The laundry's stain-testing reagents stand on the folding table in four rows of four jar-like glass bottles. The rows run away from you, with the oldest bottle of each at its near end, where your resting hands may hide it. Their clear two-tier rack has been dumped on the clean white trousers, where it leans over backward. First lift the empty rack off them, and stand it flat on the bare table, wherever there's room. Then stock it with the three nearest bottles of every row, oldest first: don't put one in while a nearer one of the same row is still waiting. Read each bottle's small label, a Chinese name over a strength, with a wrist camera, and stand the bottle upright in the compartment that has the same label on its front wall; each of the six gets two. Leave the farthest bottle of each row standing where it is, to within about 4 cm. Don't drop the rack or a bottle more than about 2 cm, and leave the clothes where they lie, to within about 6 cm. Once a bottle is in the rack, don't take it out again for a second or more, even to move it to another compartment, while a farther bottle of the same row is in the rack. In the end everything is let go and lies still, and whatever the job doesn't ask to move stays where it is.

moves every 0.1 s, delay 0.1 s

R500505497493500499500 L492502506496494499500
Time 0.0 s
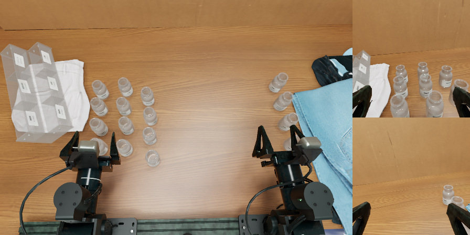C569 R566648301490500599597520510088 L446655298499509600600510501088

R500510494486500497500 L484503511493487499500
R500503492483501496500 L478504514490481498500
R500488492485500495500 L476495513491478498500
R501489493484500494500 L474486514494475497460
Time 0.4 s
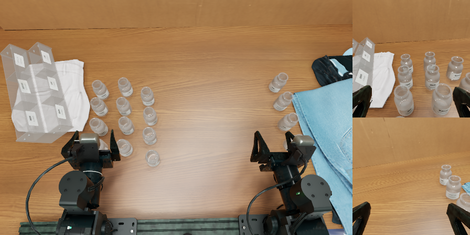C569 R566656299490523597598520506088 L443661301488523597599510510088

R501493494484500494500 L472484514495474496460
R501494494483500494500 L472485514495473495479
R500494494483499494500 L473485514496473494500
R500493495483499494500 L474487514496473494500
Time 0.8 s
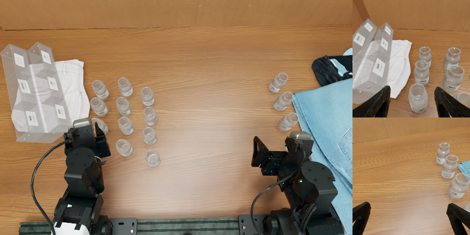C569 R566660296492548587599516501088 L436661305467536587594510532047

R500494496483499495500 L475489514496473493500
R500503491487498494500 L476488515498474492500
R500512486490497493500 L477488516499474492500
R500518482496496492500 L477487516500474491500
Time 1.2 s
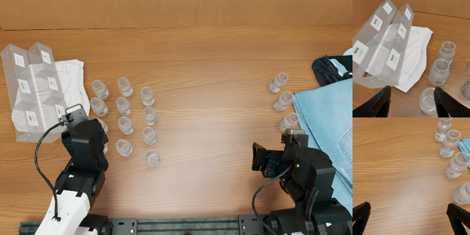C569 R566665292494568573599511499088 L429664309450550571584511552046

R501523481500496492500 L475488516500473491500
R502528481500497492500 L475489517502472491500
R503527483500498493500 L476490518502472491500
R504515491501500495500 L476491517503473490500
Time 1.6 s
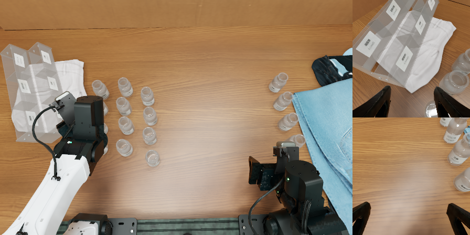C569 R565673285494571571600504505088 L423665313439561550569511571046

R504505497502502497500 L476491518504473490500
R503499501502502498500 L477492519504473490500
R502499500 L478495520504473490500
R502499500 L479496520505473490500
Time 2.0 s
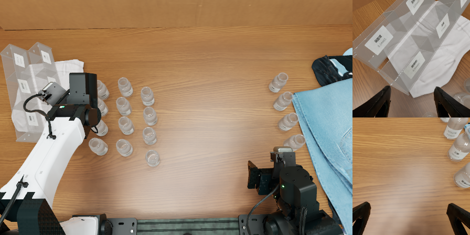C569 R566676283496570571600501505088 L415666317434571526546511588046

L480498520505474489500
L481499520506474488500
L481500520506474488500
L481502520507474488500
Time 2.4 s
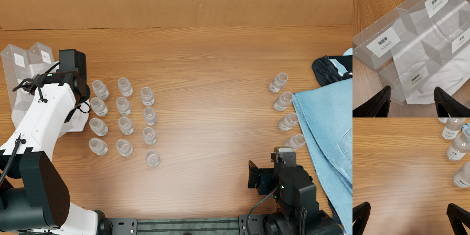C569 R566676283497570572600500504088 L409667321438578509525509596046

L482503521507475488500
L483504520507475488500
L483505519507475488500
L483506519507475488500
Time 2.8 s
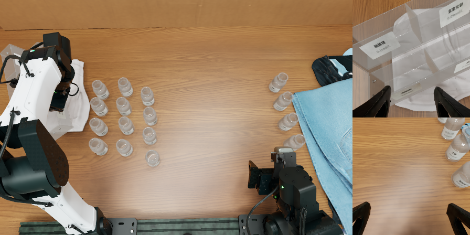C569 R566676283497570572600500504088 L403668326447585495500506600046

L484506518507476489500
L489505514506482492500
L491504513506485493500
L493503511505488494500
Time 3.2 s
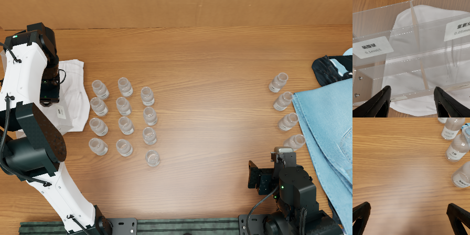C569 R566676283497570572600500504088 L398670330459590487478503597046

L491503511505488495500
L491504508503489495500
L492503508503490496500
L492503508503492496500
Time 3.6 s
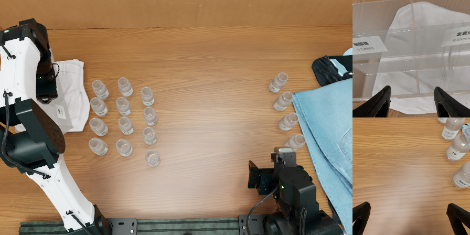C569 R566676283497570572600500504088 L396671332465592486468502595046

L492503508503493497500
L493503506502494497500
L495503504501496498500
L496502503
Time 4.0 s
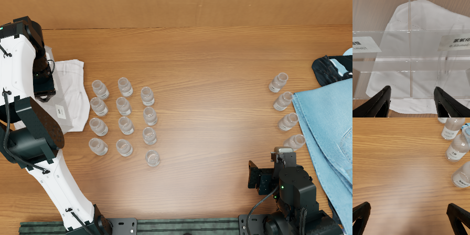C569 R566676283497570572600500504088 L395672334469594486462501593046

L497501502
L497501502
L497501501
L497501501
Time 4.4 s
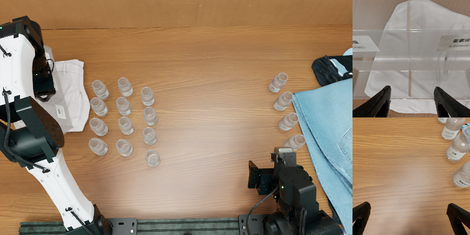C569 R566676283497570572600500504088 L394672334469594486462501592046

L498501501
hold
hold
hold
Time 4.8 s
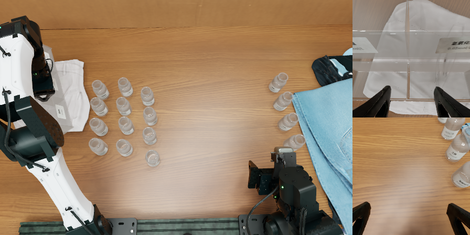C569 R566676283497570572600500504088 L394672334469594486461501592046

hold
L500508497503500493494
L499517493506500487494
L499530490507501480500
L502532489509502477500
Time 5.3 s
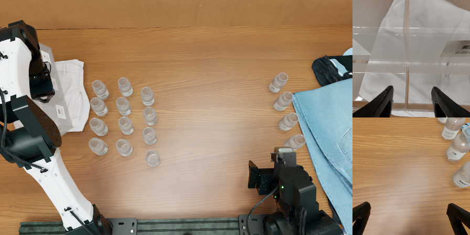C569 R566676283497570572600500504088 L392680333480597487458503591041

L505519496509503483500
L509509498506504490500
L508504498503503496490
L507502497501503498490
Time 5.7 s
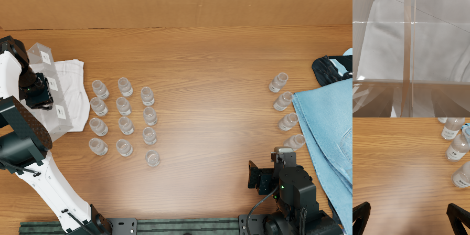C569 R566676283497570572600500504088 L392686332492600495459501591038

L505500495500502499495
L504498495
L504498494
L504498495
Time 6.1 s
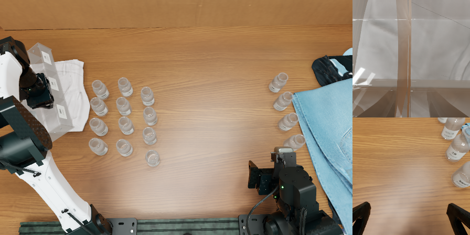C569 R566676283497570572600500504088 L392687333493600496459501591031

L503498496500502500470
L503498497500502500470
L502498499500501500491
L501498499
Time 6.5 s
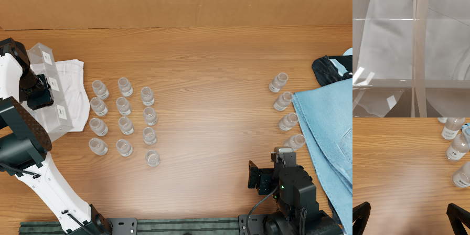C569 R566676283497570572600500504088 L393687332493600496460501592002

L501498500
L501498500
L501484499499501500499
L501469499499502501499
L506448496499508505499
L510432496502513510499
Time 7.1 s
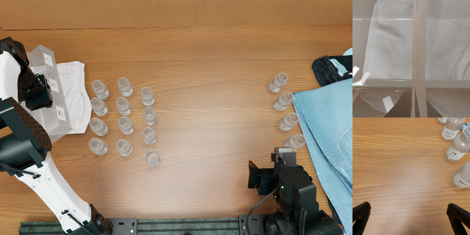C569 R566676283497570572600500504088 L394683329496600491462507592002

L514426497505519514499
L515423499508523516499
L515428496509525516499
L515438488505525515499
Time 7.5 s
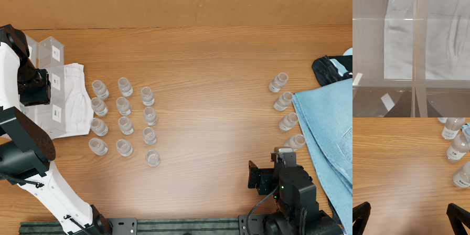C569 R566676283497570572600500504088 L401667325488599492480506598002

L516447487504525515499
L518449488504525515499
L521449490505525515499
L524448491507525515499
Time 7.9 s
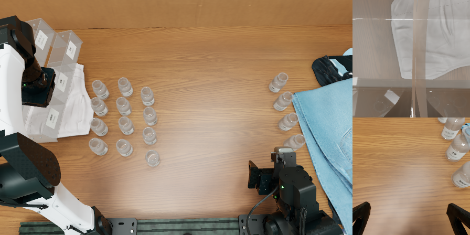C569 R566676283497570572600500504088 L409654320478597497507504600002

L527451493508524515499
L529454493508524514499
L531460496508523514499
L531464497509522513499
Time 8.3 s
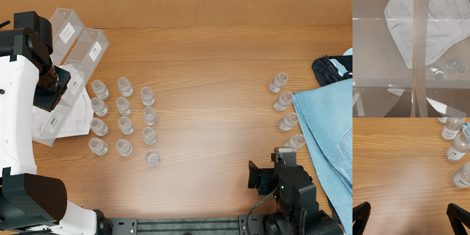C569 R566676283497570572600500504088 L423641316469595510538503592002

L521472500508515511499
L522474503509514510499
L526475505511515510499
L522477506511512508499
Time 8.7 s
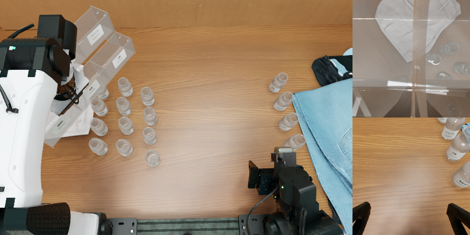C569 R566676283497570572600500504088 L432638314466592517554505584002

L525477507512514507499
L528479509512515507499
L525481509511512506499
L528483511511514504499
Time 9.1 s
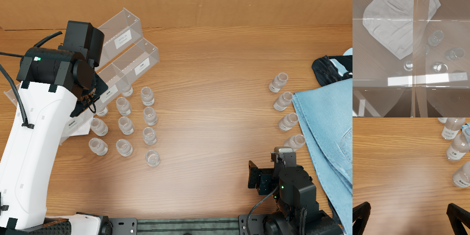C569 R566676283497570572600500504088 L444636314467590528571505570002

L530485513511515503499
L527484511511513503499
L531486511509514502499
L534488513509516501499
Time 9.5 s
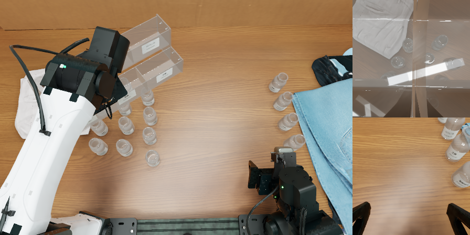C569 R566676283497570572600500504088 L454637316471589535582505557002

L529487514510513500499
L532490513508515500499
L536492514507516499499
L534492514507515498499
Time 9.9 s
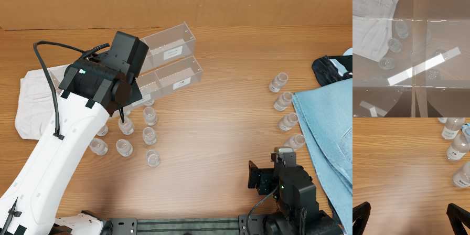C569 R566676283497570572600500504088 L463638318476588541590504543002

L537496514506516498499
L540499515505517498499
L537499515504515498499
L540502515503517498499
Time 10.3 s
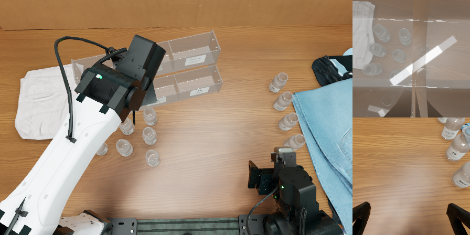C569 R566676283497570572600500504088 L473639320485587547597503526002

L543503516504518498499
L538501515505516497499
L540505513503517497499
L541508514503518497499
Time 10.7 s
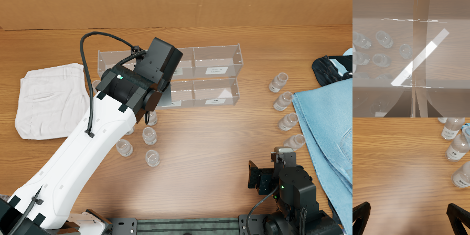C569 R566676283497570572600500504088 L484642323494587549600503507002

L538506514504516497499
L539510512502518497499
L541512513503519497499
L538509513503517496499
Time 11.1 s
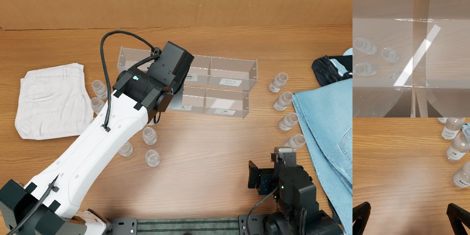C569 R566676283497570572600500504088 L493648326503587549599503490002

L538515510502518497499
L539517511502519496499
L538516512503518496499
L534517508501515496499
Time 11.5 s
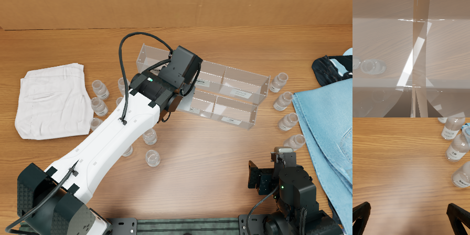C569 R566676283497570572600500504088 L502657329512587548595503470002

L530514508502511496499
L527510508502508495499
L524507508502506495499
L523504508503505495499
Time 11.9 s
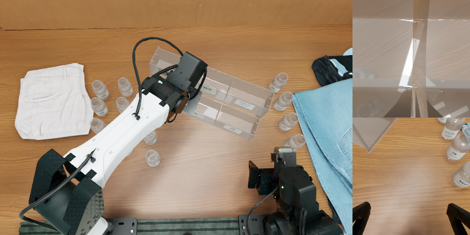C569 R566676283497570572600500504088 L506663330515588545592504461002

L522501508503504494499
L521500507502504494499
L520500506502503494499
L520500507502503494499
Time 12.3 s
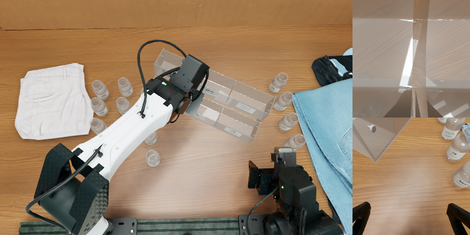C569 R566676283497570572600500504088 L508667331517588545591504458002

L520500507502503494499
L520498506503503494499
L518495506503502494499
L517493505502501494499
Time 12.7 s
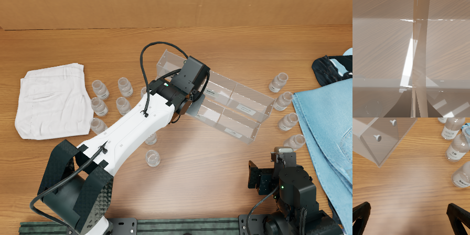C569 R566676283497570572600500504088 L509669331518588544590504456002

L516492506502501494499
L516491506502501494499
L516491506503501494499
L515491506503501495499
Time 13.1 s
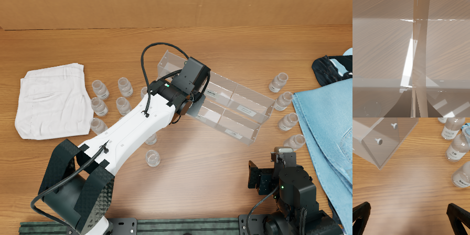C569 R566676283497570572600500504088 L511669331520588544589503455002

L511490505502500496499
L507491505502499497499
L504491506502499497499
L502493504
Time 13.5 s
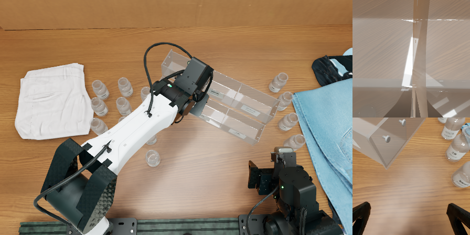C569 R566676283497570572600500504088 L513668331522587545589501454002

L501495503
L500496502
L500496502
L500497502
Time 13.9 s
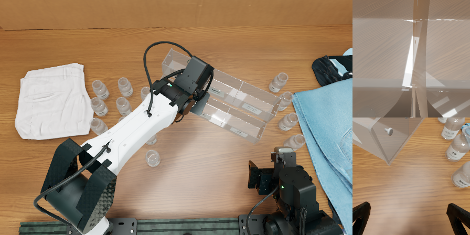C569 R566676283497570572600500504088 L514668332523586545589500454002

L499498501
hold
hold
L504514502
L508528505
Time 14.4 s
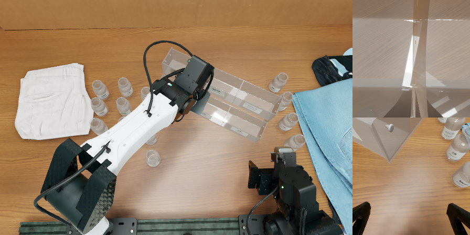C569 R566676283497570572600500504088 L515667333524585547589500454002

L510544503
L505549495495501505499
L502555490493501506499
L502556492495501505499
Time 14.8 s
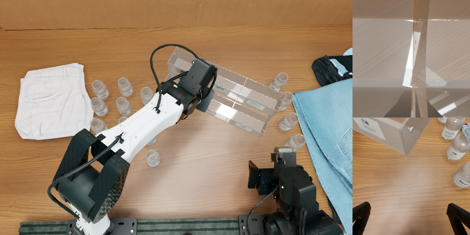C569 R566676283497570572600500504088 L519675337526583549589499454002

L501551493496500504499
L496547489495500505499
L493542487494500505499
L494534488496500505499
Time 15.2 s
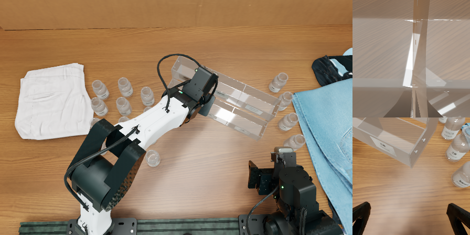C569 R566676283497570572600500504088 L521685338526583549589499454002

L494530488496500504499
L493528487496500504499
L492526487496500505499
L492524487495500505499
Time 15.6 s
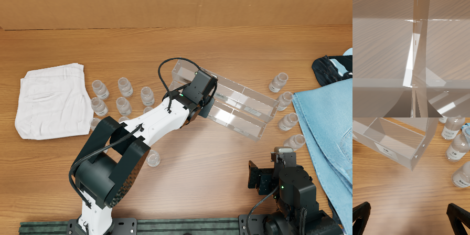C569 R566676283497570572600500504088 L521687338527583549589499454002

L492521488496500505499
L493519488496500505527
L493519488496500504527
L489506481497500504516
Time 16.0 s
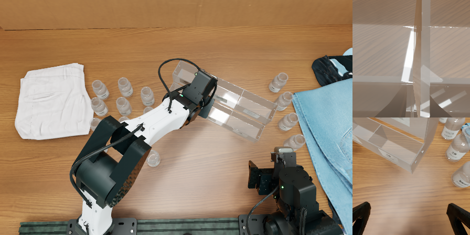C569 R566676283497570572600500504088 L521688339527582550589498455028

L484495473497500505500
L478486463500497503500
L500500500500500500500
L500500500500500500500
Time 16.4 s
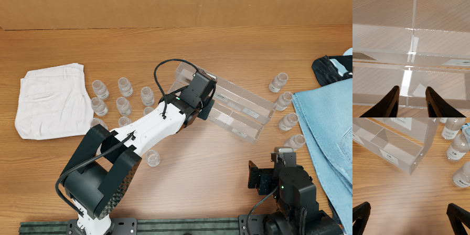C569 R566676283497570572600500504088 L522678335531579553589495455028

L496514499497500503500
L488522488495500506500
L487522488495500506500
R513499506499501500474 L480517476496500506500
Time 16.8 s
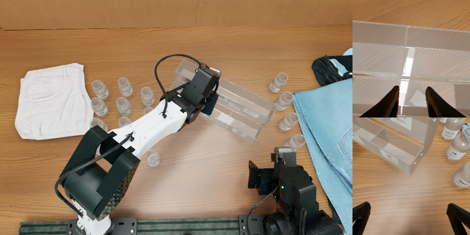C569 R566676283497570572600500504088 L524677338533577554589494455028

R527497512498502500474 L473513464497500506500
R533497516496501499488 L465510456499497506500
R527496517494494499500 L465506455502495504500
R524492520496492500500 L464510453503492505500
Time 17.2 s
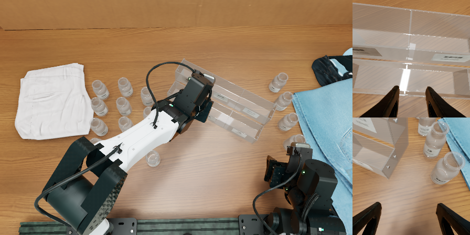C569 R580677287507574567599500489063 L519674329535575557589492456028

R527491521498494500500 L460516453503490506500
R525491520500495500500 L458518455504488507534
R523491518502496499500 L456518457504487507534
R520491515503497499500 L455518458505486507516
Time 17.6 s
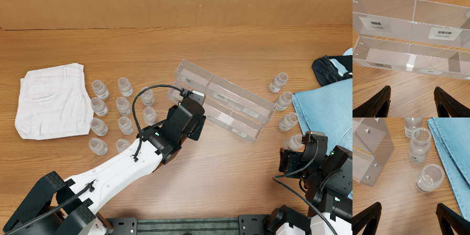C569 R588676292506577564599501489063 L512671318533570564592493461054

R519492513503498499500 L454518459505485507500
R516493511 L453519459506485508500
R513493510 L452518461506484508500
R509493508 L451518462505484509500
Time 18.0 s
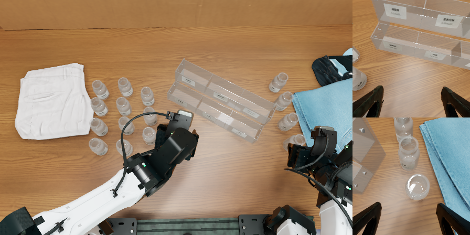C569 R594675295506576564599501489063 L505670305527563572595493470062

R507493507502499499500 L450519463504483510500
R504496503 L449521463503483511500
R502499501 L448521464502483510500
R502498501 L448520465502483510500
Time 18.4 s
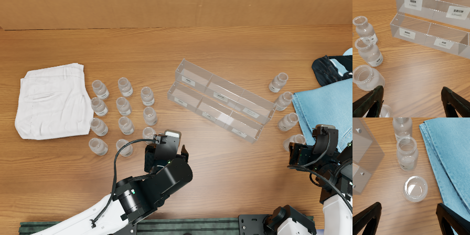C569 R595675296505577563599502490063 L496670292518561577598496480062

R502499500 L450518467503483509500
L460516480504486507500
R502501500 L462515483505486506500
L461515482504488508500
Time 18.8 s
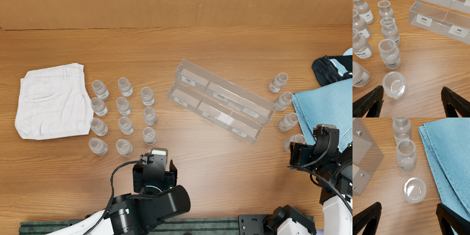C569 R595675296506576564599501490063 L488671282508562578600498491062

L463515482504489508500
L471511490505491506500
R499502500 L474510493505492506500
R499503499 L473510493504495508500
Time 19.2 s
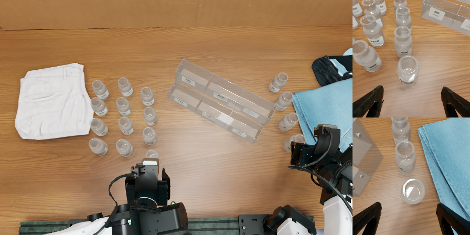C569 R596674296506576565600501490063 L483673276502563577600498499062

R499503499 L477510496504496509500
R499503499 L478508497505497508500
R499503499 L476508496505498510500
R499503499 L476508496505499511500
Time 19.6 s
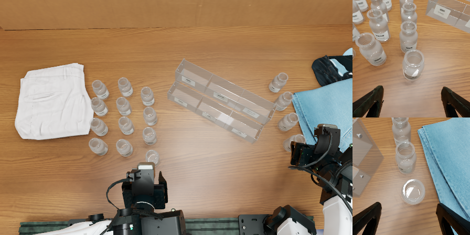C569 R596674296506575565600501490063 L480674273500564577600497503062

R500502499 L478508498505499510500
L478507499506499510500
L476508500506499511500
L474509501506499512500
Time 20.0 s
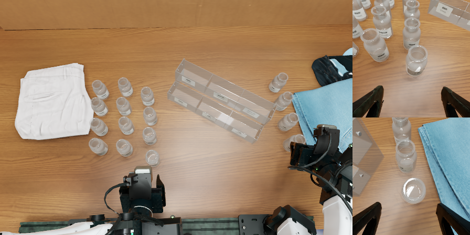C569 R596675296506576565600501490063 L479674271500564577600496504062

L475509503505500512500
L477509504505501513500
L478509504505501513500
L478509504505501513500
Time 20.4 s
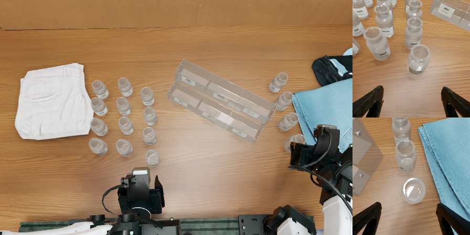C569 R596675296506576565600501490063 L478674271499564577600494505062

L478509504505501514500
L478509504505501514500
L483506503504501511500
L490503502503501507500
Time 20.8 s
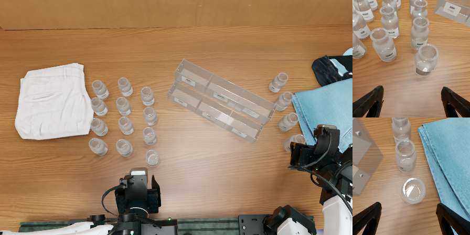C569 R596675296506576565600501490063 L475676271495562578600501506062

L495501501502501504500
L497501500501501503500
hold
hold
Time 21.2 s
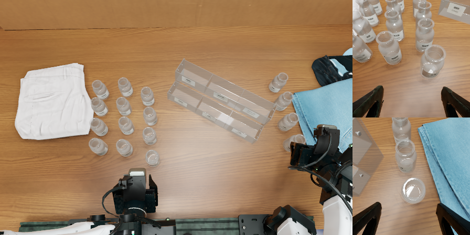C569 R596675296506576565600501490063 L473676272493559580600506505062

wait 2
R505501512495501500500 L504499507495505499500
R510503525490501499500 L508497514490511498500
R515501534488502498500 L510496516486517500500
R519496537490503495500 L509499512483524506500
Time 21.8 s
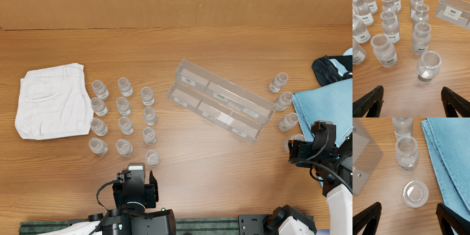C569 R596678299502581558600503492063 L474675275499562578600497504062

R514500526491504496500 L512503510484531508500
R508507514491504497500 L518502510486535506500
R501513500492503499500 L520500507490532504500
R497515492492503500500 L520500503493528502500
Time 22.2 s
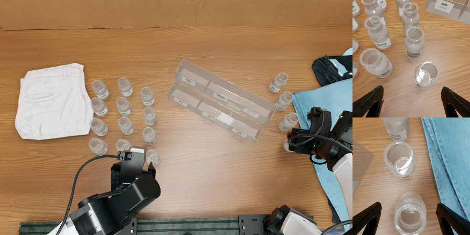C569 R597684305502589546600502491063 L474674282511573568598502482062

R499508495495502499489 L520496502496521499500
R499505497496502499489 L517494503498515497500
R500503497498502499485 L514493503499510496500
R499502497498501499490 L512491504500507495500
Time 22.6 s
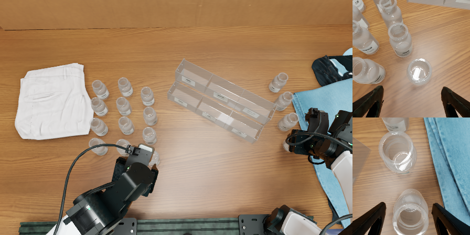C569 R597685304503590544600502490047 L477675282519576562594504466062

R499502498498501499481 L510491503500505495500
R500501499498501499485 L509491504501503495500
R499501498498501499492 L509490504501502494500
R499501498499501500493 L508490504501501494500
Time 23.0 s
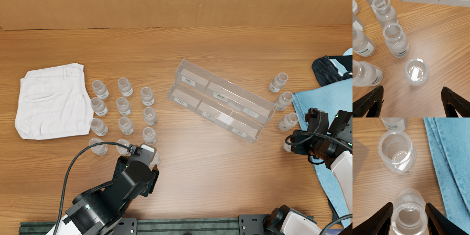C569 R598685304504590543600501490036 L478675282522576561593503463062

R497487498499501500493 L506492503500501496500
R495472497 L505492503501500496500
R489460500501502499490 L504492503501500497500
R488450509506503497490 L502494502
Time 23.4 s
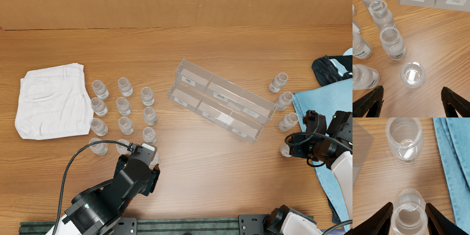C569 R593682299501593536599503490036 L479674283525575561593500462062

R486446512508504496490 L501496501
R491455511508505496490
R490457510507507497490
R486455507506508497490
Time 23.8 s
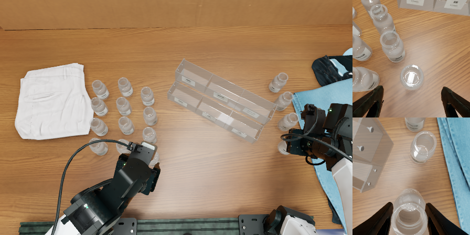C569 R587671299503593537599502488036 L480673283525575561593500462062

R483450508507510497490
R489456509508509497490
R489457509508511498490
R485456507507511498490
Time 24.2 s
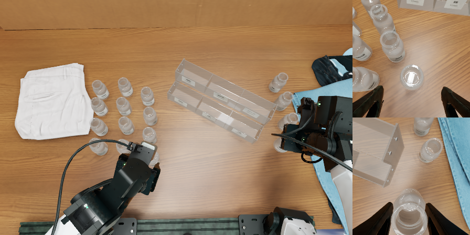C569 R580662299505593537599500485036 L480673283525575561593500462062

R480451508508511498490
R486457510508510498490
R486460511508511499490
R482461511507511499490
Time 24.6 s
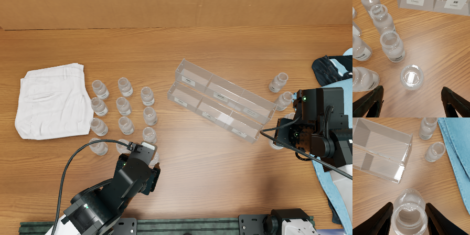C569 R572651299509592537598499478036 L480673283525575561593500462062

R477458512507512499490
R484463512508511499490
R483467517510512499490
R479469520510512498490
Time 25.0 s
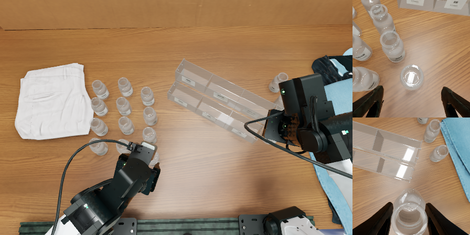C569 R564643300512592538596498474036 L480673283525575561593500463062

R476476529512512497490
R478484536514513497490
R482492540515513497490
R483494542515512497490
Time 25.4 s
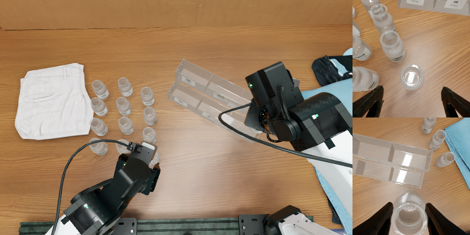C569 R555641307518589542594497467036 L480673283525575561593500463062

R485497542515511496490
R486498543515510496490
R488499543514510495490
R491498540513509495490
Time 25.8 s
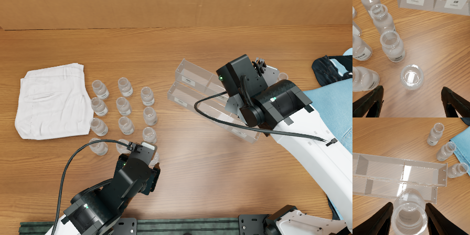C569 R548646319525584548591497458036 L480673283525575561593500463062

R493496535512507496490
R495493530512505497490
R495491527511504498490
R495490524510503498490
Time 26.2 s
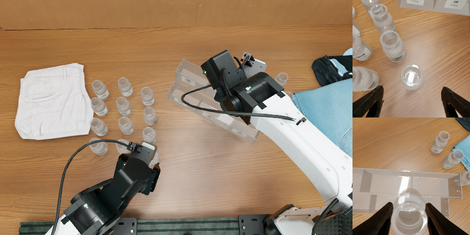C569 R545651328531579552588496453036 L480673283525575561593500463062

R496490521509503498490
R496489519508502498490
R496488518508502499490
R496488518508501499490
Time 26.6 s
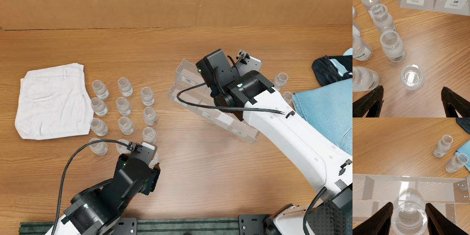C569 R544653331533578553588496452036 L480673283525575561593500463062

R496488517508501499490
R496487517507501499490
R497487516507501499490
R497486515507501499490
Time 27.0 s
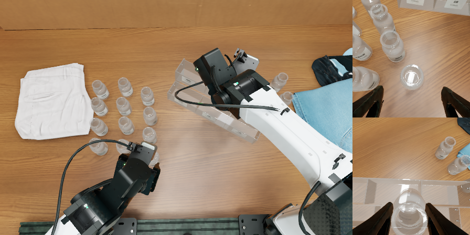C569 R543654334534577555587496451036 L480673283525575561593500463062

R498485513507501499490
R499485511506501499490
R498484511506501500490
R498484511506501500490
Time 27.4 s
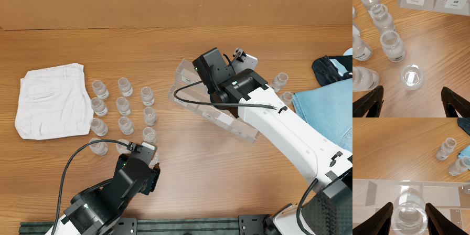C569 R543654334534576555587496451036 L480673283525575561593500463062

R498485511506500500490
R500489508505500499490
R500493504503500499490
R500496502
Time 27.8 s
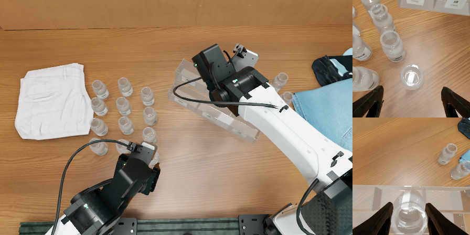C569 R542651337534574558587499450036 L480673283525575561593500463062

R500497502
hold
hold
hold
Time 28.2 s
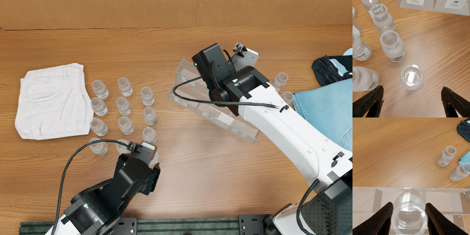C569 R543650337535573559587498451036 L480673283525575561593500463062

hold
R504514500498500499490
R509529500496500498490
R512536497494500497490
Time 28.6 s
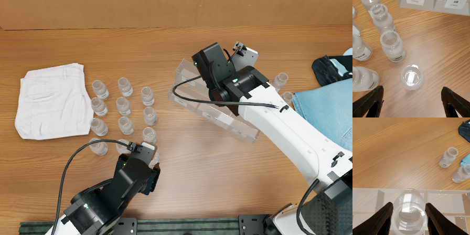C569 R542650338534572561587501451036 L480673283525575561593500463062

R508532484492500496490 L504506508496500502500
R501518476495500498490 L508513516491500504500
R500515482497501501490 L511515523488500504500
R501517487497501502490 L513514524488502504500
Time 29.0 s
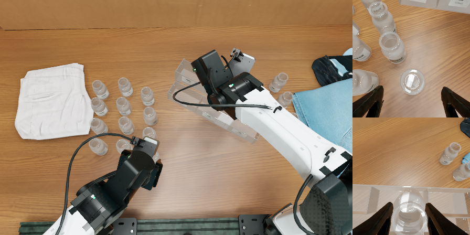C569 R542656337535573559588497452036 L481676286521580557594500465062

R507520492495501502490 L509516516490503503500
R511524494493501502490 L505519507491503503500
R513523499489500505490 L496525494491502505500
R514522505485500508490 L491526488492502505500
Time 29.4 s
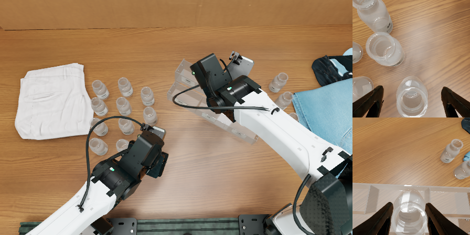C569 R543658337534574558587498452036 L483682291517587545593500465062

R513524507482500509490 L492518491495501503489
R509522508483499511490 L493515493496501503489
R506521505485499510490 L494513493497501503485
R504521503487499509490 L493512493498501502490
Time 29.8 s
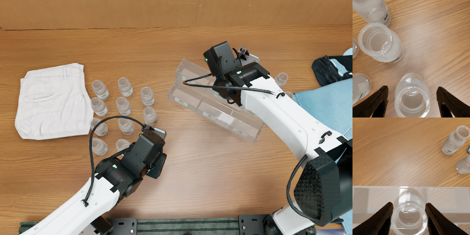C569 R547665340528585544587497451036 L482684290516589542593500464047

R500518501490499506508 L494512494498501502482
R498514498493499504500 L494512494498501502486
R497509497496500503521 L494511494498501502491
R498505497498500503521 L493511493498501502492
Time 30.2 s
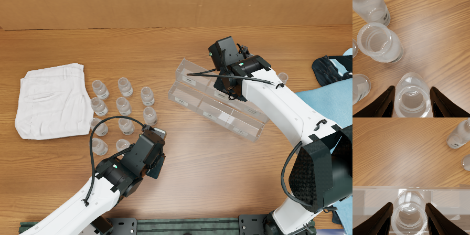C569 R547669341525588539588497452046 L482684290517589543593500464037

R498504497498501502511 L496497493497500502492
R497504498 L499482494497500503490
R498486498503501504500 L520467504498501502490
R499470496507501506500 L543454518502502498490
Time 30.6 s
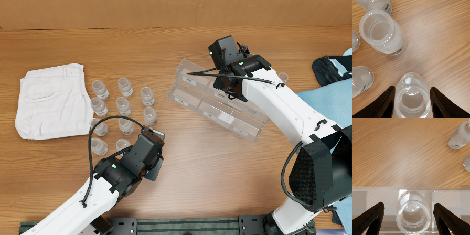C569 R547667342525588541588498452056 L481682287512592536593502462037

R502468492507500505500 L553452525505502496490
R505469490506500505500 L544461520504500497490
R508478487502500503500 L537469516503499499490
R508491487 L528476513503499499490
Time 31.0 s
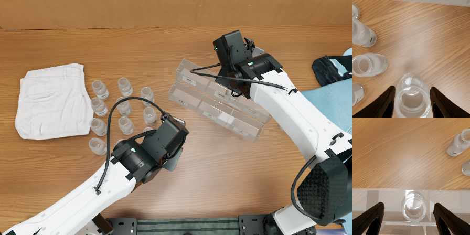C569 R547658342521585548588505452056 L495671293517591537591500459037

R514498484498498500500 L530475514503500499490
R521500483500496500500 L532474514
R527502479501495499500 L538471516503501499490
R522504481499495499500 L531476513504500499490
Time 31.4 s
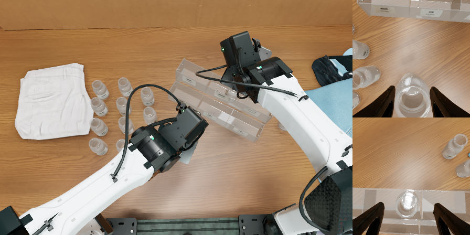C569 R552655340521583552588506454056 L507663297518591537590500457037

R525509477499493498500 L531478513505500499490
R531513475500491498500 L534479513505500499490
R538515470501489497506 L541484516508501497490
R538514470502487497506 L543489517510501496490
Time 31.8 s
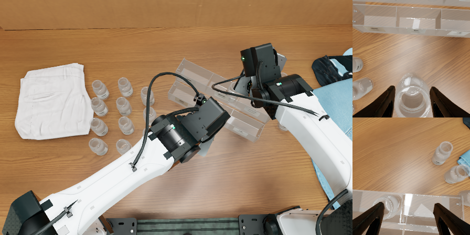C569 R560656336521580556590506458058 L515659301520590539589500455037

R536517470501486496500 L543497518511501495490
R534521470500485496500 L543500519511501495490
R531525470498484497500 L542502518511501495490
R528527470497483498500 L542503518512501496490
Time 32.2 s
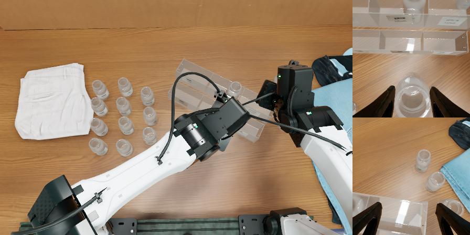C569 R575657329521574564594504465062 L529661306526585546588499452037

R525529471496482499500 L538503516511500496490
R521530473495482500500 L532502515510500496490
R508525480495484502500 L522497511507499498490
R503524483496485502500 L522496511507499498490
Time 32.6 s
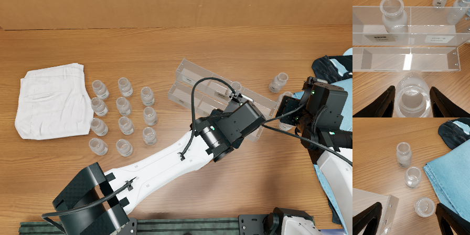C569 R589663322518574564597499475062 L540665311530580552587499451037

R502523485498487503500 L525496511508500497490
R502522484498489503500 L524497509507500497490
R500521485498490504500 L520498507506500498490
R498519486498491504500 L518496507506500498490
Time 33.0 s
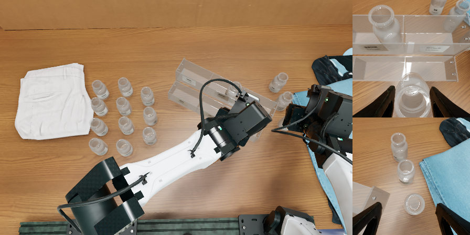C569 R593666320514575565598497482062 L544667313532577555587499451037

R497518487498492504500 L517493506506500498490
R495517488498493504500 L515493505505500498490
R495517489499494504500 L514493504505500498490
R495518488498495505500 L513493504505500499490
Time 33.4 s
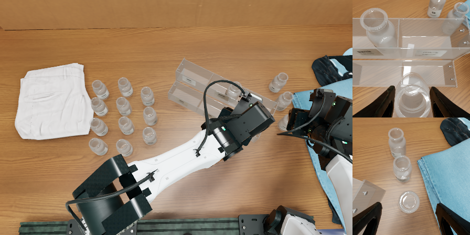C569 R595668319512574566599496486062 L547668315533576557587499451037

R495519487498496505500 L513493504504500499490
R495515489499496505500 L512492503504500499490
R494512489500496504500 L510491503504500499490
R492511491500496504500 L509491502504500499490
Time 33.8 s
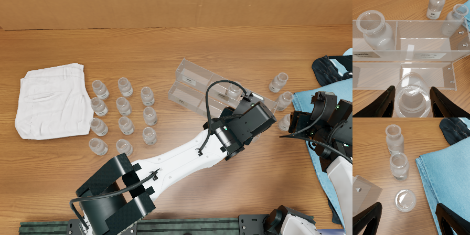C569 R597669317512574566599496487062 L548669315532576557587500451037

R491511491499496505500 L509491502504500499490
R491511491499497505500 L509491502504500499490
R491511491499497505500 L508493502503500499490
R491511491498498505500 L504496501
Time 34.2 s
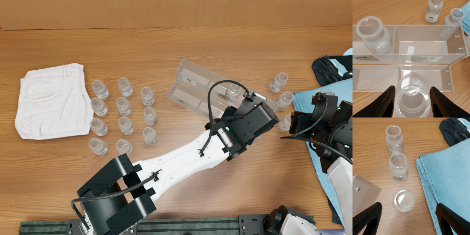C569 R597669317511573567599496488062 L550667315533574559587500451037

R490511491498498505500
R492508493499498505500
R495506495499499504500
R497503497
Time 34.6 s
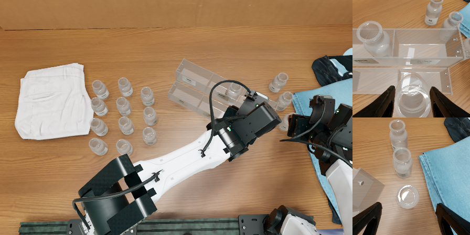C569 R595671316507574567599499490062 L550666316533573559587501451037

R498502499
hold
hold
hold
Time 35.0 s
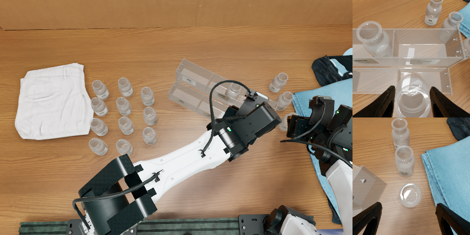C569 R595672315506575566600500491062 L550666315533573559587501451037

L507507507500498499490
L514514513500497498490
L503516501499497499490
L487513487498497500490
R502505511494501500500 L484515486497498501490
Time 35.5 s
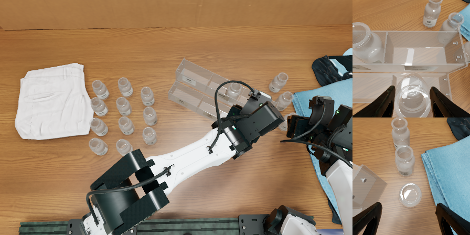C569 R595672315506575566600500490062 L553671317533573560588500452037

R503510523488501500500 L485518489496498502490
R506509534487501499500 L491507500496498500490
R510502539491501497500 L494503508496498499490
R508506527492502498500 L495509513491499502490
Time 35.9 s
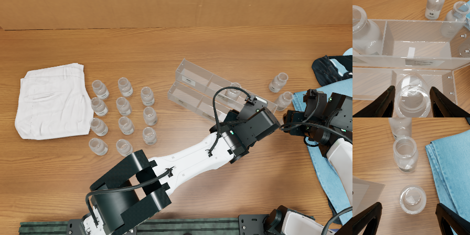C569 R595678322504585553600502490062 L552674316532574560588500452037

R505512515491501498500 L497515516486499506490
R500517501491501499500 L497520519484499507490
R497518493493500499500 L499520518484499506490
R499509497496500499490 L500516514486499504490
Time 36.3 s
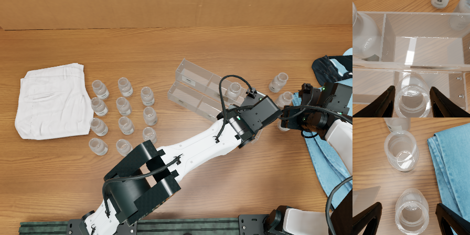C569 R595684322503590544599502489062 L552678320525583550588502453037

R499505499498500499490 L501513511488499502490
R500503501499500499485 L500509506492499501508
R500503501499500499490 L499508504495500500500
R500503501499500499481 L498505502497500500520
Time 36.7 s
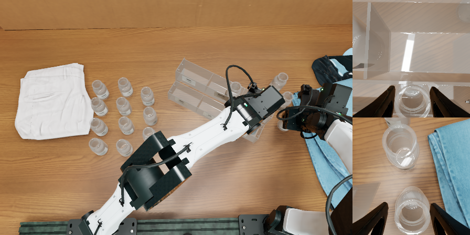C569 R595684322503590543599502489045 L553683322521589541588501452037

R500503502499500498485 L498503501498500500520
R500503501499499498492 L498503500498500500510
R499503501499499499492 L498505499499500501500
R498488499499500499492 L498487501501500497500
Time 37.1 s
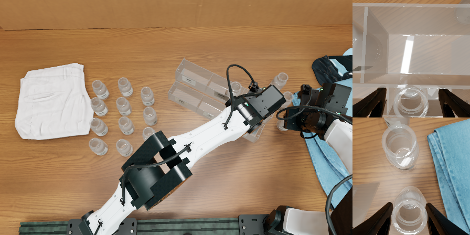C569 R595684322504590543599501489037 L554682322521589541588501452056

R497474497 L499469503503500494500
R494461491501503499490 L493467500502500495500
R494451490505506498490 L488465497502500496500
R494442493509508497490 L484466495501500497500
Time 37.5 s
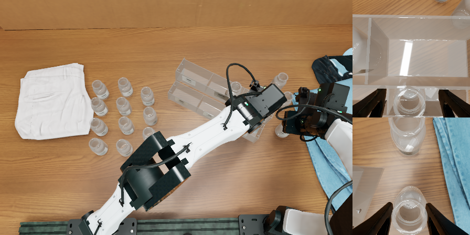C569 R591681314503594534599502487037 L555677323525587543588499452056

R497450499510508497490 L483477494
R495454496509509497490 L476489492500499500500
R491455490507510498490 L468497490
R488451487507511498490 L464496490500499500500
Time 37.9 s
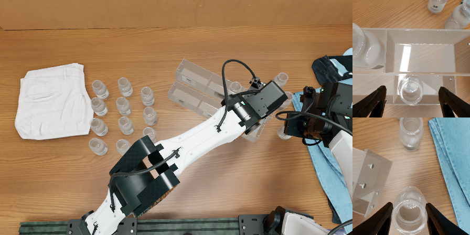C569 R588672310506593535598501482037 L553673321527586544587498451056

R493454494509511498490 L469492495
R491458493510511497490 L462490495502498498500
R486462488509512497490 L455493493503497498500
R478467486513513496490 L446496490503497498506
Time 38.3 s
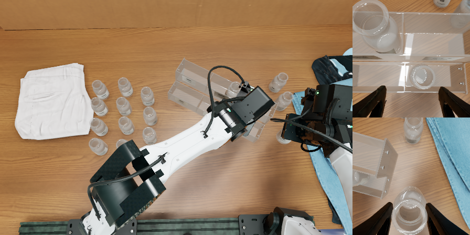C569 R582662303511593535597499474037 L543673318528584547587498451056

R476472489517514496490 L445495490504496498506
R474487494518516495490 L444497489504496499500
R475505497515518495490 L445499489504496499500
R479513509515520494490 L445501489504496500500
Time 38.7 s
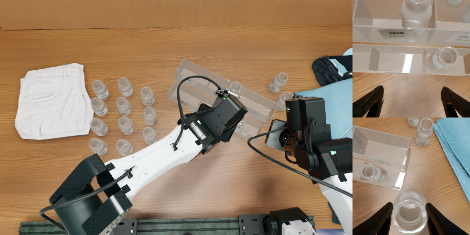C569 R568658300517586548595498470037 L529671315530579553589497454062

R483513518516521494490 L445502488504496500500
R494507516513518495490 L445503487504497500500
R503500511510514496490 L446504487503497500500
R504497512511511497490 L446505487502497501500
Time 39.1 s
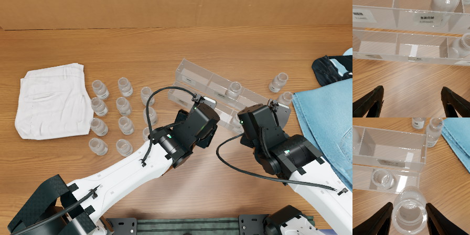C569 R562664304526581552591497459037 L516671312530576558590498457062

R499500516510508497490 L448507486
R498503513508506496490 L449508484499498501500
R500502510507505496490 L451508483
R500494509507504498490 L453509482498499500500
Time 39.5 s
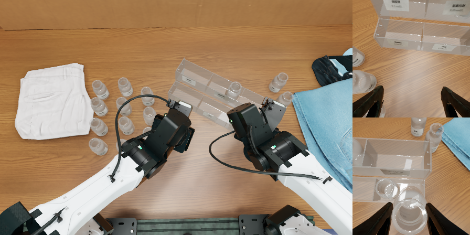C569 R559666309531576557588499453037 L498671310526574562592500461062

R501489509507503499490 L456510482
R501488509507502499490 L468511483497500501500
R501488508506502499490 L473513483496501501500
R502489506505502499490 L475514483496501501500
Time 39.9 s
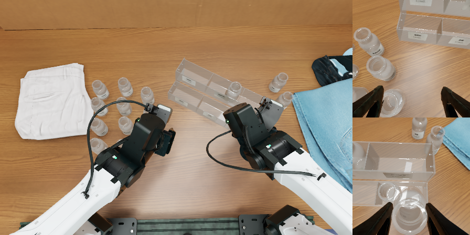C569 R559666310532575558588499452037 L488670308525572564593501464062

R502489505505502499490 L474514484495501501500
R501489505505502500490 L479513484496501500500
R501489505505501500490 L482513485496502500500
R501490505504501500490 L486514486495502500500
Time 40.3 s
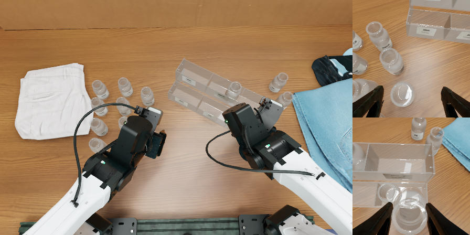C569 R559666310533574558587499452037 L482670306524572565593501464062

R501490504503501500490 L488514487495501500500
R500491504503501501490 L488514486495501500500
R499492503 L486514485495501500500
R500495501 L488513486496501500500
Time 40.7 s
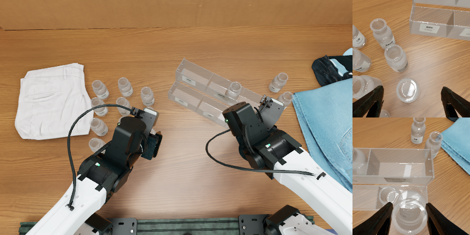C569 R560664311534573560587500451037 L480670305524573564593501464062

R500497501 L490513486496501500500
L490514486495501500500
L491513487495501499500
L493513488495501499500
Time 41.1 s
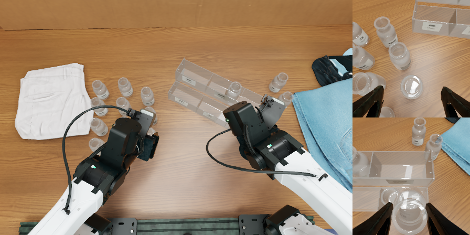C569 R559663311534572561587501451037 L477670305523573565593502464062

L495513488495501499500
L495514488495501500500
L495514488496501500500
L495514488496500500500
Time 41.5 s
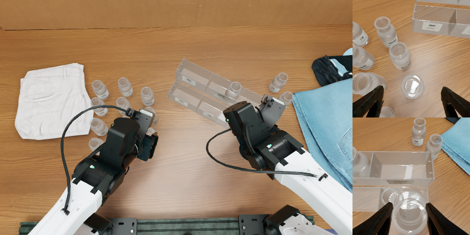C569 R559663311534572561587501451037 L477671304524573564593501463062

L496510491496500499500
L498505495
L499502498
L500501498
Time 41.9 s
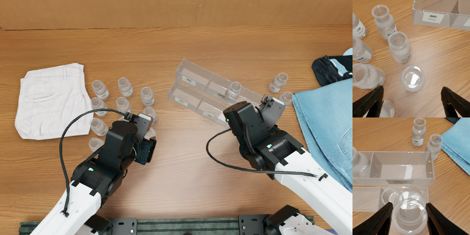C569 R559663311534572561587501451037 L476673302525575561593500463062

hold
hold
hold
R507510494497499499490 L505501514499500501500
R513520489495498498490 L511501528497500501500
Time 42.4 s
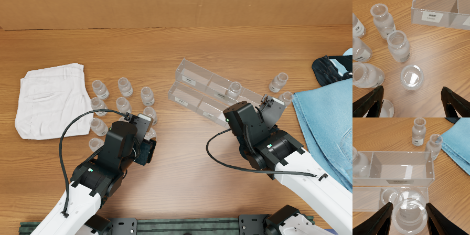C569 R559663311534572561587501451037 L476674302525575561593500463062

R513521489494498498490 L511498528
R511532491492497496490 L514492532501500500500
R507540496493497496490 L515493534500500500500
R503535487494498496490 L512504528497500502500
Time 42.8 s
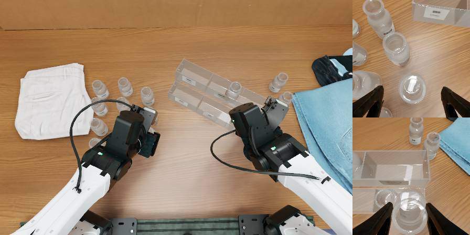C569 R562666311533572561587502450037 L478678308522580556593499463062

R499526476493498495490 L507511517496500502500
R499520481495499497490 L501516503495500502500
R501522488496500499490 L498517496495500502500
R506527492494500499490 L499510499498500501489
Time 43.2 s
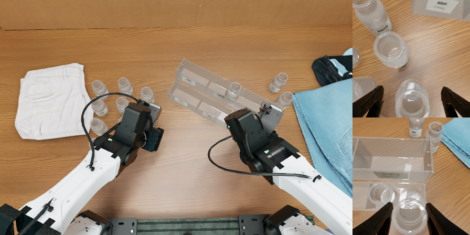C569 R561671309534573560587500451037 L479683310520585549593500463062

R507529493492499499490 L500507500499500501489
R508527501488499502490 L500504502500500501486
R507523509485498505490 L500503502500500500491
R505522510483497507490 L501503503500500500482
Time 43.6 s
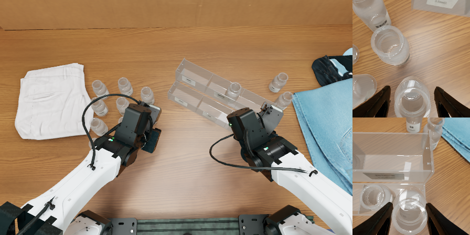C569 R563676311533576556586500449037 L479684309519585548593500463045

R504521508482496508490 L501503503500500501485
R502521504484495507490 L501503502500500501492
R500521503486495507490 L500503501500500501492
R498518500489496504508 L501488501499500501492
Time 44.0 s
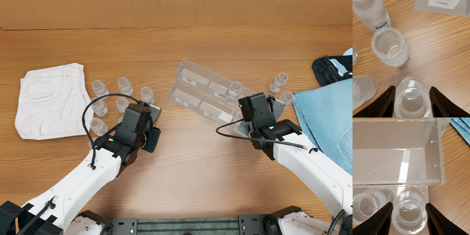C569 R565681314526586543586499449037 L479684310520585549593499463036

R497514498492496502500 L502473501
R496510497495497501514 L509459506
R497508497496498500509 L516447514506501498490
R498507497497498500500 L522438520509501496490
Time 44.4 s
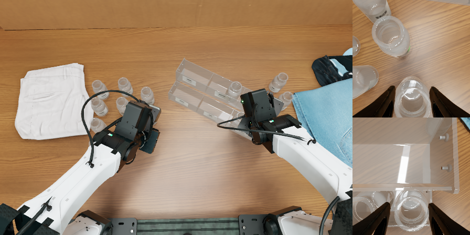C569 R565683315524589540587499450048 L479680308517589542593500463036

R498508496497498500500 L520446516508502497490
R498508496497498500500 L520448515508501497490
R498508497497499500500 L520448514507502498490
R498507497 L523444516506502498490
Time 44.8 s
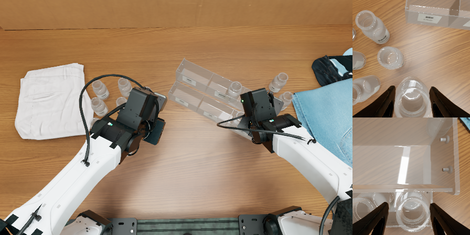C569 R565683315524589539587499450046 L484667311519588543592499461036

R498505498 L519453515506501498490
R497485502506499502500 L524450519505501499490
R495467506513499504500 L529442521504502500490
R496455499513496504500 L538435535508503497490
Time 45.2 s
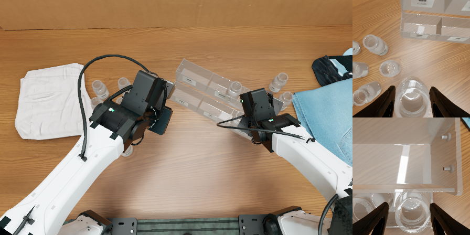C569 R565682315523588541587500450046 L489655314520588543591499459036

R498454490509494501500 L540436543511503495490
R502459484505487499500 L534456541511503496490
R505460485505481497500 L530474535510503496490
R503470489504482498500 L521485523507502498490
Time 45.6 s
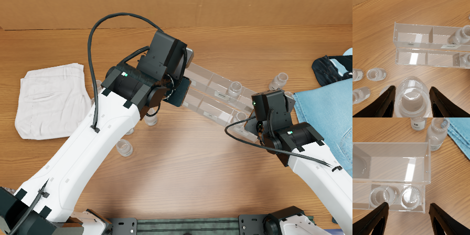C569 R566667312519584551590506456046 L500640328525583549590498457036

R509476495504481497500 L523490524508503497490
R514481498503480497500 L527492529511503496490
R522489506504476497516 L530498532512504495490
R524496514505472496516 L529505530510504496490
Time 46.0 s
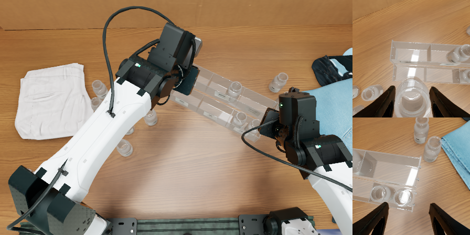C569 R572659311513580558595507469050 L507642338529578555590498456036

R521509521504468496508 L526508525509504497490
R516521520502465496500 L523512520507504498490
R512529520500464498500 L520513514506503499490
R509531519499464499500 L518515510504503500490
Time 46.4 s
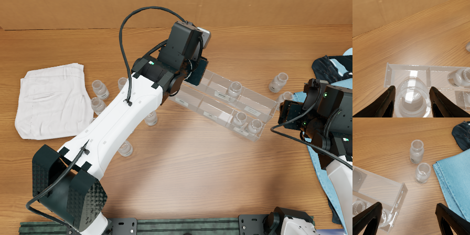C569 R586659321502575566600503493061 L514645349534570563589498454036

R508529520499464499500 L515513507503503501490
R508519524502466499500 L513510505502502501490
R503505521506474499500 L510505502
R501502518507478499500 L510497502503502500490
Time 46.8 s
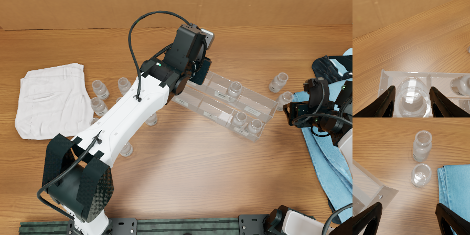C569 R592669326487579560599504517061 L516650351534570563588499453036

R501503516506481500500 L511490504505501499490
R501502513504486500500 L510489504505501499490
R501504511504488501500 L509491502504501500490
R501502510504489501500 L508493501503501500490
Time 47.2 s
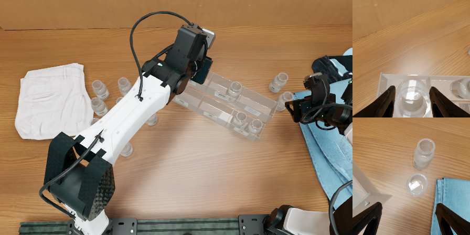C569 R594671331479577560595501532061 L517650352535568564588498453036

R502504508503491501500 L508492501503501500490
R500504507502492501500 L508492501503501500490
R500503507502494502500 L508492501503501500490
R500502506502495502500 L507492501503501500490
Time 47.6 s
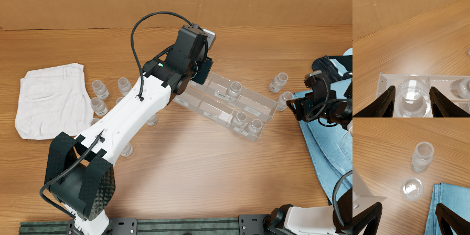C569 R596672333476577559593500537061 L518650352535568564588499453036

R499503504501496503500 L504492502
R498502503501496503500 L502491503
R496502500501497503500 L501493503
R493503496501497503500 L500496501
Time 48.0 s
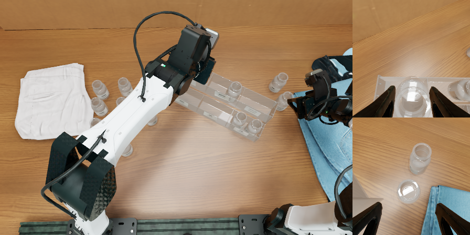C569 R597673334475577559592500539061 L519648352536567565588500452036

R493503495500497503500
R493503495500498503500
R493503496500498503500
R493503495500498503500
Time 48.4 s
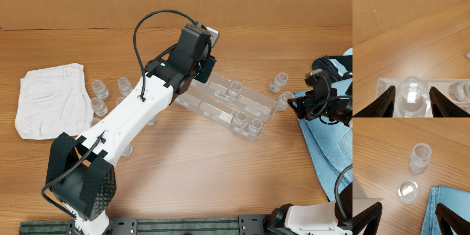C569 R597673334475577559592499540061 L519648352536567566588500452036

R493503496500498503500
R493503495500498503500
R494503495500498503500
R495503496
R497501497
R499501498
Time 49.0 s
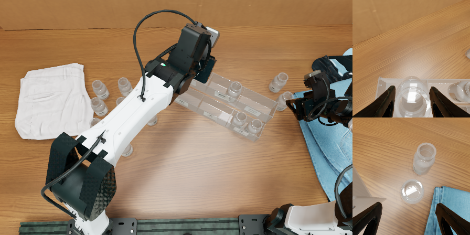C569 R595673334472576559591501541061 L519648352536567566588500452036

hold
hold
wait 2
R500502511497501497500 L499516498497499500490
R499505522494501495500 L498531497495499501490
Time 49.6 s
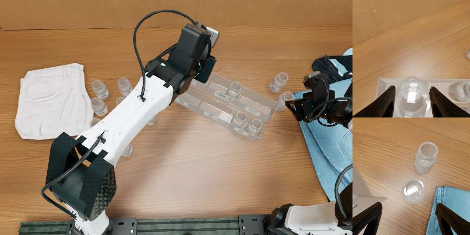C569 R595674333472576559591502542061 L519648353536566566588500452036

R501507530492502493500 L497543496493498502490
R502510535491502492500 L493534489493498502490
R503511535489503490500 L491519484496498500490
R501516525489503492500 L493514488497498500490
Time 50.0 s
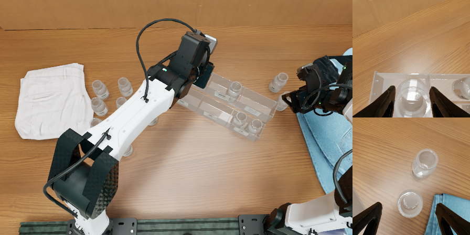C569 R594676340475581552590500543061 L518655352535569564588500453036

R499520516489503493500 L494516490496498501490
R498525500489504496500 L499510496496499501490
R497527492489503498500 L503507500496499500490
R499519494492503498490 L508512504492499503490
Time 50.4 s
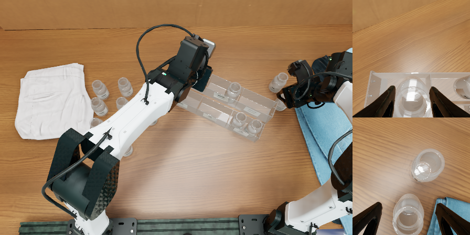C569 R593681343480588544591500542061 L518658351534569564588499453036

R498515497494502499490 L513518508487499506490
R498513498495501499485 L516522510485499506490
R497513498495501500490 L516521510485499506490
R497513498495501500481 L512516510488499504490
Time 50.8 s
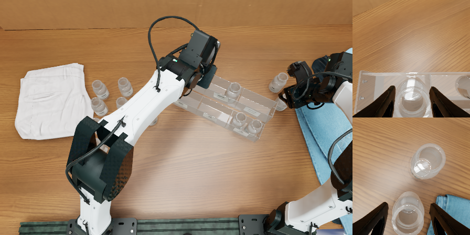C569 R593682343480588543591500541045 L521664352528581552588500453036

R497513499495501499486 L509513510490499502490
R497512499496501499492 L506510507494499500508
R498512498496501500492 L505508505497500499500
R498497497496501500492 L502505503499500499521
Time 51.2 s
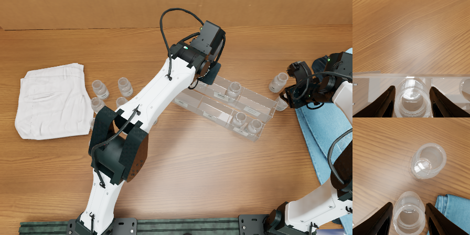C569 R593682343481589542591500541037 L523668355523587544588500453037

R498483495496501500490 L502502504500500499520
R501469492498505499490 L502502503500500499510
R505456493502509498490 L501502503
R508443494506512497490 L501503503500500500500
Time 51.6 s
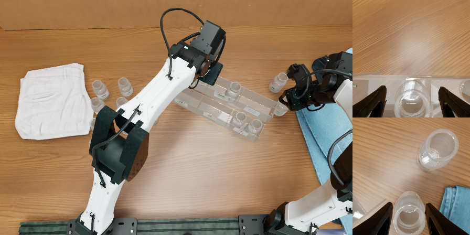C569 R591681336479592533592507538037 L523668355524586545588500453056

R509444501508511496490 L501503503
R511437497508516496490 L501485503503500498500
R512432491507522496490 L501467502506500496500
R512429489507524496490 L495465498506500497500
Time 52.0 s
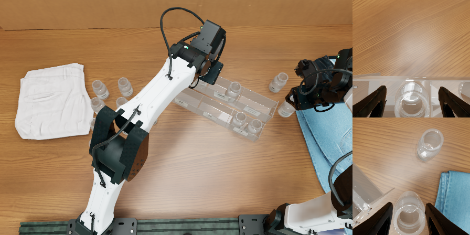C569 R592668331485593534597506525037 L523667356524586545588500453056

R512429492509523496490 L491463494505500497500
R510437493508521496490 L487463491505500497500
R507442490508521497490 L479477485504499497500
R504442490510521496490 L474493482503498498500
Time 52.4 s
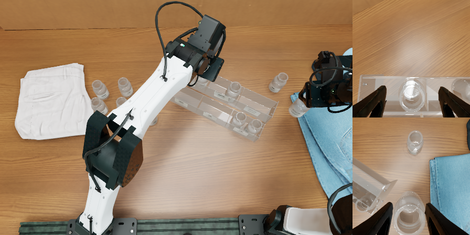C569 R594652326495592538600504504037 L522658354528582551588500453056

R502441490511520496490 L470502480
R495448492512519496490 L464505479501496499500
R490457494513518496490 L460504477503495499500
R479475496513519496490 L457504474503495498506
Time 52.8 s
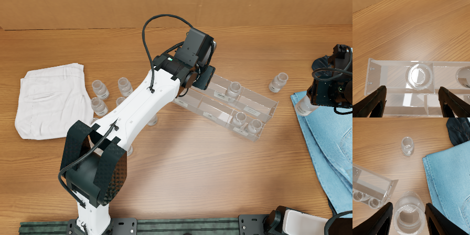C569 R591640322504590544599502488037 L514661348528580553589500455056

R473490498514521496490 L457504473503495498506
R471506499512523496490 L457507473503495499500
R475513499511526496490 L457510473503495499500
R480514501512527495490 L458512472502495499500
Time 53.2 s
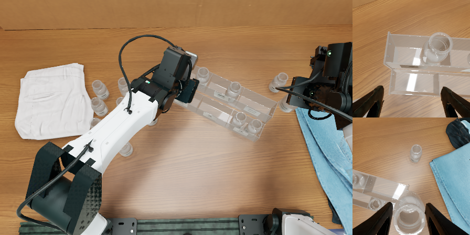C569 R579641323512585552597500477037 L504663341527577558591499458062

R483512502514526494490 L458513472501495500500
R489507503513522494490 L460513471500495500500
R493503503512518495490 L461514471500495500500
R498500504511514496490 L464514472500496500500
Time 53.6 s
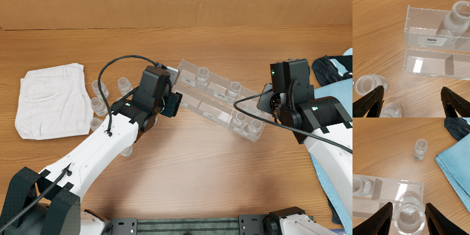C569 R568649323525579556592499460037 L491668331524575561593500464062

R500500504508510496490 L468513475499496500500
R502499503506508496490 L474512478
R502496504506506497490 L479510482
R503495504505504497490 L482509484499499500500
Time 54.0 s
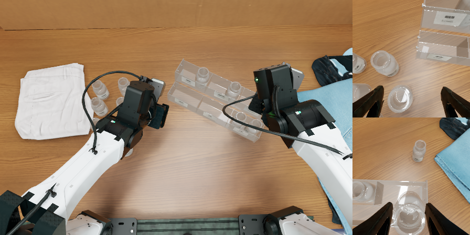C569 R566651323530577557589499455037 L483671326522575562594500467062

R503495503505504497490 L485508486
R503495503504503497490 L487507487
R503495503504503498490 L490505490
R503492505505503498490 L491505490
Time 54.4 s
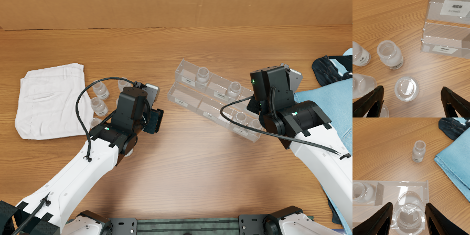C569 R566652323531576557589499454037 L479672323521575562595501467062

R503489506505502498490 L490506490
R502487507506502498490 L489507488499499499500
R502487506505502498490 L491506490
R502487506505502498490 L492505491
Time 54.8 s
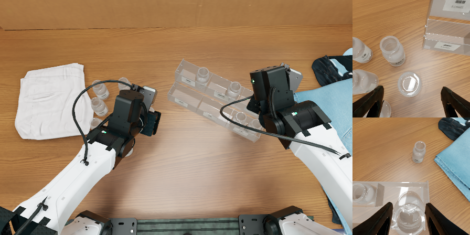C569 R566651323531575558588499453037 L478673321521575563595501468062

R503488506505502499490 L492505491
R503487506505502499490 L493505491
R503487506505502499490 L495504492
R503487506505502499490 L495504494
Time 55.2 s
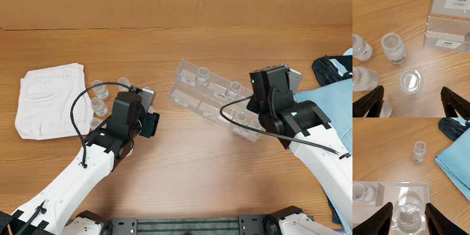C569 R566651323531575558588499453037 L477673320521575563595501468062

R502488506505502499490 L495504494
R502488505505502499490 L495504494
R501490504504501499490 L495504494
R500494502 L497503495
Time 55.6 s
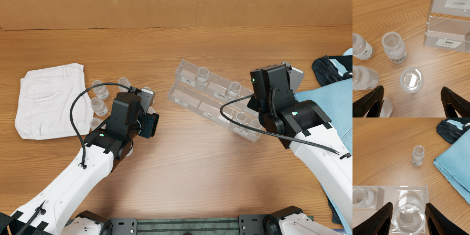C569 R567649325533573560588499452037 L476674320521575563595500468062

R499496501 L498502497
R499497500 L499501498
R499498500
hold
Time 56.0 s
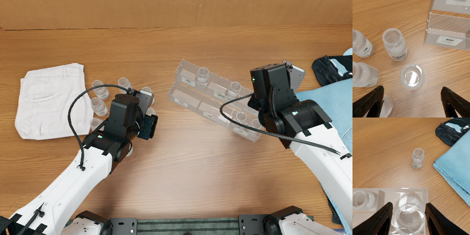C569 R567649325534572561588500452037 L476674319521575562595500468062

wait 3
R507513501497499500490 L503505510496500502500
R513526502493497499490 L507508521491500503500
R514531499491497499490 L508507523491500503500
R505531485490497498490 L510503530493500502500
R494523477492497499490 L510503532493499502500
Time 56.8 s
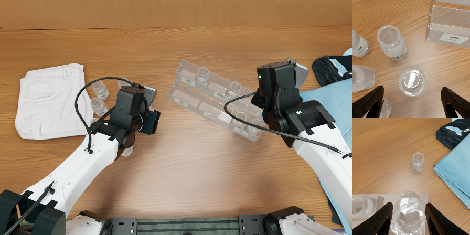C569 R569650326533572561588500452037 L477677323519582554595500468062

R494523482494498500490 L508511525492499503500
R497523489495500501490 L504517514491499503500
R505529495493501501490 L499522498490499504500
R508534496490500500490 L496524491491499503500
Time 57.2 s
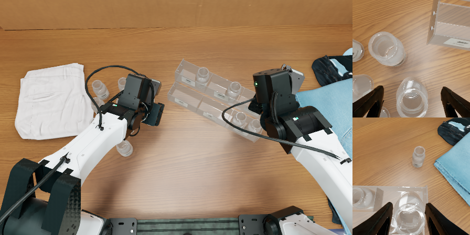C569 R567652324532572562589501454037 L478683327515588545595500468062

R511533502486499503490 L498515495495499502490
R513531507482499506490 L499510499497499501490
R512529509481498508490 L499510499497499501486
R507525511482497510490 L499510498497499501490
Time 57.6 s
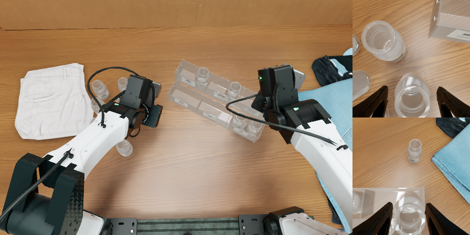C569 R572658327531580552587498452037 L478684326515589543595500468047

R504525508484497510490 L499509499497499501481
R502525506486497509490 L499510499497499501485
R500522503490498506508 L499510499497499501492
R499518501492498504500 L499510498497499501492
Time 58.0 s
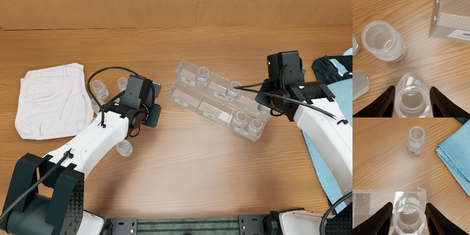C569 R573663330524588542588499453037 L478684326515589543595500468037

R498513500495499502520 L502495497497500501492
R498510500496499502520 L505480496497500501490
R499510499496499502511 L516470494
R499510499496500502500 L527462496503501499490
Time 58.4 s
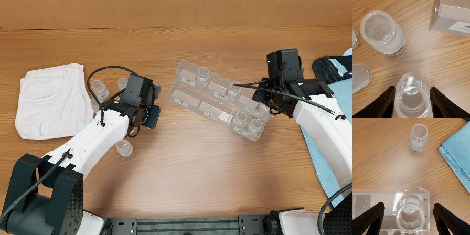C569 R573664330523588542588499453056 L478684322512593536595499468037

R499511499496500502500 L537453498507502498490
R499511498496500501500 L531454503509501497490
R500494497502500502500 L537448501509501497490
R500476496508500503500 L544443495507502498490
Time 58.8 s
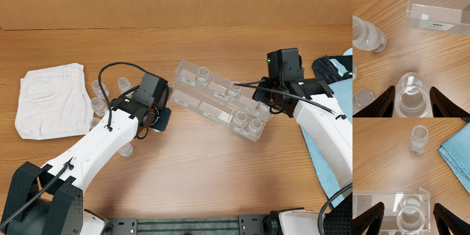C569 R573663331523588542588499453056 L487677319514593534593499464037

R501473492507499502500 L550442494508503497490
R503479488504499502500 L547445498510501496490
R504492486 L539453498509500496490
R505501487496498500500 L529463500508499497490
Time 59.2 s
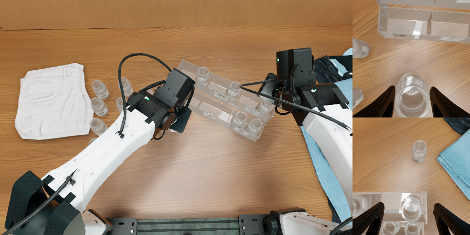C569 R573653329522583551588505454056 L502663315517592536591499458037

R512504479497496500500 L531470504510499496490
R520507469498495499500 L534476505511499496490
R526513460497494498500 L541485510512501495490
R525518459496493498500 L545492516513501494490
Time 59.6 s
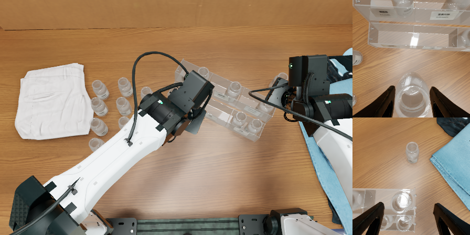C569 R578650324523581554589505455056 L511659314521589541590499457037

R524523461494492498506 L543499518513501495490
R521526462493491499506 L540503517513501495490
R512524473493491500500 L527499512510500497490
R508524477493491501500 L521502510508500498490
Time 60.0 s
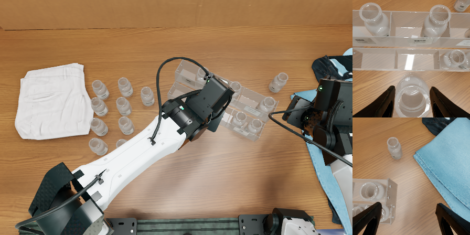C569 R588651312525580555590502456062 L524661320528581551589498454037

R507525478493491502500 L520504509507499498490
R505524481493493502500 L517504507506500499490
R503522483494493502500 L515506504505500500490
R502523484494494503500 L515504504505500499490
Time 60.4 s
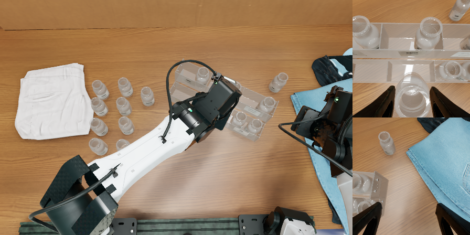C569 R592652307525580555592499460062 L529663323531578555588498453037

R502523483494495503500 L515505504505499499490
R500522486494495504500 L513506502504499500490
R498521488494495504500 L511505502503499500490
R498522489494495504500 L510504502503499500490
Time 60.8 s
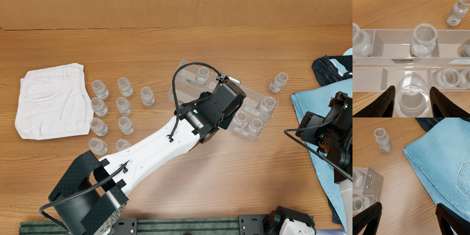C569 R595653304525579556592498462062 L533665324532575558588499453037

R496522490494496504500 L509501501503499500490
R495522490494496504500 L510497501504499499490
R495521490494497505500 L511493502504499499490
R495521491494497505500 L510492503504499499490
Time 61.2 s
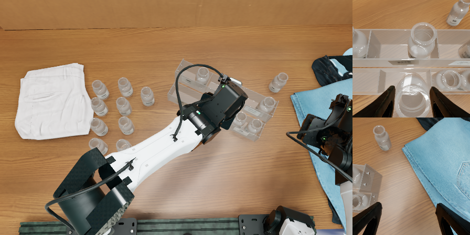C569 R596653303524580556593498463062 L535666325532574559588499453037

R495520491494498505500 L509493503503499499490
R494521492494498505500 L509491503504499498490
R494521492494498505500 L509489502504499498490
R494521492494498505500 L509489502504499498490
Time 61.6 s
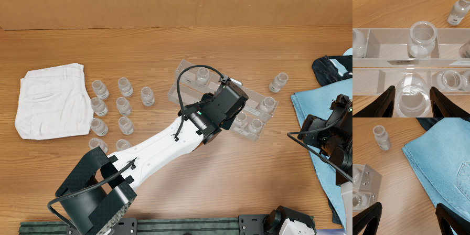C569 R596653303524580556593498464062 L535667325532575559588500453037

R494521492494498505500 L508490502503499498490
R495516494496498504500 L507490502503500498490
R497510496497499503500 L506491503502500498490
R498506498 L504493503
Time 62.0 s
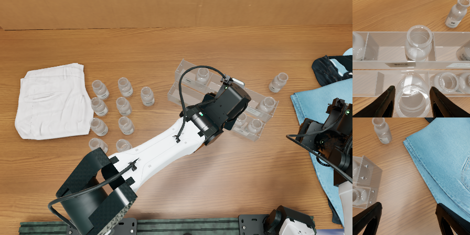C569 R595658301520582553594500465062 L536665325532573560588500453037

R499503499 L502496501
R500502499
hold
hold
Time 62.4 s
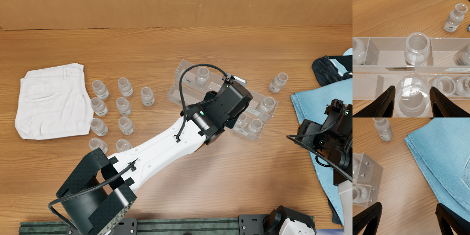C569 R594658301519583552594500465062 L537664326533572561588499453037

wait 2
L497516498499499502490
L494531497497499504490
L491539495496499505490
L487531489497499504490
L485514484498499502490
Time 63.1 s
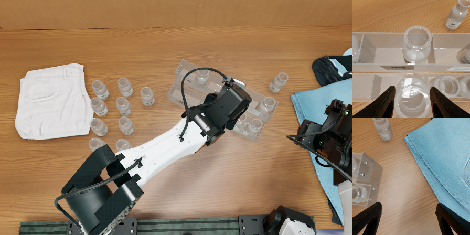C569 R594658301519583552594500465062 L537670326532573560588500453037

L488512487498499502490
L489517488496500503490
L496516493496500503490
L501514496495501502490
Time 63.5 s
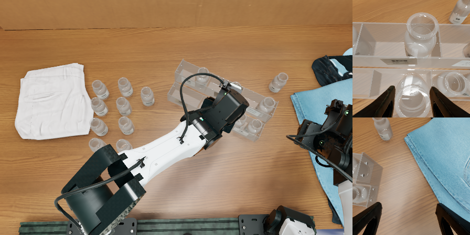C569 R594658301519583552594500465062 L536672325531573561589500455037

L503519503490500505490
L504524509485500507490
L505525510483500507490
L506524510483500506490
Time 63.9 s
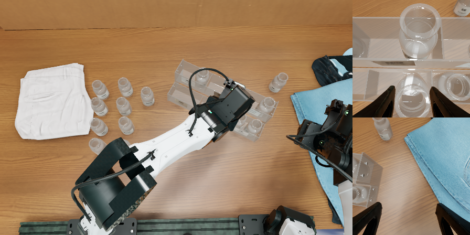C569 R594658301519583552594500465062 L538676327525580555589502455037

L504520509485500504490
L503516508487500502490
L501511505492499500508
L501507504496499499500
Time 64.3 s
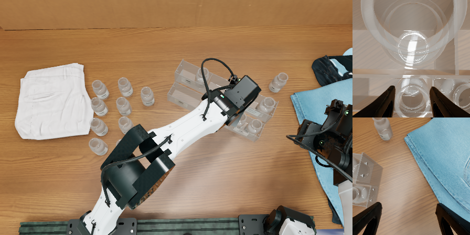C569 R594658301519583552594500465062 L541683329520589541589502454037

L499505501497499500515
L500504501498500500514
L500504499498500500508
L499505498
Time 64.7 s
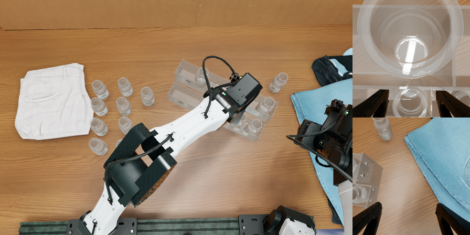C569 R594658301519583552594500465062 L541682329520589542589501454051

L500487500501500497500
L501469501503500494500
L494463497503500495500
L488456493503500495500
L474462487503499495500
L461477481503498497500
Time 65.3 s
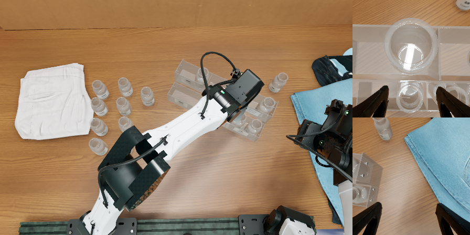C569 R594658301519583552594500465062 L540672328524586545589499455051

L454492479502498498500
L451498480502496499500
L448499482503495499500
L449498483504494499500
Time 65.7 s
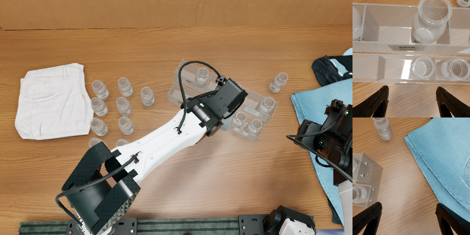C569 R594658301519583552594500465062 L530671322526584548590497456051

L448498483504494499511
L448500483504493500511
L448501483504493500505
L449502482504493500500
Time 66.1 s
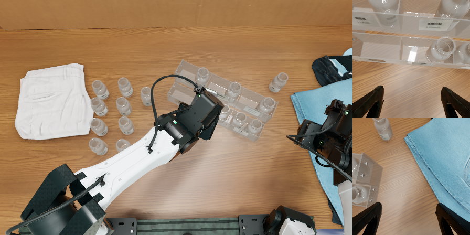C569 R594658301519583552594500465062 L515670315525580554592498461062

L449503482504493499500
L449504482504493499500
L449506482503493500500
L449507481503494501500
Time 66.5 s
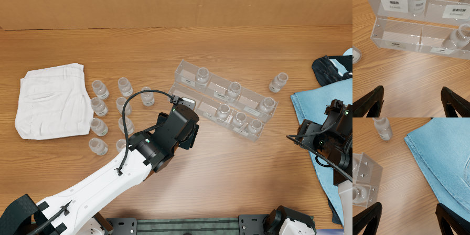C569 R594658301519583552594500465062 L503670310524577559594497466062

L450507481503494501500
L451507480502494502500
L452508480501495502500
L452510479499495503500
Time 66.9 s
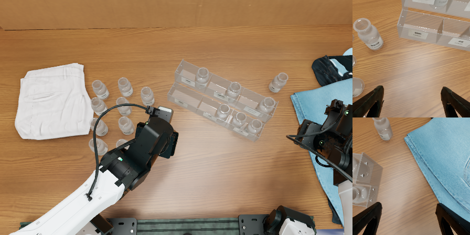C569 R594658301519583552594500465062 L489669305520574564596497473062

L451513477498496503500
L454514477498497503500
L458514477497498502500
L472514481497500502500
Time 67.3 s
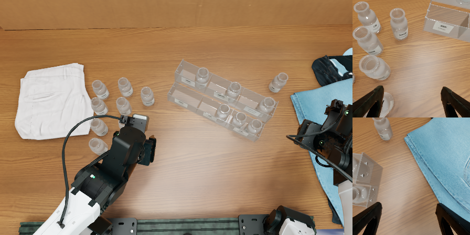C569 R594658301519583552594500465062 L471669299513573567598499482062

L477514483497501501500
L479515483496502501500
L478516483496502502500
L484515485496503501500
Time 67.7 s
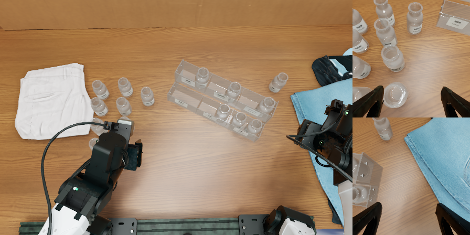C569 R594658301519583552594500465062 L465669297511573568599499485062

L487515485496503501500
L490515486496503501500
L491515486496503501500
L492516487496502501500
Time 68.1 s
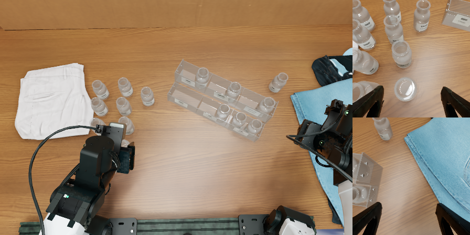C569 R594658301519583552594500465062 L460670295510572568599500485062

L492516487496502500500
L492516487496502500500
L494515488496502500500
L497515489496503500500
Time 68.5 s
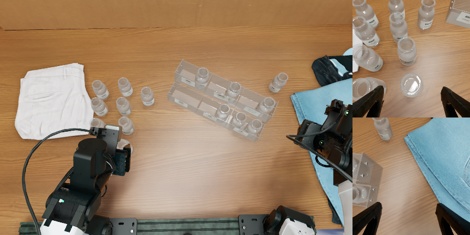C569 R594658301519583552594500465062 L458670294509572568599500486062

L498515490496503500500
L499515490495502500500
L499515491495502500500
L499514491496502500500
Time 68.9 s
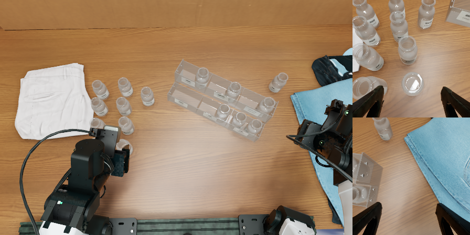C569 R594658301519583552594500465062 L457670293510573568599501485062

L500513492497502500500
L500511493497502500500
L500507496
L500503498
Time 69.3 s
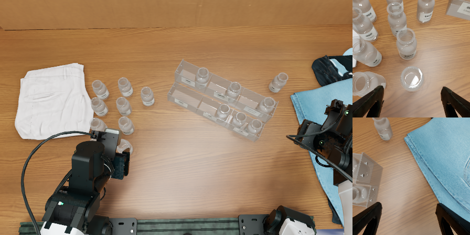C569 R594658301519583552594500465062 L457673291511574566599500484062

L500502499
hold
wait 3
L502500514497499500500
L504500528494499501500
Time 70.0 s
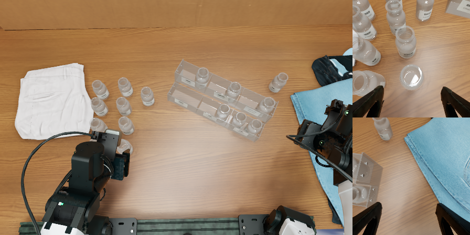C569 R594658301519583552594500465062 L457674291511575565599500483062

L506501536491499501500
L506495541493499501500
L504501530494499501500
L503506519495499501500
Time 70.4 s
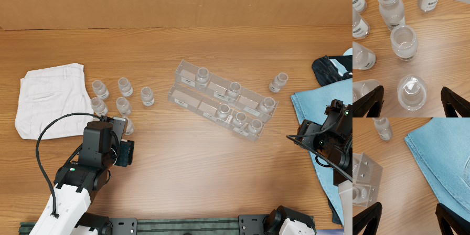C569 R594658301519583552594500465062 L458679299509585553599500483062

L501512504495499501500
L500514497495499501500
L500507500498499500490
L500504501499499500490
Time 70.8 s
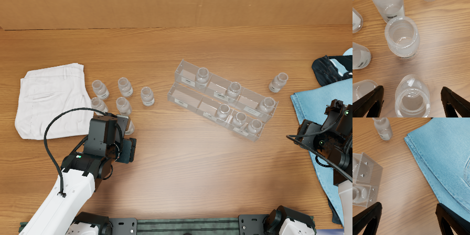C569 R594658301519583552594500465062 L458684299508589546599500483059

L500500503500499500485
L501500503501499500490
L501500503501499500482
L500500504501499500486
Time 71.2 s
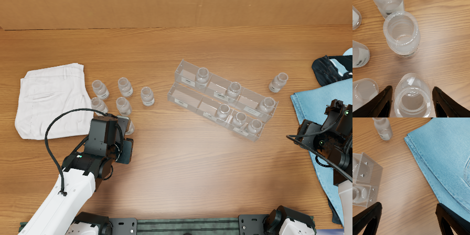C569 R594658301519583552594500465062 L458685299508589545599500483040

L500500503501499500492
L500500502501499500492
L503485503500500500492
L505471504
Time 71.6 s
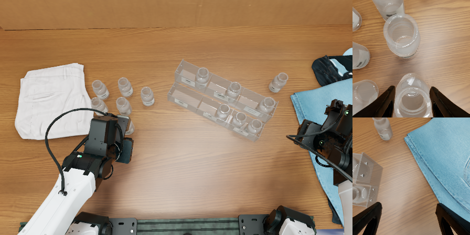C569 R594658301519583552594500465062 L458685299508589545599500483037

L522456518502503499490
L539444535507506499490
L550442543507508498490
L550448540504508499490
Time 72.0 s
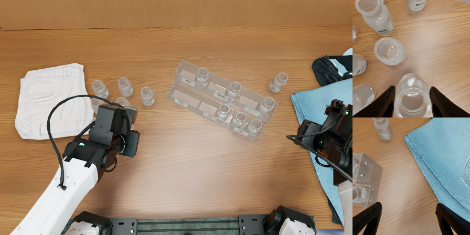C569 R594658301519583552594500465062 L468672305511590543597499476037

L544457535504506500490
L539463531505506499490
L534468527505505499490
L534476528507505499490
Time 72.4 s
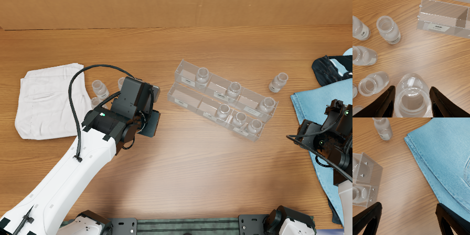C569 R594658301519583552594500465062 L482662315515589543595499469037

L536482529509506498490
L537487530510506497490
L537491530511506496490
L538494530512507496490
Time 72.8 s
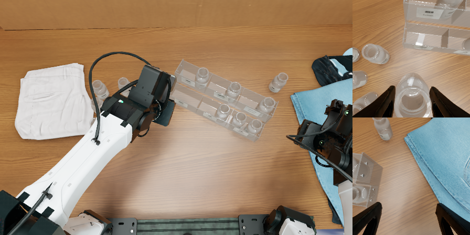C569 R594658301519583552594500465062 L491662322520586547593499463037

L537497528512507496490
L526495519508505498490
L523495516507504499490
L523494518508504498490
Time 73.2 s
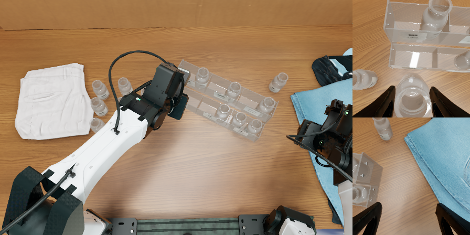C569 R594658301519583552594500465062 L500665329526581553591498459037

L521491517508504498490
L518492514507503499490
L518490514507503498490
L519490514507503498490
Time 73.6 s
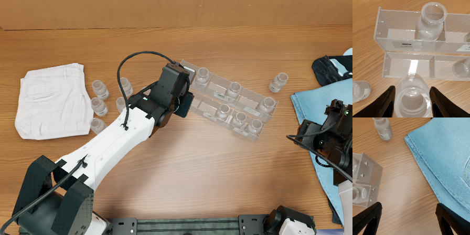C569 R594658301519583552594500465062 L505667333528578556590498457037

L515490511506503499490
L515489510506502499490
L515488511506502499490
L515489511506502499490
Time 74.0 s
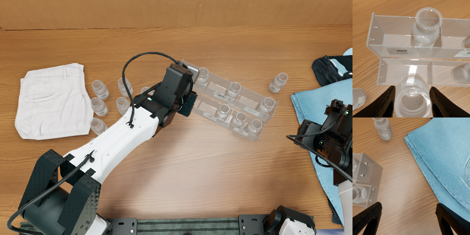C569 R594658301519583552594500465062 L507668334530576557590498456037

L514487512506502499490
L514484512506502498490
L513483511506502498490
L511483509505502499490
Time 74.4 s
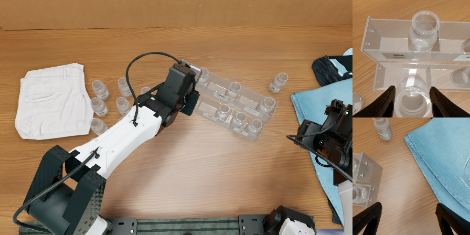C569 R594658301519583552594500465062 L509669336531575558589498455037

L510485508504502499490
L510485507504502499490
L509487506504502500490
L509487506504502500490
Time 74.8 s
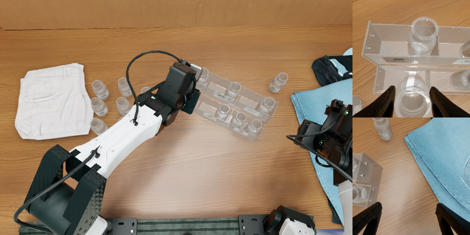C569 R594658301519583552594500465062 L510668337531574559589498455037

L507489504503501500490
L503494503
L501498501
hold
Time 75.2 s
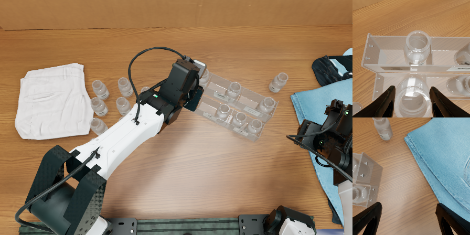C569 R594658301519583552594500465062 L512665338532572561589499454037

hold
hold
hold
L496515500499500501490
L493530500497499502490
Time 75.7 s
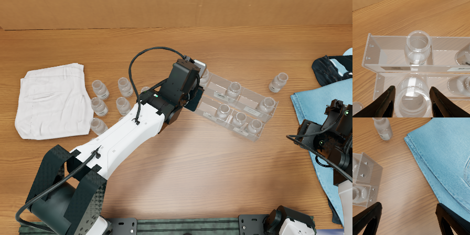C569 R594658301519583552594500465062 L512665338532573561589500454037

L490539498496499503490
L487531488496499502490
L487516481
L490512485
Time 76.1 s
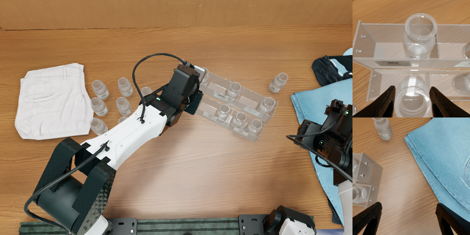C569 R594658301519583552594500465062 L512672338531574560589500454037

L490518487496499501490
L496516494496498501490
L501512499496498500490
L505518502491498503490
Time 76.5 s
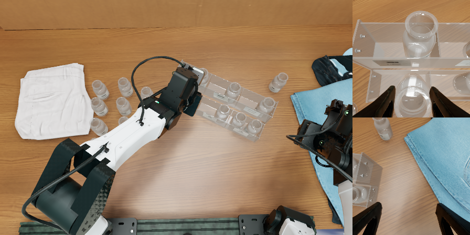C569 R594658301519583552594500465062 L511673338531573560589500454037

L509523504486499505490
L511523506484499506490
L512522506484500505490
L509517506486499503490
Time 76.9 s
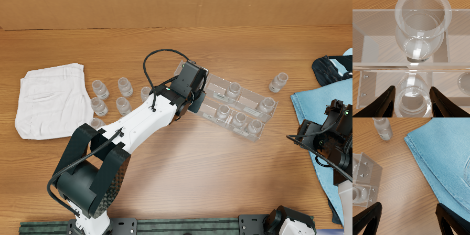C569 R594658301519583552594500465062 L513680340524584549589501455037

L507513506489499502490
L505509504494499500508
L503507503497499498500
L501505501498499498520
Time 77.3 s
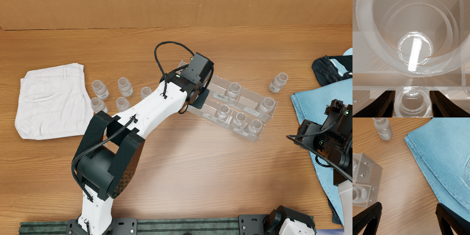C569 R594658301519583552594500465062 L515684341519590540589501454037

L502505502499499498520
L501504501499499499511
L501504501500499499500
L502485503503499496500
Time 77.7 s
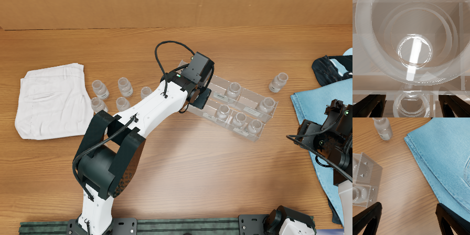C569 R594658301519583552594500465062 L515683342519589540589501454056

L503468503506500494500
L496461498506499494500
L489454493506499494500
L475462485506497494500
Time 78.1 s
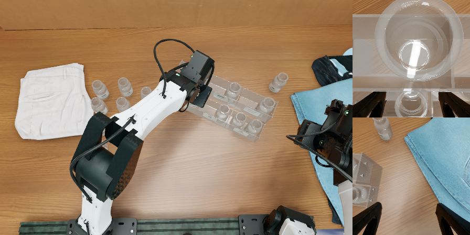C569 R594658301519583552594500465062 L516679343521587543589501454056

L462481477505495496500
L455496475504493497500
L451502477503492498500
L451501477504491497500
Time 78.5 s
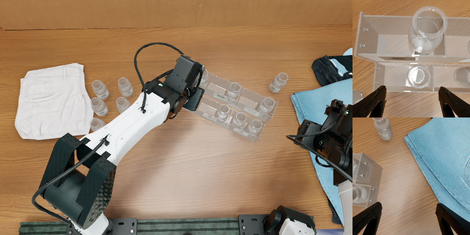C569 R594658301519583552594500465062 L506671336524583551591500458056

L451500478505490497500
L451501477505490497506
L451503477505490497506
L451505477505490498500
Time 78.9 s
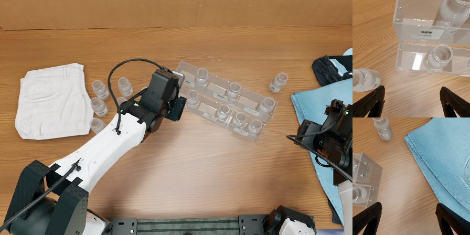C569 R594658301519583552594500465062 L493671329522578559594500465062

L452506476503490498500
L453507475502490499500
L453507475501490499500
L454507475501490499500
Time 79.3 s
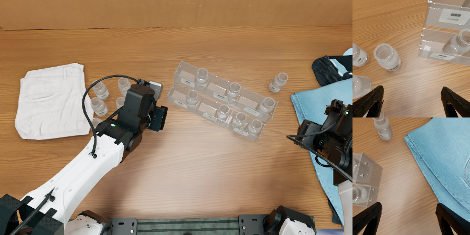C569 R594658301519583552594500465062 L479671322517576563597500474062

L457507476500491500500
L463508477500493500500
L472509480499495500500
L476511480498497500500
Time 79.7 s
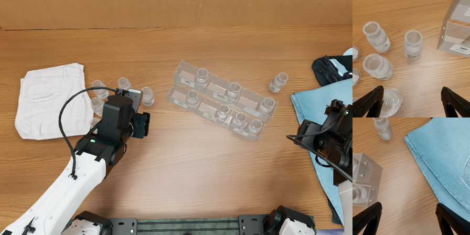C569 R594658301519583552594500465062 L467671318511574567599500483062

L479512482497498500500
L481511482497498500500
L485511483
L489511485
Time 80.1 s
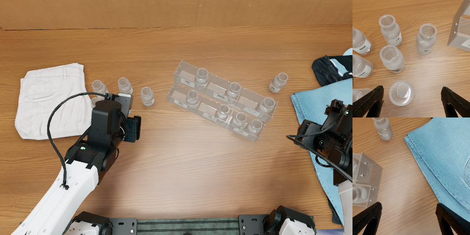C569 R594658301519583552594500465062 L462671316508574567599501486062

L490511485
L491512485497500498500
L490512485497499498500
L492512485497499498500
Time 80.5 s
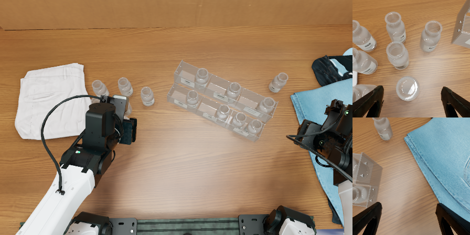C569 R594658301519583552594500465062 L459671314508574567599501487062

L493511486
L493511486
L494511488
L496512488
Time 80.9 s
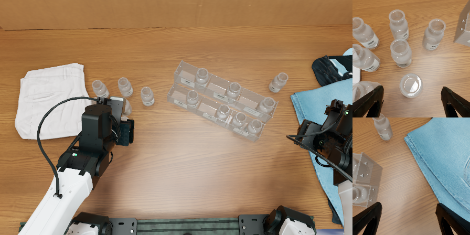C569 R594658301519583552594500465062 L458671313507574567599501488062

L497512489
L497512489
L497511489
L498511489
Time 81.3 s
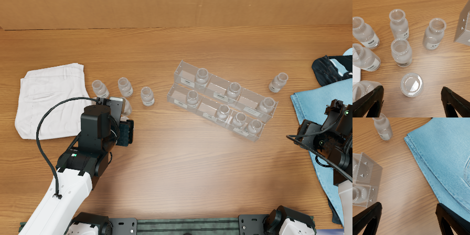C569 R594658301519583552594500465062 L458671313507574567599501488062

L499508492
L499504495
L499502498
hold
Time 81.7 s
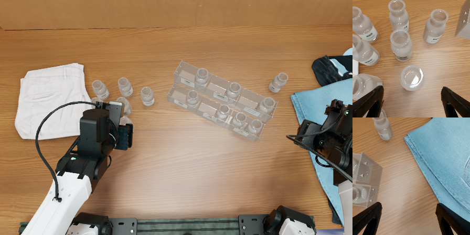C569 R594658301519583552594500465062 L457674310508575565599500488062

hold
hold
L502502514499500501500
L504502529497500501500
L504499529
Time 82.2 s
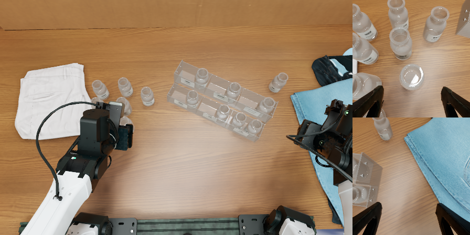C569 R594658301519583552594500465062 L457676311508577563599499488062

L505493535501500500500
L505494537500500500500
L504505528496500501500
L502512516494500501500
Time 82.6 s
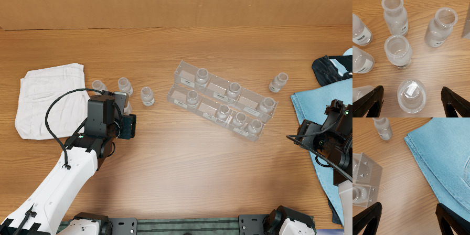C569 R594658301519583552594500465062 L458679319508582557599499488062

L500517501494500501500
L499520493493500501500
L499512495496500501489
L499510497497500501489
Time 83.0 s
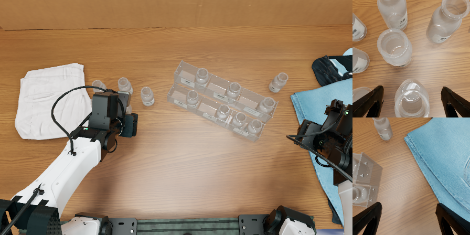C569 R594658301519583552594500465062 L458683319507585553599499488059

L500506499498500501486
L500505500498500501491
L500505500498500501481
L500505500498500501485
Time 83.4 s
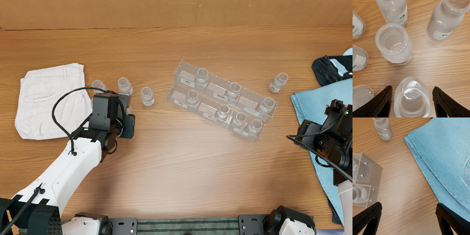C569 R594658301519583552594500465062 L458684318507585552599499487040

L500505500498500501492
L500505500499500501492
L502490501499500501492
L504475502
L517455511500501500490
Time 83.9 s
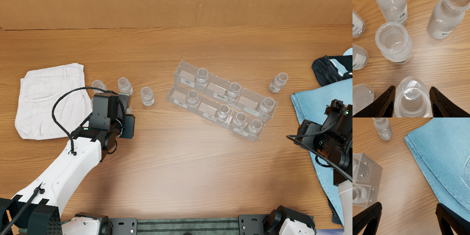C569 R594658301519583552594500465062 L458684317507587549599499487036

L532437523505502499490
L529442529510501498490
L531443528510501498490
L534446522505502500490
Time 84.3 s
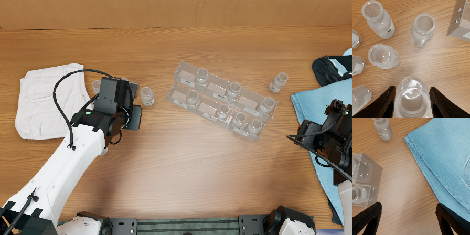C569 R594658301519583552594500465062 L466671320509588546599499483036

L545437528506505499490
L549431532508505498490
L550434530508505498490
L552437528507505498490
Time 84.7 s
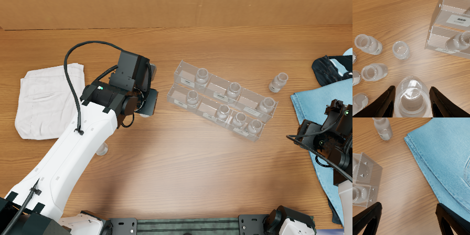C569 R594658301519583552594500465062 L479655326512589545597500475036

L554441527508505497490
L556443527510505496490
L551453523511504496490
L546461519512503496490
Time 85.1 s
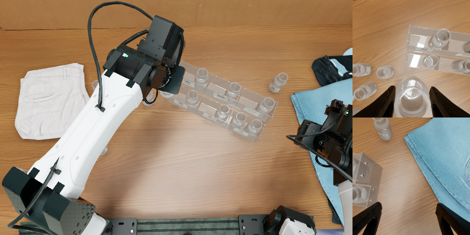C569 R594658301519583552594500465062 L499639335518586548594499465036

L540468515511502496490
L540475514510502496490
L542480513510502496490
L542493511510502495490
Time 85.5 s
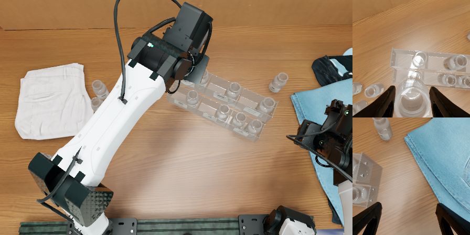C569 R594658301519583552594500465062 L512635339523582553592500461036

L541501510511503494490
L537509506510502495490
L529523501507502498490
L523527499506501498490
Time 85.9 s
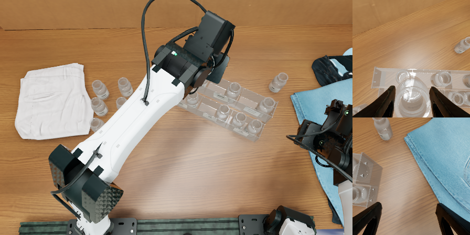C569 R594658301519583552594500465062 L525638343531573561590499456036

L517526498505500499490
L513518498504499499490
L511510498504499498490
L510507499504499498490
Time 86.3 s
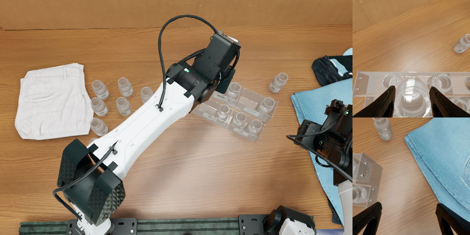C569 R594658301519583552594500465062 L530647343532571562589500454036

L508506498503499498490
L508504498503499498490
L508503498503498498490
L507501499503498499490
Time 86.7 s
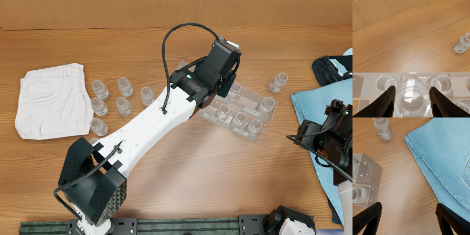C569 R594658301519583552594500465062 L531650342533570563589500454036

L506499499503498499490
L506499500503499499490
L506497501503499498490
L508494502503499498490
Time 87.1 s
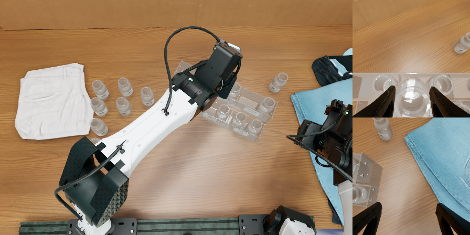C569 R594658301519583552594500465062 L532651342533570564589500454036

L507493502502499498490
L507493501502499498490
L507490501503499497490
L507488501503499497490
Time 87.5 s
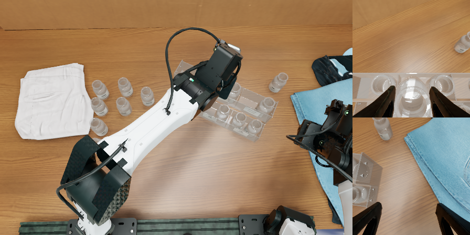C569 R594658301519583552594500465062 L532653343532570564589501454036

L507488501503499497490
L507488501503499497490
L506489501503499497490
L505489502503499498490
L502491503
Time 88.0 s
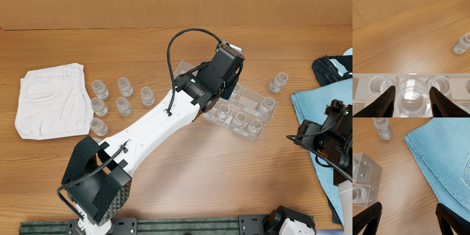C569 R594658301519583552594500465062 L533652342533569564589500454036

L501492503
L500495502
L500497501
L500498500
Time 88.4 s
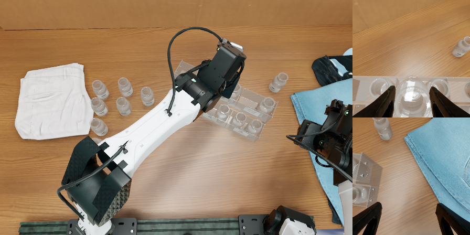C569 R594658301519583552594500465062 L533650343533568566589500455036

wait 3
L499514499499500501490
L497529498497499502490
L495537496495499504490
L489535487494499505490
L488522482496500503490
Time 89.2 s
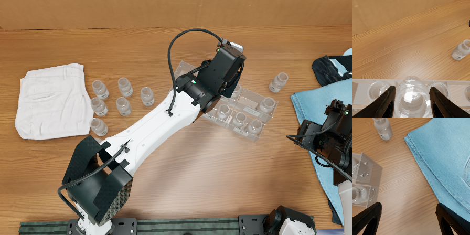C569 R594658301519583552594500465062 L534653343533567566590500456036

L490522485496500503490
L493519489497500502490
L495514494496501502490
L497512498495501502490
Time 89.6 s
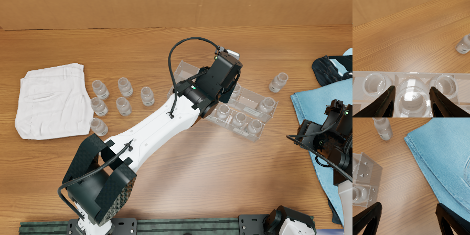C569 R594658301519583552594500465062 L533657342532568566590500456036

L498517505490500504490
L499523511485500506490
L501529514483500507490
L501530515482500506490
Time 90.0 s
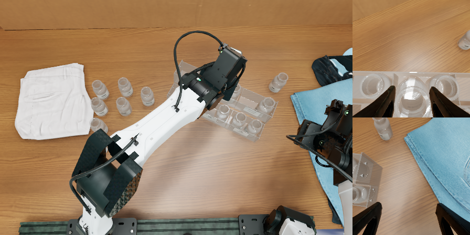C569 R594658301519583552594500465062 L534659344528575560590501456036

L500526512485500505490
L501522509487500503490
L501518504492500502508
L501515503495500500500
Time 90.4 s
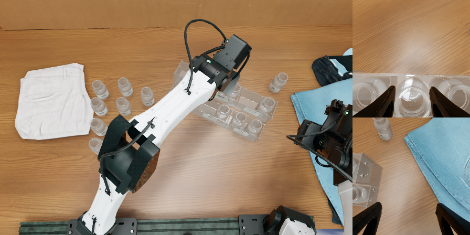C569 R594658301519583552594500465062 L535666347522585548590502456036

L500512501497500500514
L501509500498500500509
L501509500
L501509499
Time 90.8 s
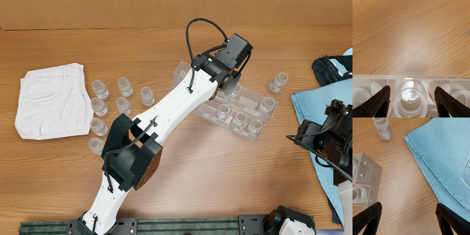C569 R594658301519583552594500465062 L536666348523585548590501456046

L500492499500500498500
L499477498502500496500
L490475493502500497500
L482471490502500497500
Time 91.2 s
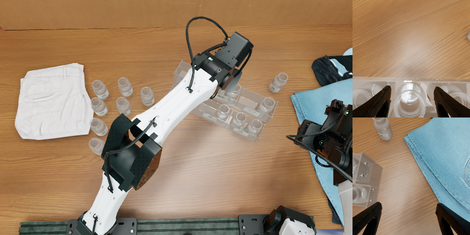C569 R594658301519583552594500465062 L536665348523584549590500456046

L468478486502499497500
L459493485502497498500
L450508486500496500500
L446516487498495501500
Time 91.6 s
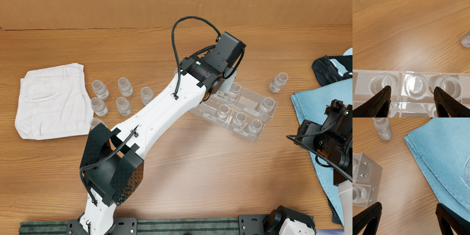C569 R594658301519583552594500465062 L528657345527579555591498459046

L447517486499495501500
L449514485500495501500
L449512484500495501516
L449512484500494501516
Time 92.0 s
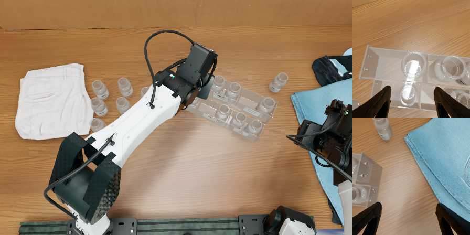C569 R594658301519583552594500465062 L515661343524578558593498464050

L448514485500494501508
L448516484500494501500
L448517484500494501500
L449517483500494502500
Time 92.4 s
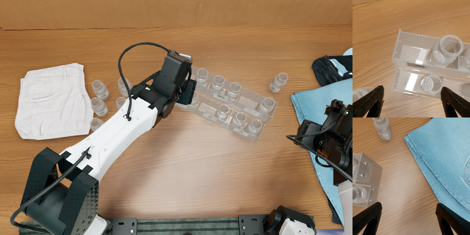C569 R594658301519583552594500465062 L500663340520575562596498472062

L450517482499495502500
L451517481499495502500
L452517481498495502500
L452518481497495502500
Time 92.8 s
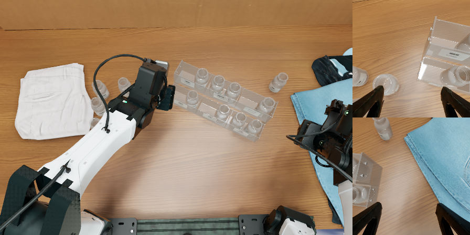C569 R594658301519583552594500465062 L485666337514574566598499480062

L453518481497495501500
L454519480497496501500
L460518481497497501500
L466517482497498500500
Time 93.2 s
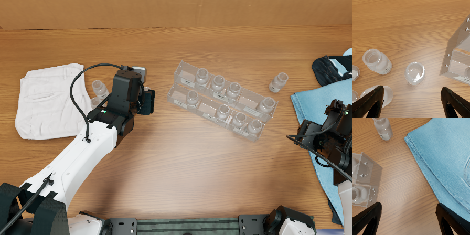C569 R594658301519583552594500465062 L468669334506573568600500491062

L478514484497500500500
L481514484496501500500
L483514484496501500500
L482515484497501500500
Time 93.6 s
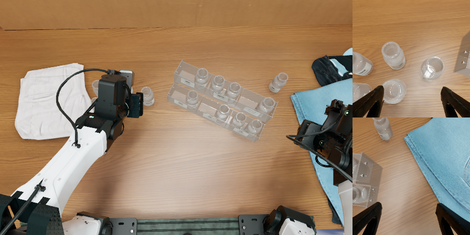C569 R594658301519583552594500465062 L462670332504574568600500493062

L485514484497501500500
L489513485497502500500
L490512486496502499500
L490513486496502499500
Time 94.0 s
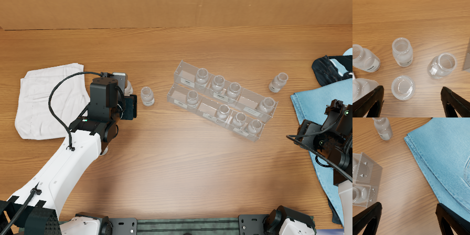C569 R594658301519583552594500465062 L458671331503573568600501494062

L490513486497502499500
L492513485497502500500
L493512486497502500500
L493512486497502500500
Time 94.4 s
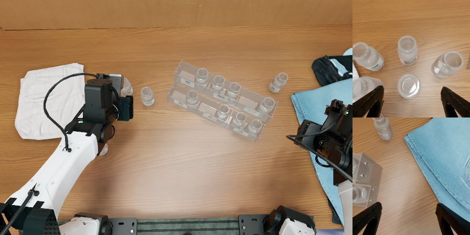C569 R594658301519583552594500465062 L456671331503573568600501495062

L495511487497502499500
L497511487496502499500
L498511488496502499500
L498511488496502499500
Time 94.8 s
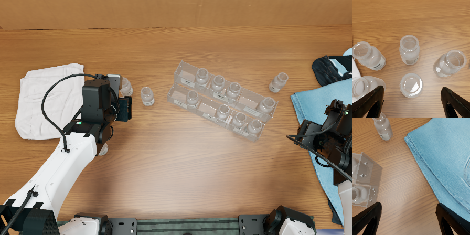C569 R594658301519583552594500465062 L455671330503573568600501495062

L498511488497502499500
L499510489497501499500
L500506493
L500502497
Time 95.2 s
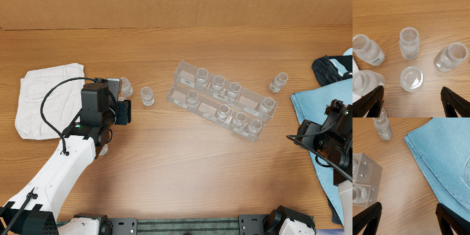C569 R594658301519583552594500465062 L454674328505575566600500494062

L499502498
L499502498
L499502498
hold
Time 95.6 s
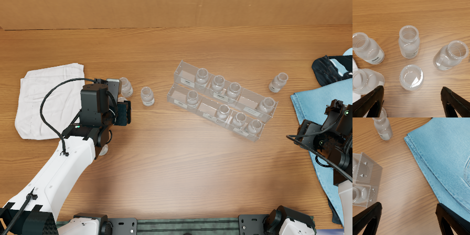C569 R594658301519583552594500465062 L454674328505575566600499493062

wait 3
L501504513496500501500
L501509525491500501500
L502509537491500501500
L503506541493500501500
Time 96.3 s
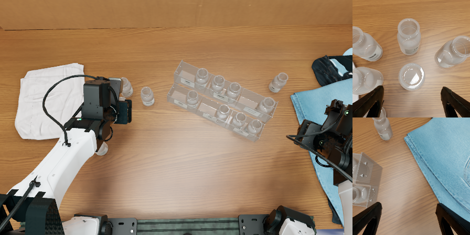C569 R594658301519583552594500465062 L454677330504580559600499493062

L502510528493500501500
L501515517493500501500
L500522501492500501500
L499524492492500501500
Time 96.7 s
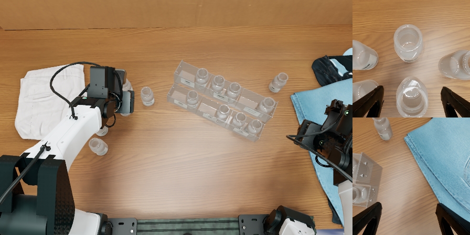C569 R594658301519583552594500465062 L455682335504586551600499494062

L499516496495500501490
L500512498496500501490
L500511499497500501486
L500510499497500501490
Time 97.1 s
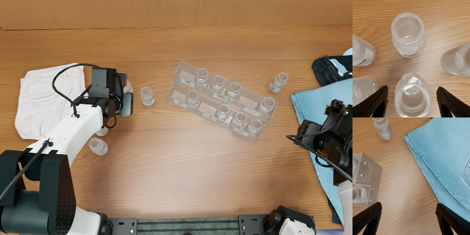C569 R594658301519583552594500465062 L454684334504587548600499494047

L500509500497500501481
L500509500497500501485
L500509500498500501491
L500509500498500501492
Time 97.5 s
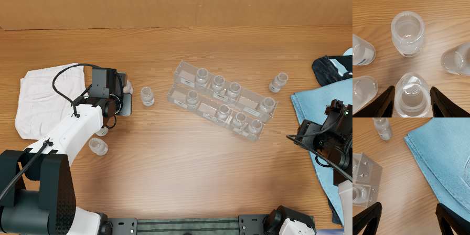C569 R594658301519583552594500465062 L454684334504587548600499494037

L499494500498500501492
L499479500
L499454503499502500490
L500431510503504500490
L502409522510507499490
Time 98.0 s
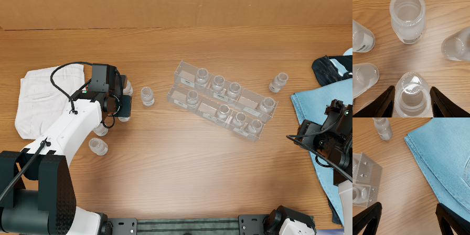C569 R594658301519583552594500465062 L454682330503593537600500493037

L504422524514506498490
L506422522513508498490
L512424518508510498490
L518415526509511498490
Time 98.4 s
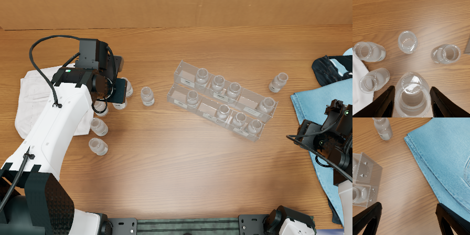C569 R594658301519583552594500465062 L455662333505592539599500486037

L530426535511512498490
L540443536508512498490
L549465531508511497490
L549477528510510496490
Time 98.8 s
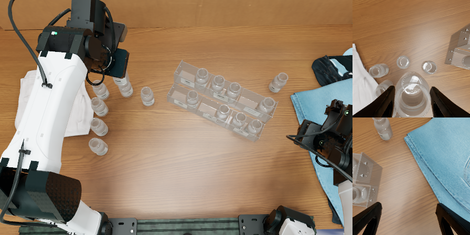C569 R594658301519583552594500465062 L462641343510590543597501477037

L546483523510508496490
L546486520512507495490
L548490517512506494490
L548495511511506494490
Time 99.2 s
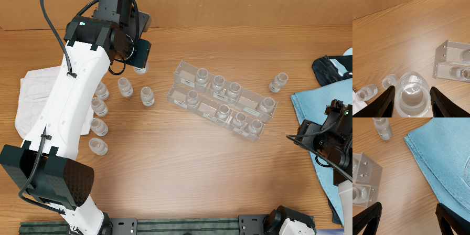C569 R594658301519583552594500465062 L476640352516585550594501467037

L546507504508506494490
L545513501507506495490
L544512499507505495490
L541509498507504495490
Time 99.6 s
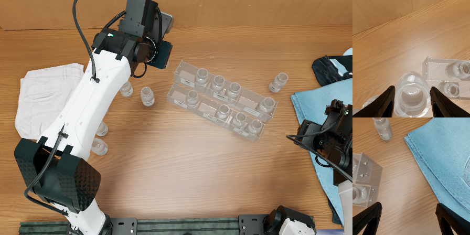C569 R594658301519583552594500465062 L492644355525578557591501459037

L535508498507502495490
L525504498505501496490
L520502497504500497490
L518499498505499497490
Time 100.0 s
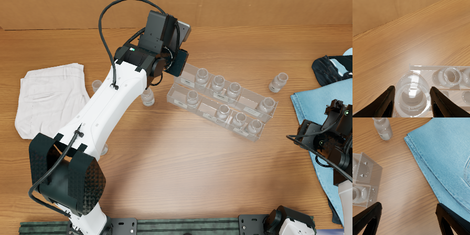C569 R594658301519583552594500465062 L501649355530575559589500455037

L516499498504499498490
L515499497504500498490
L513497499504499498490
L511498498503499498490
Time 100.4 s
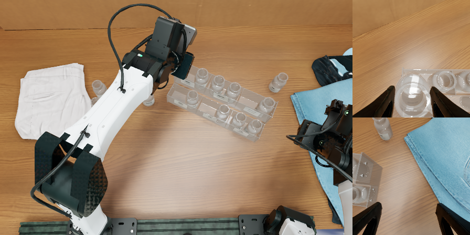C569 R594658301519583552594500465062 L504651355531573561589500455037

L510496499503499498490
L510496499503499498490
L509492502503499498490
L510489503504499497490
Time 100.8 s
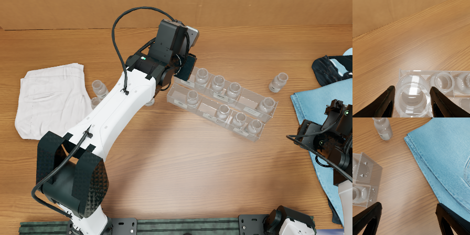C569 R594658301519583552594500465062 L506652354531572562589500455037

L508489504504500497490
L508488503504500497490
L508489502503500498490
L507489502503500498490
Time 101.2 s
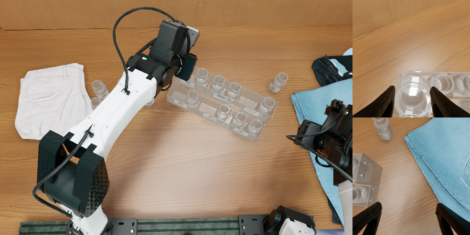C569 R594658301519583552594500465062 L506652355531572562589500455037

L507489502503500498490
L508488502503500498490
L507488502503500498490
L505488503503499498490
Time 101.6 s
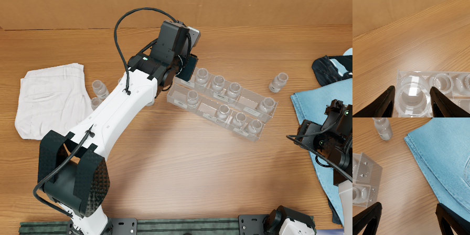C569 R594658301519583552594500465062 L507652354531572562589500455037

L502489503503499498490
L501492503
L500495501
L500495501
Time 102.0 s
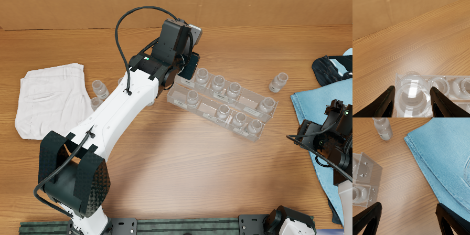C569 R594658301519583552594500465062 L508650355532570564590499456037

L500497500
L500497500
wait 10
L496503492498500501490
L492508484496500502490
L494522488496500502490
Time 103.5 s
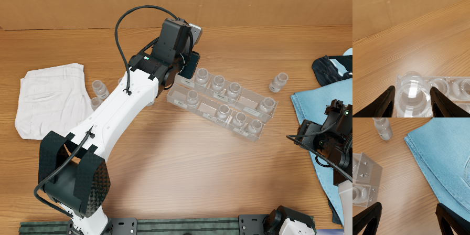C569 R594658301519583552594500465062 L508649355532570564590499456037

L497537494496500502490
L498536497496500503490
L494528488495500503490
L491521481496500502490
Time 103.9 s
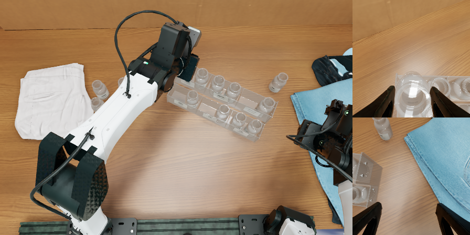C569 R594658301519583552594500465062 L508651355533568565590499456037

L491526482494500503490
L494524488495500503490
L498519496495500502490
L500517500496500502490
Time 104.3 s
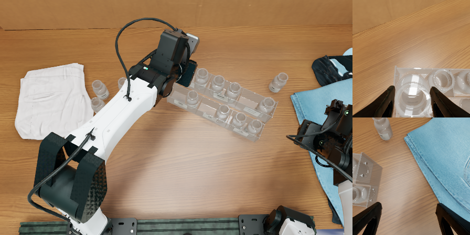C569 R594658301519583552594500465062 L507655353532570564590500456037

L502522505490500505490
L504528510485500507490
L505533513483500508490
L504534514483500508490
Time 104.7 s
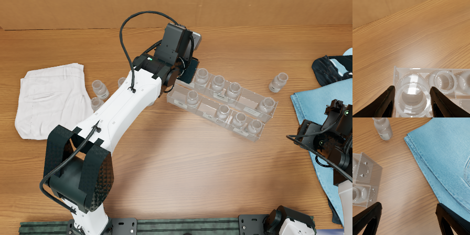C569 R594658301519583552594500465062 L508658355529577557590500456037

L503531511485500507490
L501529509488500506490
L500526506491500504508
L499523504494500503500
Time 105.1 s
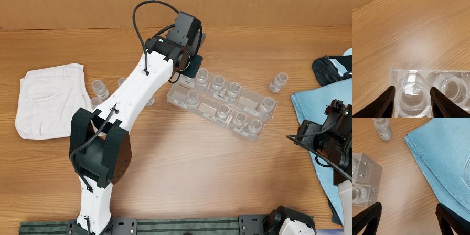C569 R594658301519583552594500465062 L509664358522586545590500456037

L499519503496500502514
L499517501497500502508
L498517501497500502500
L498519500497500502500
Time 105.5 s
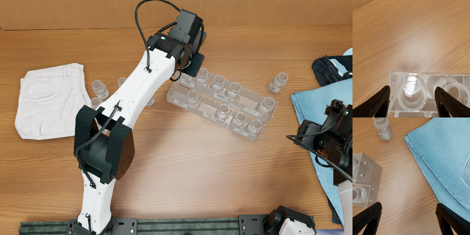C569 R594658301519583552594500465062 L510664359523586546590500456047

L499502499500500500500
L498484497502500498500
L493479490
L488473485
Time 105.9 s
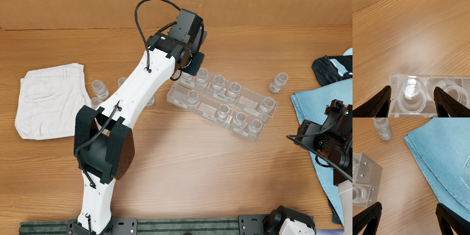C569 R594658301519583552594500465062 L510661360524584548590500456046

L477482476501498499500
L467499468499496500500
L462515465497495501500
L458521466497492501500
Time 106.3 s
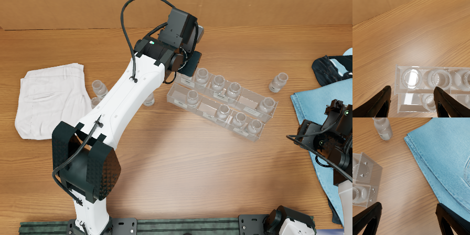C569 R594658301519583552594500465062 L507652353526581553590500456046

L456522467498490501500
L456520467498489501500
L456519467499489501517
L456520468499488501517
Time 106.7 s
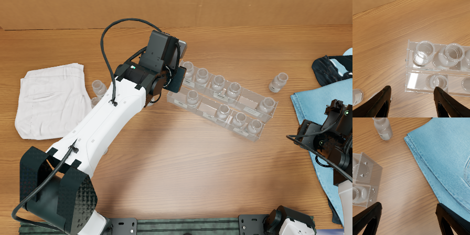C569 R594658301519583552594500465062 L496655343523579557593499463050

L456522467498488501508
L456523467498488501500
L456524467498488501500
L457524467498488501500
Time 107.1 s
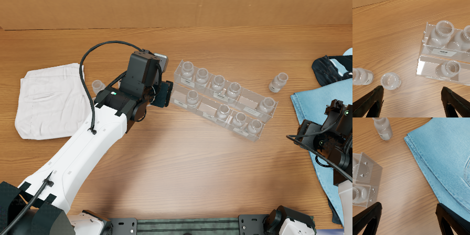C569 R594658301519583552594500465062 L485656334518576562596499473062

L458525466498488501500
L458526466498487501500
L458526466498488502500
L459526466497488502500
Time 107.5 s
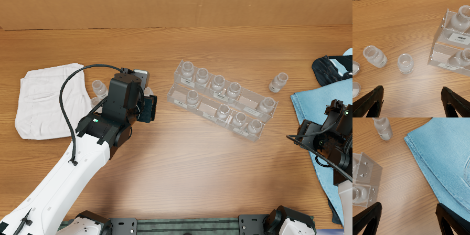C569 R594658301519583552594500465062 L472659323511573567599499485062

L459527465497488502500
L460528465496488502500
L460528465495488502500
L460529465495488501500
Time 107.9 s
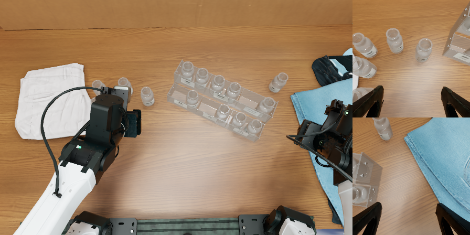C569 R594658301519583552594500465062 L461661314504571570600499496062

L461531463493489501500
L462533461492489501500
L466532463492490501500
L471531466493492501500
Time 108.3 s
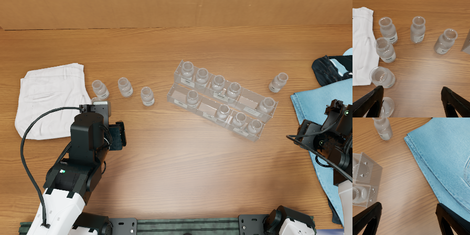C569 R594658301519583552594500465062 L451664306496571571600498508062

L478529471493495501500
L482529474492497501500
L486529477491499500500
L489528478491500500500
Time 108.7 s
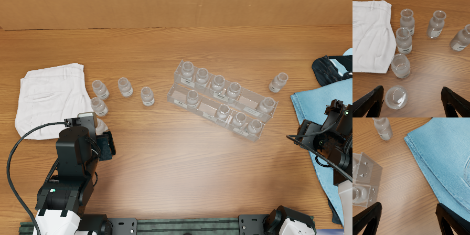C569 R594658301519583552594500465062 L442666300489570571599499517062

L492527480491502500500
L494527481492502500500
L496526483492502500500
L497527483491502499500
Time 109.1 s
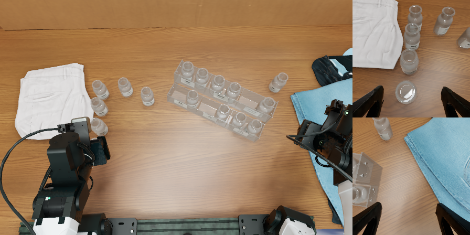C569 R594658301519583552594500465062 L439667297487570571598500518062

L497526484491502499500
L497527484492502499500
L499526485492502499500
L500525486492502499500
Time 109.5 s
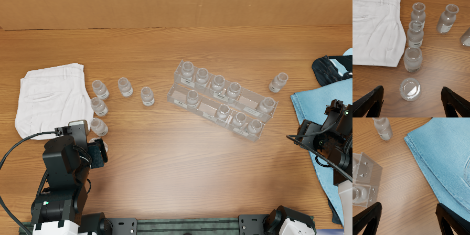C569 R594658301519583552594500465062 L437667296487570571598500518062

L501525487491502498500
L501525487491501498500
L502524488492501498500
L502524489492501498500
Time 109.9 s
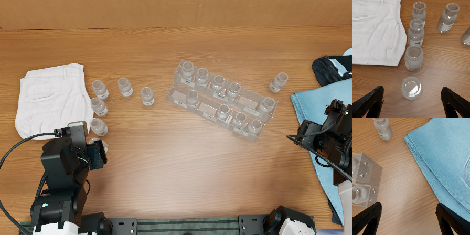C569 R594658301519583552594500465062 L437668295487570571598500518062

L502524488492501498500
L501518491494501499500
L501510495496501500500
L501505498
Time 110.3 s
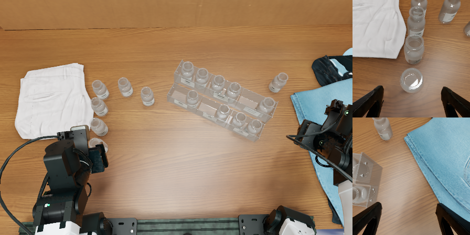C569 R594658301519583552594500465062 L437672293489573567599500517062

L500503499
L500503499
L500502499
hold
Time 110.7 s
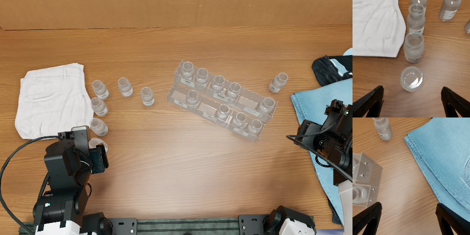C569 R594658301519583552594500465062 L438673292489574566599500517062

hold
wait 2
L498509508
L497519516
L497525518
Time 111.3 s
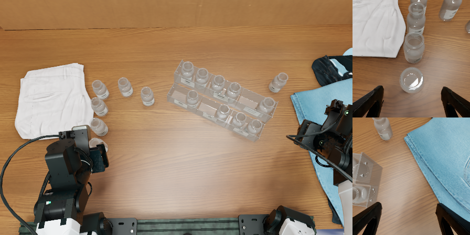C569 R594658301519583552594500465062 L437675295489574567599500517062

L497526514
L497516513
L497509512501499500500
L498503508
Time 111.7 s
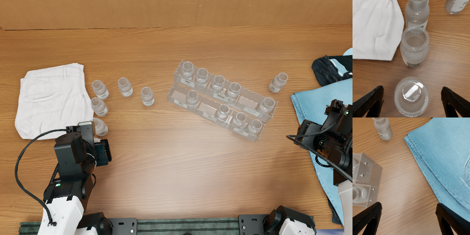C569 R594658301519583552594500465062 L436683299489576564599500516062

L499504502501499500500
L499503500500499500489
L498500502501499500489
L498497503502499500486
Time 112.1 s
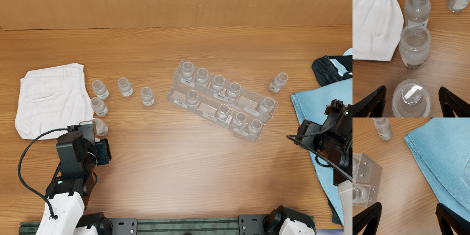C569 R594658301519583552594500465062 L437685299489577563599500516052

L498496503502499500491
L498496503502499500481
L498497503502499500485
L499498502502499500491
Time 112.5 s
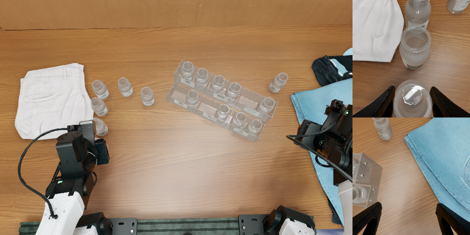C569 R594658301519583552594500465062 L436685300489576564599500517037

L499498501501500500492
L503483502501500500492
L506469503
L523454511
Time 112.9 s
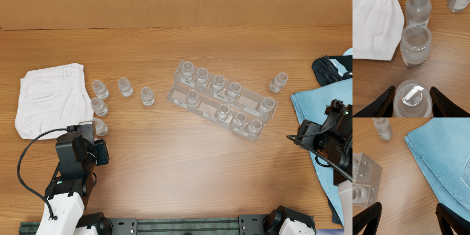C569 R594658301519583552594500465062 L437685298490578562599500517037

L540441523507501501490
L549436527509502500490
L548439524508501500490
L549443523506502500490
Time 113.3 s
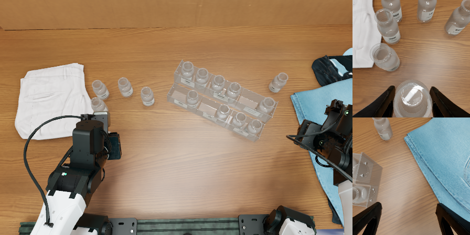C569 R594658301519583552594500465062 L452671302496578562600500507037

L550445522505503500490
L553445522505504499490
L555446521506505499490
L550454519506505499490
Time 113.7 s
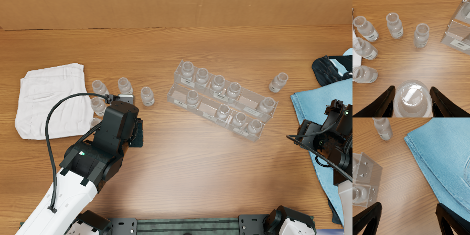C569 R594658301519583552594500465062 L472655309502578563600500496037

L543462516505504499490
L537467513504503500490
L538469512504504500490
L540469512505504499490
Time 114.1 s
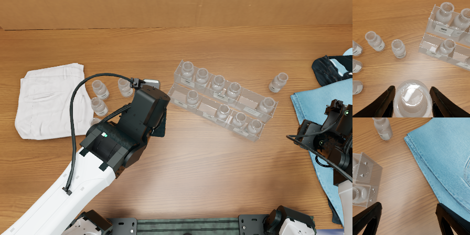C569 R594658301519583552594500465062 L484647312506577563599500490037

L541470512504504499490
L542472511505505499490
L543474512506505499490
L542475510507505499490
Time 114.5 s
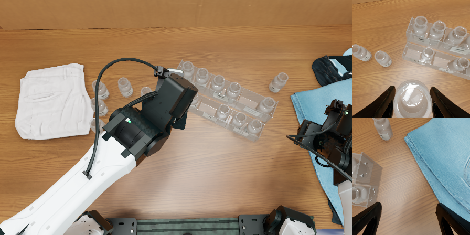C569 R594658301519583552594500465062 L498641316511576564598500482037

L543477511508505499490
L544478510508505498490
L545478511509505498490
L546479511509505497490
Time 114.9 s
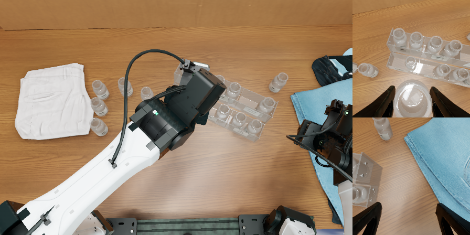C569 R594658301519583552594500465062 L511638319517574566597500475037

L547480511509506497490
L547482510509506498490
L547486510509506498490
L547488509510507498490
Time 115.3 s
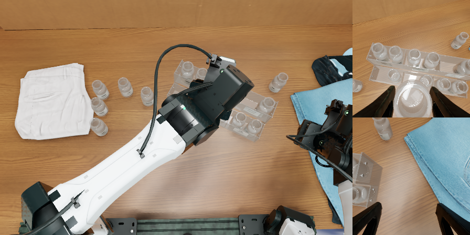C569 R594658301519583552594500465062 L528636323524569569595499468037

L547490509509507499490
L546495509509507499490
L546499509509507498490
L544503508509506499490
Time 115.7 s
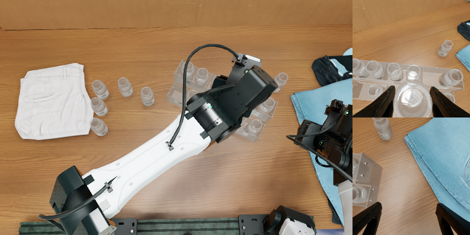C569 R594658301519583552594500465062 L542639327531563571592498461037

L539509506508505499490
L534511505508504499490
L527511504507503499490
L520512502505502500490
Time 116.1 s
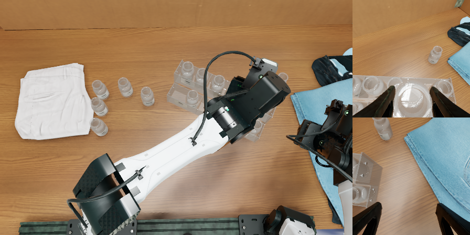C569 R594658301519583552594500465062 L553643330537557573590498457037

L515513500504501502490
L512515498503501502490
L510516497502500503490
L508514497502500503490
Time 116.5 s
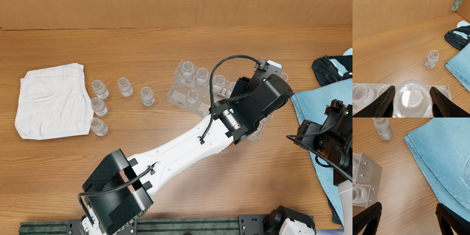C569 R594658301519583552594500465062 L556647331538555574590498456037

L507511497502500502490
L507509496
L507502497502500501490
L508497497503500500490
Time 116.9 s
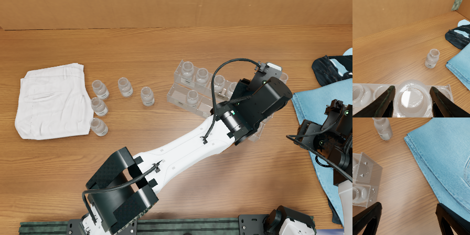C569 R594658301519583552594500465062 L557649331538555575590498456037

L508496497
L508496497
L507497496
L507497497
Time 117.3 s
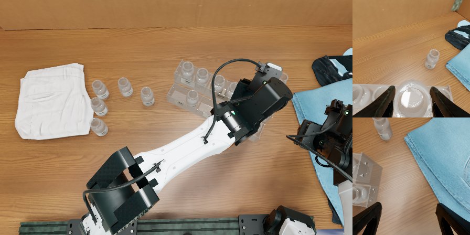C569 R594658301519583552594500465062 L557648332538554575590498456037

L507497497
L507497497
L506497497
L504496499
L502495501
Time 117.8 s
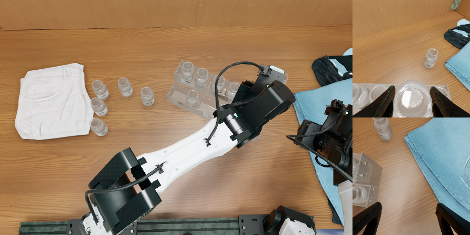C569 R594658301519583552594500465062 L558649330538554575590499456037

L501494502
L502495502
L501496501
hold
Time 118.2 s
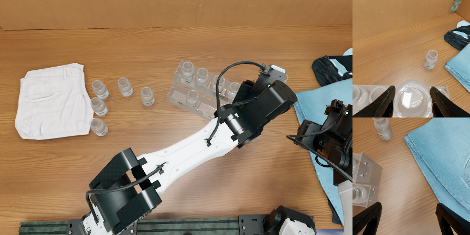C569 R594658301519583552594500465062 L558648331538553576590499456037

hold
hold
L499515498499501502490
L497530497498501504490
L493546495496501506490
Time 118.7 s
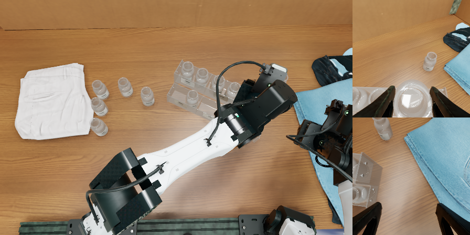C569 R594658301519583552594500465062 L559647331539550577590498456037

L491549493494500508490
L489533488495500505490
L488512485497499501490
L490511487497499500490
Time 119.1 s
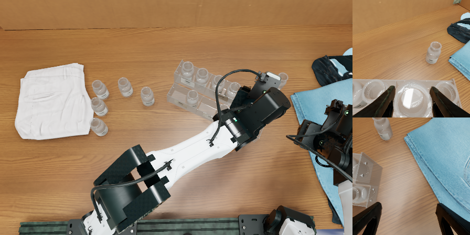C569 R594658301519583552594500465062 L558657330536555575590501456037

L492514489496499500490
L494512494495500500490
L497511499494500500490
L498516505489500503490
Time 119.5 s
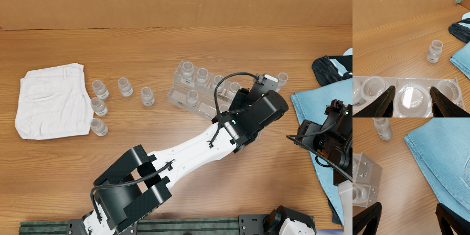C569 R594658301519583552594500465062 L558658330536554576590500457037

L500521511485500506490
L503526513482500506490
L503527513482500505490
L503523510484499503490
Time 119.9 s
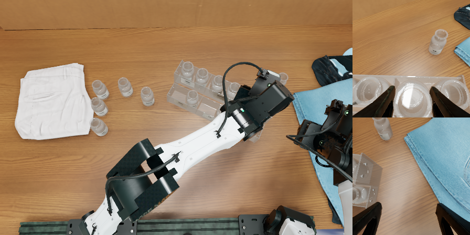C569 R594658301519583552594500465062 L559663332530567568590503457037

L503518508487499501490
L502512505491499499508
L500510502494500499500
L499506501497500499514
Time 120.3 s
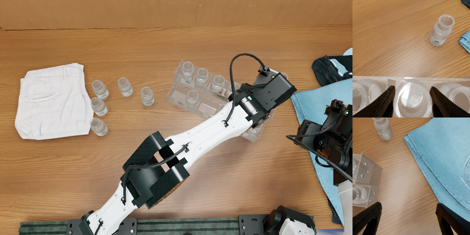C569 R594658301519583552594500465062 L560669334528575560590502456037

L499504501498500499509
L500504500
L502504498499501500500
L501486499501501497500
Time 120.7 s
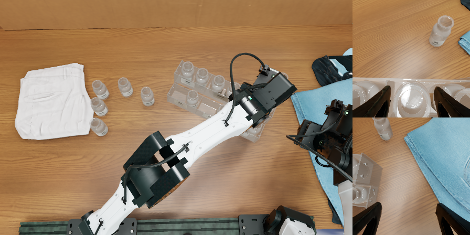C569 R594658301519583552594500465062 L561668334528575560590501456046

L499469499502500494500
L490463495502500495500
L482455491502500495500
L467460488501499496500
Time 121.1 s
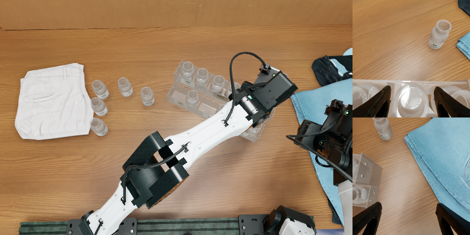C569 R594658301519583552594500465062 L561665334530573561590500456046

L456475487
L450492488498498500500
L446503491497496501500
L446505491497494501500
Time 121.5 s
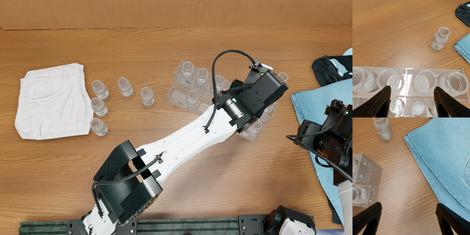C569 R594658301519583552594500465062 L548657330530571563591499458046

L448503489497494501500
L448501489498493500516
L447501491498492499516
L446503491498491499508
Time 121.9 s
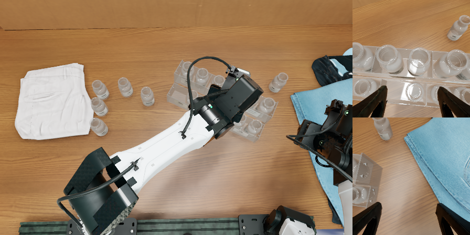C569 R594658301519583552594500465062 L534659327526573564593500462061

L446504491498490499500
L446506490498490500500
L446506490498490500500
L446507490498490500500
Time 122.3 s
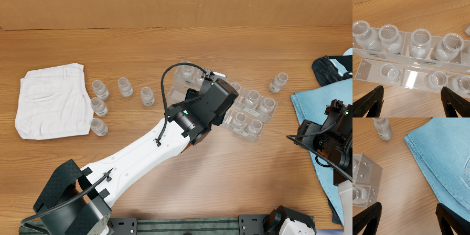C569 R594658301519583552594500465062 L521660326521573565595500469062

L446507489498490499500
L446508489498490499500
L447509488498490499500
L448510488498491500500
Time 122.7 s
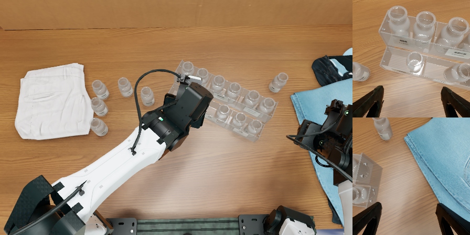C569 R594658301519583552594500465062 L506661324515574566598500478062

L448511487497491500500
L448512487497491500500
L450512486498492499500
L451513485498493499500
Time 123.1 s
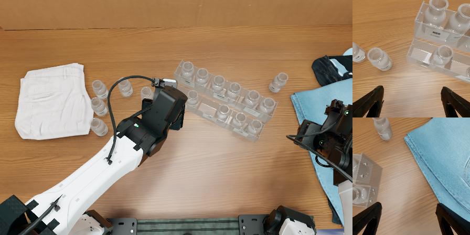C569 R594658301519583552594500465062 L491663322508574567599500489062

L452514483497494500500
L453515483497494500500
L455516483497494500500
L455516483497495499500
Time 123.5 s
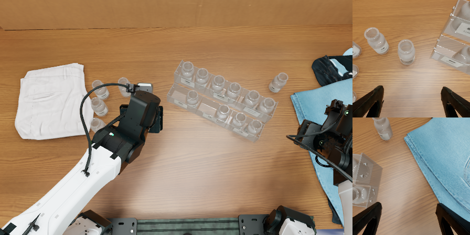C569 R594658301519583552594500465062 L474665319500573568600500499062

L455517482497495499500
L456517482497495499500
L458517481497496499500
L459518481497496499500
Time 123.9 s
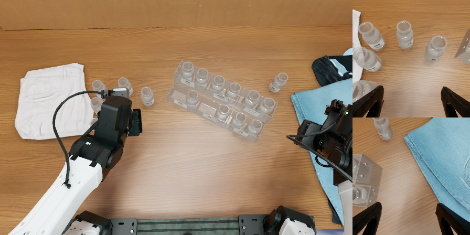C569 R594658301519583552594500465062 L460666317494573568600501508062

L462518481497497499500
L476516484497499499500
L481516485497501499500
L482515485497501498500
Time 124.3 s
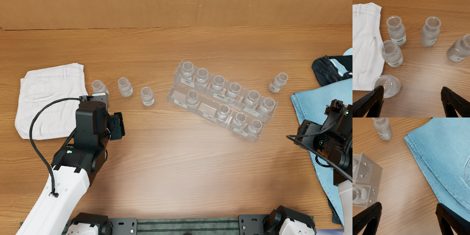C569 R594658301519583552594500465062 L447668314489573567599501515062

L480516484497501498500
L485515485497502498500
L489514486497502498500
L492514487497502498500
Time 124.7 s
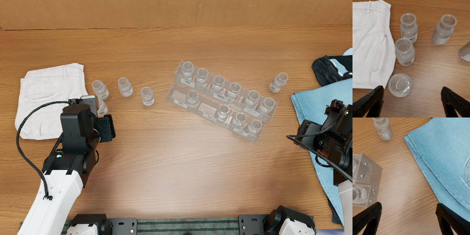C569 R594658301519583552594500465062 L440670313488573567599502517062

L494513488498502498500
L495513488498502497500
L495513487498502497500
L497512488498501497500
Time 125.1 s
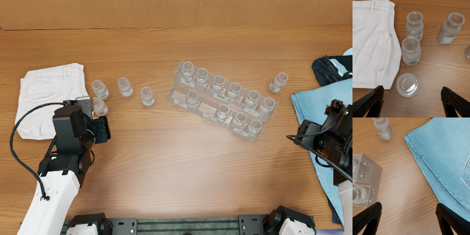C569 R594658301519583552594500465062 L436671312487574567599502517062

L499512488498502497500
L499512488498501497500
L500512488498501498500
L502511489498501498500
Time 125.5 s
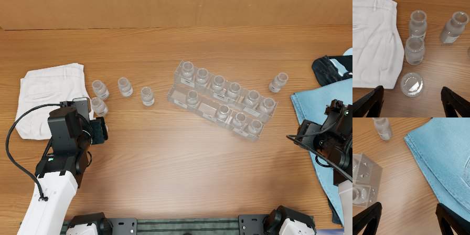C569 R594658301519583552594500465062 L435671311487574567599502517062

L502510490498501497500
L502510490498501497500
L502510490498501497500
L503509492498501498500
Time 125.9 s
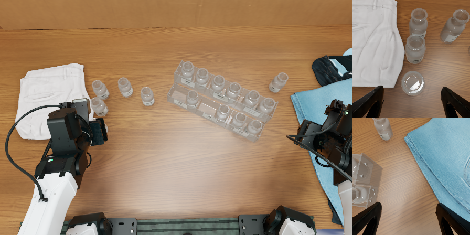C569 R594658301519583552594500465062 L435672311488574566599501516062

L502506495
L501503497
L500501498
hold
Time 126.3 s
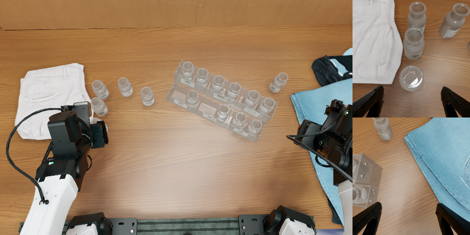C569 R594658301519583552594500465062 L436673309490575566599500515062

L500501498
L500502498
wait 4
L498504512495500499500
L496507524490500499500
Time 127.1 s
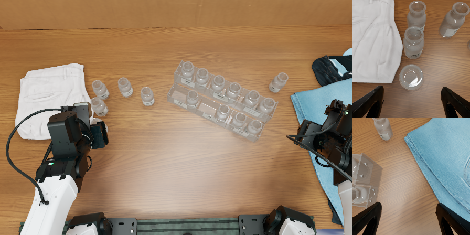C569 R594658301519583552594500465062 L436674309490576565599500515062

L494506534488500498500
L493500540492500499500
L495504529493500499500
L498512517492500499500
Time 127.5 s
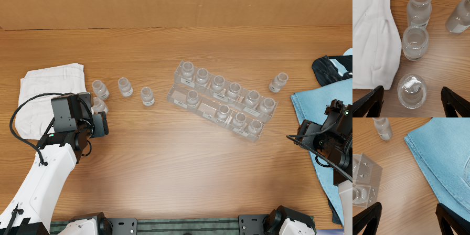C569 R594658301519583552594500465062 L434679316492585552599500516062

L500517501492500499500
L501519493493500499500
L501510496496500499489
L500508498497500499489
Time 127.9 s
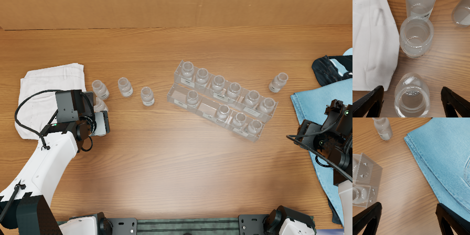C569 R594658301519583552594500465062 L435684316493589545599500516059

L500506500498500500486
L500505500498500500491
L501505500498500500482
L500505501498500500485
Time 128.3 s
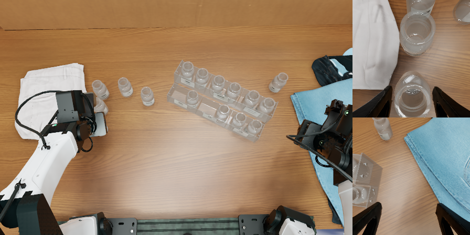C569 R594658301519583552594500465062 L434684315493589544599500516040

L500505501499500500491
L500504500499500500492
L503490501499500500492
L506476501
L524460508500502500490
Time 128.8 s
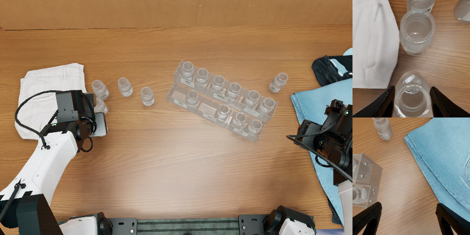C569 R594658301519583552594500465062 L435684314494591541599500516037

L542447519505505500490
L555437528510508500490
L557436526511509500490
L550445519510508500490
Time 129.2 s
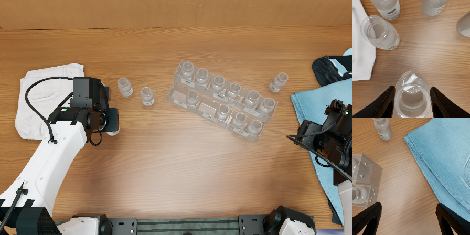C569 R594658301519583552594500465062 L449675315499593536600500505037

L544453516510506500490
L538460512508505500490
L539464510507505500490
L540467509506506499490
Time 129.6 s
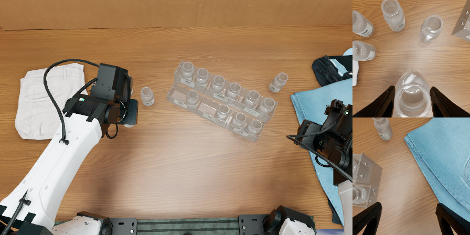C569 R594658301519583552594500465062 L464664318503592539600500493037

L541470507505506499490
L542472506507506499490
L543473505508506499490
L543474504508506498490
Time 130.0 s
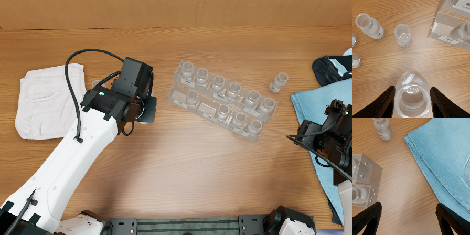C569 R594658301519583552594500465062 L478658318507591540599500483037

L544477505510506498490
L545481507511506497490
L546482508512506496490
L545486511513506496490
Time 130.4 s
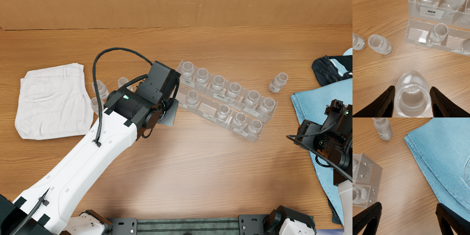C569 R594658301519583552594500465062 L492656317512589544596500473037

L545489513513506495490
L545492513512506496490
L542500512511506496490
L542503514511507496490
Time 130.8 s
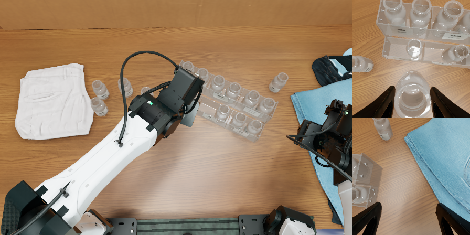C569 R594658301519583552594500465062 L509657321522583552593499463037

L537506513510506496490
L524507506506505499490
L517507503505503500490
L515504504505502500490
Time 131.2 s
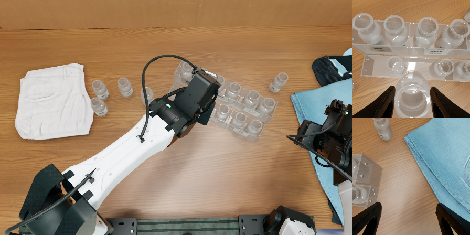C569 R594658301519583552594500465062 L517660325528578556591498458037

L517505506506502499490
L516506505505502500490
L514505504505501500490
L512503503504501500490
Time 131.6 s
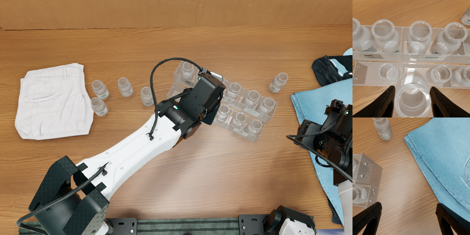C569 R594658301519583552594500465062 L522664327530576558590499456037

L511501503504501500490
L510501503504500500490
L509499502504500499490
L510494503504500499490
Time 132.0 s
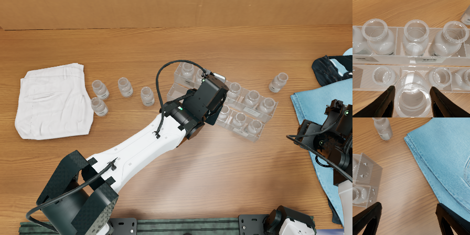C569 R594658301519583552594500465062 L524666328530575559590499456037

L510491504505500498490
L510490504505500498490
L509489503504500498490
L508489502504500498490
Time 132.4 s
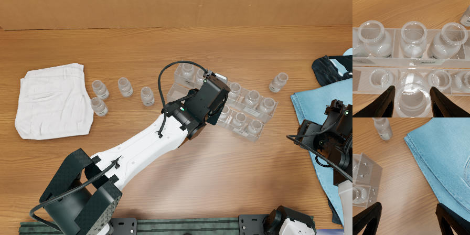C569 R594658301519583552594500465062 L525667328530574560590499455037

L508489503504500498490
L507489503504500498490
L507489503504500498490
L506490502503500499490
L505491502
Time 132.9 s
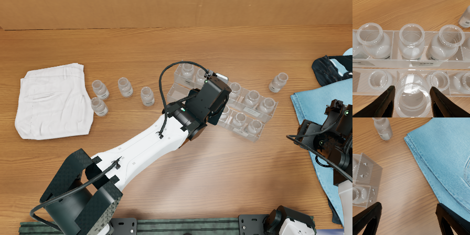C569 R594658301519583552594500465062 L526666328531574560589500455037

L504491503
L502493503
L501496502
L500499500
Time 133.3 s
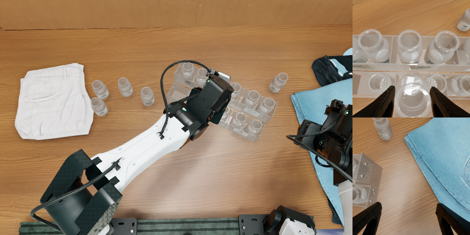C569 R594658301519583552594500465062 L527664329531572562589500455037

hold
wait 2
L495514500498500501490
L491529501497500502490
L486543500495500504490
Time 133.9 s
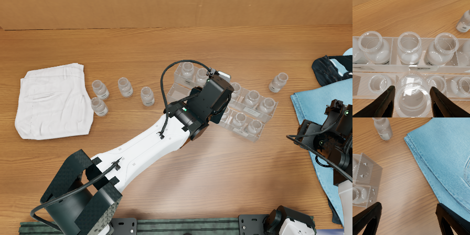C569 R594658301519583552594500465062 L527664329531571562589500455037

L487538489495501503490
L487523481496501502490
L490518484496500502490
L490520488495500502490
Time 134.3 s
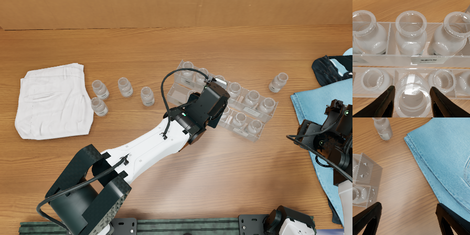C569 R594658301519583552594500465062 L526672329531573562589500455037

L493518494495500501490
L497515500495500501490
L497522506489499504490
L498527511484499506490
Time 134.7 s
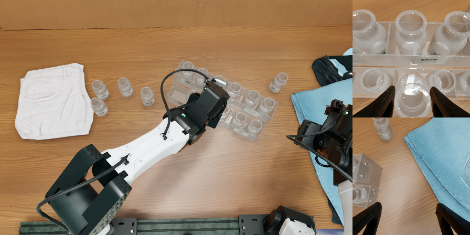C569 R594658301519583552594500465062 L527673329529574560589501455037

L499527512482499507490
L499525512482499506490
L501521508485499504490
L502518507487499502490
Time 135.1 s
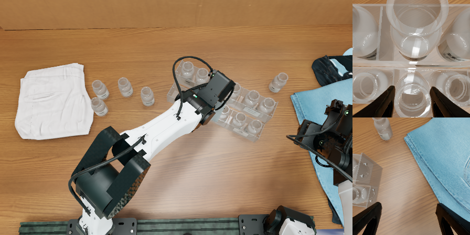C569 R594658301519583552594500465062 L527680333521586547590503456037

L501513504491499500508
L500510502495499499500
L499507500497499499514
L499505500498500499508
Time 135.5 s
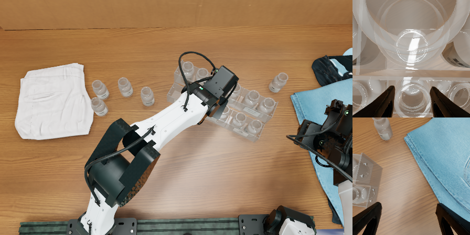C569 R594658301519583552594500465062 L528683333519589541589502455040

L501505500
L501505499499500500500
L502487501502500497500
L501470503504500494500
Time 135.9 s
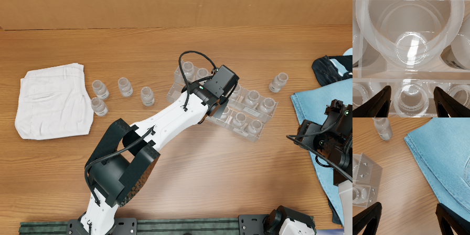C569 R594658301519583552594500465062 L529683334520589542589501455046

L495463500504500494500
L489457497504500494500
L475464495504498495500
L460480492502497497500
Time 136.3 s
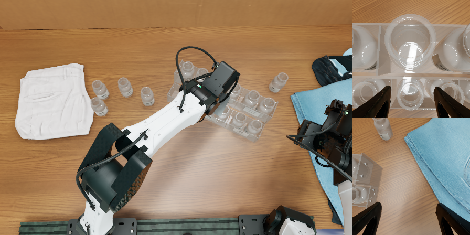C569 R594658301519583552594500465062 L528672334524585547589499455046

L449496491500495499500
L446503492500493500500
L448502491501492499500
L449500491502492499500
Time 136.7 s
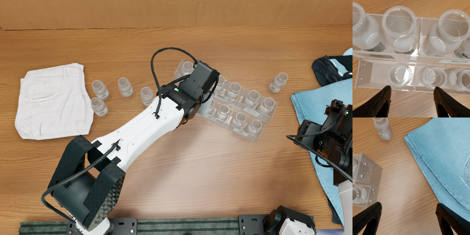C569 R594658301519583552594500465062 L514670333522583551593499462046

L448500491503491498517
L447502492503491499517
L447504491503490500508
L447505491503490500500
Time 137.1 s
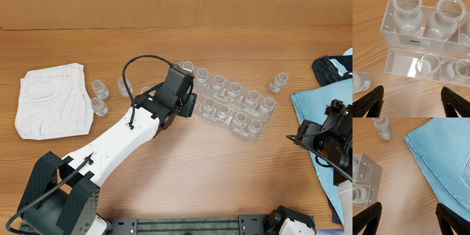C569 R594658301519583552594500465062 L501669332520580557595498470062

L447505490503490500500
L447505491502490501500
L447506491502490501500
L448507491502491501500
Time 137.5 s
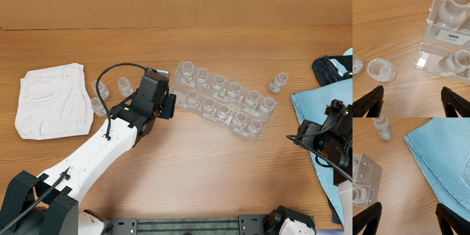C569 R594658301519583552594500465062 L484669331513576563598498483062

L448508489502491501500
L449509489500491501500
L451509488499491501500
L452510489498492501500
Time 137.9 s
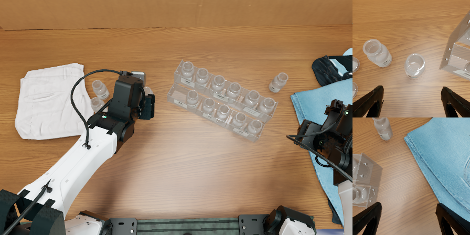C569 R594658301519583552594500465062 L468670331504574567600499495062

L453510489498492500500
L454510489498493500500
L456510488498493500500
L461510488498495499500
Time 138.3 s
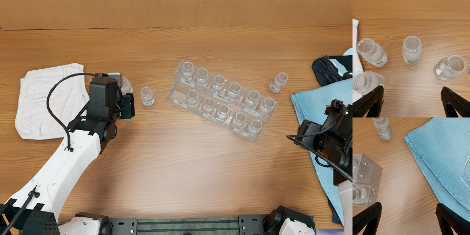C569 R594658301519583552594500465062 L453670330496574567600500506062

L467510489498496499500
L479510490
L483510489498500499500
L485511489498500499500
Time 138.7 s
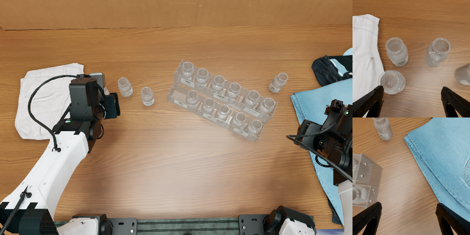C569 R594658301519583552594500465062 L443671330491574567599501513062

L484511488
L487511488498500498500
L492510489
L494510489498501498500
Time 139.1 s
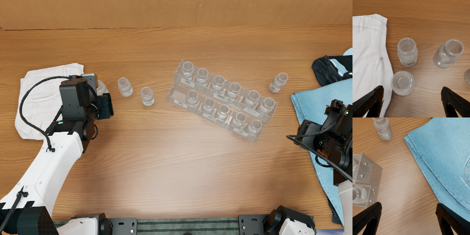C569 R594658301519583552594500465062 L437671330489574566599501515062

L494510489
L492510489
L494511489498501498500
L496510488498501498500
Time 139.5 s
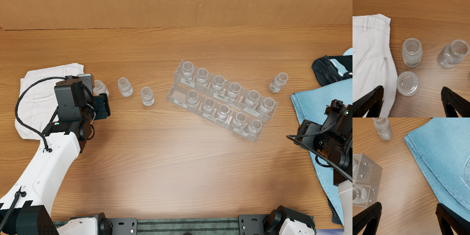C569 R594658301519583552594500465062 L435671330489573567599501516062

L497511486498501498500
L498511486498501498500
L500509488498501498500
L500507489
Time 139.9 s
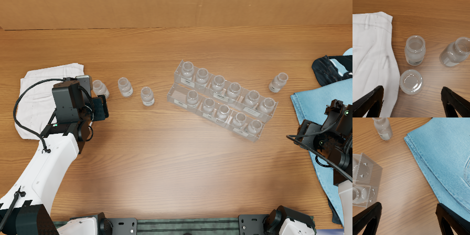C569 R594658301519583552594500465062 L434672329489574566599501516062

L500506490
L500506490
L500506490
L501506492
L501504495
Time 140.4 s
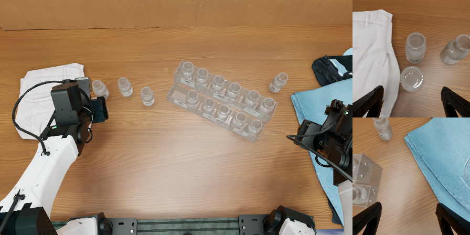C569 R594658301519583552594500465062 L434673327490575566599500515062

L501503497
hold
hold
hold
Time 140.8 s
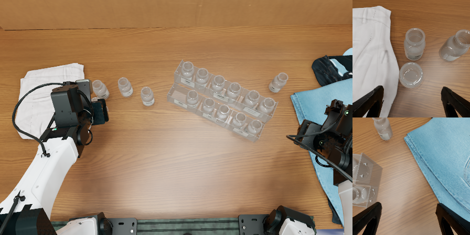C569 R594658301519583552594500465062 L434674326491575565599499515062

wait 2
L497504513495500500500
L495509526490500499500
L494510537488500499500
L494508540489500499500
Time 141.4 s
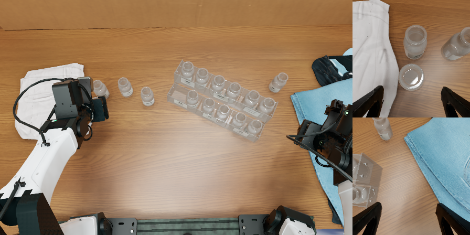C569 R594658301519583552594500465062 L434677329491580559599500515062

L496511528490500499500
L497516517491500499500
L500523499490500499500
L501527489490500499500
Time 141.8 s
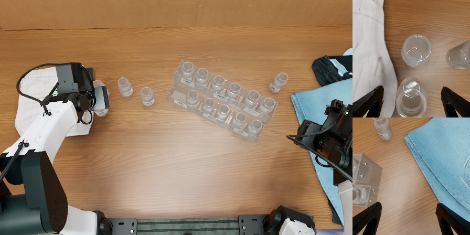C569 R594658301519583552594500465062 L433681336493587549599500515062

L501517494494500499489
L500512497495500499489
L500511497496500499486
L500510498496500500491
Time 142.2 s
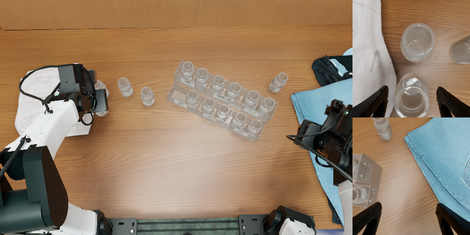C569 R594658301519583552594500465062 L433684334493589546599500515049

L501510499497500500481
L501510500497500500485
L501510499497500500492
L501510498497500500492
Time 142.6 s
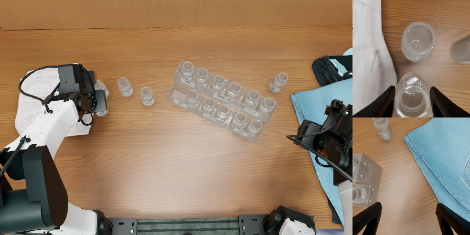C569 R594658301519583552594500465062 L433684334493589546599500515037

L502495498497500500492
L504480498497500500490
L516459499498504500490
L527439504503507500490
L539422512509512501490
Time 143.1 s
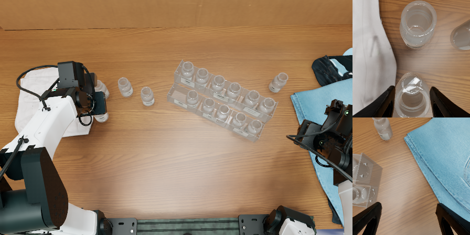C569 R594658301519583552594500465062 L436680328496594534599500512037

L529433517512510501490
L531436513510511500490
L539441505506514500490
L552434506507518500490
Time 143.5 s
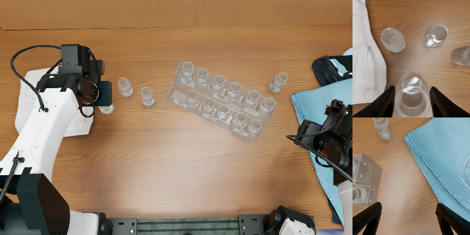C569 R594658301519583552594500465062 L446664330500593536600500500037

L554440509510517499490
L550452508511514498490
L547473506510512498490
L547484506511511497490
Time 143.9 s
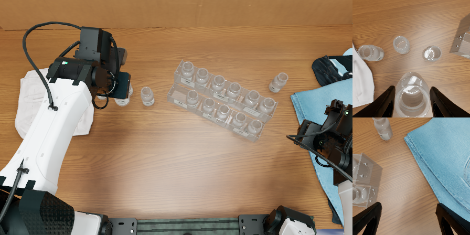C569 R594658301519583552594500465062 L461653332506592540599500484037

L547489508513510497490
L544499505511510496490
L542506503510510496490
L541507504510509496490
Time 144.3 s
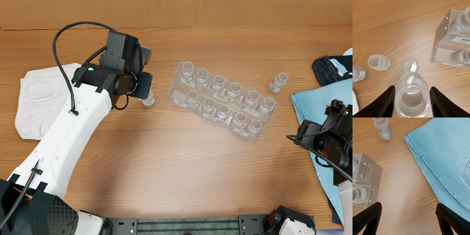C569 R594658301519583552594500465062 L475654336514586549596500471037

L542509503509510496490
L542512504508510496490
L538516504507509496490
L528516502504507497490
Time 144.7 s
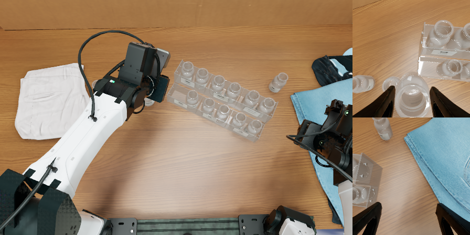C569 R594658301519583552594500465062 L488657339523578558592500462037

L521514499501505499490
L518509501502504499490
L521508503503504498490
L521510502503503498490
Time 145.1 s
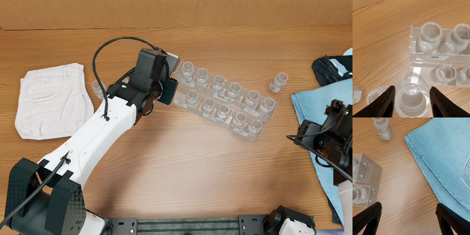C569 R594658301519583552594500465062 L494661340527576559591500458037

L518510500502502499490
L516508499
L513506500501501499490
L511504501
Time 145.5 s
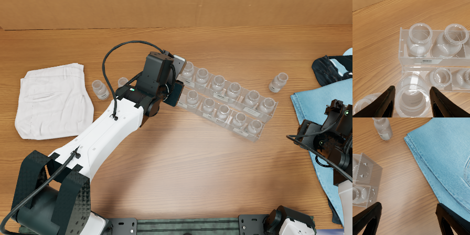C569 R594658301519583552594500465062 L498664341530574560589500455037

L511499503503500498490
L512494505504499498490
L511494503503499498490
L508496502
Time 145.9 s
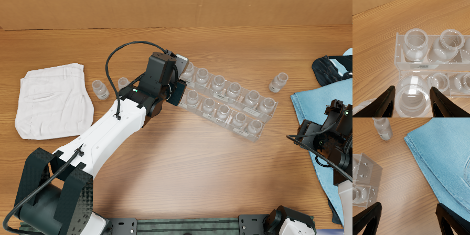C569 R594658301519583552594500465062 L500664342532573561589500454037

L506496503
L506496503
L506496503
L506496502
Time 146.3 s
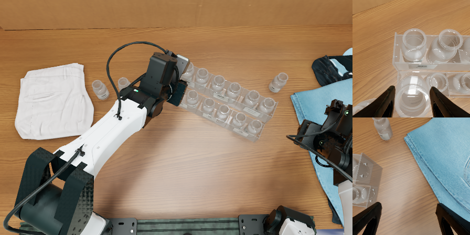C569 R594658301519583552594500465062 L501664342532572561589499455037

L505496502
L503496502
L502497502
L501496502
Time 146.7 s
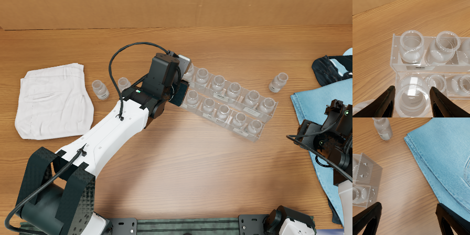C569 R594658301519583552594500465062 L502664342532572562589499455037

L502496502
L501496502
L501497502
L501497501
L501497501
L501498501
L501498501
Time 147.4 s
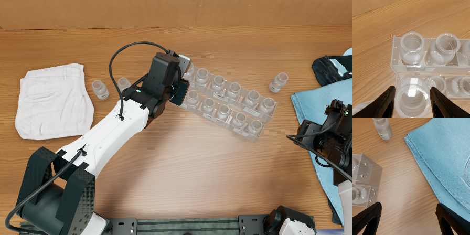C569 R594658301519583552594500465062 L502663342532571563589499455037

hold
hold
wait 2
L496515498497500501490
L492530497495500502490
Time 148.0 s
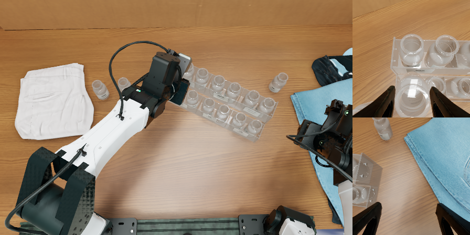C569 R594658301519583552594500465062 L502663343532571563589499455037

L489541495494500503490
L486532488495500503490
L486519481497500502490
L488516484497500502490
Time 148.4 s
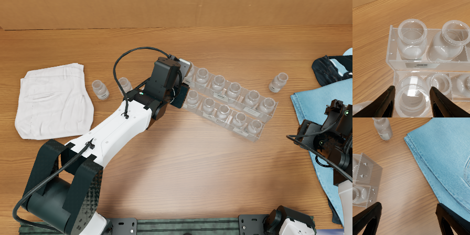C569 R594658301519583552594500465062 L502670342531573561589499455037

L489519487496500503490
L491516494496500503490
L494514500496500502490
L496520504491500505490
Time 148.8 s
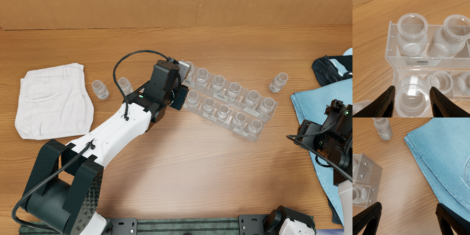C569 R594658301519583552594500465062 L502671342531572562589499455037

L498525508485500508490
L498525510484500509490
L498523511484500508490
L498520509487500507490
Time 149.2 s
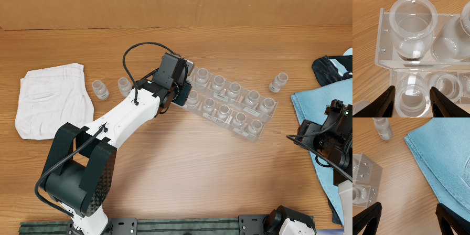C569 R594658301519583552594500465062 L503678344525583550590500455037

L497516508490500506490
L496512504494500504508
L496509502496500502500
L496505501498500501514
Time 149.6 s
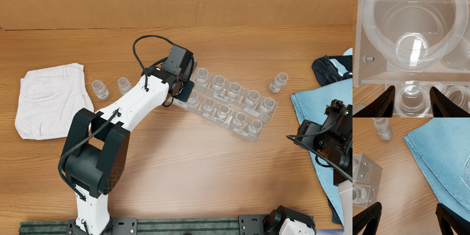C569 R594658301519583552594500465062 L504683347520589540590500455037

L497503501499500501508
L496504500
L496505499499500501500
L496488500502500499500
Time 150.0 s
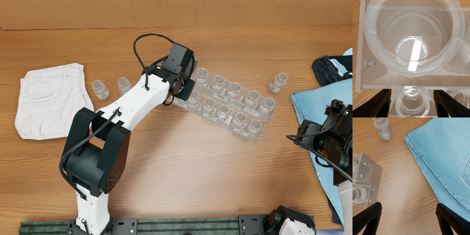C569 R594658301519583552594500465062 L504682347521589541590500455045

L497470502506500497500
L493458495509500495500
L489448487513500494500
L483450475511500494517
L479463467507500497517
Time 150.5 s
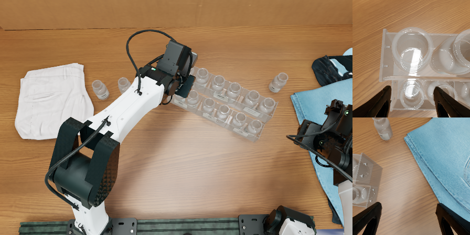C569 R594658301519583552594500465062 L504670347526582550590500455050

L479479469504500498508
L481488472
L484493477501500500500
L485496480
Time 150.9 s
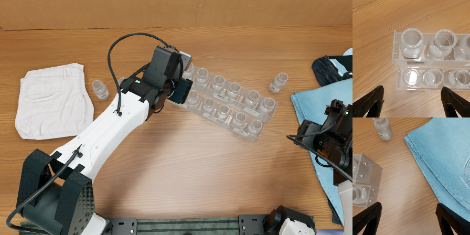C569 R594658301519583552594500465062 L500660339529577556589500455062

L487499484
L489500486
L490502488
L490504489
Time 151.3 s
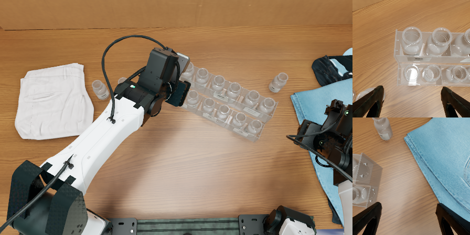C569 R594658301519583552594500465062 L499658337529576558589500455062

L490505489
L490506489
L490506489
L490505490
L493503493
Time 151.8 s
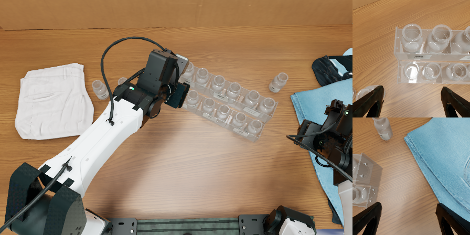C569 R594658301519583552594500465062 L498658335529577557589500455062

L496502496
L497502498
L498502499
L498501500
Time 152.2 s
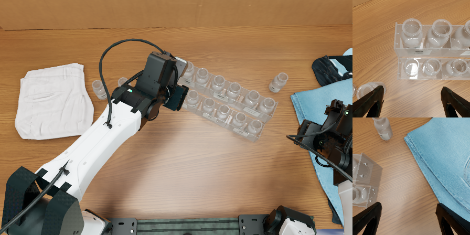C569 R594658301519583552594500465062 L498659334528578556589500455062

hold
hold
hold
hold
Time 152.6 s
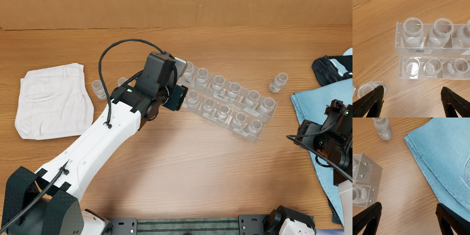C569 R594658301519583552594500465062 L497659334528578556589500455062

hold
hold
hold
hold
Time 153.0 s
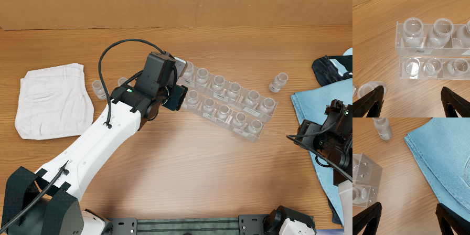C569 R594658301519583552594500465062 L497659335528578556589500455062

hold
hold
hold
hold
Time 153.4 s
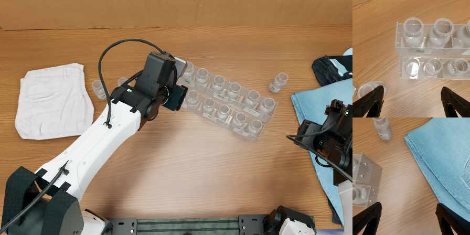C569 R594658301519583552594500465062 L497659335528578556589500455062

hold
hold
hold
hold
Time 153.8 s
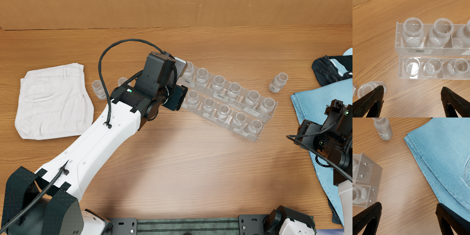C569 R594658301519583552594500465062 L497659334528578556589500455062

done
